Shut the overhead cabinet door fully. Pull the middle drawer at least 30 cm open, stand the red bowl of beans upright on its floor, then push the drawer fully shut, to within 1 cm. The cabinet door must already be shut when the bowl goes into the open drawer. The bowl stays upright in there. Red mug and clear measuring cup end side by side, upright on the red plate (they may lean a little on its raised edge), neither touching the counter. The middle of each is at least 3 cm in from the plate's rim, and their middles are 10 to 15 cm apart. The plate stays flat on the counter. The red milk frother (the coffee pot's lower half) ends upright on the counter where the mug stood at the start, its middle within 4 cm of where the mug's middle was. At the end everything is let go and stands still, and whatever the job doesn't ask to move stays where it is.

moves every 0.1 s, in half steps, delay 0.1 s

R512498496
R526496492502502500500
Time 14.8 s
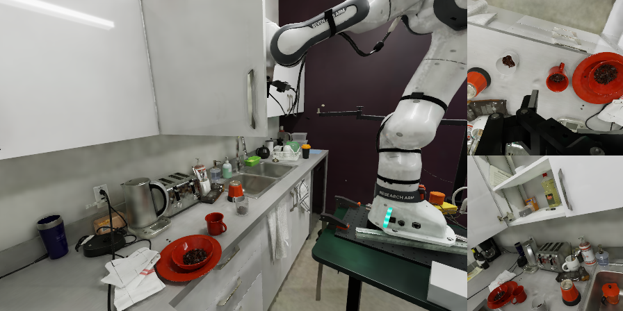C514 R518521437490599509463504407088e640441397

R556492481506504502490
R584484473510506502490
R619476452516510504479
R647470433520514504487
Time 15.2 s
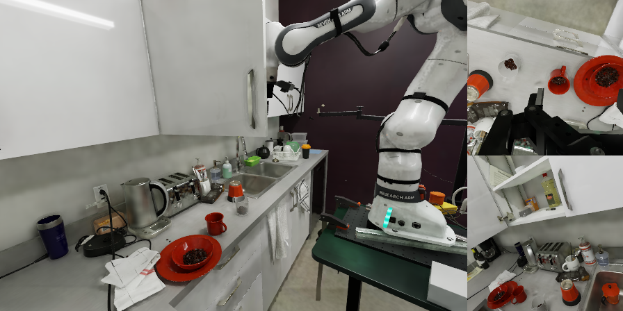C514 R523520436490599510462506408076e645442394

R642470395526518506471
R626472368530522507480
R571480347532522509468
R521488338530522507476
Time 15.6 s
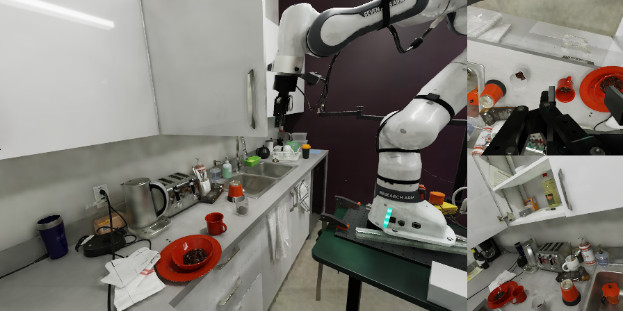C514 R539516420490597521456515411051e663449384

R477496338526520508473
R447502343520520504483
R423500347520518500478
R405494352520518498487
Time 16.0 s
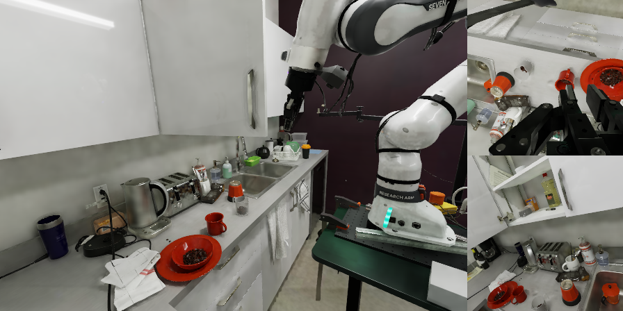C514 R538516396486592537449526418019e667454376

R372490400532512491481
R347488447542506485491
R336488515548500477493
R345488551544496477500
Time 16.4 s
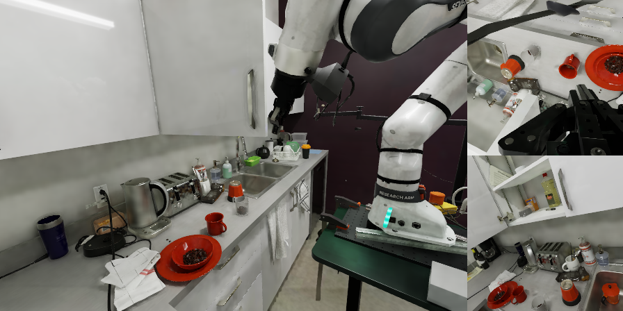C514 R523517381489581558447544428000e648450371

R377482556528498482500
R385476568528496484500
R423472545520496488500
R415474559536490483500
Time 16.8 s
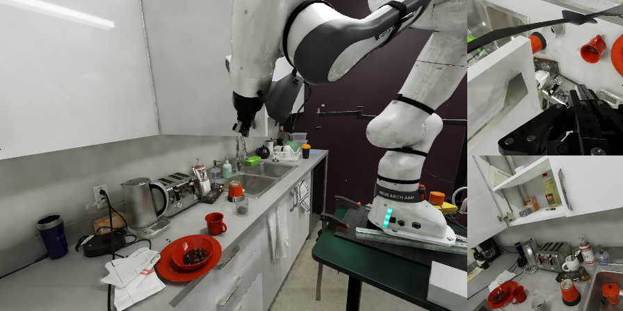C514 R504517391495570571454561436000e623448374

R415476577546488481500
R406478604556486479500
R428484613548486487500
R452488615540486493500
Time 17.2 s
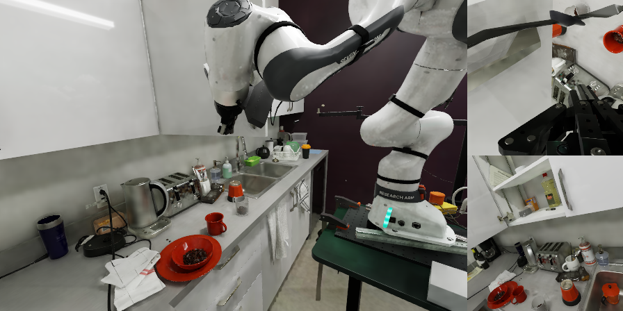C514 R493516403496559581463574444000e614452368

R486488600524488500500
R512488590512490504500
R529490581502492506500
R539496573498492508500
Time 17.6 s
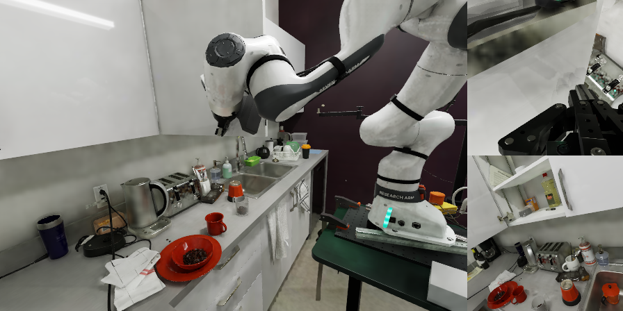C514 R490514418493547588465582454000e613454365

R551504585492492514500
R556512603488490518500
R560518629482488526500
R561520649477486530500
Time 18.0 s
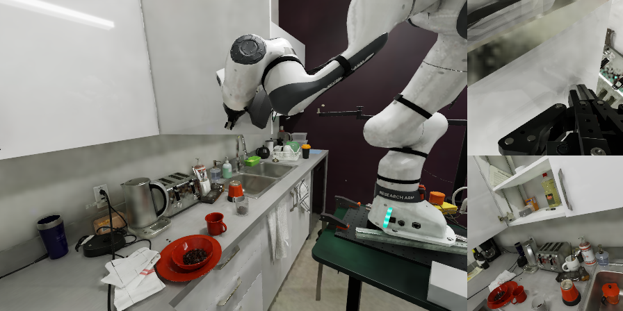C514 R497512431486548587461578451000e622450370

R557520665475488534500
R553514673475488538500
R541506677475490538500
R531502673473490536500
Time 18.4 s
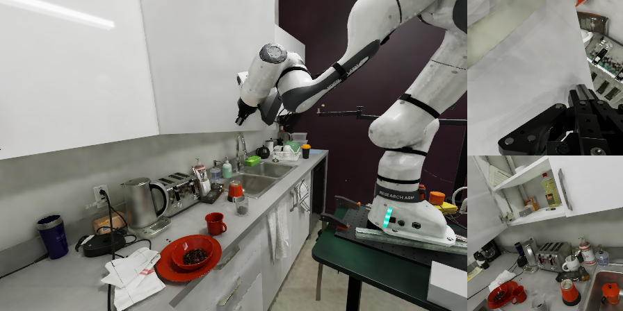C514 R503514456472557578454563437000e630446376

R513500672471490535500
R493502674469490531500
R469506675466490527500
R451506679464488525500
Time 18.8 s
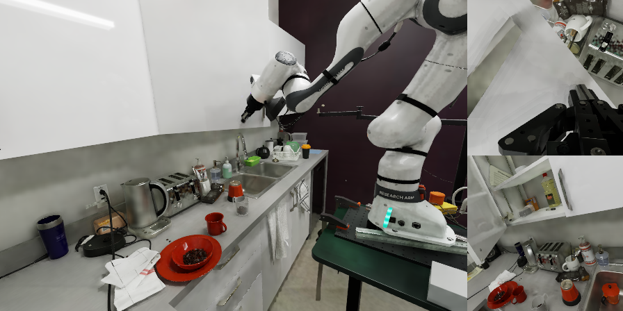C514 R507514481459561568446543428000e629443387

R427504679462488523500
R413504676462488521500
R420506629474490512500
R408506620474490512500
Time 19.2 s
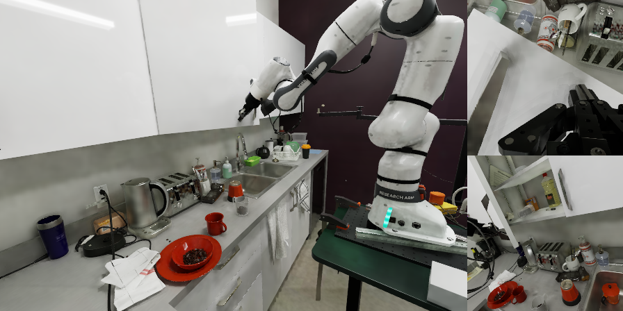C514 R502514506450567555444523420000e622441409

R396502618472490512500
R392496618470492511500
R390496620472492508500
R394496608474492506500
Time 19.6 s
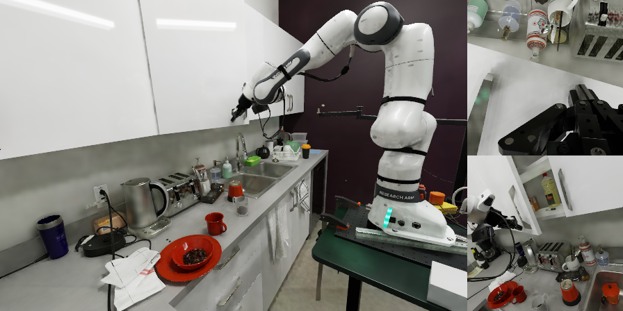C514 R492515522445571544445508417000e614445425

R398498596476494506500
R411498578480494506500
R423496565482494506500
R437494547486494504500
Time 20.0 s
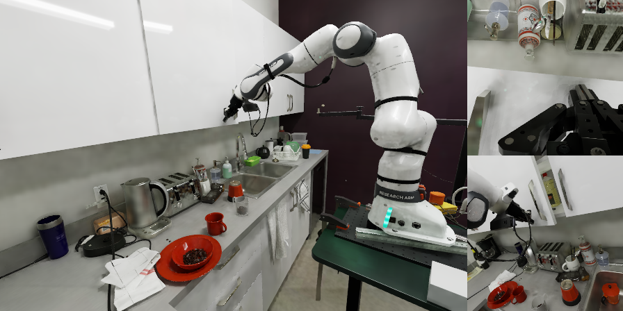C514 R480516534443574535446498416000e606452439

R451492535490496502500
R458490527492496502500
R464490519494496502500
R468490515494496502500
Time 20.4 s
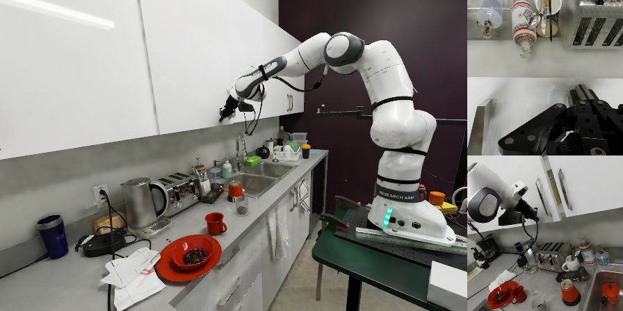C514 R475516540442575532446494416000e602457445

R470492515494496500500
R472492514496496500500
R472494514
R476494510
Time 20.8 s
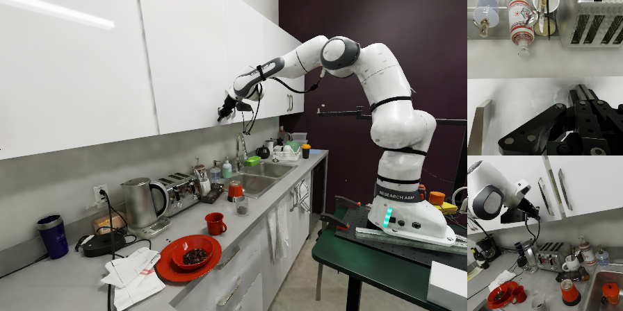C514 R472516541442575530447492416000e600460447

R482496508
R486496506
R490494504
R492494504
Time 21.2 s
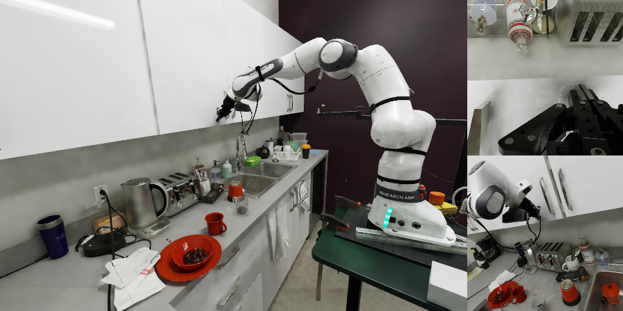C514 R471516542441575530447491416000e599461449

R494494502
R494496504
R496498504
R496498504
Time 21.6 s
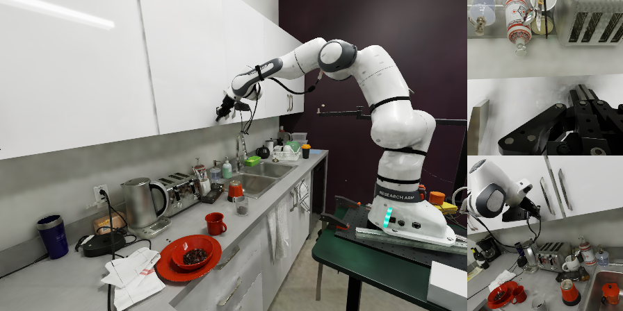C514 R470515542441576528447491415000e599461449

R496498504
R496498504
R496498504
R496498504
R496498504
R496498504
R496498504
R496498504
R502498500
R510498494
R518498488
R526500482
R535514459500504500500
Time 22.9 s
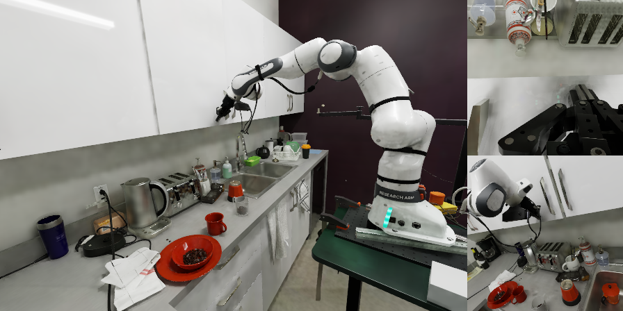C514 R470515542442576528448492415000e599461449

R545526437
R554552403498508496500
R562570375498510494500
R571588349498514492500
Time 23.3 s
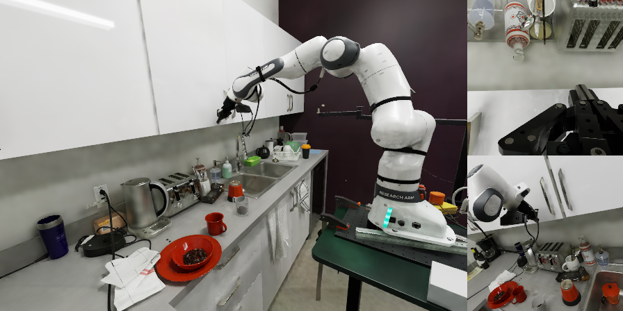C514 R471520537442576528448493415000e600459446

R581600335500518488500
R593606332502520486500
R599604332502520488500
R601602334502520490500
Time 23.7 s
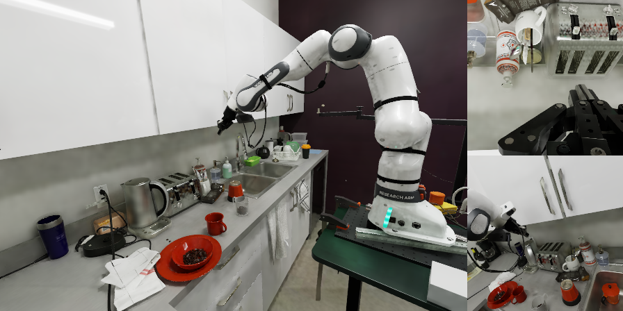C514 R475534515448580531445496417000e601453436

R601600338500520490500
R599600340498518492514
R595600340498518492500
R593606346496518494500
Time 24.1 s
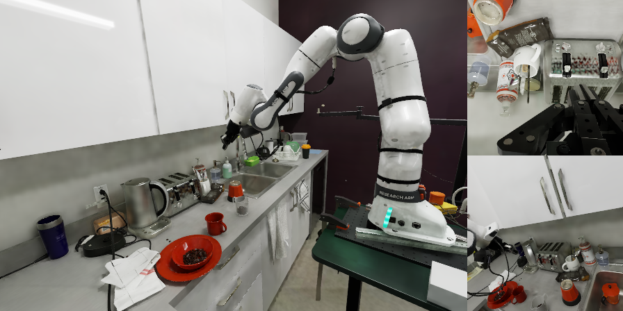C514 R482551493457583536439503421007e602449427

R589612350496518494493
R588622360494518494494
R584630369492518494500
R582644385494520492507
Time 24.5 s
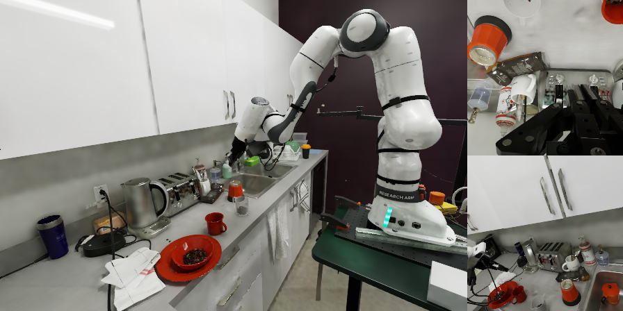C514 R491568473463584540435507424006e600449422

R578656399494520490500
R576666413494520488509
R573674423494520488506
R571678437496518488510
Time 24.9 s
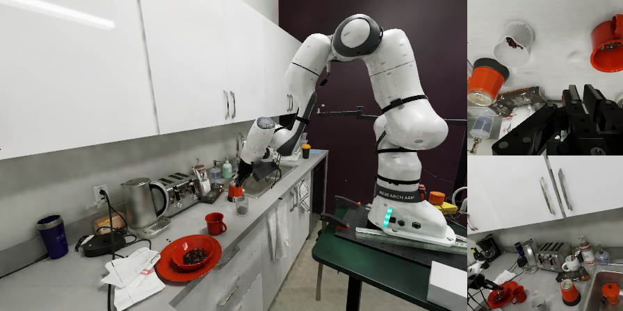C514 R499589459470586541431510428016e592453420

R565680447496518488506
R559682455496518490510
R557686457496518490506
R553688455496516490510
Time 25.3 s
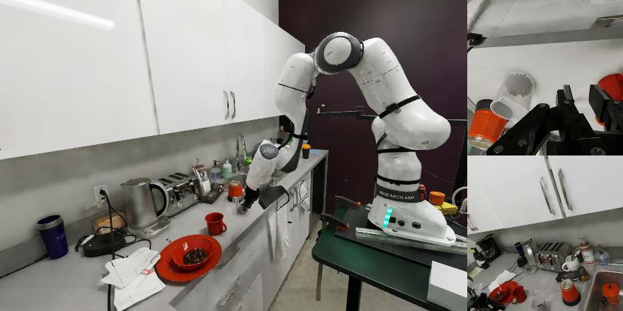C514 R507615452478587544427515433027e578464419

R553690453496516490506
R541692457496514492509
R533692461496514496505
R516694474498512500506
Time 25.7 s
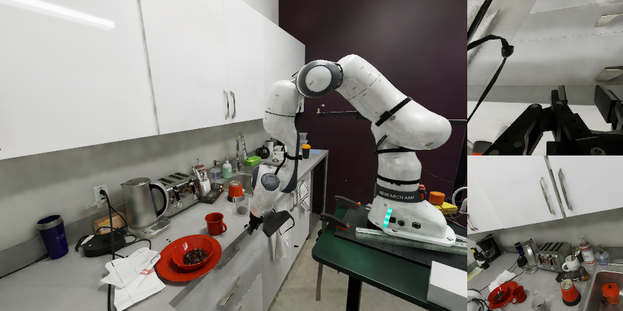C514 R512641448485588546425520437038e564482419

R502696484498510504500
R484688496498506508500
R470682507498504512500
R460664513498504516500
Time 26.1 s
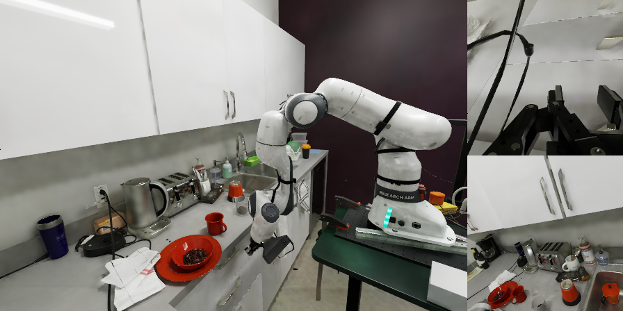C514 R511667448485586549424522438042e555505420

R456652517496504516500
R458634517494504516500e515646550
R462622517494504514500e523636552
R468606515494504514500
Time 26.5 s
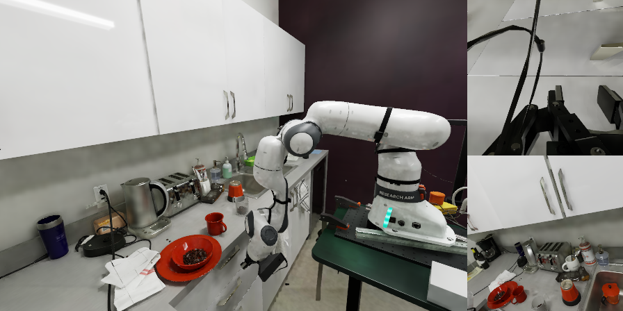C514 R503687452477582552425519437042e554528422

R474596514494506512500
R480580508492504510500
R484568504492504508500
R490554498492506506500
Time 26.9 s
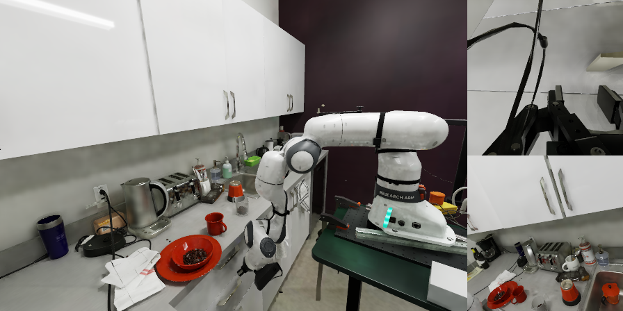C514 R498700456472580553425516436042e557543425

R498542496492506502500
R504532494490506500500e521530532
R506522496490506498500e517520532
R508516498490506498500
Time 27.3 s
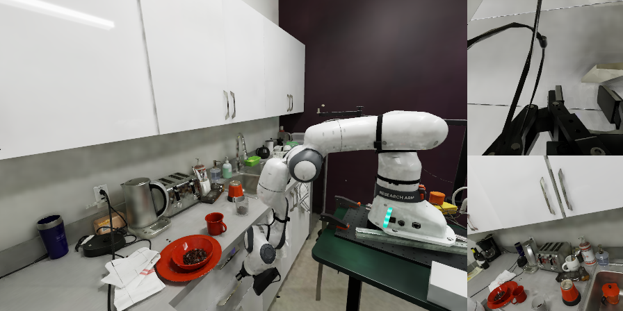C514 R495705456469579553425514436042e560551425

R508512500492506498500
R508510500492506500500
R506508500494506500500
R506506500494506500500
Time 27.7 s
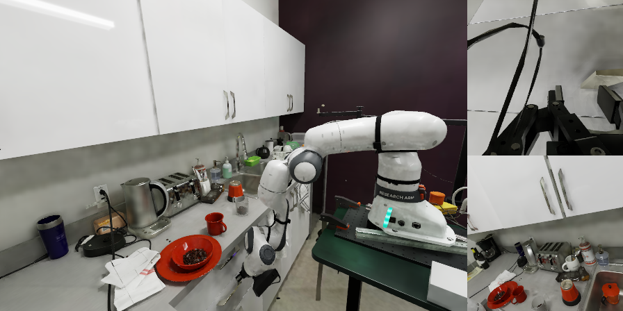C514 R495707456470580552425513436042e561553426

R506504500492506498500
R506502500492506498500
R506500500492506498500
R506500500492506500500
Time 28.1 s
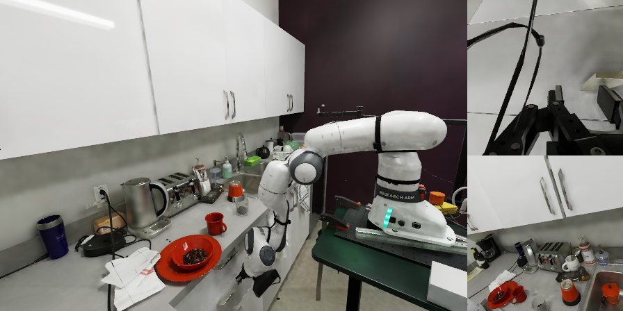C514 R495708456470580552425513436042e561554427

R506500502494506498500
R506500502496504498500
R506498502
R506498502
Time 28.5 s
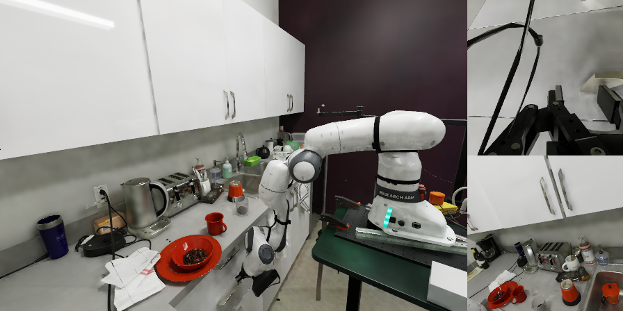C514 R495708456471581551423512437042e562554428

R506498502
R506498502
R506498502
R506498502
R506502498
R506508496
R514512492
R520518490
R530524483
R542530479
R558538471
R573546463
R591550452
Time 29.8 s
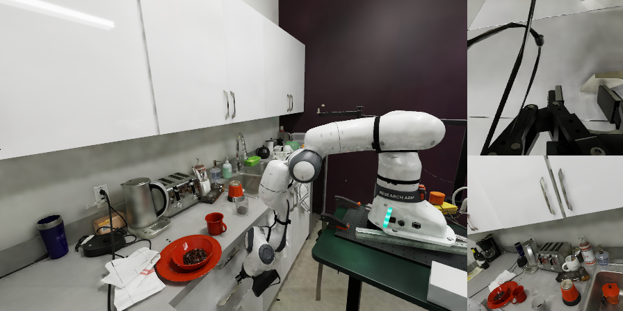C514 R496708456470581551423511437042e562553428

R607554442e502508494
R623554430496500494500e500502498
R637554422494500490500
R647554413490502488500
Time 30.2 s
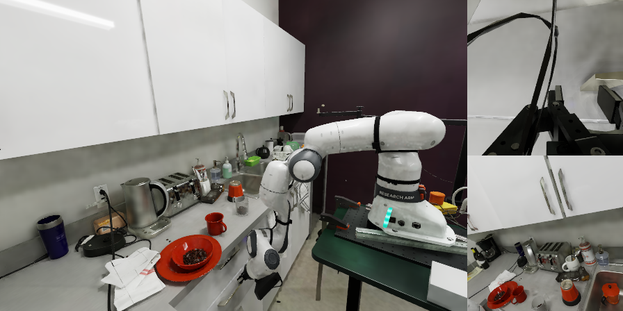C514 R497708455466577554423510437043e561553428

R654554409488502486500
R656554407488502486500e504498518
R656554407488500484500e508504524
R656554407488502484500
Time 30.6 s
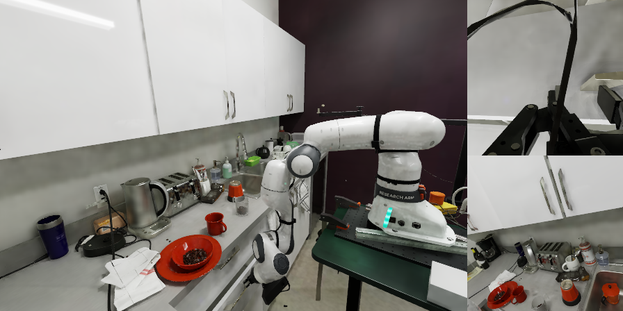C514 R505708449466576555423510437043e560549428

R656556407486502484500
R654556407486502486500e516520528
R652556409488500486500e521526530
R611522434486502486500
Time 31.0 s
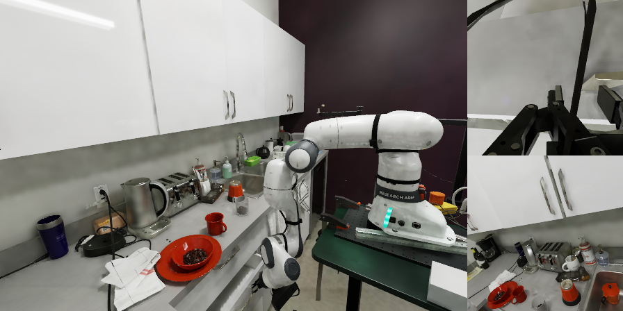C514 R514708443466576555423511437043e560547431

R569488457486502486500
R544444473486500486500
R520400488488498486500e503396568
R490402496488500488500e505404564
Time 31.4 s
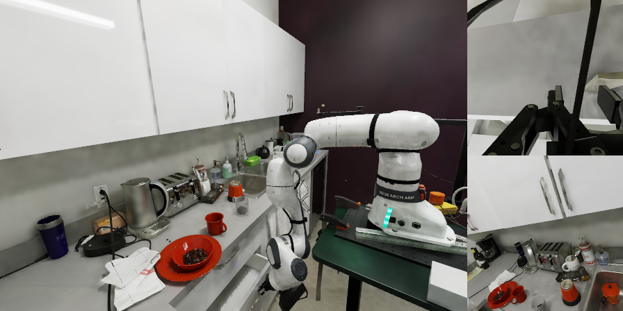C514 R520707439469579553422512438043e561545435

R474418502490504486500
R456450517492504488500
R442478521494502490500
R426498523494500494500
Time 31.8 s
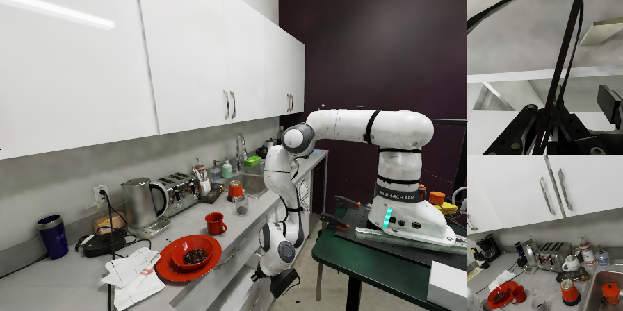C514 R513695444474582552422513439043e562535444

R414510525494498496500
R432542515492500494500
R454576503492500492500
R484604486492502490500e511610458
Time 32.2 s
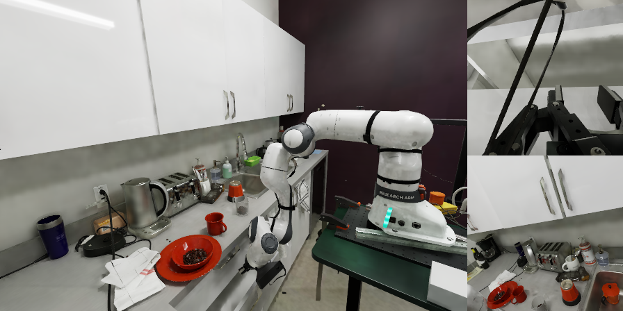C514 R500693451475582552422515439043e563537444

R504620474490502488500e515620448
R521602458488502484500
R529576449488502482500
R535544441486502478500
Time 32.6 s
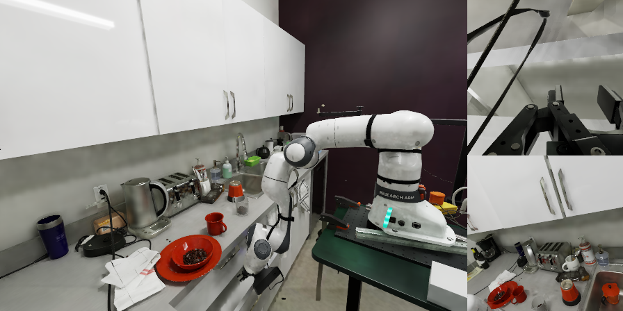C514 R502705451483586549421518441043e565549442

R539524439484502476500
R551512429481504470500e486488482
R567508421477506466500e486482486
R586506412475506460500
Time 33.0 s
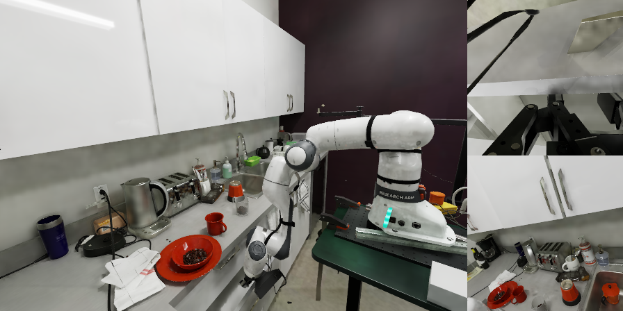C514 R506709447494589544422523442043e565551440

R606506398473506454500
R622504386469506451500
R634502378467508449500e492484498
R638500376463508449500e494486502
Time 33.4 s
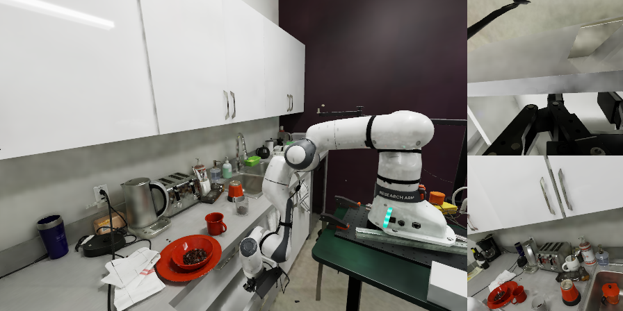C514 R516710440515593533425532442042e565551440

R640498378463508449500
R634494386465506453500
R628492390463504457500
R616492400465504461500e504502506
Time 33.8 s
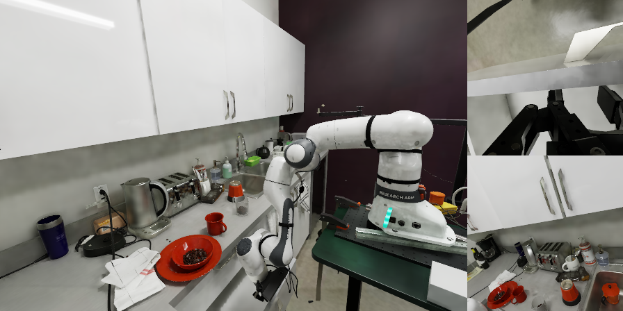C514 R530710428535592517431538438042e566551441

R608494410467504465500e502504500
R595494420471504468500
R585494431478502472500
R571496443484502478500e492500484
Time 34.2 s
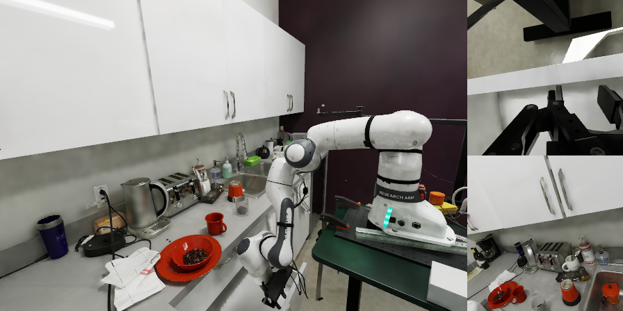C514 R541710419548588502436537433042e567551443

R561496451488502480500e490498482
R551496459494500484500
R543496469498498488500
R538498473502498490500
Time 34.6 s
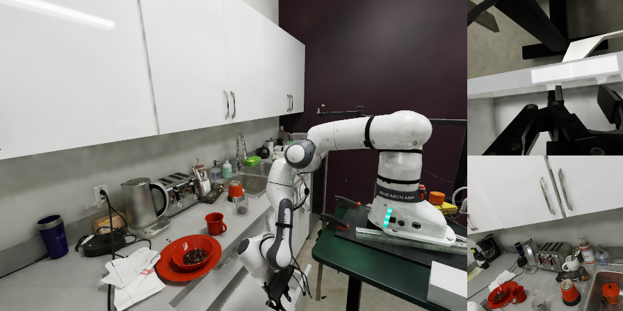C514 R545709415553585495437535431042e567552443

R536498475504498490500
R536498477504498490500
R536498477504498490500
R534498477504498492500
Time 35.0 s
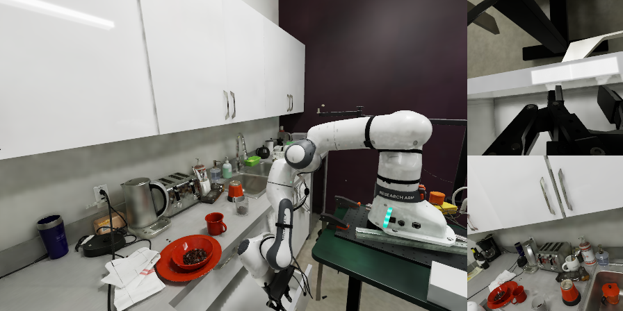C514 R546709414553584495437535431042e567552442

R528496482502500494500
R518496490
R506494500
R496494506
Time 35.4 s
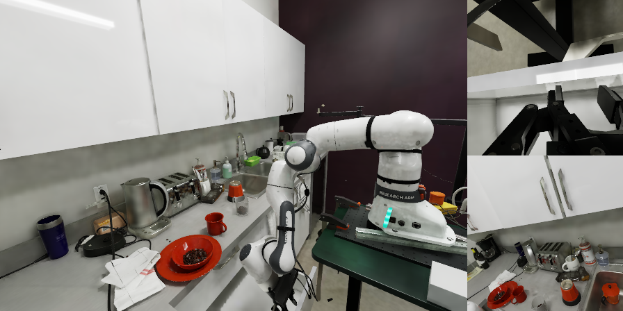C514 R550710411557582496440538430042e566552440

R490494512
R488494512
R488496512
R490498510
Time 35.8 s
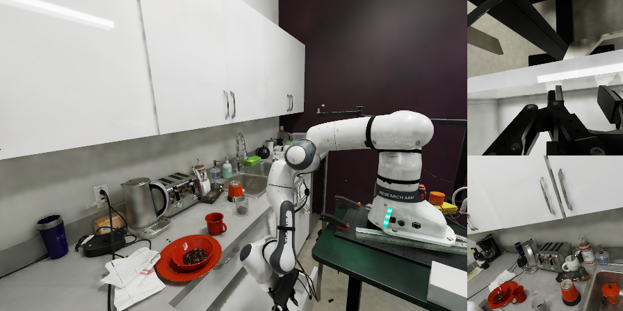C514 R550709411557582496439539431042e566552440

R494500506
hold
hold
hold
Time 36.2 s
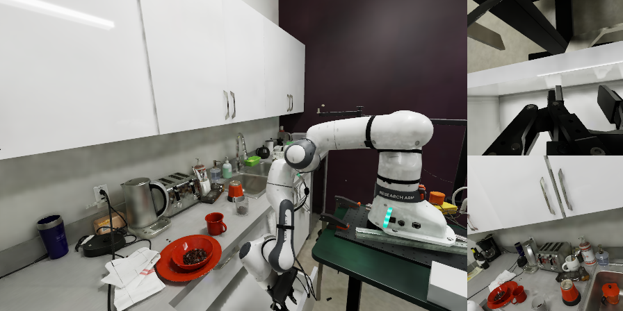C514 R550709412556582495438539432042e566551441

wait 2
R498502498
R498502498
R498502500
R496502500
R496502498
R490498504
R482494508
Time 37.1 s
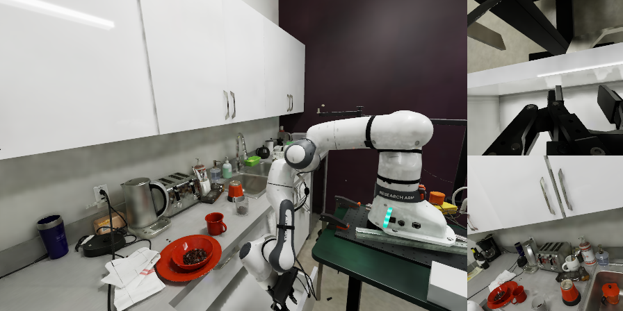C514 R550709412556582496439539431042e566551441

R472478512502498502500
R464464515502498504500e478458488
R456430511508496510500e466418487
R452400503510492514500
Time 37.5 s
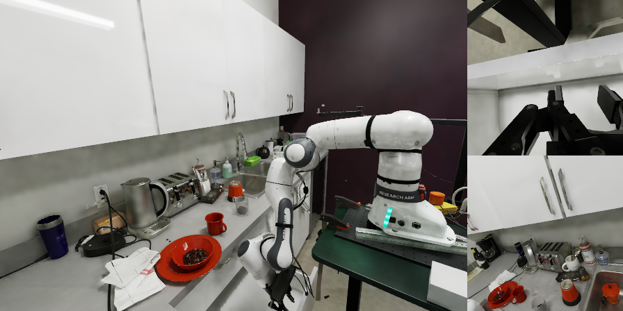C514 R546707413555584496438537431042e565548441

R438366499520486520500
R426344501528482526500
R414332504535476531500
R406328506539472535500e460304407
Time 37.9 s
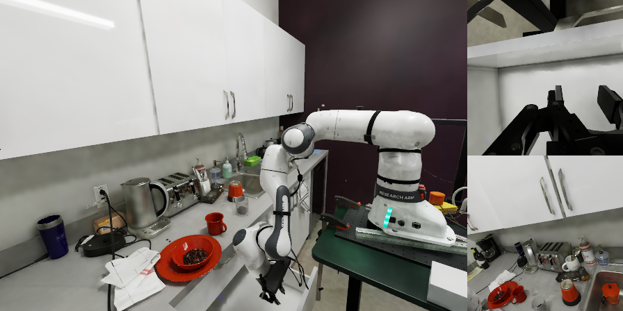C514 R535692412545589504439534428042e560533439

R404328504539470535500e474314396
R402330502537468533500
R398334492532466527500
R396336484526464524500
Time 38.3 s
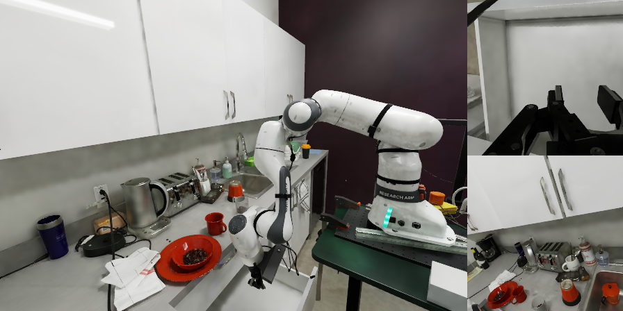C514 R519669411527593524446536424042e556510428

R398342480524462516495
R398344474522458510495
R397346466520454504495
R395348458518452500500
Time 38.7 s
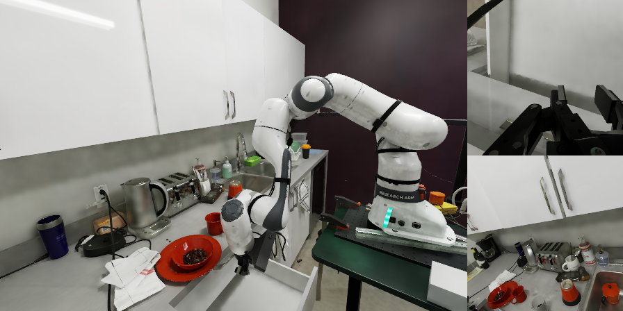C514 R502647406512592537458539418037e558494418

R385356454516452498500
R375362450516450496500
R361396448512450494500e495502446
R349428447510448490500
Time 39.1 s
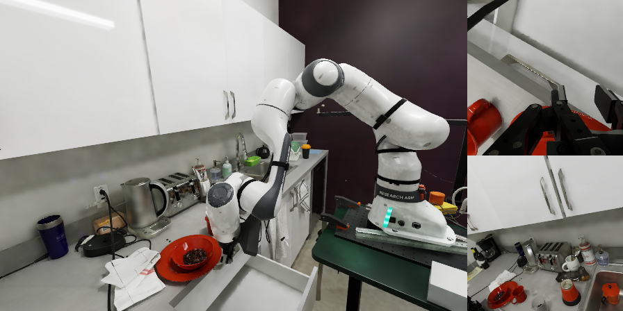C514 R486627399501589545481544412037e560486413

R357476452508454488500
R365516458504462486500
R387548466502472486500
R404562474500478488500
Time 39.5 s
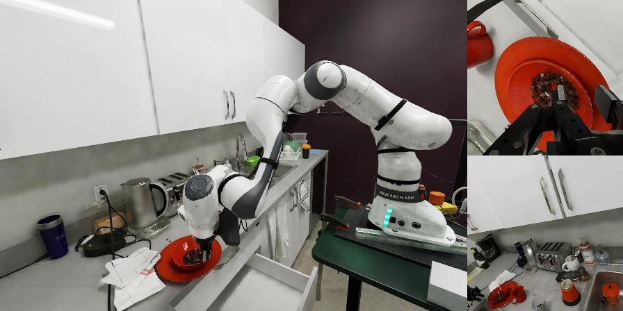C514 R467618393492588547504547412037e558490408

R426558481500486490500
R440544485502492492500
R458526489502496496500
R470514489
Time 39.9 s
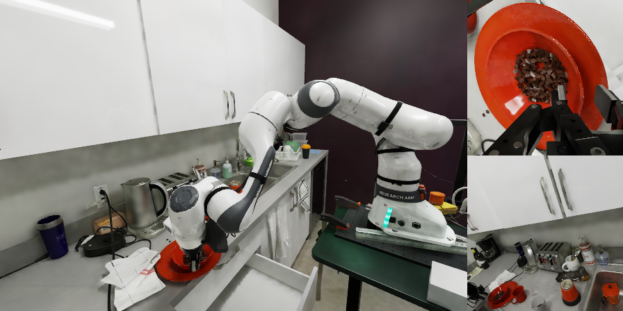C514 R458626392491589545514546412037e554502406

R482506488
R486502492
R490502492
R492502494
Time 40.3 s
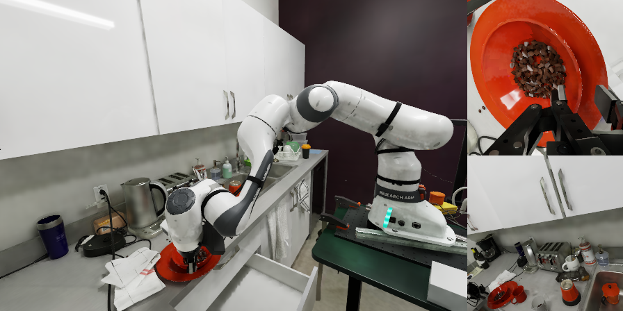C514 R456627391491589545515546413037e554504405

R492502492
R494502494
R496502498
hold
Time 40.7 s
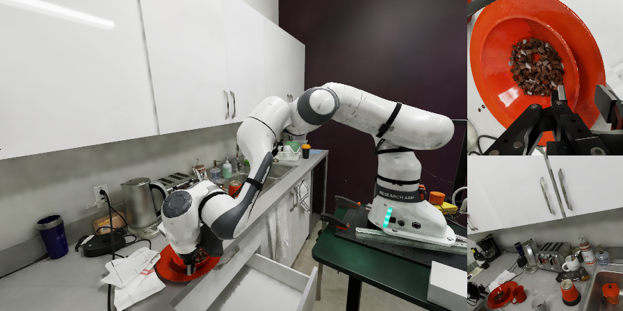C514 R455627390492588546515547413037e553506403

hold
R500498504
hold
hold
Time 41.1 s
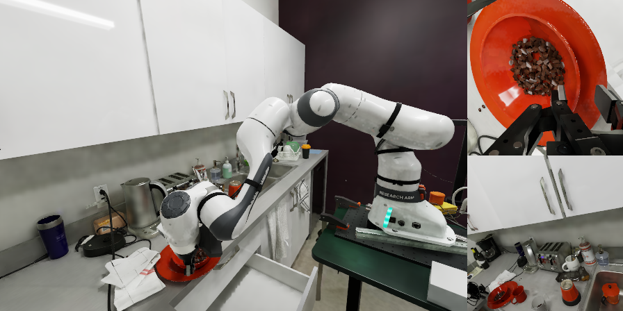C514 R455627390492588547515547413037e553507403

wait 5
R502506502
R502512504
R502522510
R500532514
R496540518
R492542518
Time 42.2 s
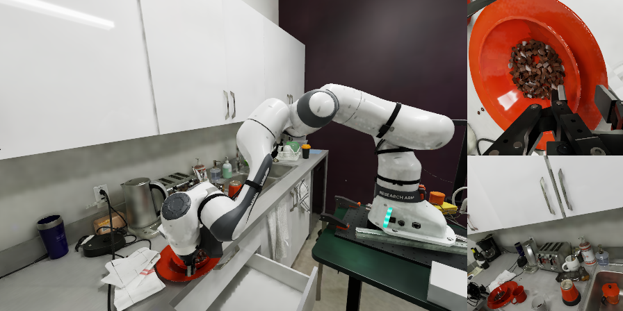C514 R455629391493588547515547413037e553508403

R488538514
R484532510
R482522504
R480516500
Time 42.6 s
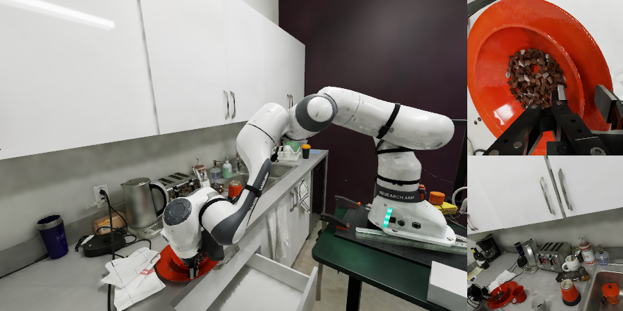C514 R457633394495588547515548413037e553510403

R480512498498498504463
R482510498498498504463
R484510498498498504466
R486510498498498504476
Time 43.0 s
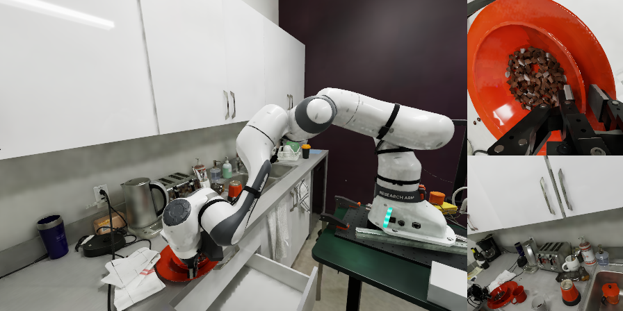C514 R456634394495588547514547413019e553511403

R488508496498498504485
R492510496498498504488
R494510496498498502489
R494510496498498502489
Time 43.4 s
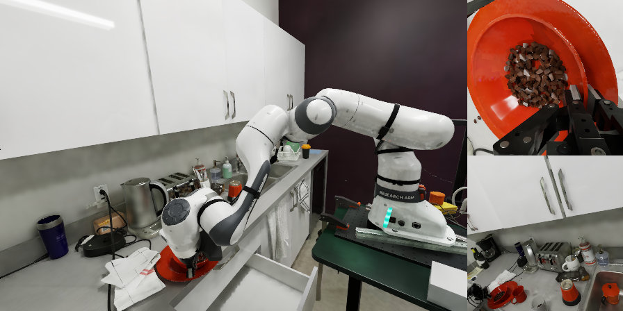C514 R455634394494588547514547413011e552512403

R496510496
R496508496
R498508496
R500508496
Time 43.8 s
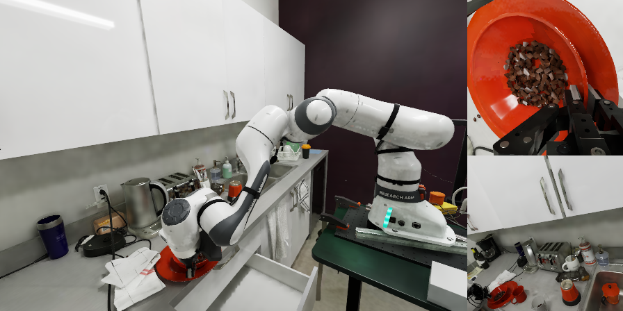C514 R454634394494588547514547413011e552512403

R500500496
R500490496
R500472496
R500454496
R504438498
R508422502
R512420504
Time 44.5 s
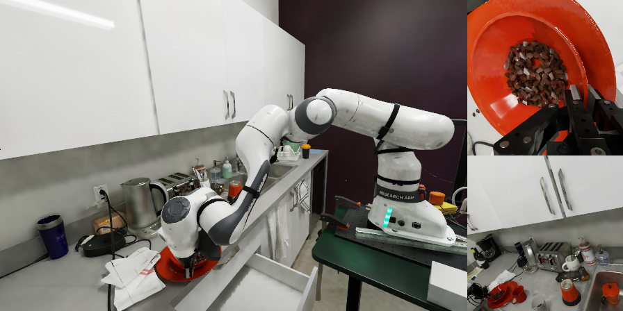C514 R452632393491589545514546412011e553512403

R518424508
R526440510502502494490
R532452511502502492490
R536460511502502492490
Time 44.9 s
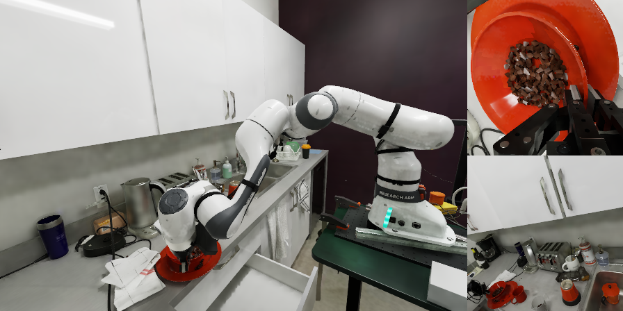C514 R450627392489589545514546412011e553509403

R534464509502504492490
R532464509502504492490
R530462509502504492490
R530464509504504494490
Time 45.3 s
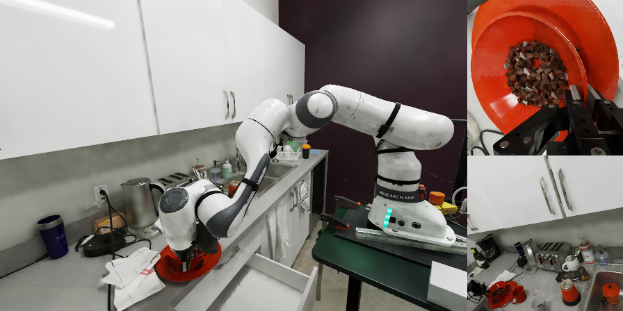C514 R451626393490589545514546412011e553508404

R526470508504502494490
R522482502
R516494498
R508504498
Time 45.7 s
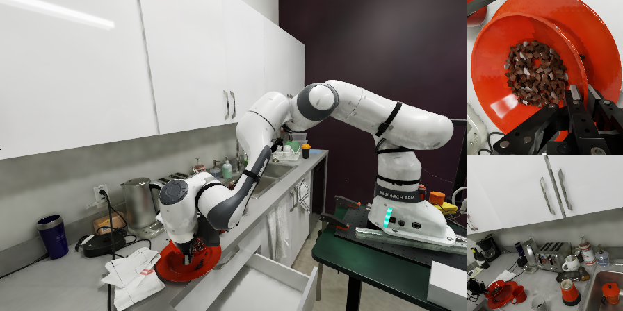C514 R454621394493589546514547413011e554503405

R500508500
R496508500
R492506500
R492504500
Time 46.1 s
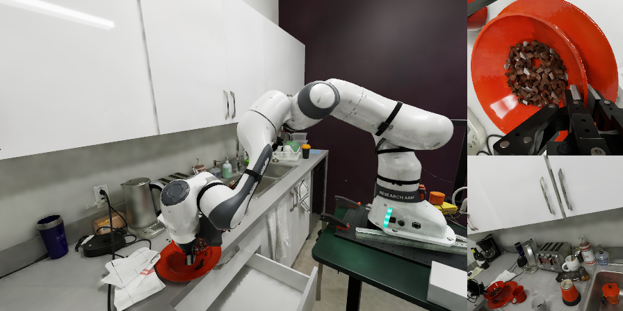C514 R455621394494588546515547413011e554502405

R492504500
R492504500
R492504500
R492504500
R492504500
R492504500
R494504498
R496504498
R496502498
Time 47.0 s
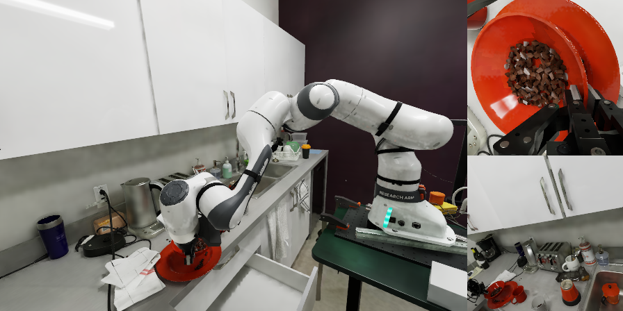C514 R455622394493589546515547413011e554503405

hold
hold
R510498494500502500490
R520496490500504500490
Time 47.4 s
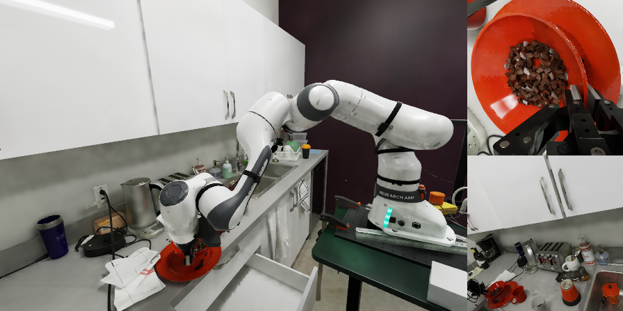C514 R454622394493589546514546413011e554503405

R544496481500512500490
R568494477500516500490
R603490468502524498490
R631482466502530498490
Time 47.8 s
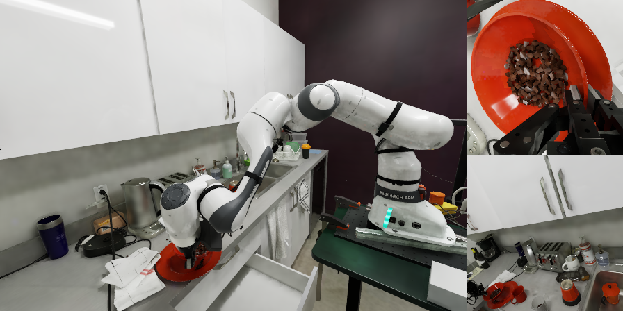C514 R457624391494589546509546412011e554502404

R659482469502540498490
R680486477502544496490
R686508501504548496490
R684530521504548496490
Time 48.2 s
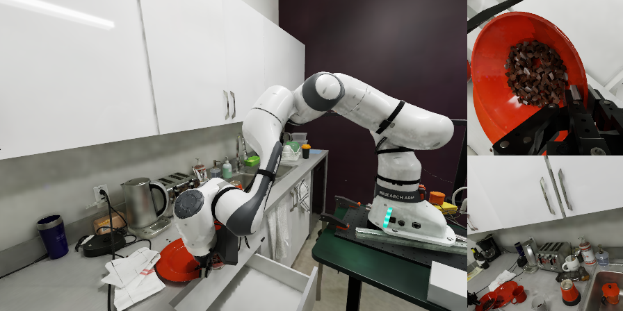C514 R474626384503589545492545411011e556496404

R667558549502546498490
R645580569500544498490
R618598586496540500490e499502532
R596608590496536500490e493522534
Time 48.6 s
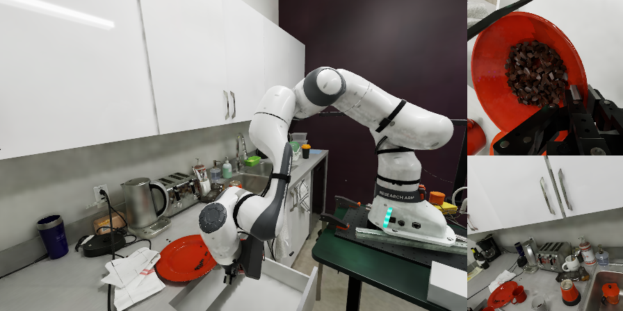C514 R495636389514588546474548416011e557494405

R582618589494532500490
R575624581494532500490
R571630577494530500490
R567632577494530502490
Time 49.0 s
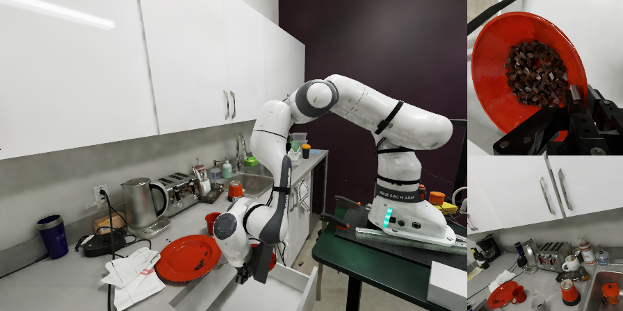C514 R507653403521588543460548422011e555500410

R559632575494528504490
R553634573492526504490
R549636567490522506490
R547640559488518508490
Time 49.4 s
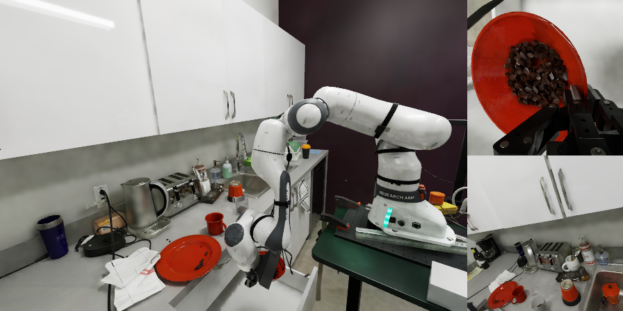C514 R516672416527588538450547427011e553512415

R547642551484514512490
R547642541482510514490
R545636533480508516490e513606530
R542630525478504516490e518606526
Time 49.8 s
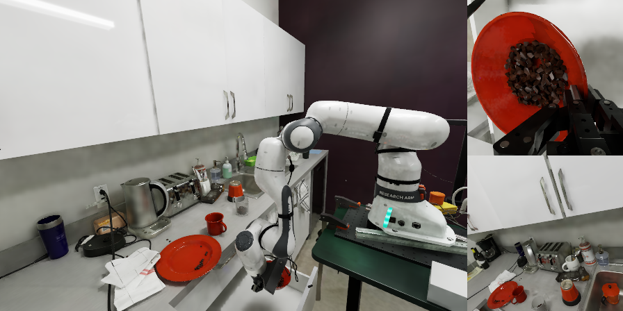C514 R523692424525592531443540428011e553527421

R536618519480502516490
R532608515482502514490
R526594512482502514490
R522584510484502514490
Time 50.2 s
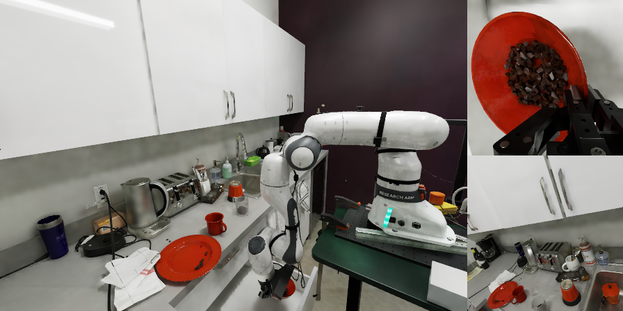C514 R529708428520595524440531426011e556541423

R516570508484502512490
R512560506486502512490
R506548502486502510490
R504540500486500510490
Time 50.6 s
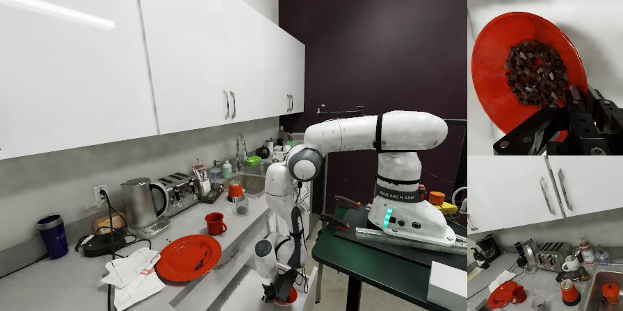C514 R532718430515597518438524425011e560550426

R504532498488500508490
R504528498488498508490
R504520496490498506490
R504512496492498504490
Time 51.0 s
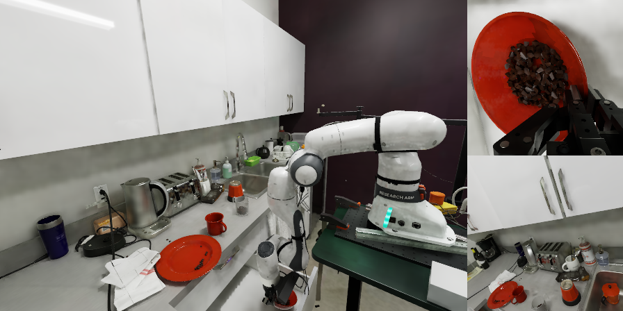C514 R532723431512598515437519425011e562555427

R506506496492498502536
R506502496494500502536
R506502496494500502535
R508502496494500502526
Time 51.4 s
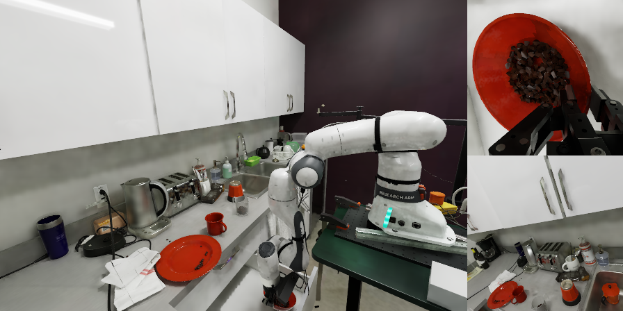C514 R531724431510598514437518424025e563557427

R510502496494500500517
R512502496496500498508
R510500496
R506498496
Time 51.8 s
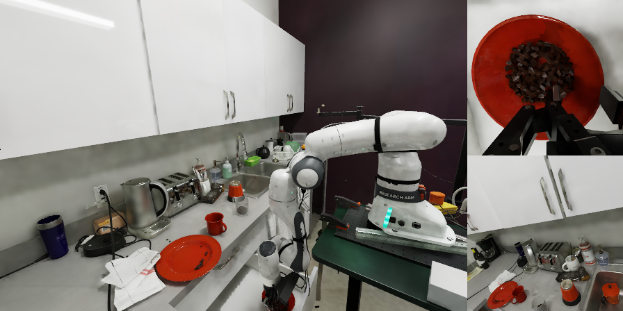C514 R532724431510599513437516424047e563557427

R504496496
R502496498
R500496500
R500496500
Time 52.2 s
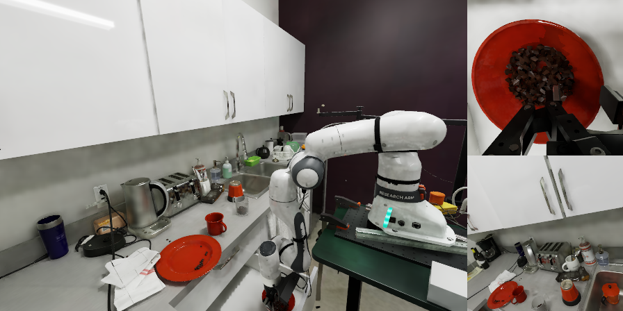C514 R532725430510599512437516424047e563557427

R498494500
R500494500e500496508
R500496500e500496508
R500496500
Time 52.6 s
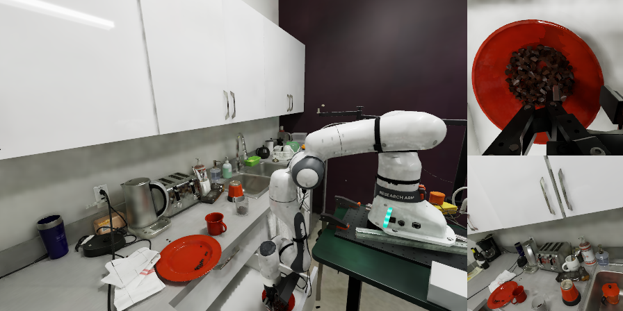C514 R532725430510599512437515424047e563557427

hold
hold
hold
hold
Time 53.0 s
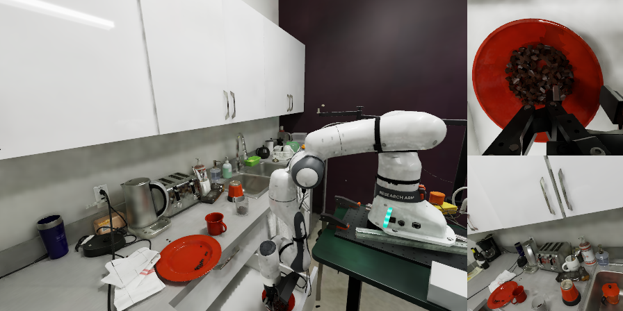C514 R532724430510599512438516423047e563557427

hold
hold
hold
hold
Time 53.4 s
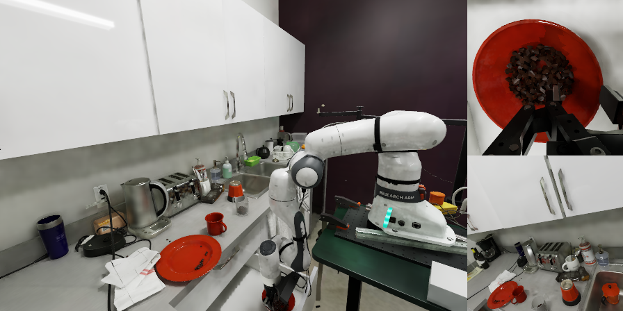C514 R532724430510599511437515424047e563557428

hold
R500486502
R500472502
R506440496498502496495
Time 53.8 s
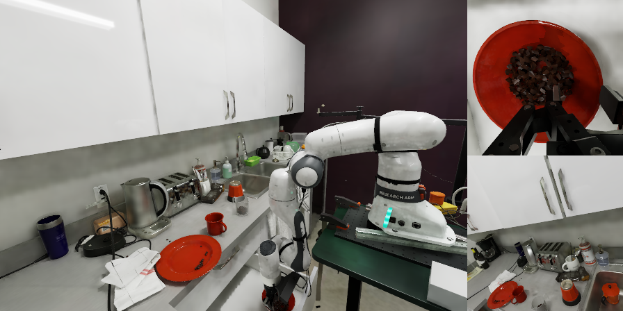C514 R532724430510599511437516424047e563556428

R512414490496504490495
R531394467490510474481
R551382449483516458484
R571380435475518446472
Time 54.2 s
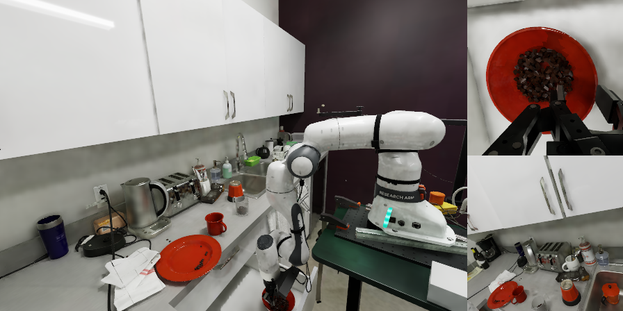C514 R534715428517598510435519426034e560547431

R585382429469520441482
R609400432469520441477
R627418434471520444484e515458546
R643448443475516452492e513476530
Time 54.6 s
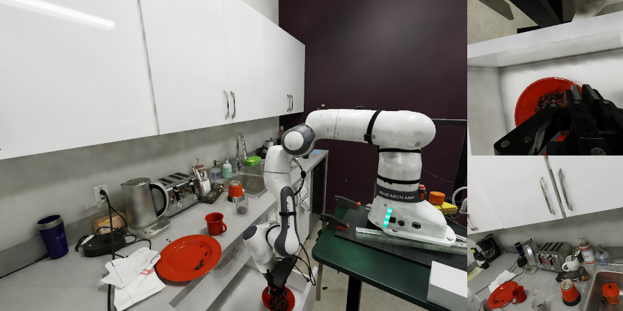C514 R545698419545589496434530431006e562535442

R651468451479514458500
R633500462483512468500
R612526472486510474500
R566556489490508484500
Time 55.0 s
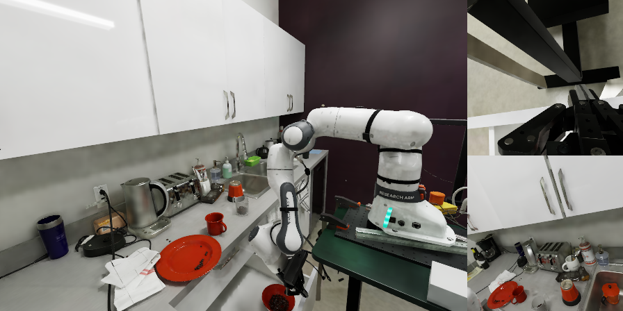C514 R565693412562577486437538432001e563533446

R530582499494506492500e504578474
R496578512498504500498e495566464
R472568520504502504498
R455552531510498510498
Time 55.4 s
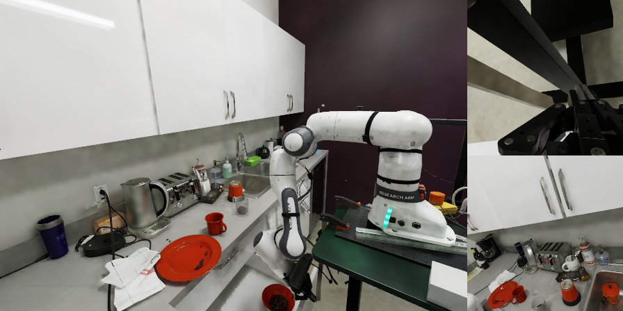C514 R571698411565574482437539433001e565538447

R445542537514494514498
R433536549520490520498
R423534559526484524498
R413532572532480527498
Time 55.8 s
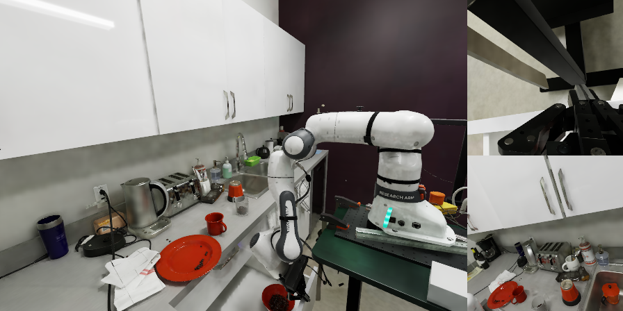C514 R566701414563577487438539432001e563540443

R395532586537476533498
R382534596539476537498e462494403
R376534600539476541498e466500401
R374534600539476543498
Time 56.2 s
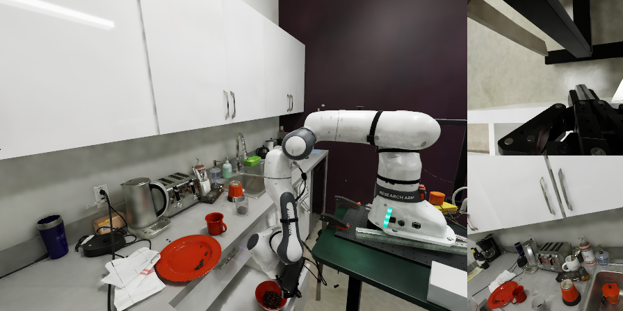C514 R557701421556583503440543432001e558537434

R374530596539476543498
R376526592539478545498
R375524586537480547498
R377522580537480549498
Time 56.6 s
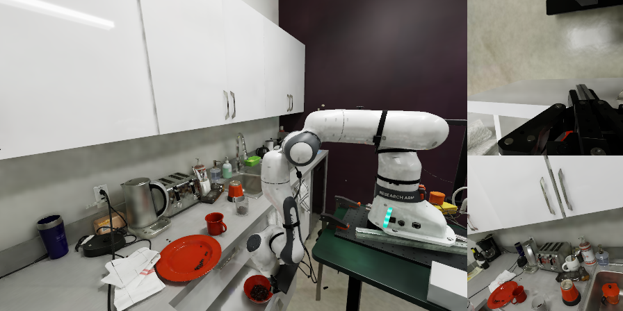C514 R544703432540589523439544434001e555536422

R375522576537480551498
R373522574535480553498
R371522570535480555498
R369522570531478557498
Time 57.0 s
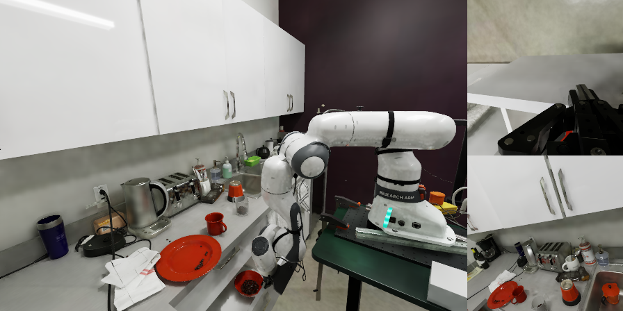C514 R532704442519590540434542438001e554539408

R365522568527474558498
R365520562523472556498
R367520558517470554498
R375520552511474550498e513552580
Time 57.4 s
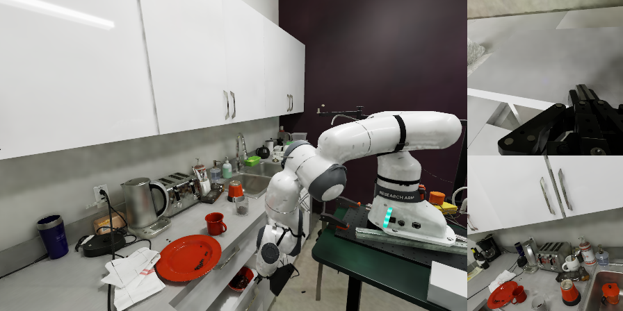C514 R520705452495584554429536439001e557548396

R377518552509476550498e512542592
R385516546507480544498e512538590
R393516540505484538498
R410514528502490528498
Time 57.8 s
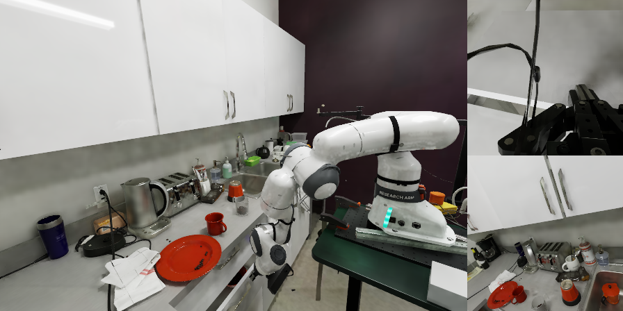C514 R511705459476578557430527434001e557551404

R428514515500492518498
R444514503500494510498e513524548
R456518497498494506498e513522550
R464518497498494502498
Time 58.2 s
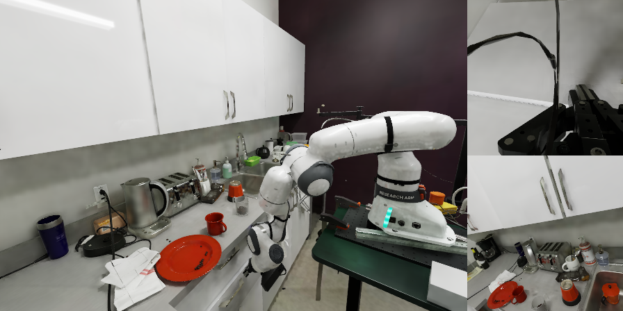C514 R502705463467575558429521433001e558552412

R468514501500494500498
R472510500500494498498
R474508498502492500498e510516526
R476510496502492500498e510516522
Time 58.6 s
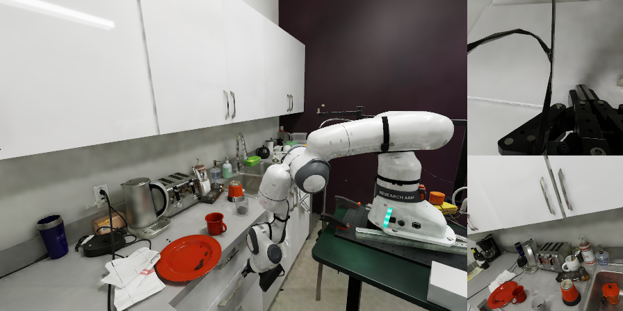C514 R501706464467576557428519433001e559553417

R478510496502492498498
R482508496500494498498
R482506496502494498498
R482506496
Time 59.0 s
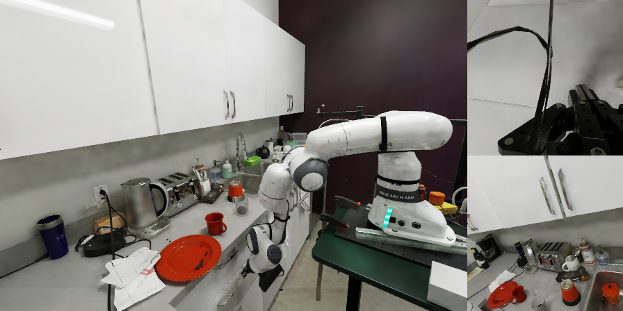C514 R500706464467575557429520432001e559553419

R486506494
R490506496
R492504498
R494504502
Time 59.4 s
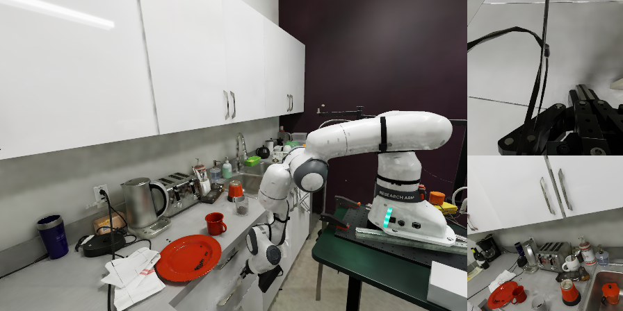C514 R499707463466575556431521431001e560554419

R494502502
R494500504
R494500504
R496498504
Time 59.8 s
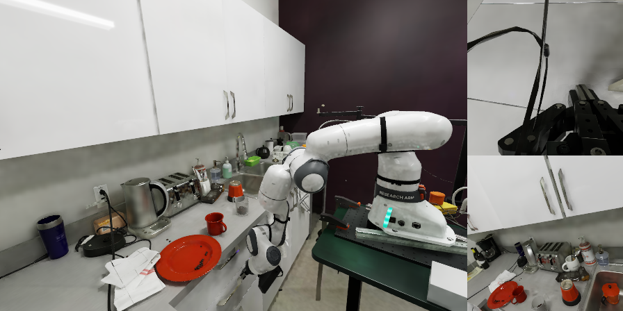C514 R499707463466575556431520431001e560554419

R496498504
R496498504
R496498504
R496498504
R496498504
R502494500
R510492494
R518488488
R528486482e486462514
R537468469498502496499e478436518
R549452457496506492499
R563420443492510478499
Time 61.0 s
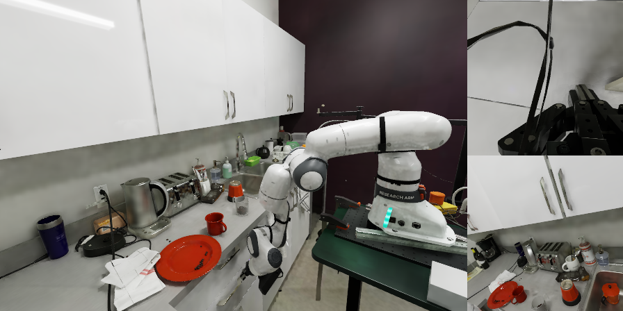C514 R498707462465574557431520431001e559553420

R573394429489512468499
R586364412489516456514e460308499
R598342398487518450506e470288499
R604324394485516448506
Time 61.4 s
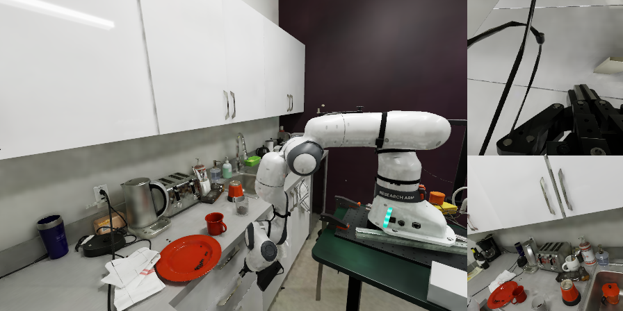C514 R500696455476579557429526434008e555539421

R606312398485512446500
R598304412483506450507
R589300424483500454500
R569300441483492462507
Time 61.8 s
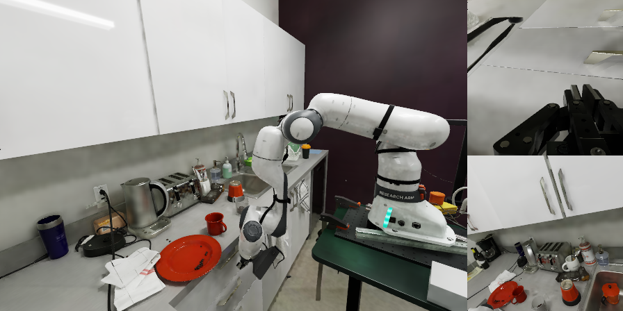C514 R503673442496586551432536436012e554514422

R553300455481486466500
R535306467482480474506
R522312476482476478500
R512318482482472482507
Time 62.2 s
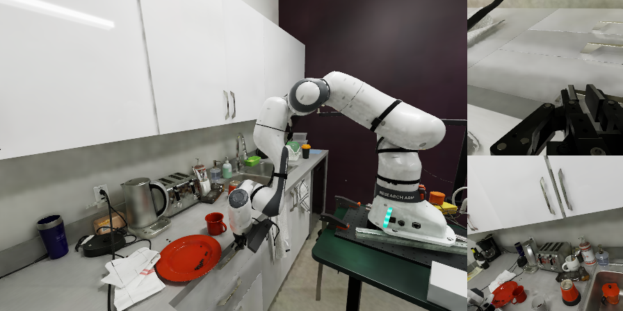C514 R499646438503590544442537428019e561492427

R506326482482472482500
R484346490480468482507
R462368499478464482500
R440424511478462482507
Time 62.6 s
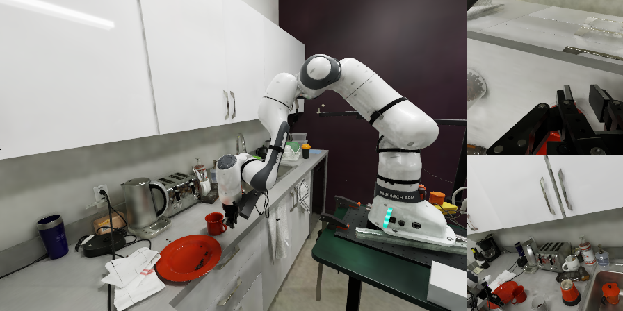C514 R489620440502594535455532417027e570477432

R420474521478464484500e489536530
R422526521480470486506e464570527
R424564513482476486500
R438580501484482486500
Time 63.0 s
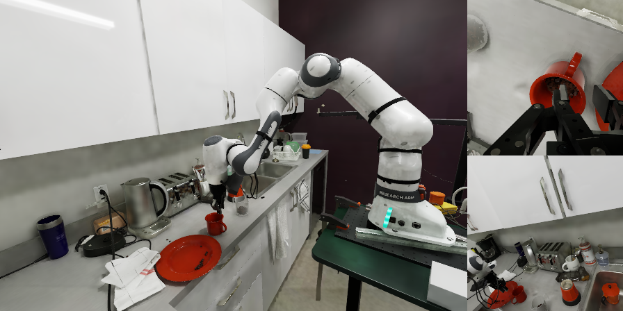C514 R475610448500596527472526407034e572478437

R448580495486484488500
R462564485490490490500
R474548478492492492500
R489532470494496492500
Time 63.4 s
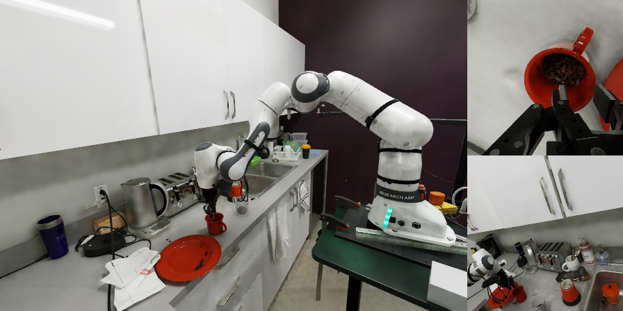C514 R466618453501598522480521404034e566490440

R501522464496498492500
R511516462496500492500
R517514460498500494500
R519514460498500494500
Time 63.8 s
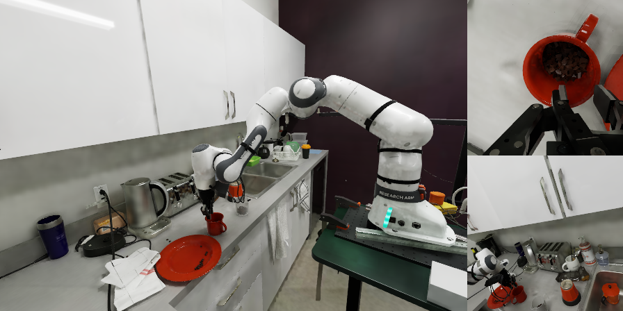C514 R463619454501598520482520404034e565494441

R521516460498500494500
R519514462498500494500
R518510472
R514502486
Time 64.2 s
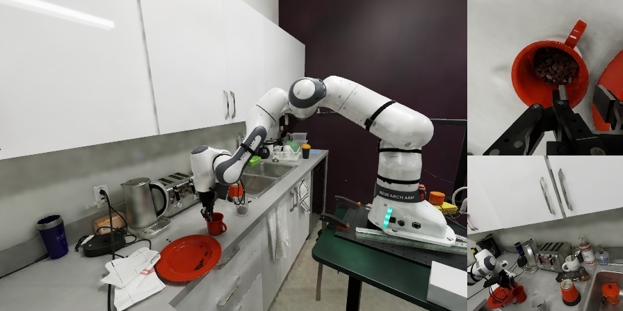C514 R464621450503598519483519403034e564495440

R508498498
R506494506
R504494508
R504494508
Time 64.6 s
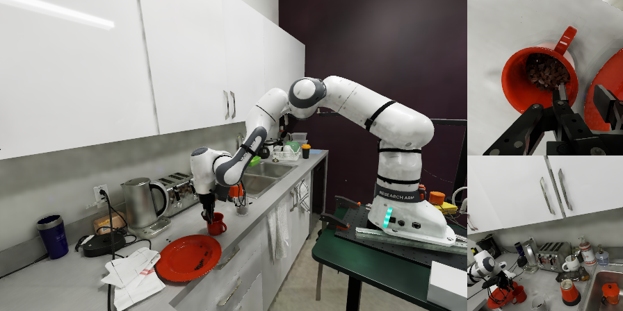C514 R465622448504598518483519403034e564495439

R504494508
R504494506
R502494504
hold
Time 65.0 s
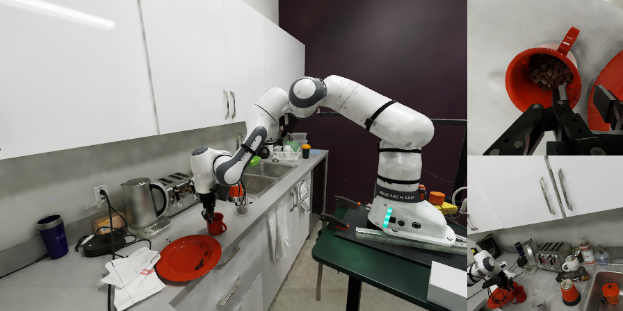C514 R465622449504598519482520404034e564494439

hold
hold
hold
hold
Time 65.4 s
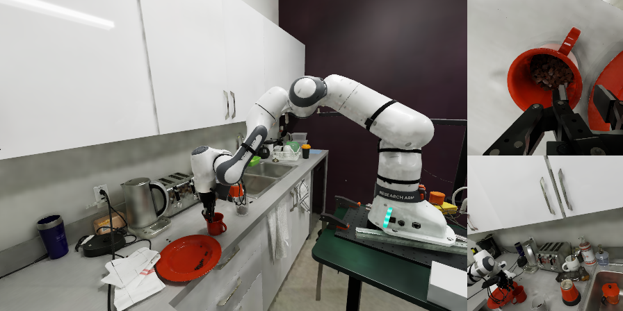C514 R466621449504598519482520404034e564494439

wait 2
R498508500
R498514502
R498524504
R496534504
R494542504
R490550502
R484552502
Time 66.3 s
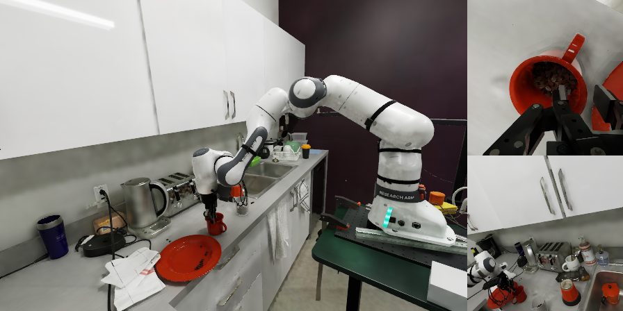C514 R468624450506598520482520404034e564495440

R480550502
R476544504
R472536504
R470528505502498506500
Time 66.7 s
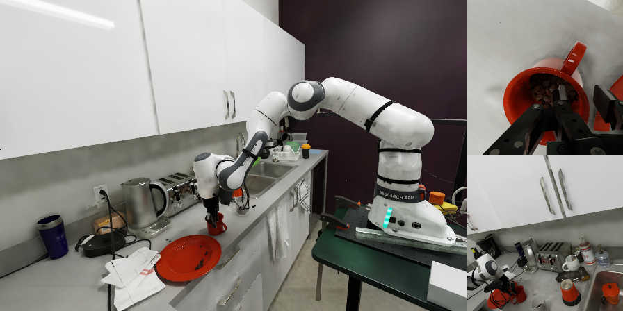C514 R469628450506598518482519404034e563497440

R470522503502496506500
R470518503502496506465
R470516503502496506465
R472516502502496506468
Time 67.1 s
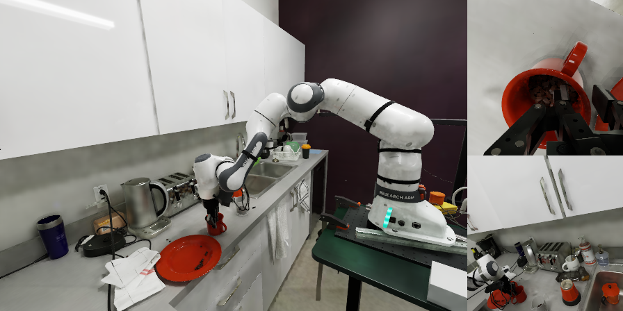C514 R469630450506598518481519404027e563498440

R472516502502496504478
R478518500502496504487
R484518498502498502490
R492516498500498502490
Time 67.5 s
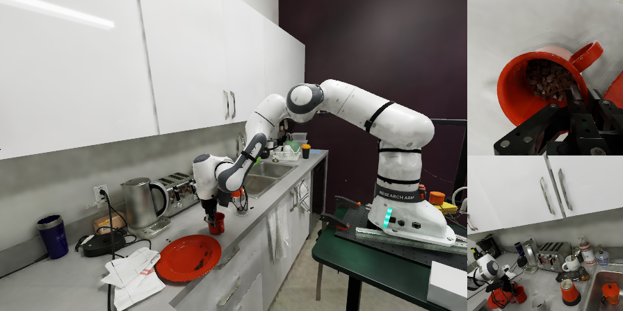C514 R466630451504598519482520404009e563499440

R498516498500500500490
R502516498
R506516498
R508516498
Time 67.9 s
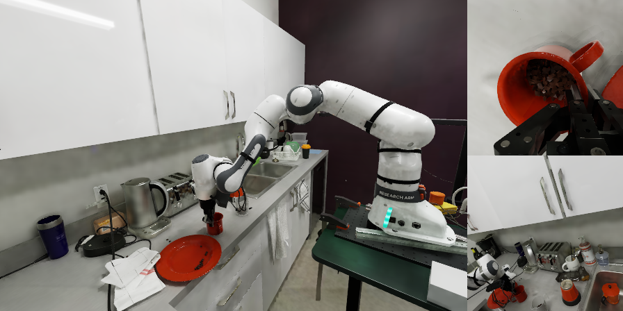C514 R464630451503598520483520404009e562500439

R508516498
R508508498
R508498498
R508482498
R508464498
R510450498
R510434498
R510428498
R510424496
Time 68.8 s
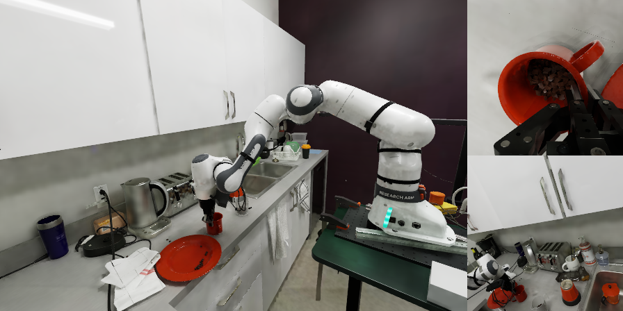C514 R464629451503598520483521404009e562500439

R516432496
R522442496
R526448496496502494491
R528452496496502494491
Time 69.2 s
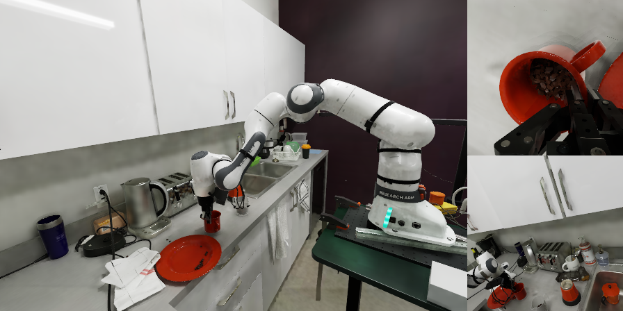C514 R462626451501598521482521404008e562499439

R528452494496502494491
R528452494496500494491
R526454496498500494491
R520460498
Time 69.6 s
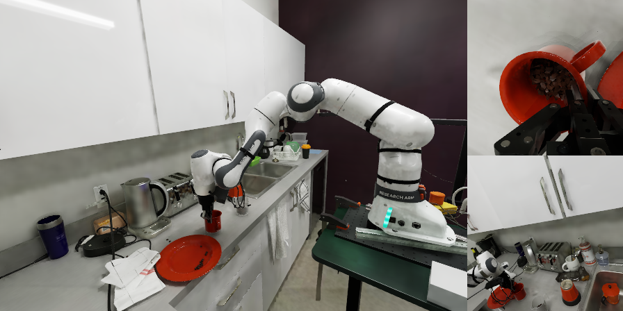C514 R463624451502598519481519404008e563497440

R514470498
R506484498
R502496498
R498506500
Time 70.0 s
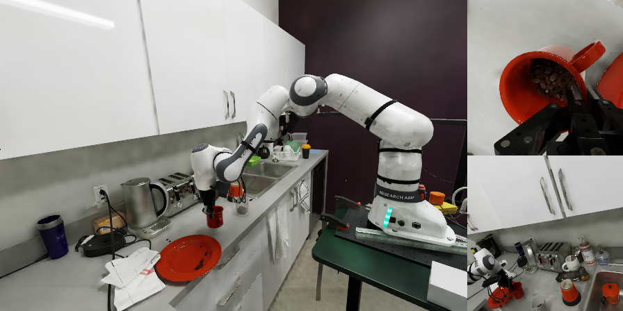C514 R466619450504598519482520404008e565493440

R496508502
R492508502
R492506504
R490506504
R490506504
R490506502
R490506502
R490506502
R492504502
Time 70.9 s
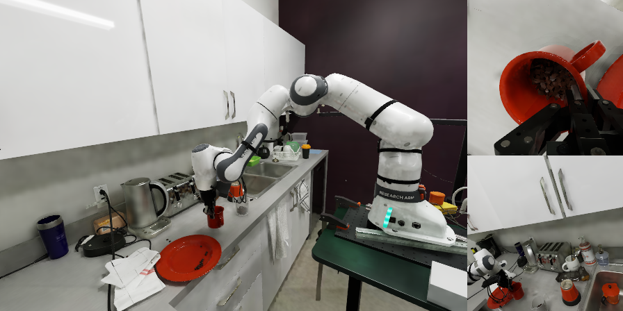C514 R466619450504598519482520404008e565492440

R492502500
R494500500
R496500498
hold
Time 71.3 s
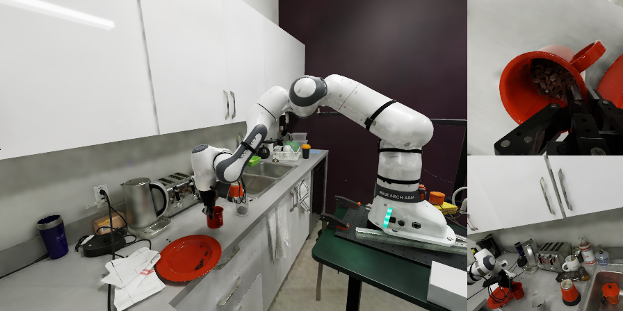C514 R466620451504598519482519404008e565493440

hold
hold
R494498490
R490498482500502502491
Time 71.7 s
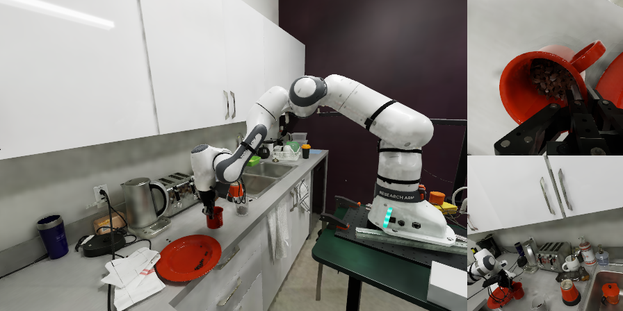C514 R465620450504598519482519403008e565493440

R481498462498504502491
R473498446496506502491
R463498419492510502491
R454496399490514502491
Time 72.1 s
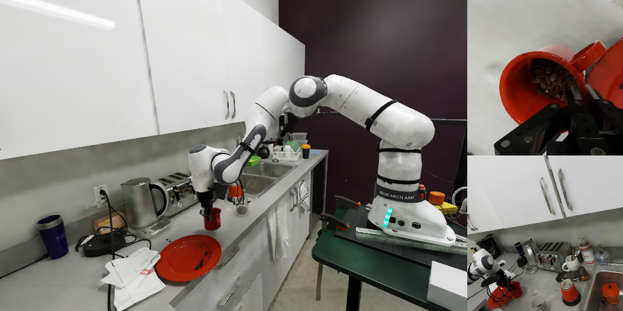C514 R462619445503598518483519403008e563494438

R446494377488518502491
R440494365488520500491
R435494357486520500491
R431494355486520500491
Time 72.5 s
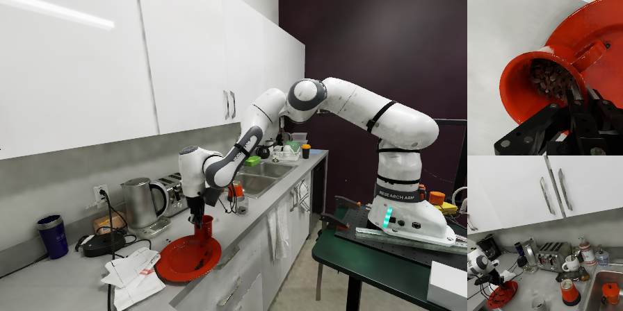C514 R454618427500599513478513403008e559498431

R434496361486520500491
R434498369486522500491
R442504387488520498491
R448510403490518498491
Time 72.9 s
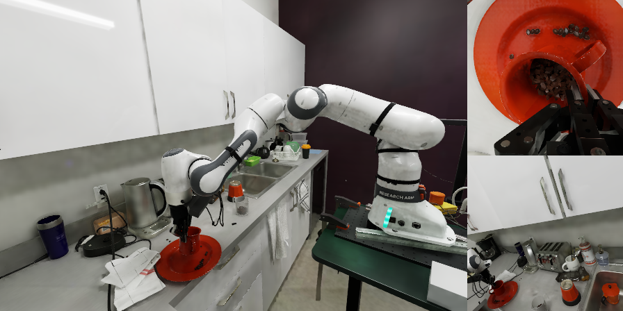C514 R444617405498600507473506404008e555506421

R465530439492516498491
R477548466494514498491
R490552492494512496491
R496546506496510496491
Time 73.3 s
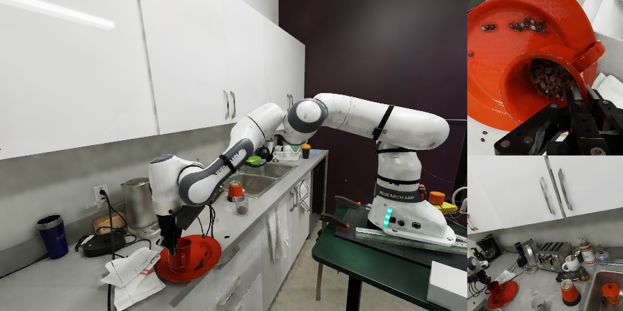C514 R439620394497600504469503405008e552515413

R500532508496510496491
R500520506498508496491
R502508502498506496491
R506508498498504496491
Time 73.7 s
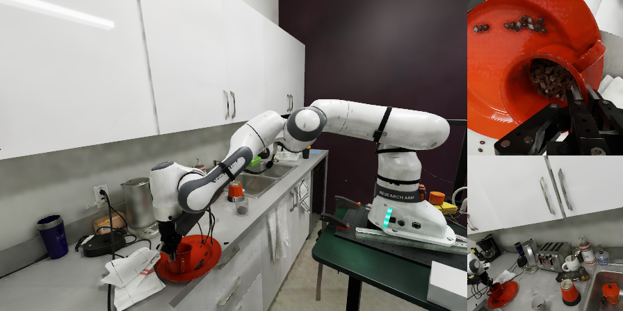C514 R438625395497600504467503406008e552521412

R508508498498504496491
R508508498498504494491
R508508498498504494491
R508508498498504494491
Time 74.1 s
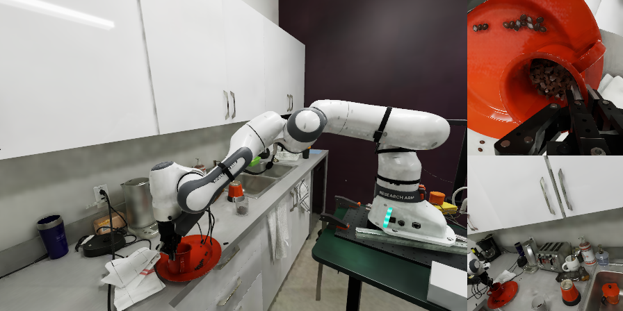C514 R437625395497600504467503406008e552522412

R508508498
R508508498
R508508498
R508506498
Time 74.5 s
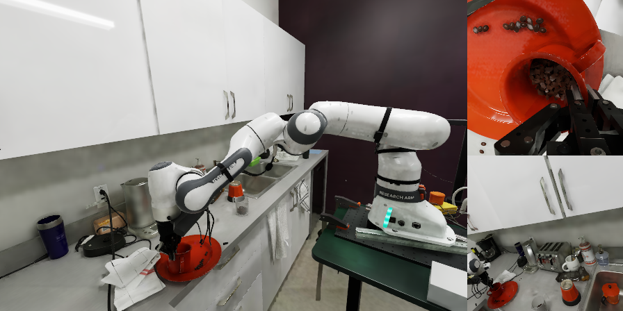C514 R437625395499600504465503406008e552523411

R508506498
R508506498
R506506498
R506506498
R506506498498500500526
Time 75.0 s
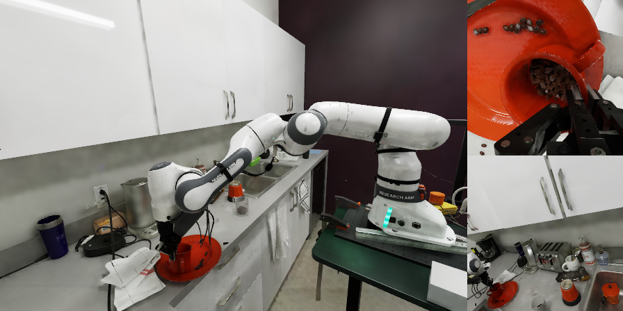C514 R438625395499600503465503406008e552524411

R506504498498500500526
R506502498500500500526
R498490504500498502517
R490468506502498504508
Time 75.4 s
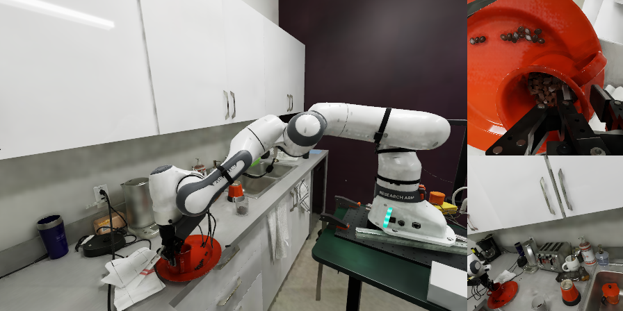C514 R440628394502600502465503406031e552525411

R486452506
R488428506
R488406508
R507390536
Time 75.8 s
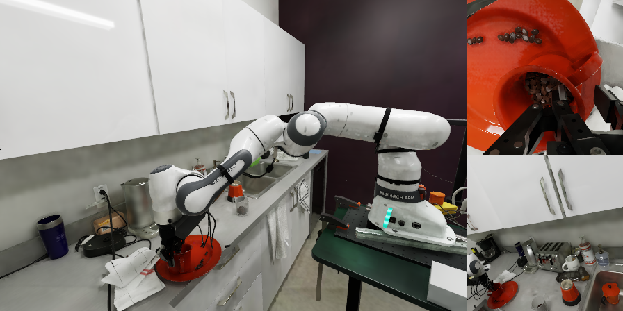C514 R439627393501600501465502406035e552523411

R529384564502500502500
R560394609
R585406643502500502500
R603430664500498504500
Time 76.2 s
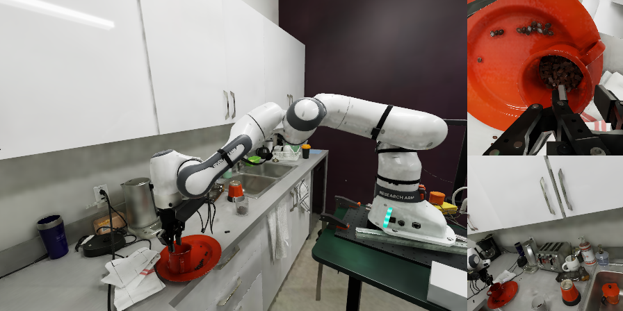C514 R440615400501600500465501406035e554512418

R617448672
R625464670500496504500
R625472662e586376587
R623474656500496504500e585388573
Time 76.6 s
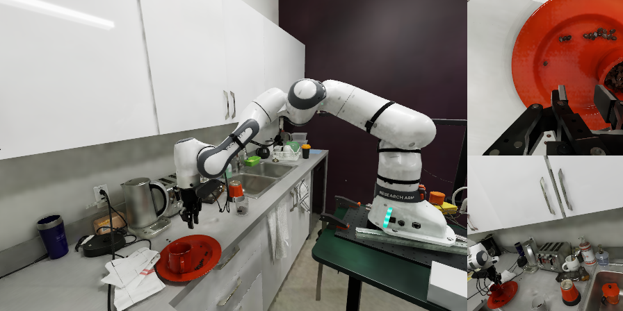C514 R453611426501600498464498407035e562497436

R619474656
R615472662504498506500
R611472666504498506500
R609472666504498506500
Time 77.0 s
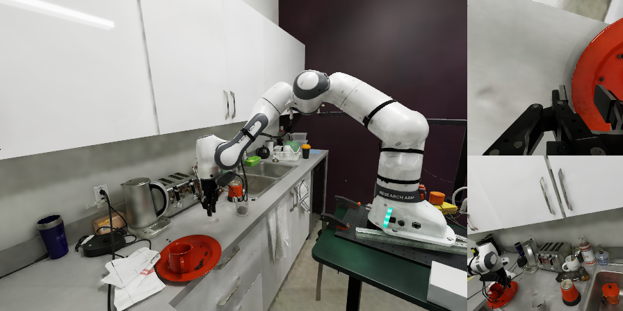C514 R469612448501600495465496407035e572489448

R607474666504498508500
R605474664504498508500
R603476664504498508500
R599484658504498506500
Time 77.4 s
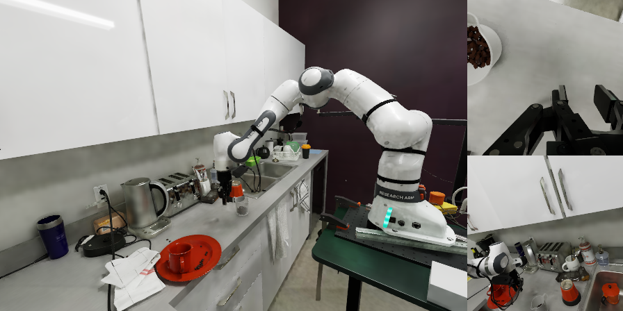C514 R484613473501600493465494407035e582485458

R595492654504498506500
R580506637504498506500
R568518621504498506500e532502523
R550528595504498506500e518510518
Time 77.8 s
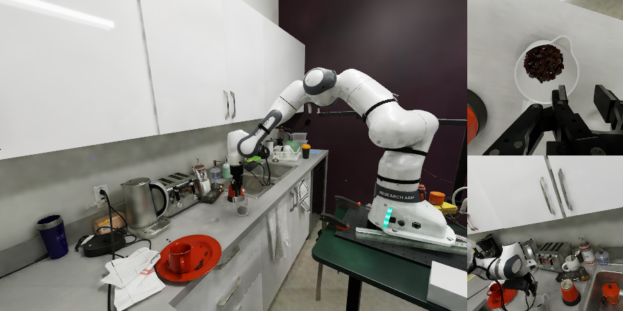C514 R498614495500600492465492407035e591484465

R533532579504498506500
R515522562506500506500
R505514554506500506500
R497502542506500506500
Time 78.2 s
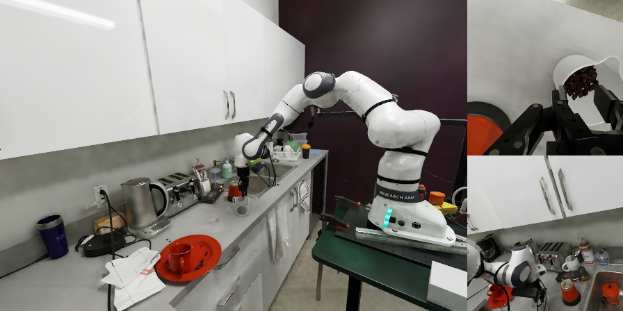C514 R506620503501600490465491407035e593487468

R493492536506500506500
R491488532508500506500
R491484530508500506500
R492484528508500506500
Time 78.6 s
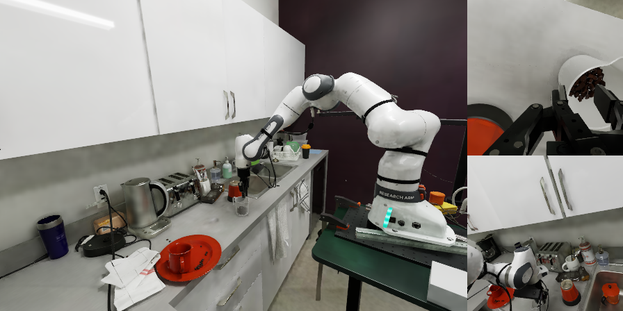C514 R506622505500599490465490407035e593489469

R492486528508500506500
R496488524506498504500
R500490516
R502492508
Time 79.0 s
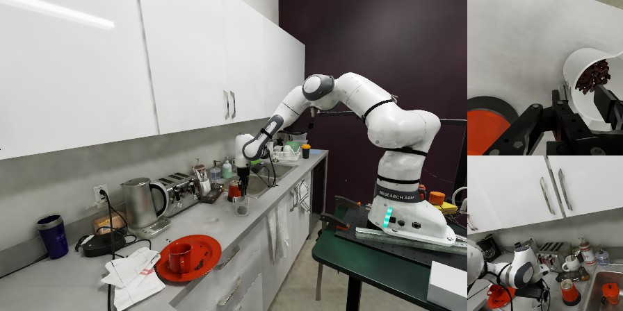C514 R505621507498600492465491407035e594489469

R502492502
R504494500
R504496498
R504498498
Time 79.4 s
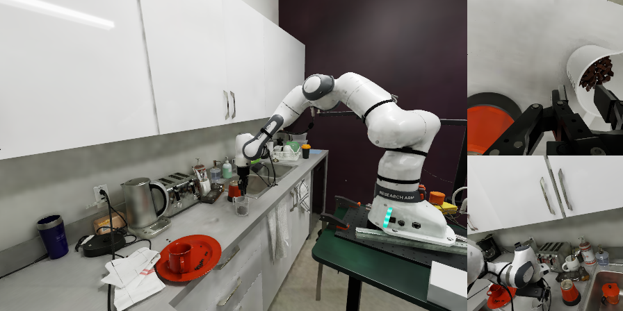C514 R504620509497600493466492406035e594488469

R506498496
R506500496
R506500496
R504500496
R504500496
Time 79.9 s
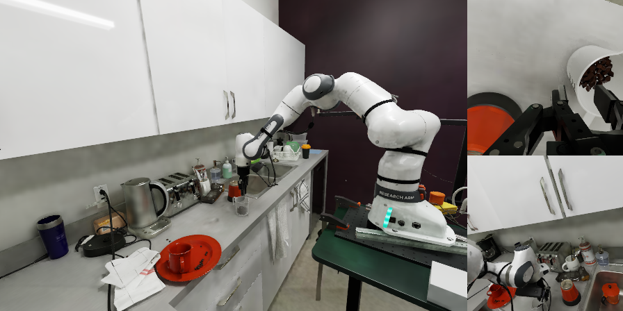C514 R505620508497600493466492406035e594488469

hold
hold
hold
hold
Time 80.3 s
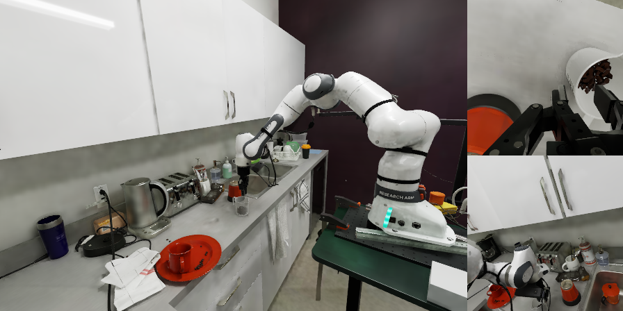C514 R505620508498600493466492406035e594488469

hold
R498508500
R498516500
R496528498
R494540498
R490548496
R486556498
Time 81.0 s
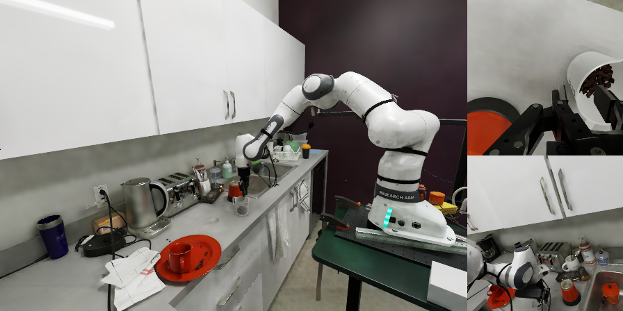C514 R506622508499600493466493406035e593488469

R484552500
R484546504
R482534508
R480524510
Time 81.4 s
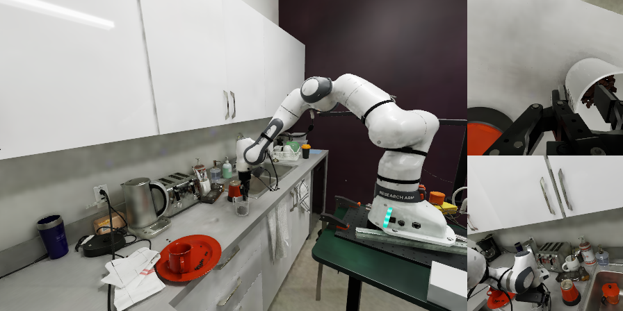C514 R507627506499600492467492406035e592491469

R480518512502504504464
R480516510502504504464
R482516508502504502467
R488514504500504502477
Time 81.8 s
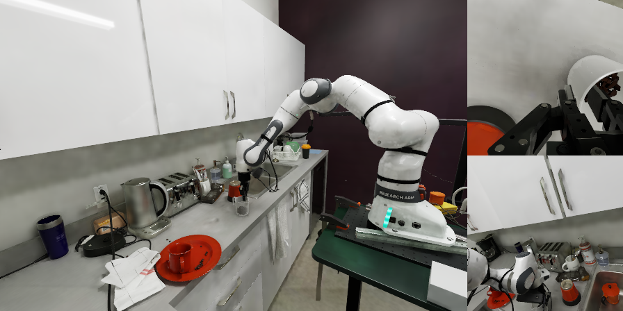C514 R505628507498600493466493406018e591492470

R492508502500502502487
R498504500500502500493
R500504498500500500493
R502504496500500500493
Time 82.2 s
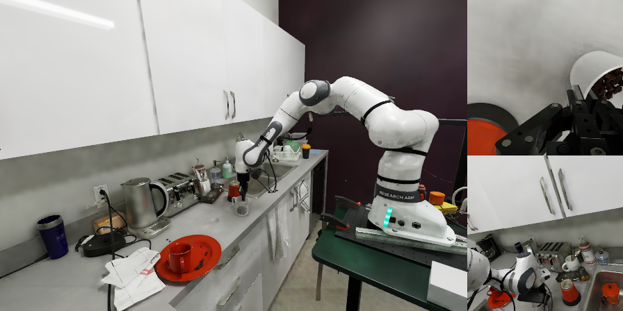C514 R504629508498600494465493406006e591494470

R502504498
R502504498
R502504498
R502504498
R502496498
R502488498
R502470498
R502454498
R502438498
R504424498
R508422498
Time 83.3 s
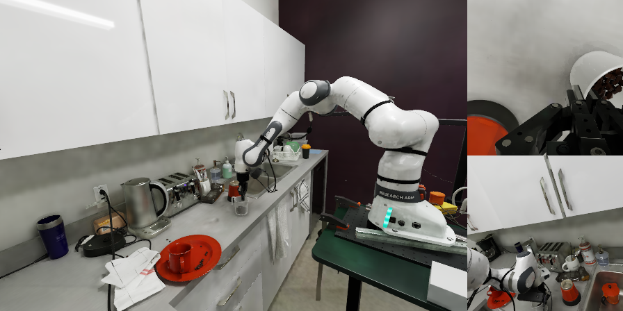C514 R503628508497600494466494406006e591493470

R514428494
R522442490496500496493
R526454486494500494493
R526462484494500494493
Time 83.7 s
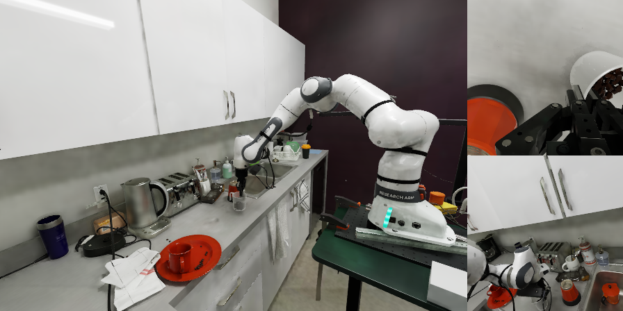C514 R501622509495600496466494406006e592491469

R526464484494500494493
R524464482494500496493
R524464482494500496493
R520466486
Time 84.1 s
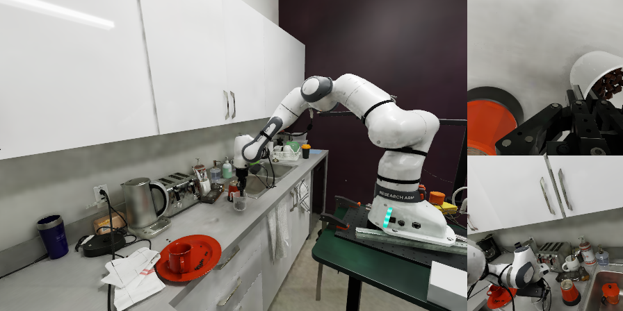C514 R502622509496600495465494406006e592490469

R516472492
R508482496
R502494498
hold
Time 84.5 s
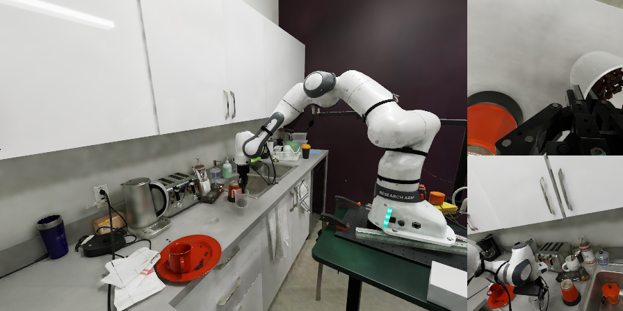C514 R505617507498600493465493407006e594486468

R496508502
R496508504
R494506504
R494506504
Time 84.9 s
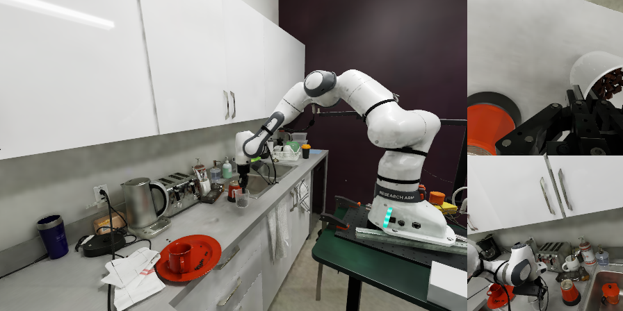C514 R505617507498600493466493406006e594485468

R494506504
R494506504
R494506504
R494506506
R494504506
R492502506
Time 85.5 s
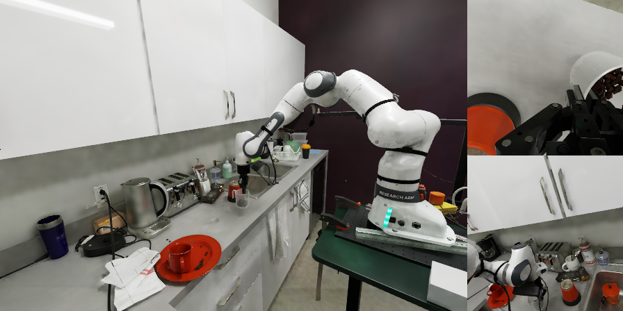C514 R505617507498600493466492406006e594486468

R494502506
R494500504
hold
hold
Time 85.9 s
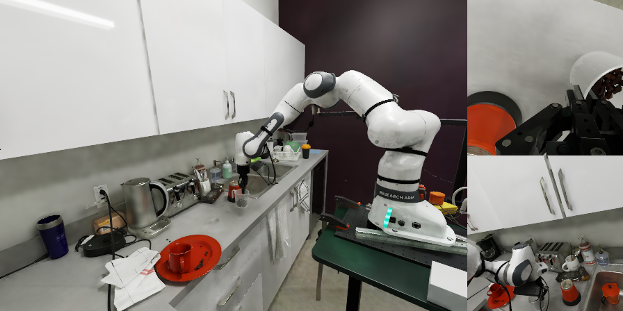C514 R504618507497600493465492406006e594486468

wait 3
R494500488
R488500480502500498493
R475500460504500498493
R465500445506502496493
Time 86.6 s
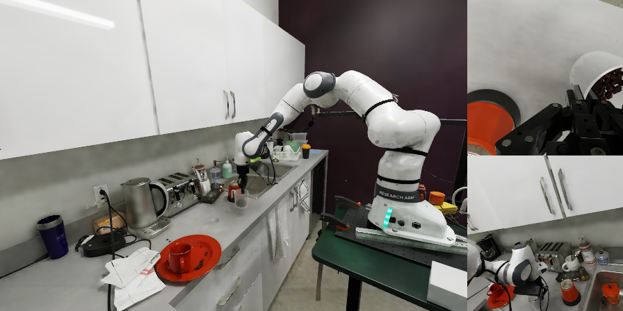C514 R503618506497600493466492406006e593486468

R451498423510502496493
R442498409512504494493
R434498395516504494493
R430496385518504492493
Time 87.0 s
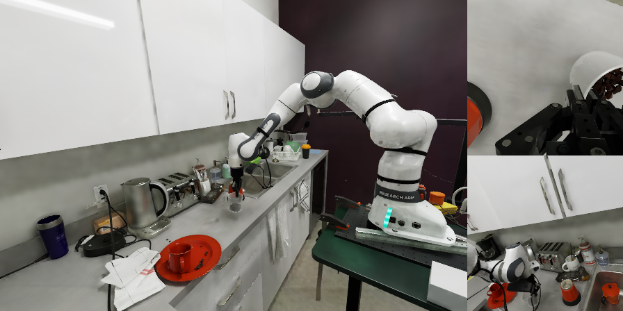C514 R494618494497600494467493406006e588486464

R426494381520504492493
R424490381520504492493
R422486385522504492493
R422486389522504490493
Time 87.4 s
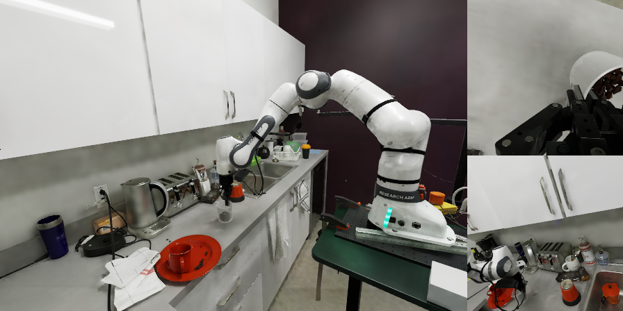C514 R481618473499600499467499406006e578487454

R422490391522506490493
R420494393522506488493e428530407
R420498399522506490493e432540407
R422502405520506490493
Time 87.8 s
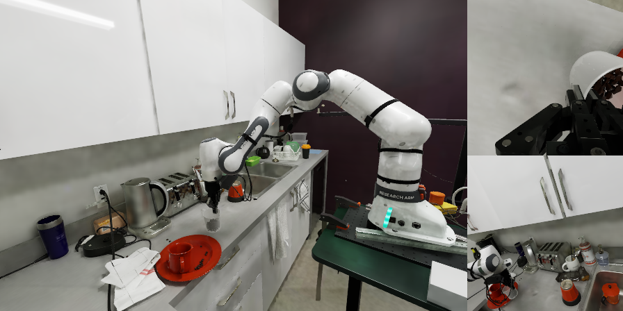C514 R468616453502600506468506406006e568489442

R431510419518506492493
R441516435516508492493
R459534467512508494493
R476550490510508494493
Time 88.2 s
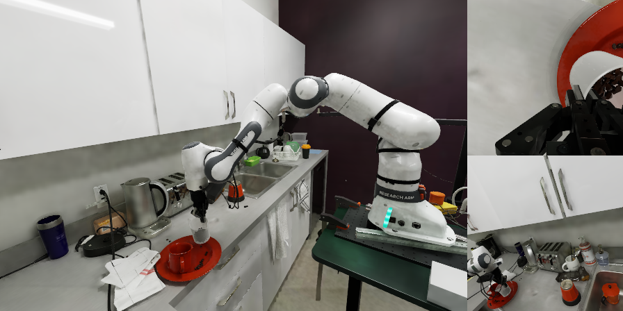C514 R458616437504599511468512406006e561494431

R488550508508508494493
R496544516508506494493
R498530516508506496493
R498518514508506496493
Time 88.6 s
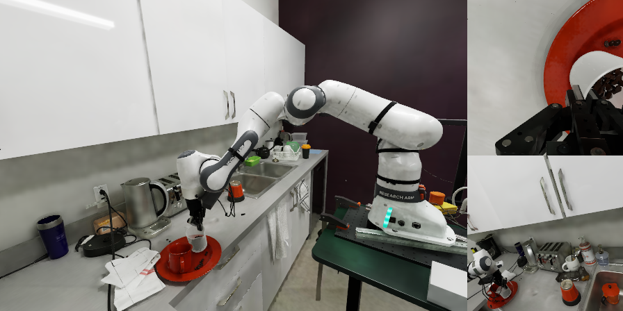C514 R455624434505599512467512406006e558502429

R500506514510504496493
R500500514510504496493
R504498514510504496493
R506498514510504496493
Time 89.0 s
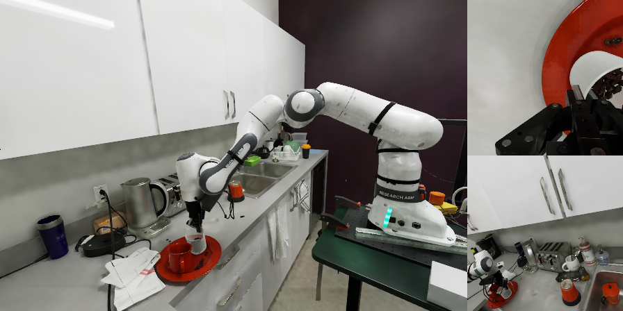C514 R454625433504599511467512406006e557504428

R508498516510504496493
R508498516510504496493
R508500514508504496493
R506500510506504496493
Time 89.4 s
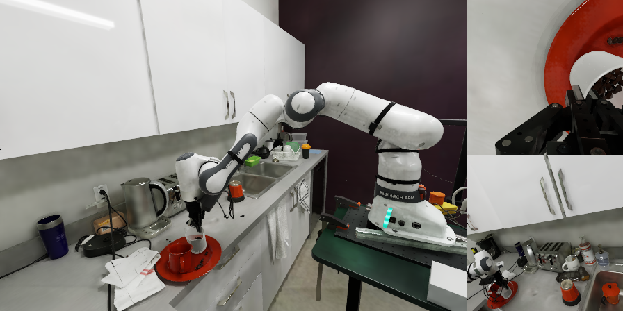C514 R454625434505599514467515407006e557504428

R504502508
R504502506
R502504504
R502504502
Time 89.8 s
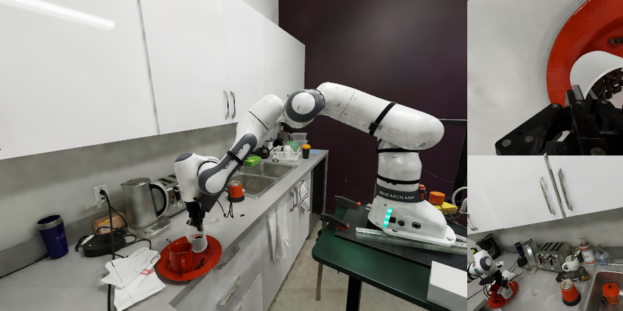C514 R455625435507598516465517408006e557504427

R500504500
R500504500
R500504500
R500504500
R500504500
R500504500
R502504500
R502504498
R502504498498498500529
R502502498498498500529
R500500498498498500528
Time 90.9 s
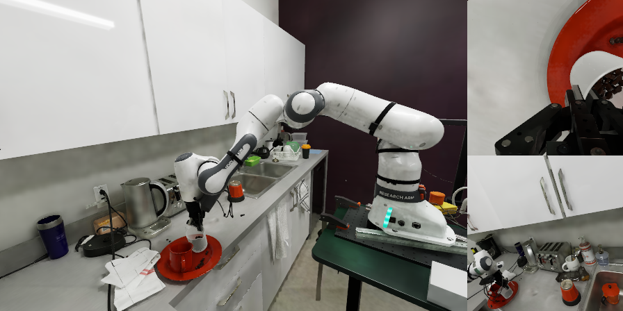C514 R455625436507598516465518408012e556504427

R496492498498498502519
R490474496500498504509
R488464494
R488444490
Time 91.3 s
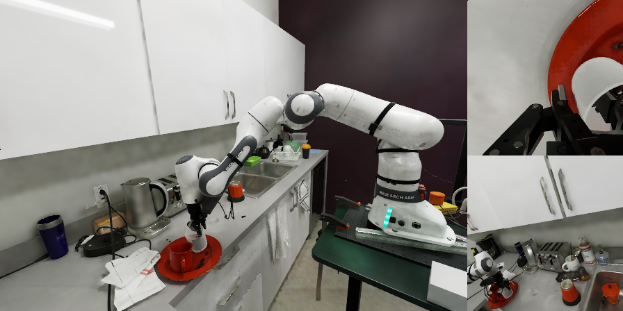C514 R456627436508598516465518408035e556505427

R490426486
R496398496498500504500
R506380506
R529374544498506504506
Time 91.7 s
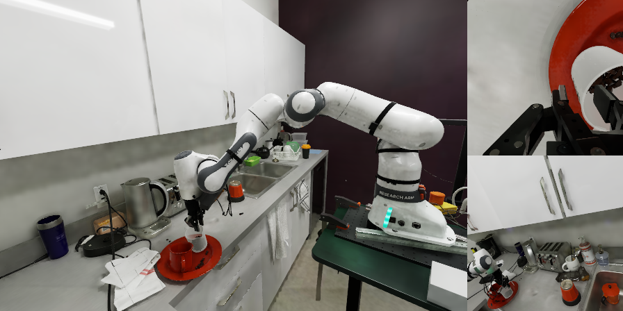C514 R453621437506598517465518408035e557503428

R549376579496510506506
R572404615494514508511
R584430633492516510506
R586456639490514512512
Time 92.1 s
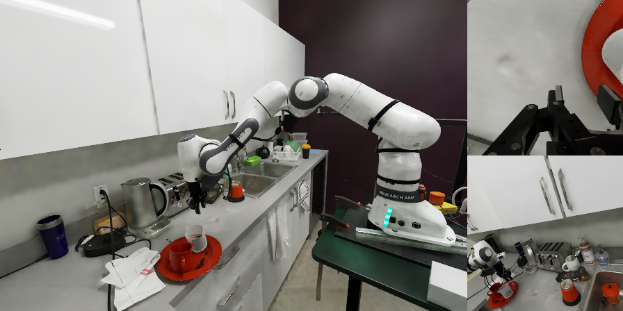C514 R456608451504598519459519411045e562493433

R586472637490514514507
R580478633492514514512
R576476631494514514506
R572474631494512516512
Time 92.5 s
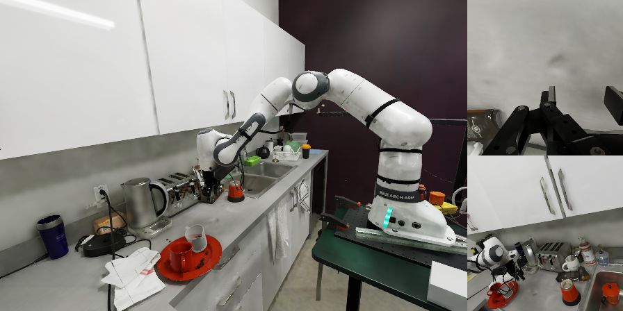C514 R467607477501599517450515415058e570487444

R568470633494512516507
R566470635494512516512e551466537
R564470639496514516506e549474537
R562470639496514516512
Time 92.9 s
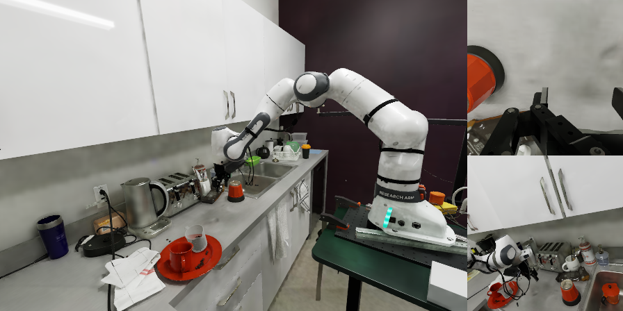C514 R477607501496599516442511419072e577486453

R558470639498514518507
R550478639498512518510
R544490639498512518500
R530508623498512518505
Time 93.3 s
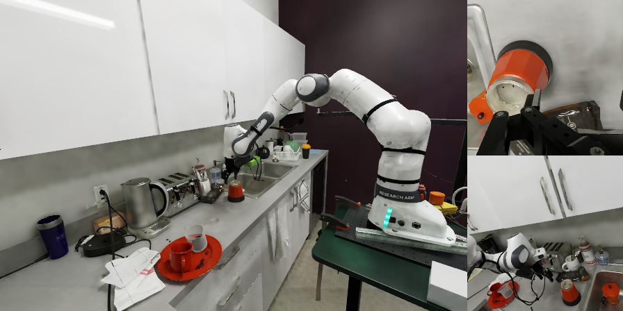C514 R488606524493598516435508424084e583487460

R518526608498510518500
R505534584498508516500
R495534566498506516500
R487522546498504514500
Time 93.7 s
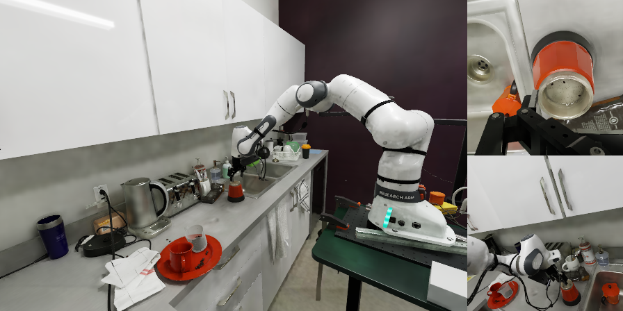C514 R495611540490598516430504429087e586493466

R483510534500502512500
R480496520500500510500
R478486512500500510500
R480482506500498510500
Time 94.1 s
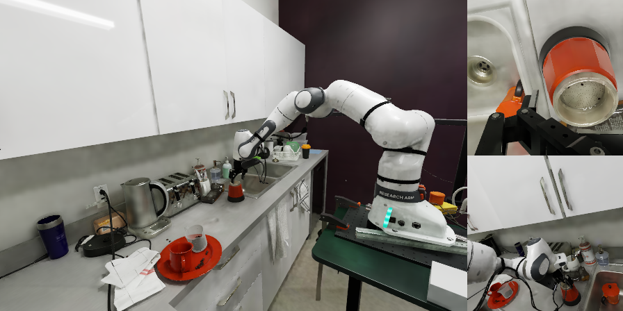C514 R496615545488598516429503430087e586499469

R480480504500498508500
R482480502500498508500
R482480502500498508500
R484484500500498506500
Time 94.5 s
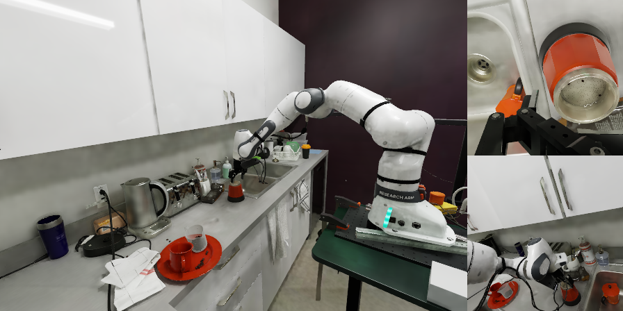C514 R495615546487598516428502430087e586499469

R490488498
R494492496
R498494494
R500496494
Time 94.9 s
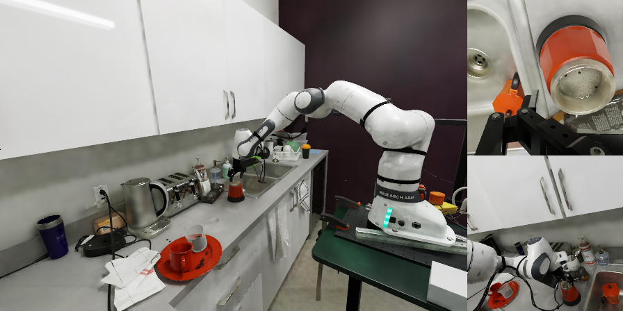C514 R494614546484597516429500430087e586499469

R502496496
R504496498
R504496498
R504496498
R504498498
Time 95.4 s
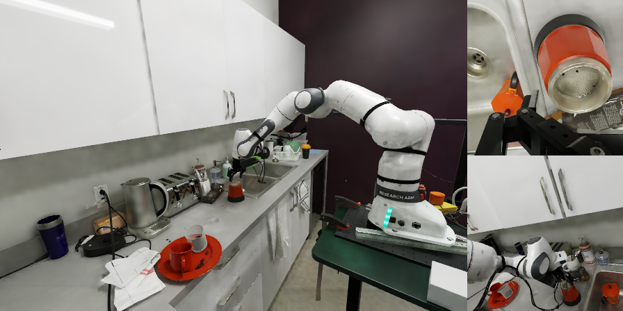C514 R493613546484597516429500429087e586499469

R506500498
R506502496
R506502496
R506500496
R504500498
R504498500
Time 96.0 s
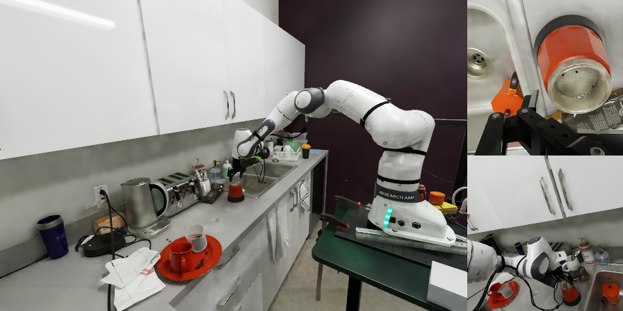C514 R493613546484597516429500429087e586499469

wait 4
R504502502
R502506502
R500512502
R496520502
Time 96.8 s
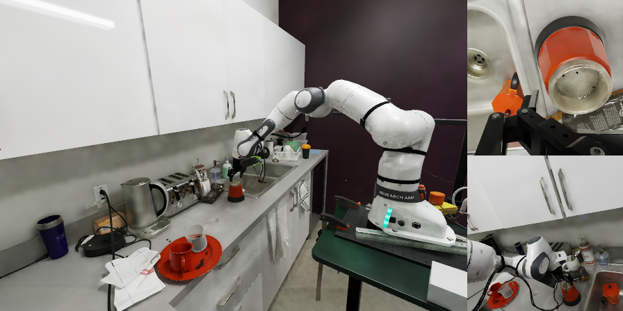C514 R494613546485598516429500429087e586499469

R492528502
R488534504
R484540504
R482536508
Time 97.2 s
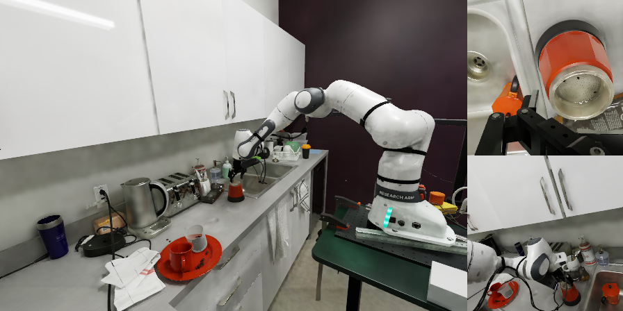C514 R495615545485598515429500429087e586499469

R478532510
R476524514
R476518514
R476514514
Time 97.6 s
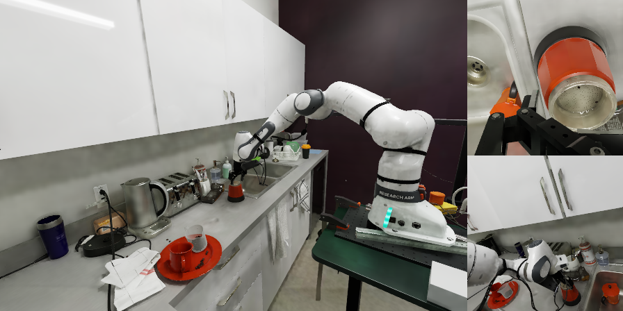C514 R495618544486598514429500430087e586501469

R476512514
R478512514504500504460
R478514514504500504460
R480512514504500504460
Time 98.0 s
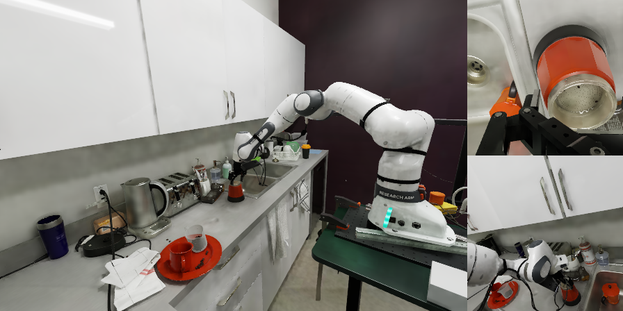C514 R494619544486598514429500430079e586502469

R482506514504500504460
R488504512502500502460
R492504510502500502460
R496502506502500502460
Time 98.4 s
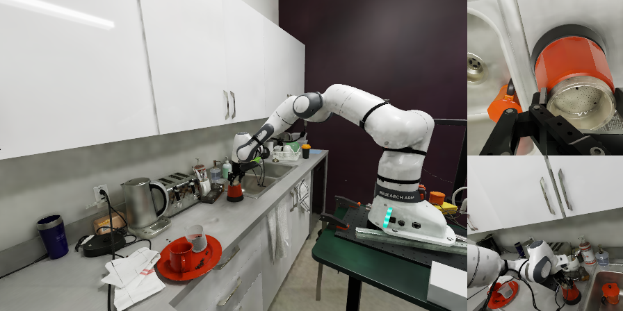C514 R492619545485598515429500430071e585504469

R498502504
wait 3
R504496500
R506488498
R510472496
R514456492
R516442490
R520428488
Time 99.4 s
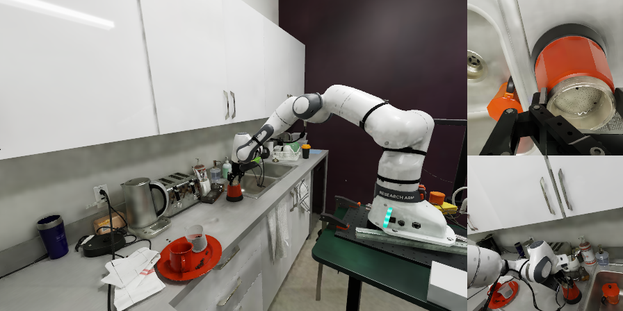C514 R492619546484597516429500430071e585504469

R522422488
R522420488
R520430488
R520440486
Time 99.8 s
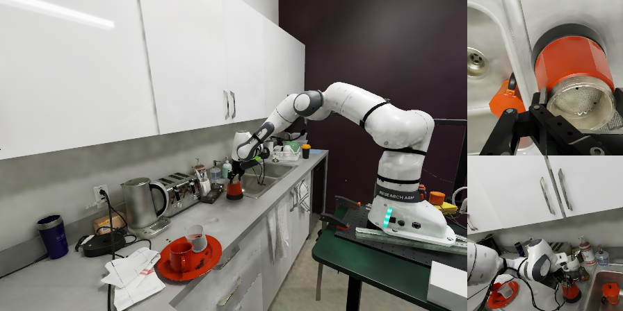C514 R492616546484597517429500429071e585501469

R518450486
R516454486
R514454488
R512454490
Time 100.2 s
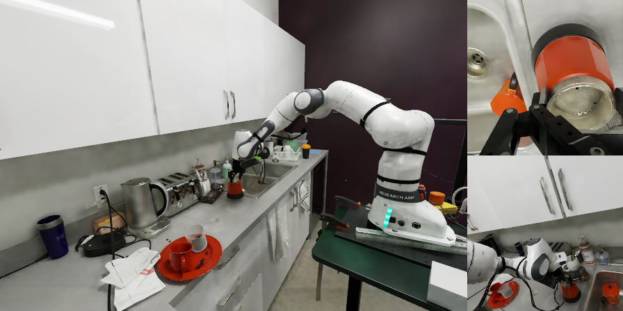C514 R493615546484597516429500429071e586499469

R510454490
R508462488
R504474486
R502488488
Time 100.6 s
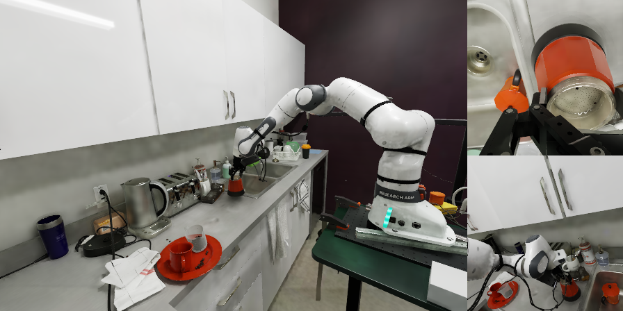C514 R494610546484597517429500429071e587496468

R500500490
R500508496
R498508502
R498506506
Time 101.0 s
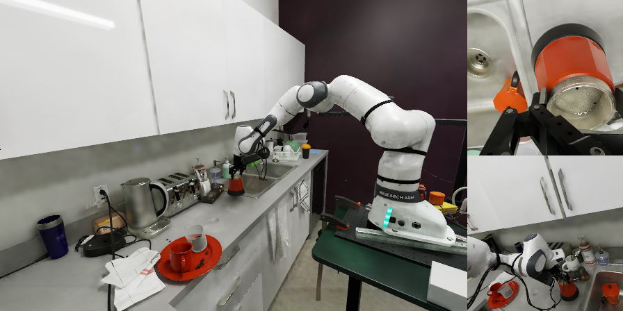C514 R495608543484597516429500429071e588493468

R496502508
R496502508
R494502506
R494502506
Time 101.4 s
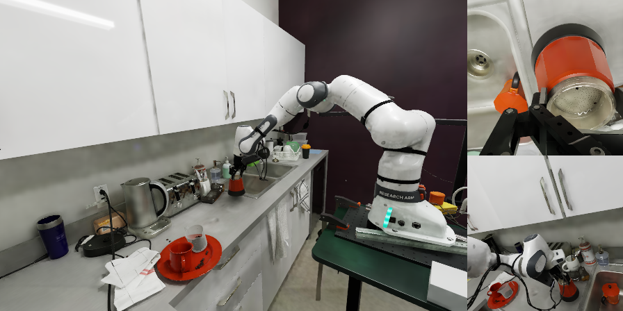C514 R495608544484597516429500430071e588493468

R494502506
R494502506
R494504504
R494504502
R496504500
R496504500
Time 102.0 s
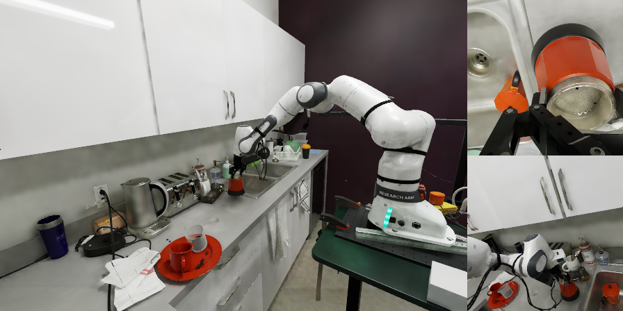C514 R495609544484597516429500430071e588494468

hold
hold
R498498488
R494498478
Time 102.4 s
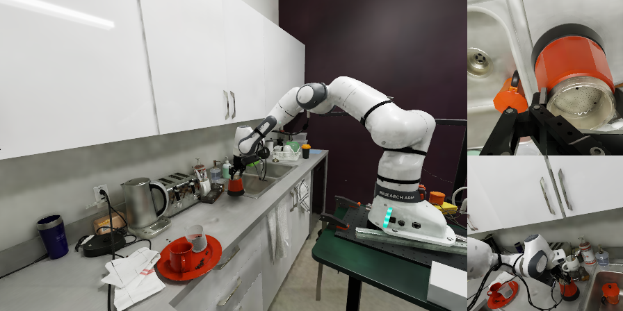C514 R494609545483597516429499430071e588494468

R489498454500496498490
R485500434
R480500406500496498490
R480496384500494498490
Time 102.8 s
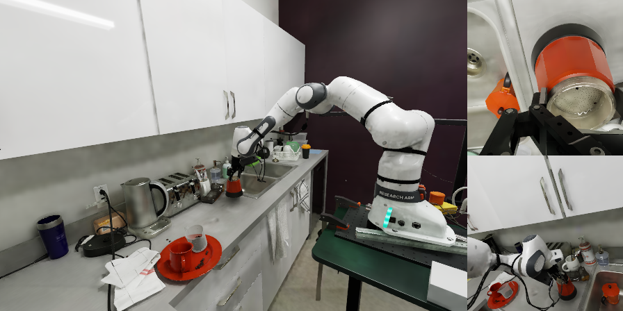C514 R491610540483597515430499428071e586494467

R476490360502492498490
R477486346504492500490
R477484334506492500490
R481484328506492500490
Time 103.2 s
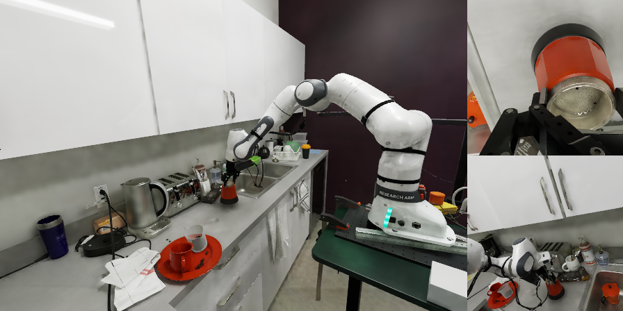C514 R483612520483598512433498425071e582491461

R485484330506492498490
R487484334506492498490
R489484340508492498490
R487484344508492500490
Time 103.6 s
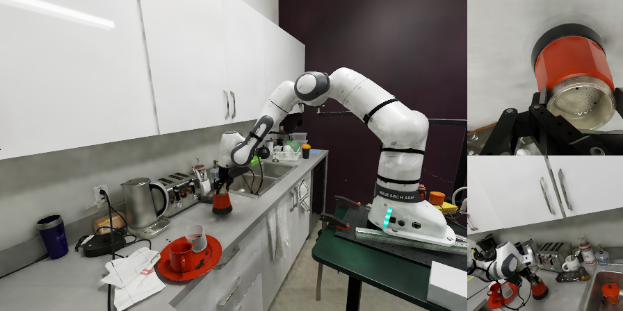C514 R474612494483598511437497422071e577485453

R489484354508492500490
R490484364508494500490
R496490388506494502490
R500498410506496502490
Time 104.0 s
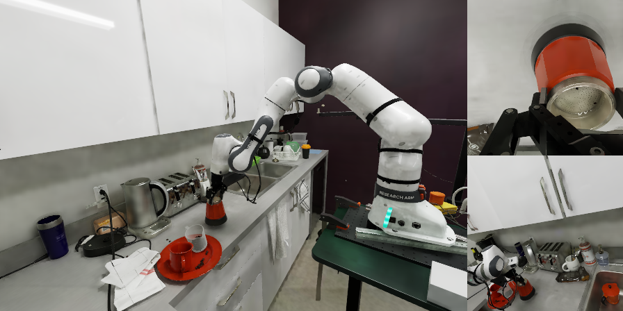C514 R468612469483598510441498419071e572482443

R511516450506498502490e485486458
R518532482508500502490e485500470
R522536504506500502490
R518536510
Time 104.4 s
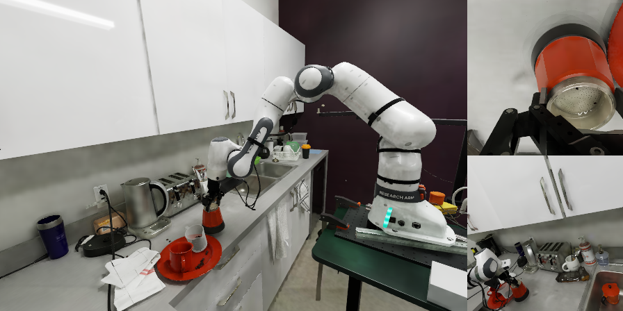C514 R466615459483598511443500418071e569482438

R516530510
R512522510
R508510508504500504490
R506506506
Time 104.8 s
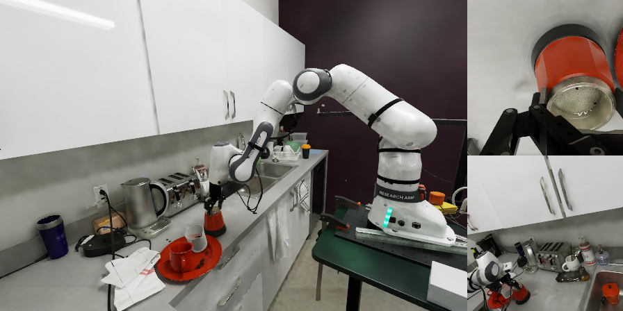C514 R468619460483598511443500418071e568485438

R508506506
R508506506
R508506506
R508506506
R508506504
R510504502
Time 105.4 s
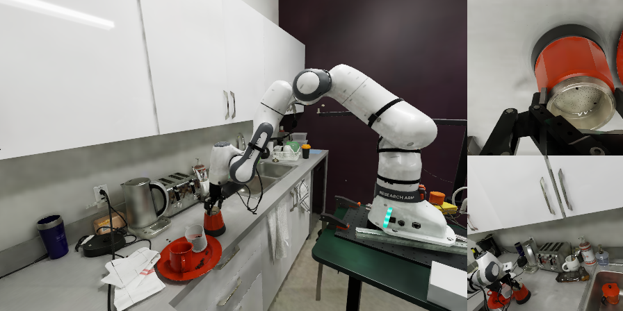C514 R467619460482598512443500418071e568485437

R512504500
R512504498
R512504498
R512504498
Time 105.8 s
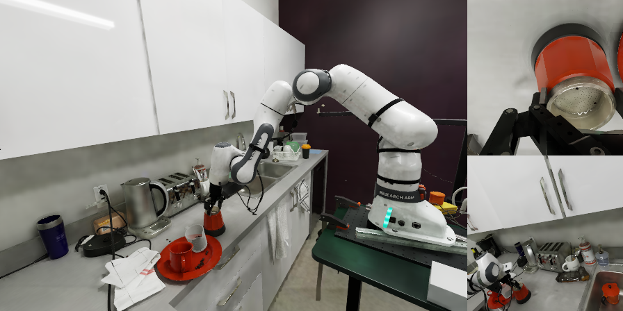C514 R467619460481597513443500418071e568485437

R512504498
R512504498
R512502498500500498517
R510502498500500498517
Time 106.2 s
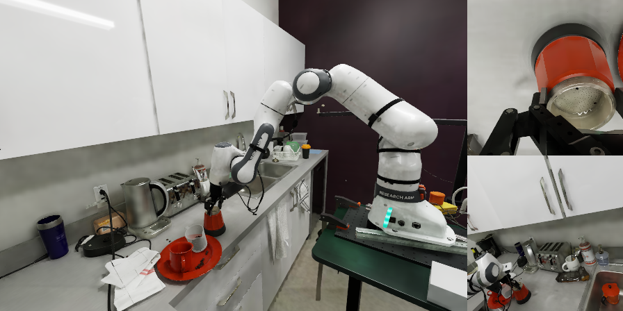C514 R467619460481597513443500418071e568484437

R508500498500500498517
R502496498500500500512
R494478498
R492466498
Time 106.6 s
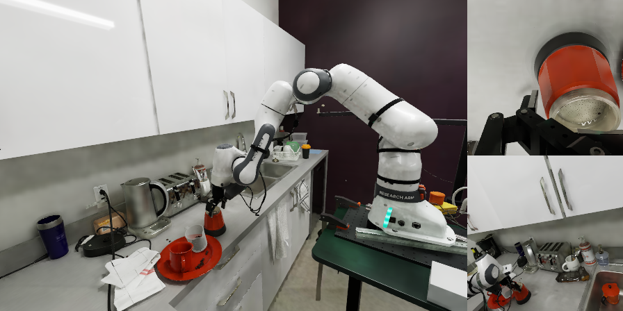C514 R470621460483598513443501418088e568484437

R494444496
R498426492
R506400486496500502500
R514380480492498500500
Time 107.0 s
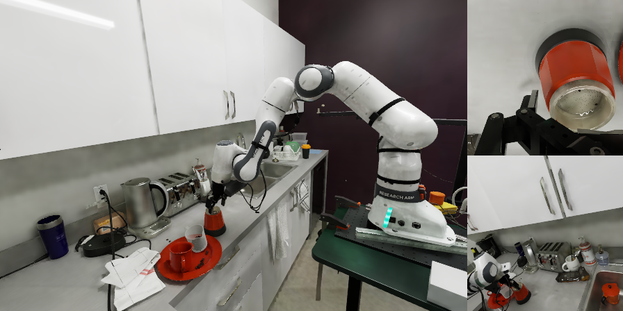C514 R470616460481597514443501418088e570480436

R524364474484492500500
R532354471476486500500
R534366475472484500500
R532380479474482502500
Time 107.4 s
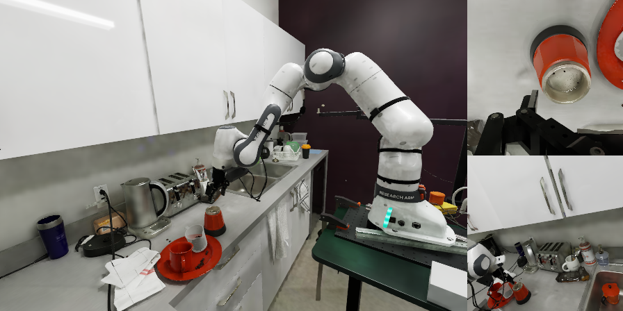C514 R472599457480598507445495417088e578470437

R524410484478484502500
R516432482482486502500
R506456484488490500500
R500470486490492500500
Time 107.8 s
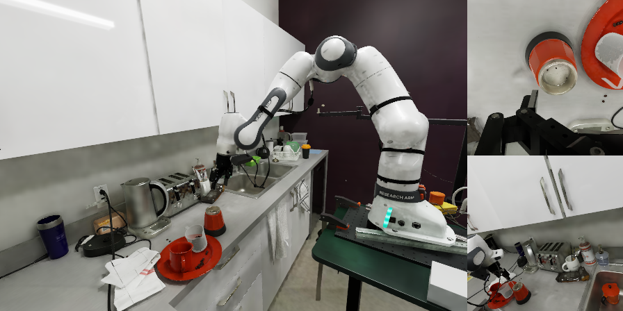C514 R476588456479598498449487415088e587463439

R494476488492494500500
R492478492494494502500
R490478496494494502500
R488476496494496502500
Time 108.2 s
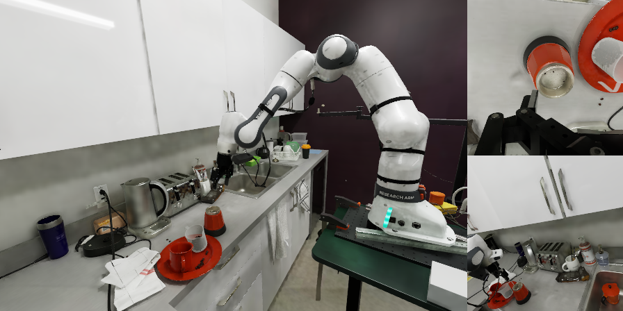C514 R477587454480598496450486414088e589462440

R490478500496496502500
R490482502
R492490502
R492498500
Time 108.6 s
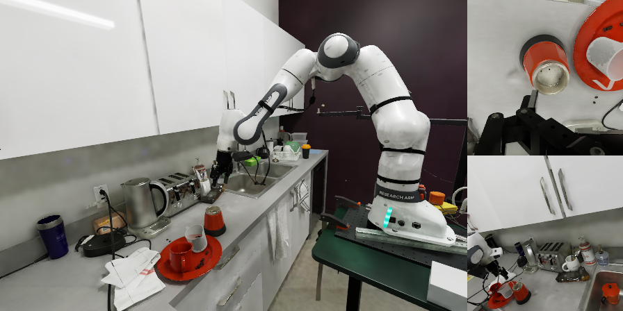C514 R477584454479598494452485414088e590462440

R494502500
R496504500
R496506500
R496506500
R496506500
R496506500
R496504500
R496504500
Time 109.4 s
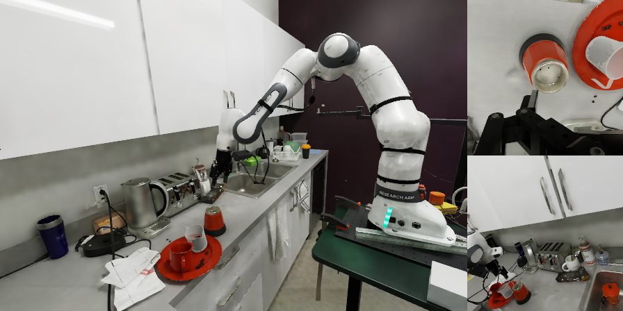C514 R476584454479598494452484414088e590462440

R496502500
hold
hold
hold
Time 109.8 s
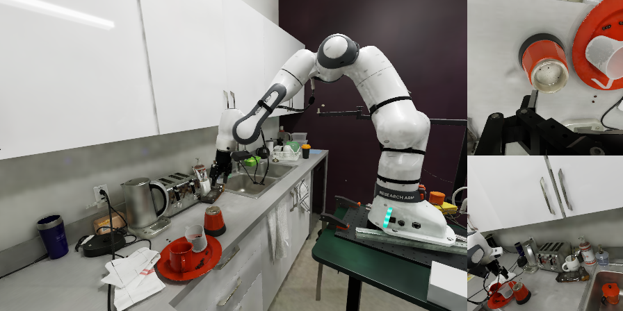C514 R476584454479598494452484414088e589462440

hold
hold
hold
hold
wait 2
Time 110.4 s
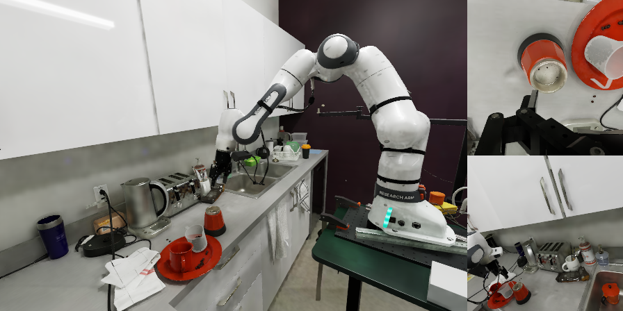C514 R476584454479598494452484414088e589462440

hold
hold
hold
hold
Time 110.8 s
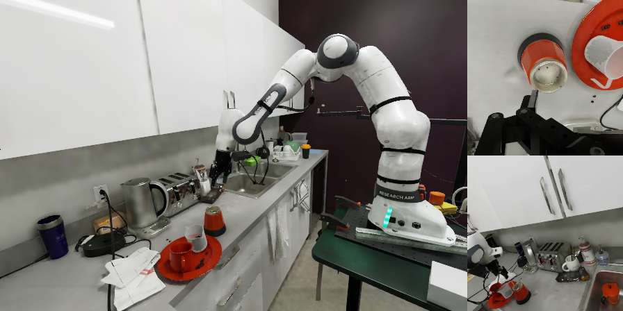C514 R476584454479598494452484414088e589462440

hold
hold
hold
hold
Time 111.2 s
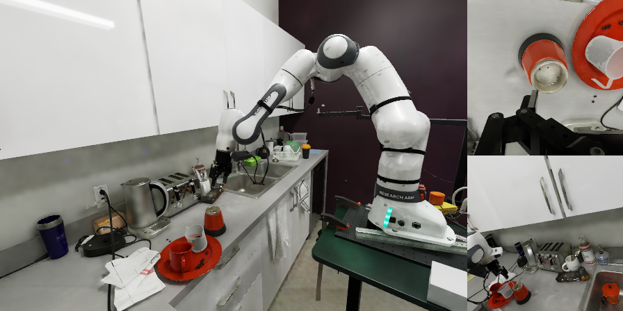C514 R476584454479598494452484414088e589462440

done
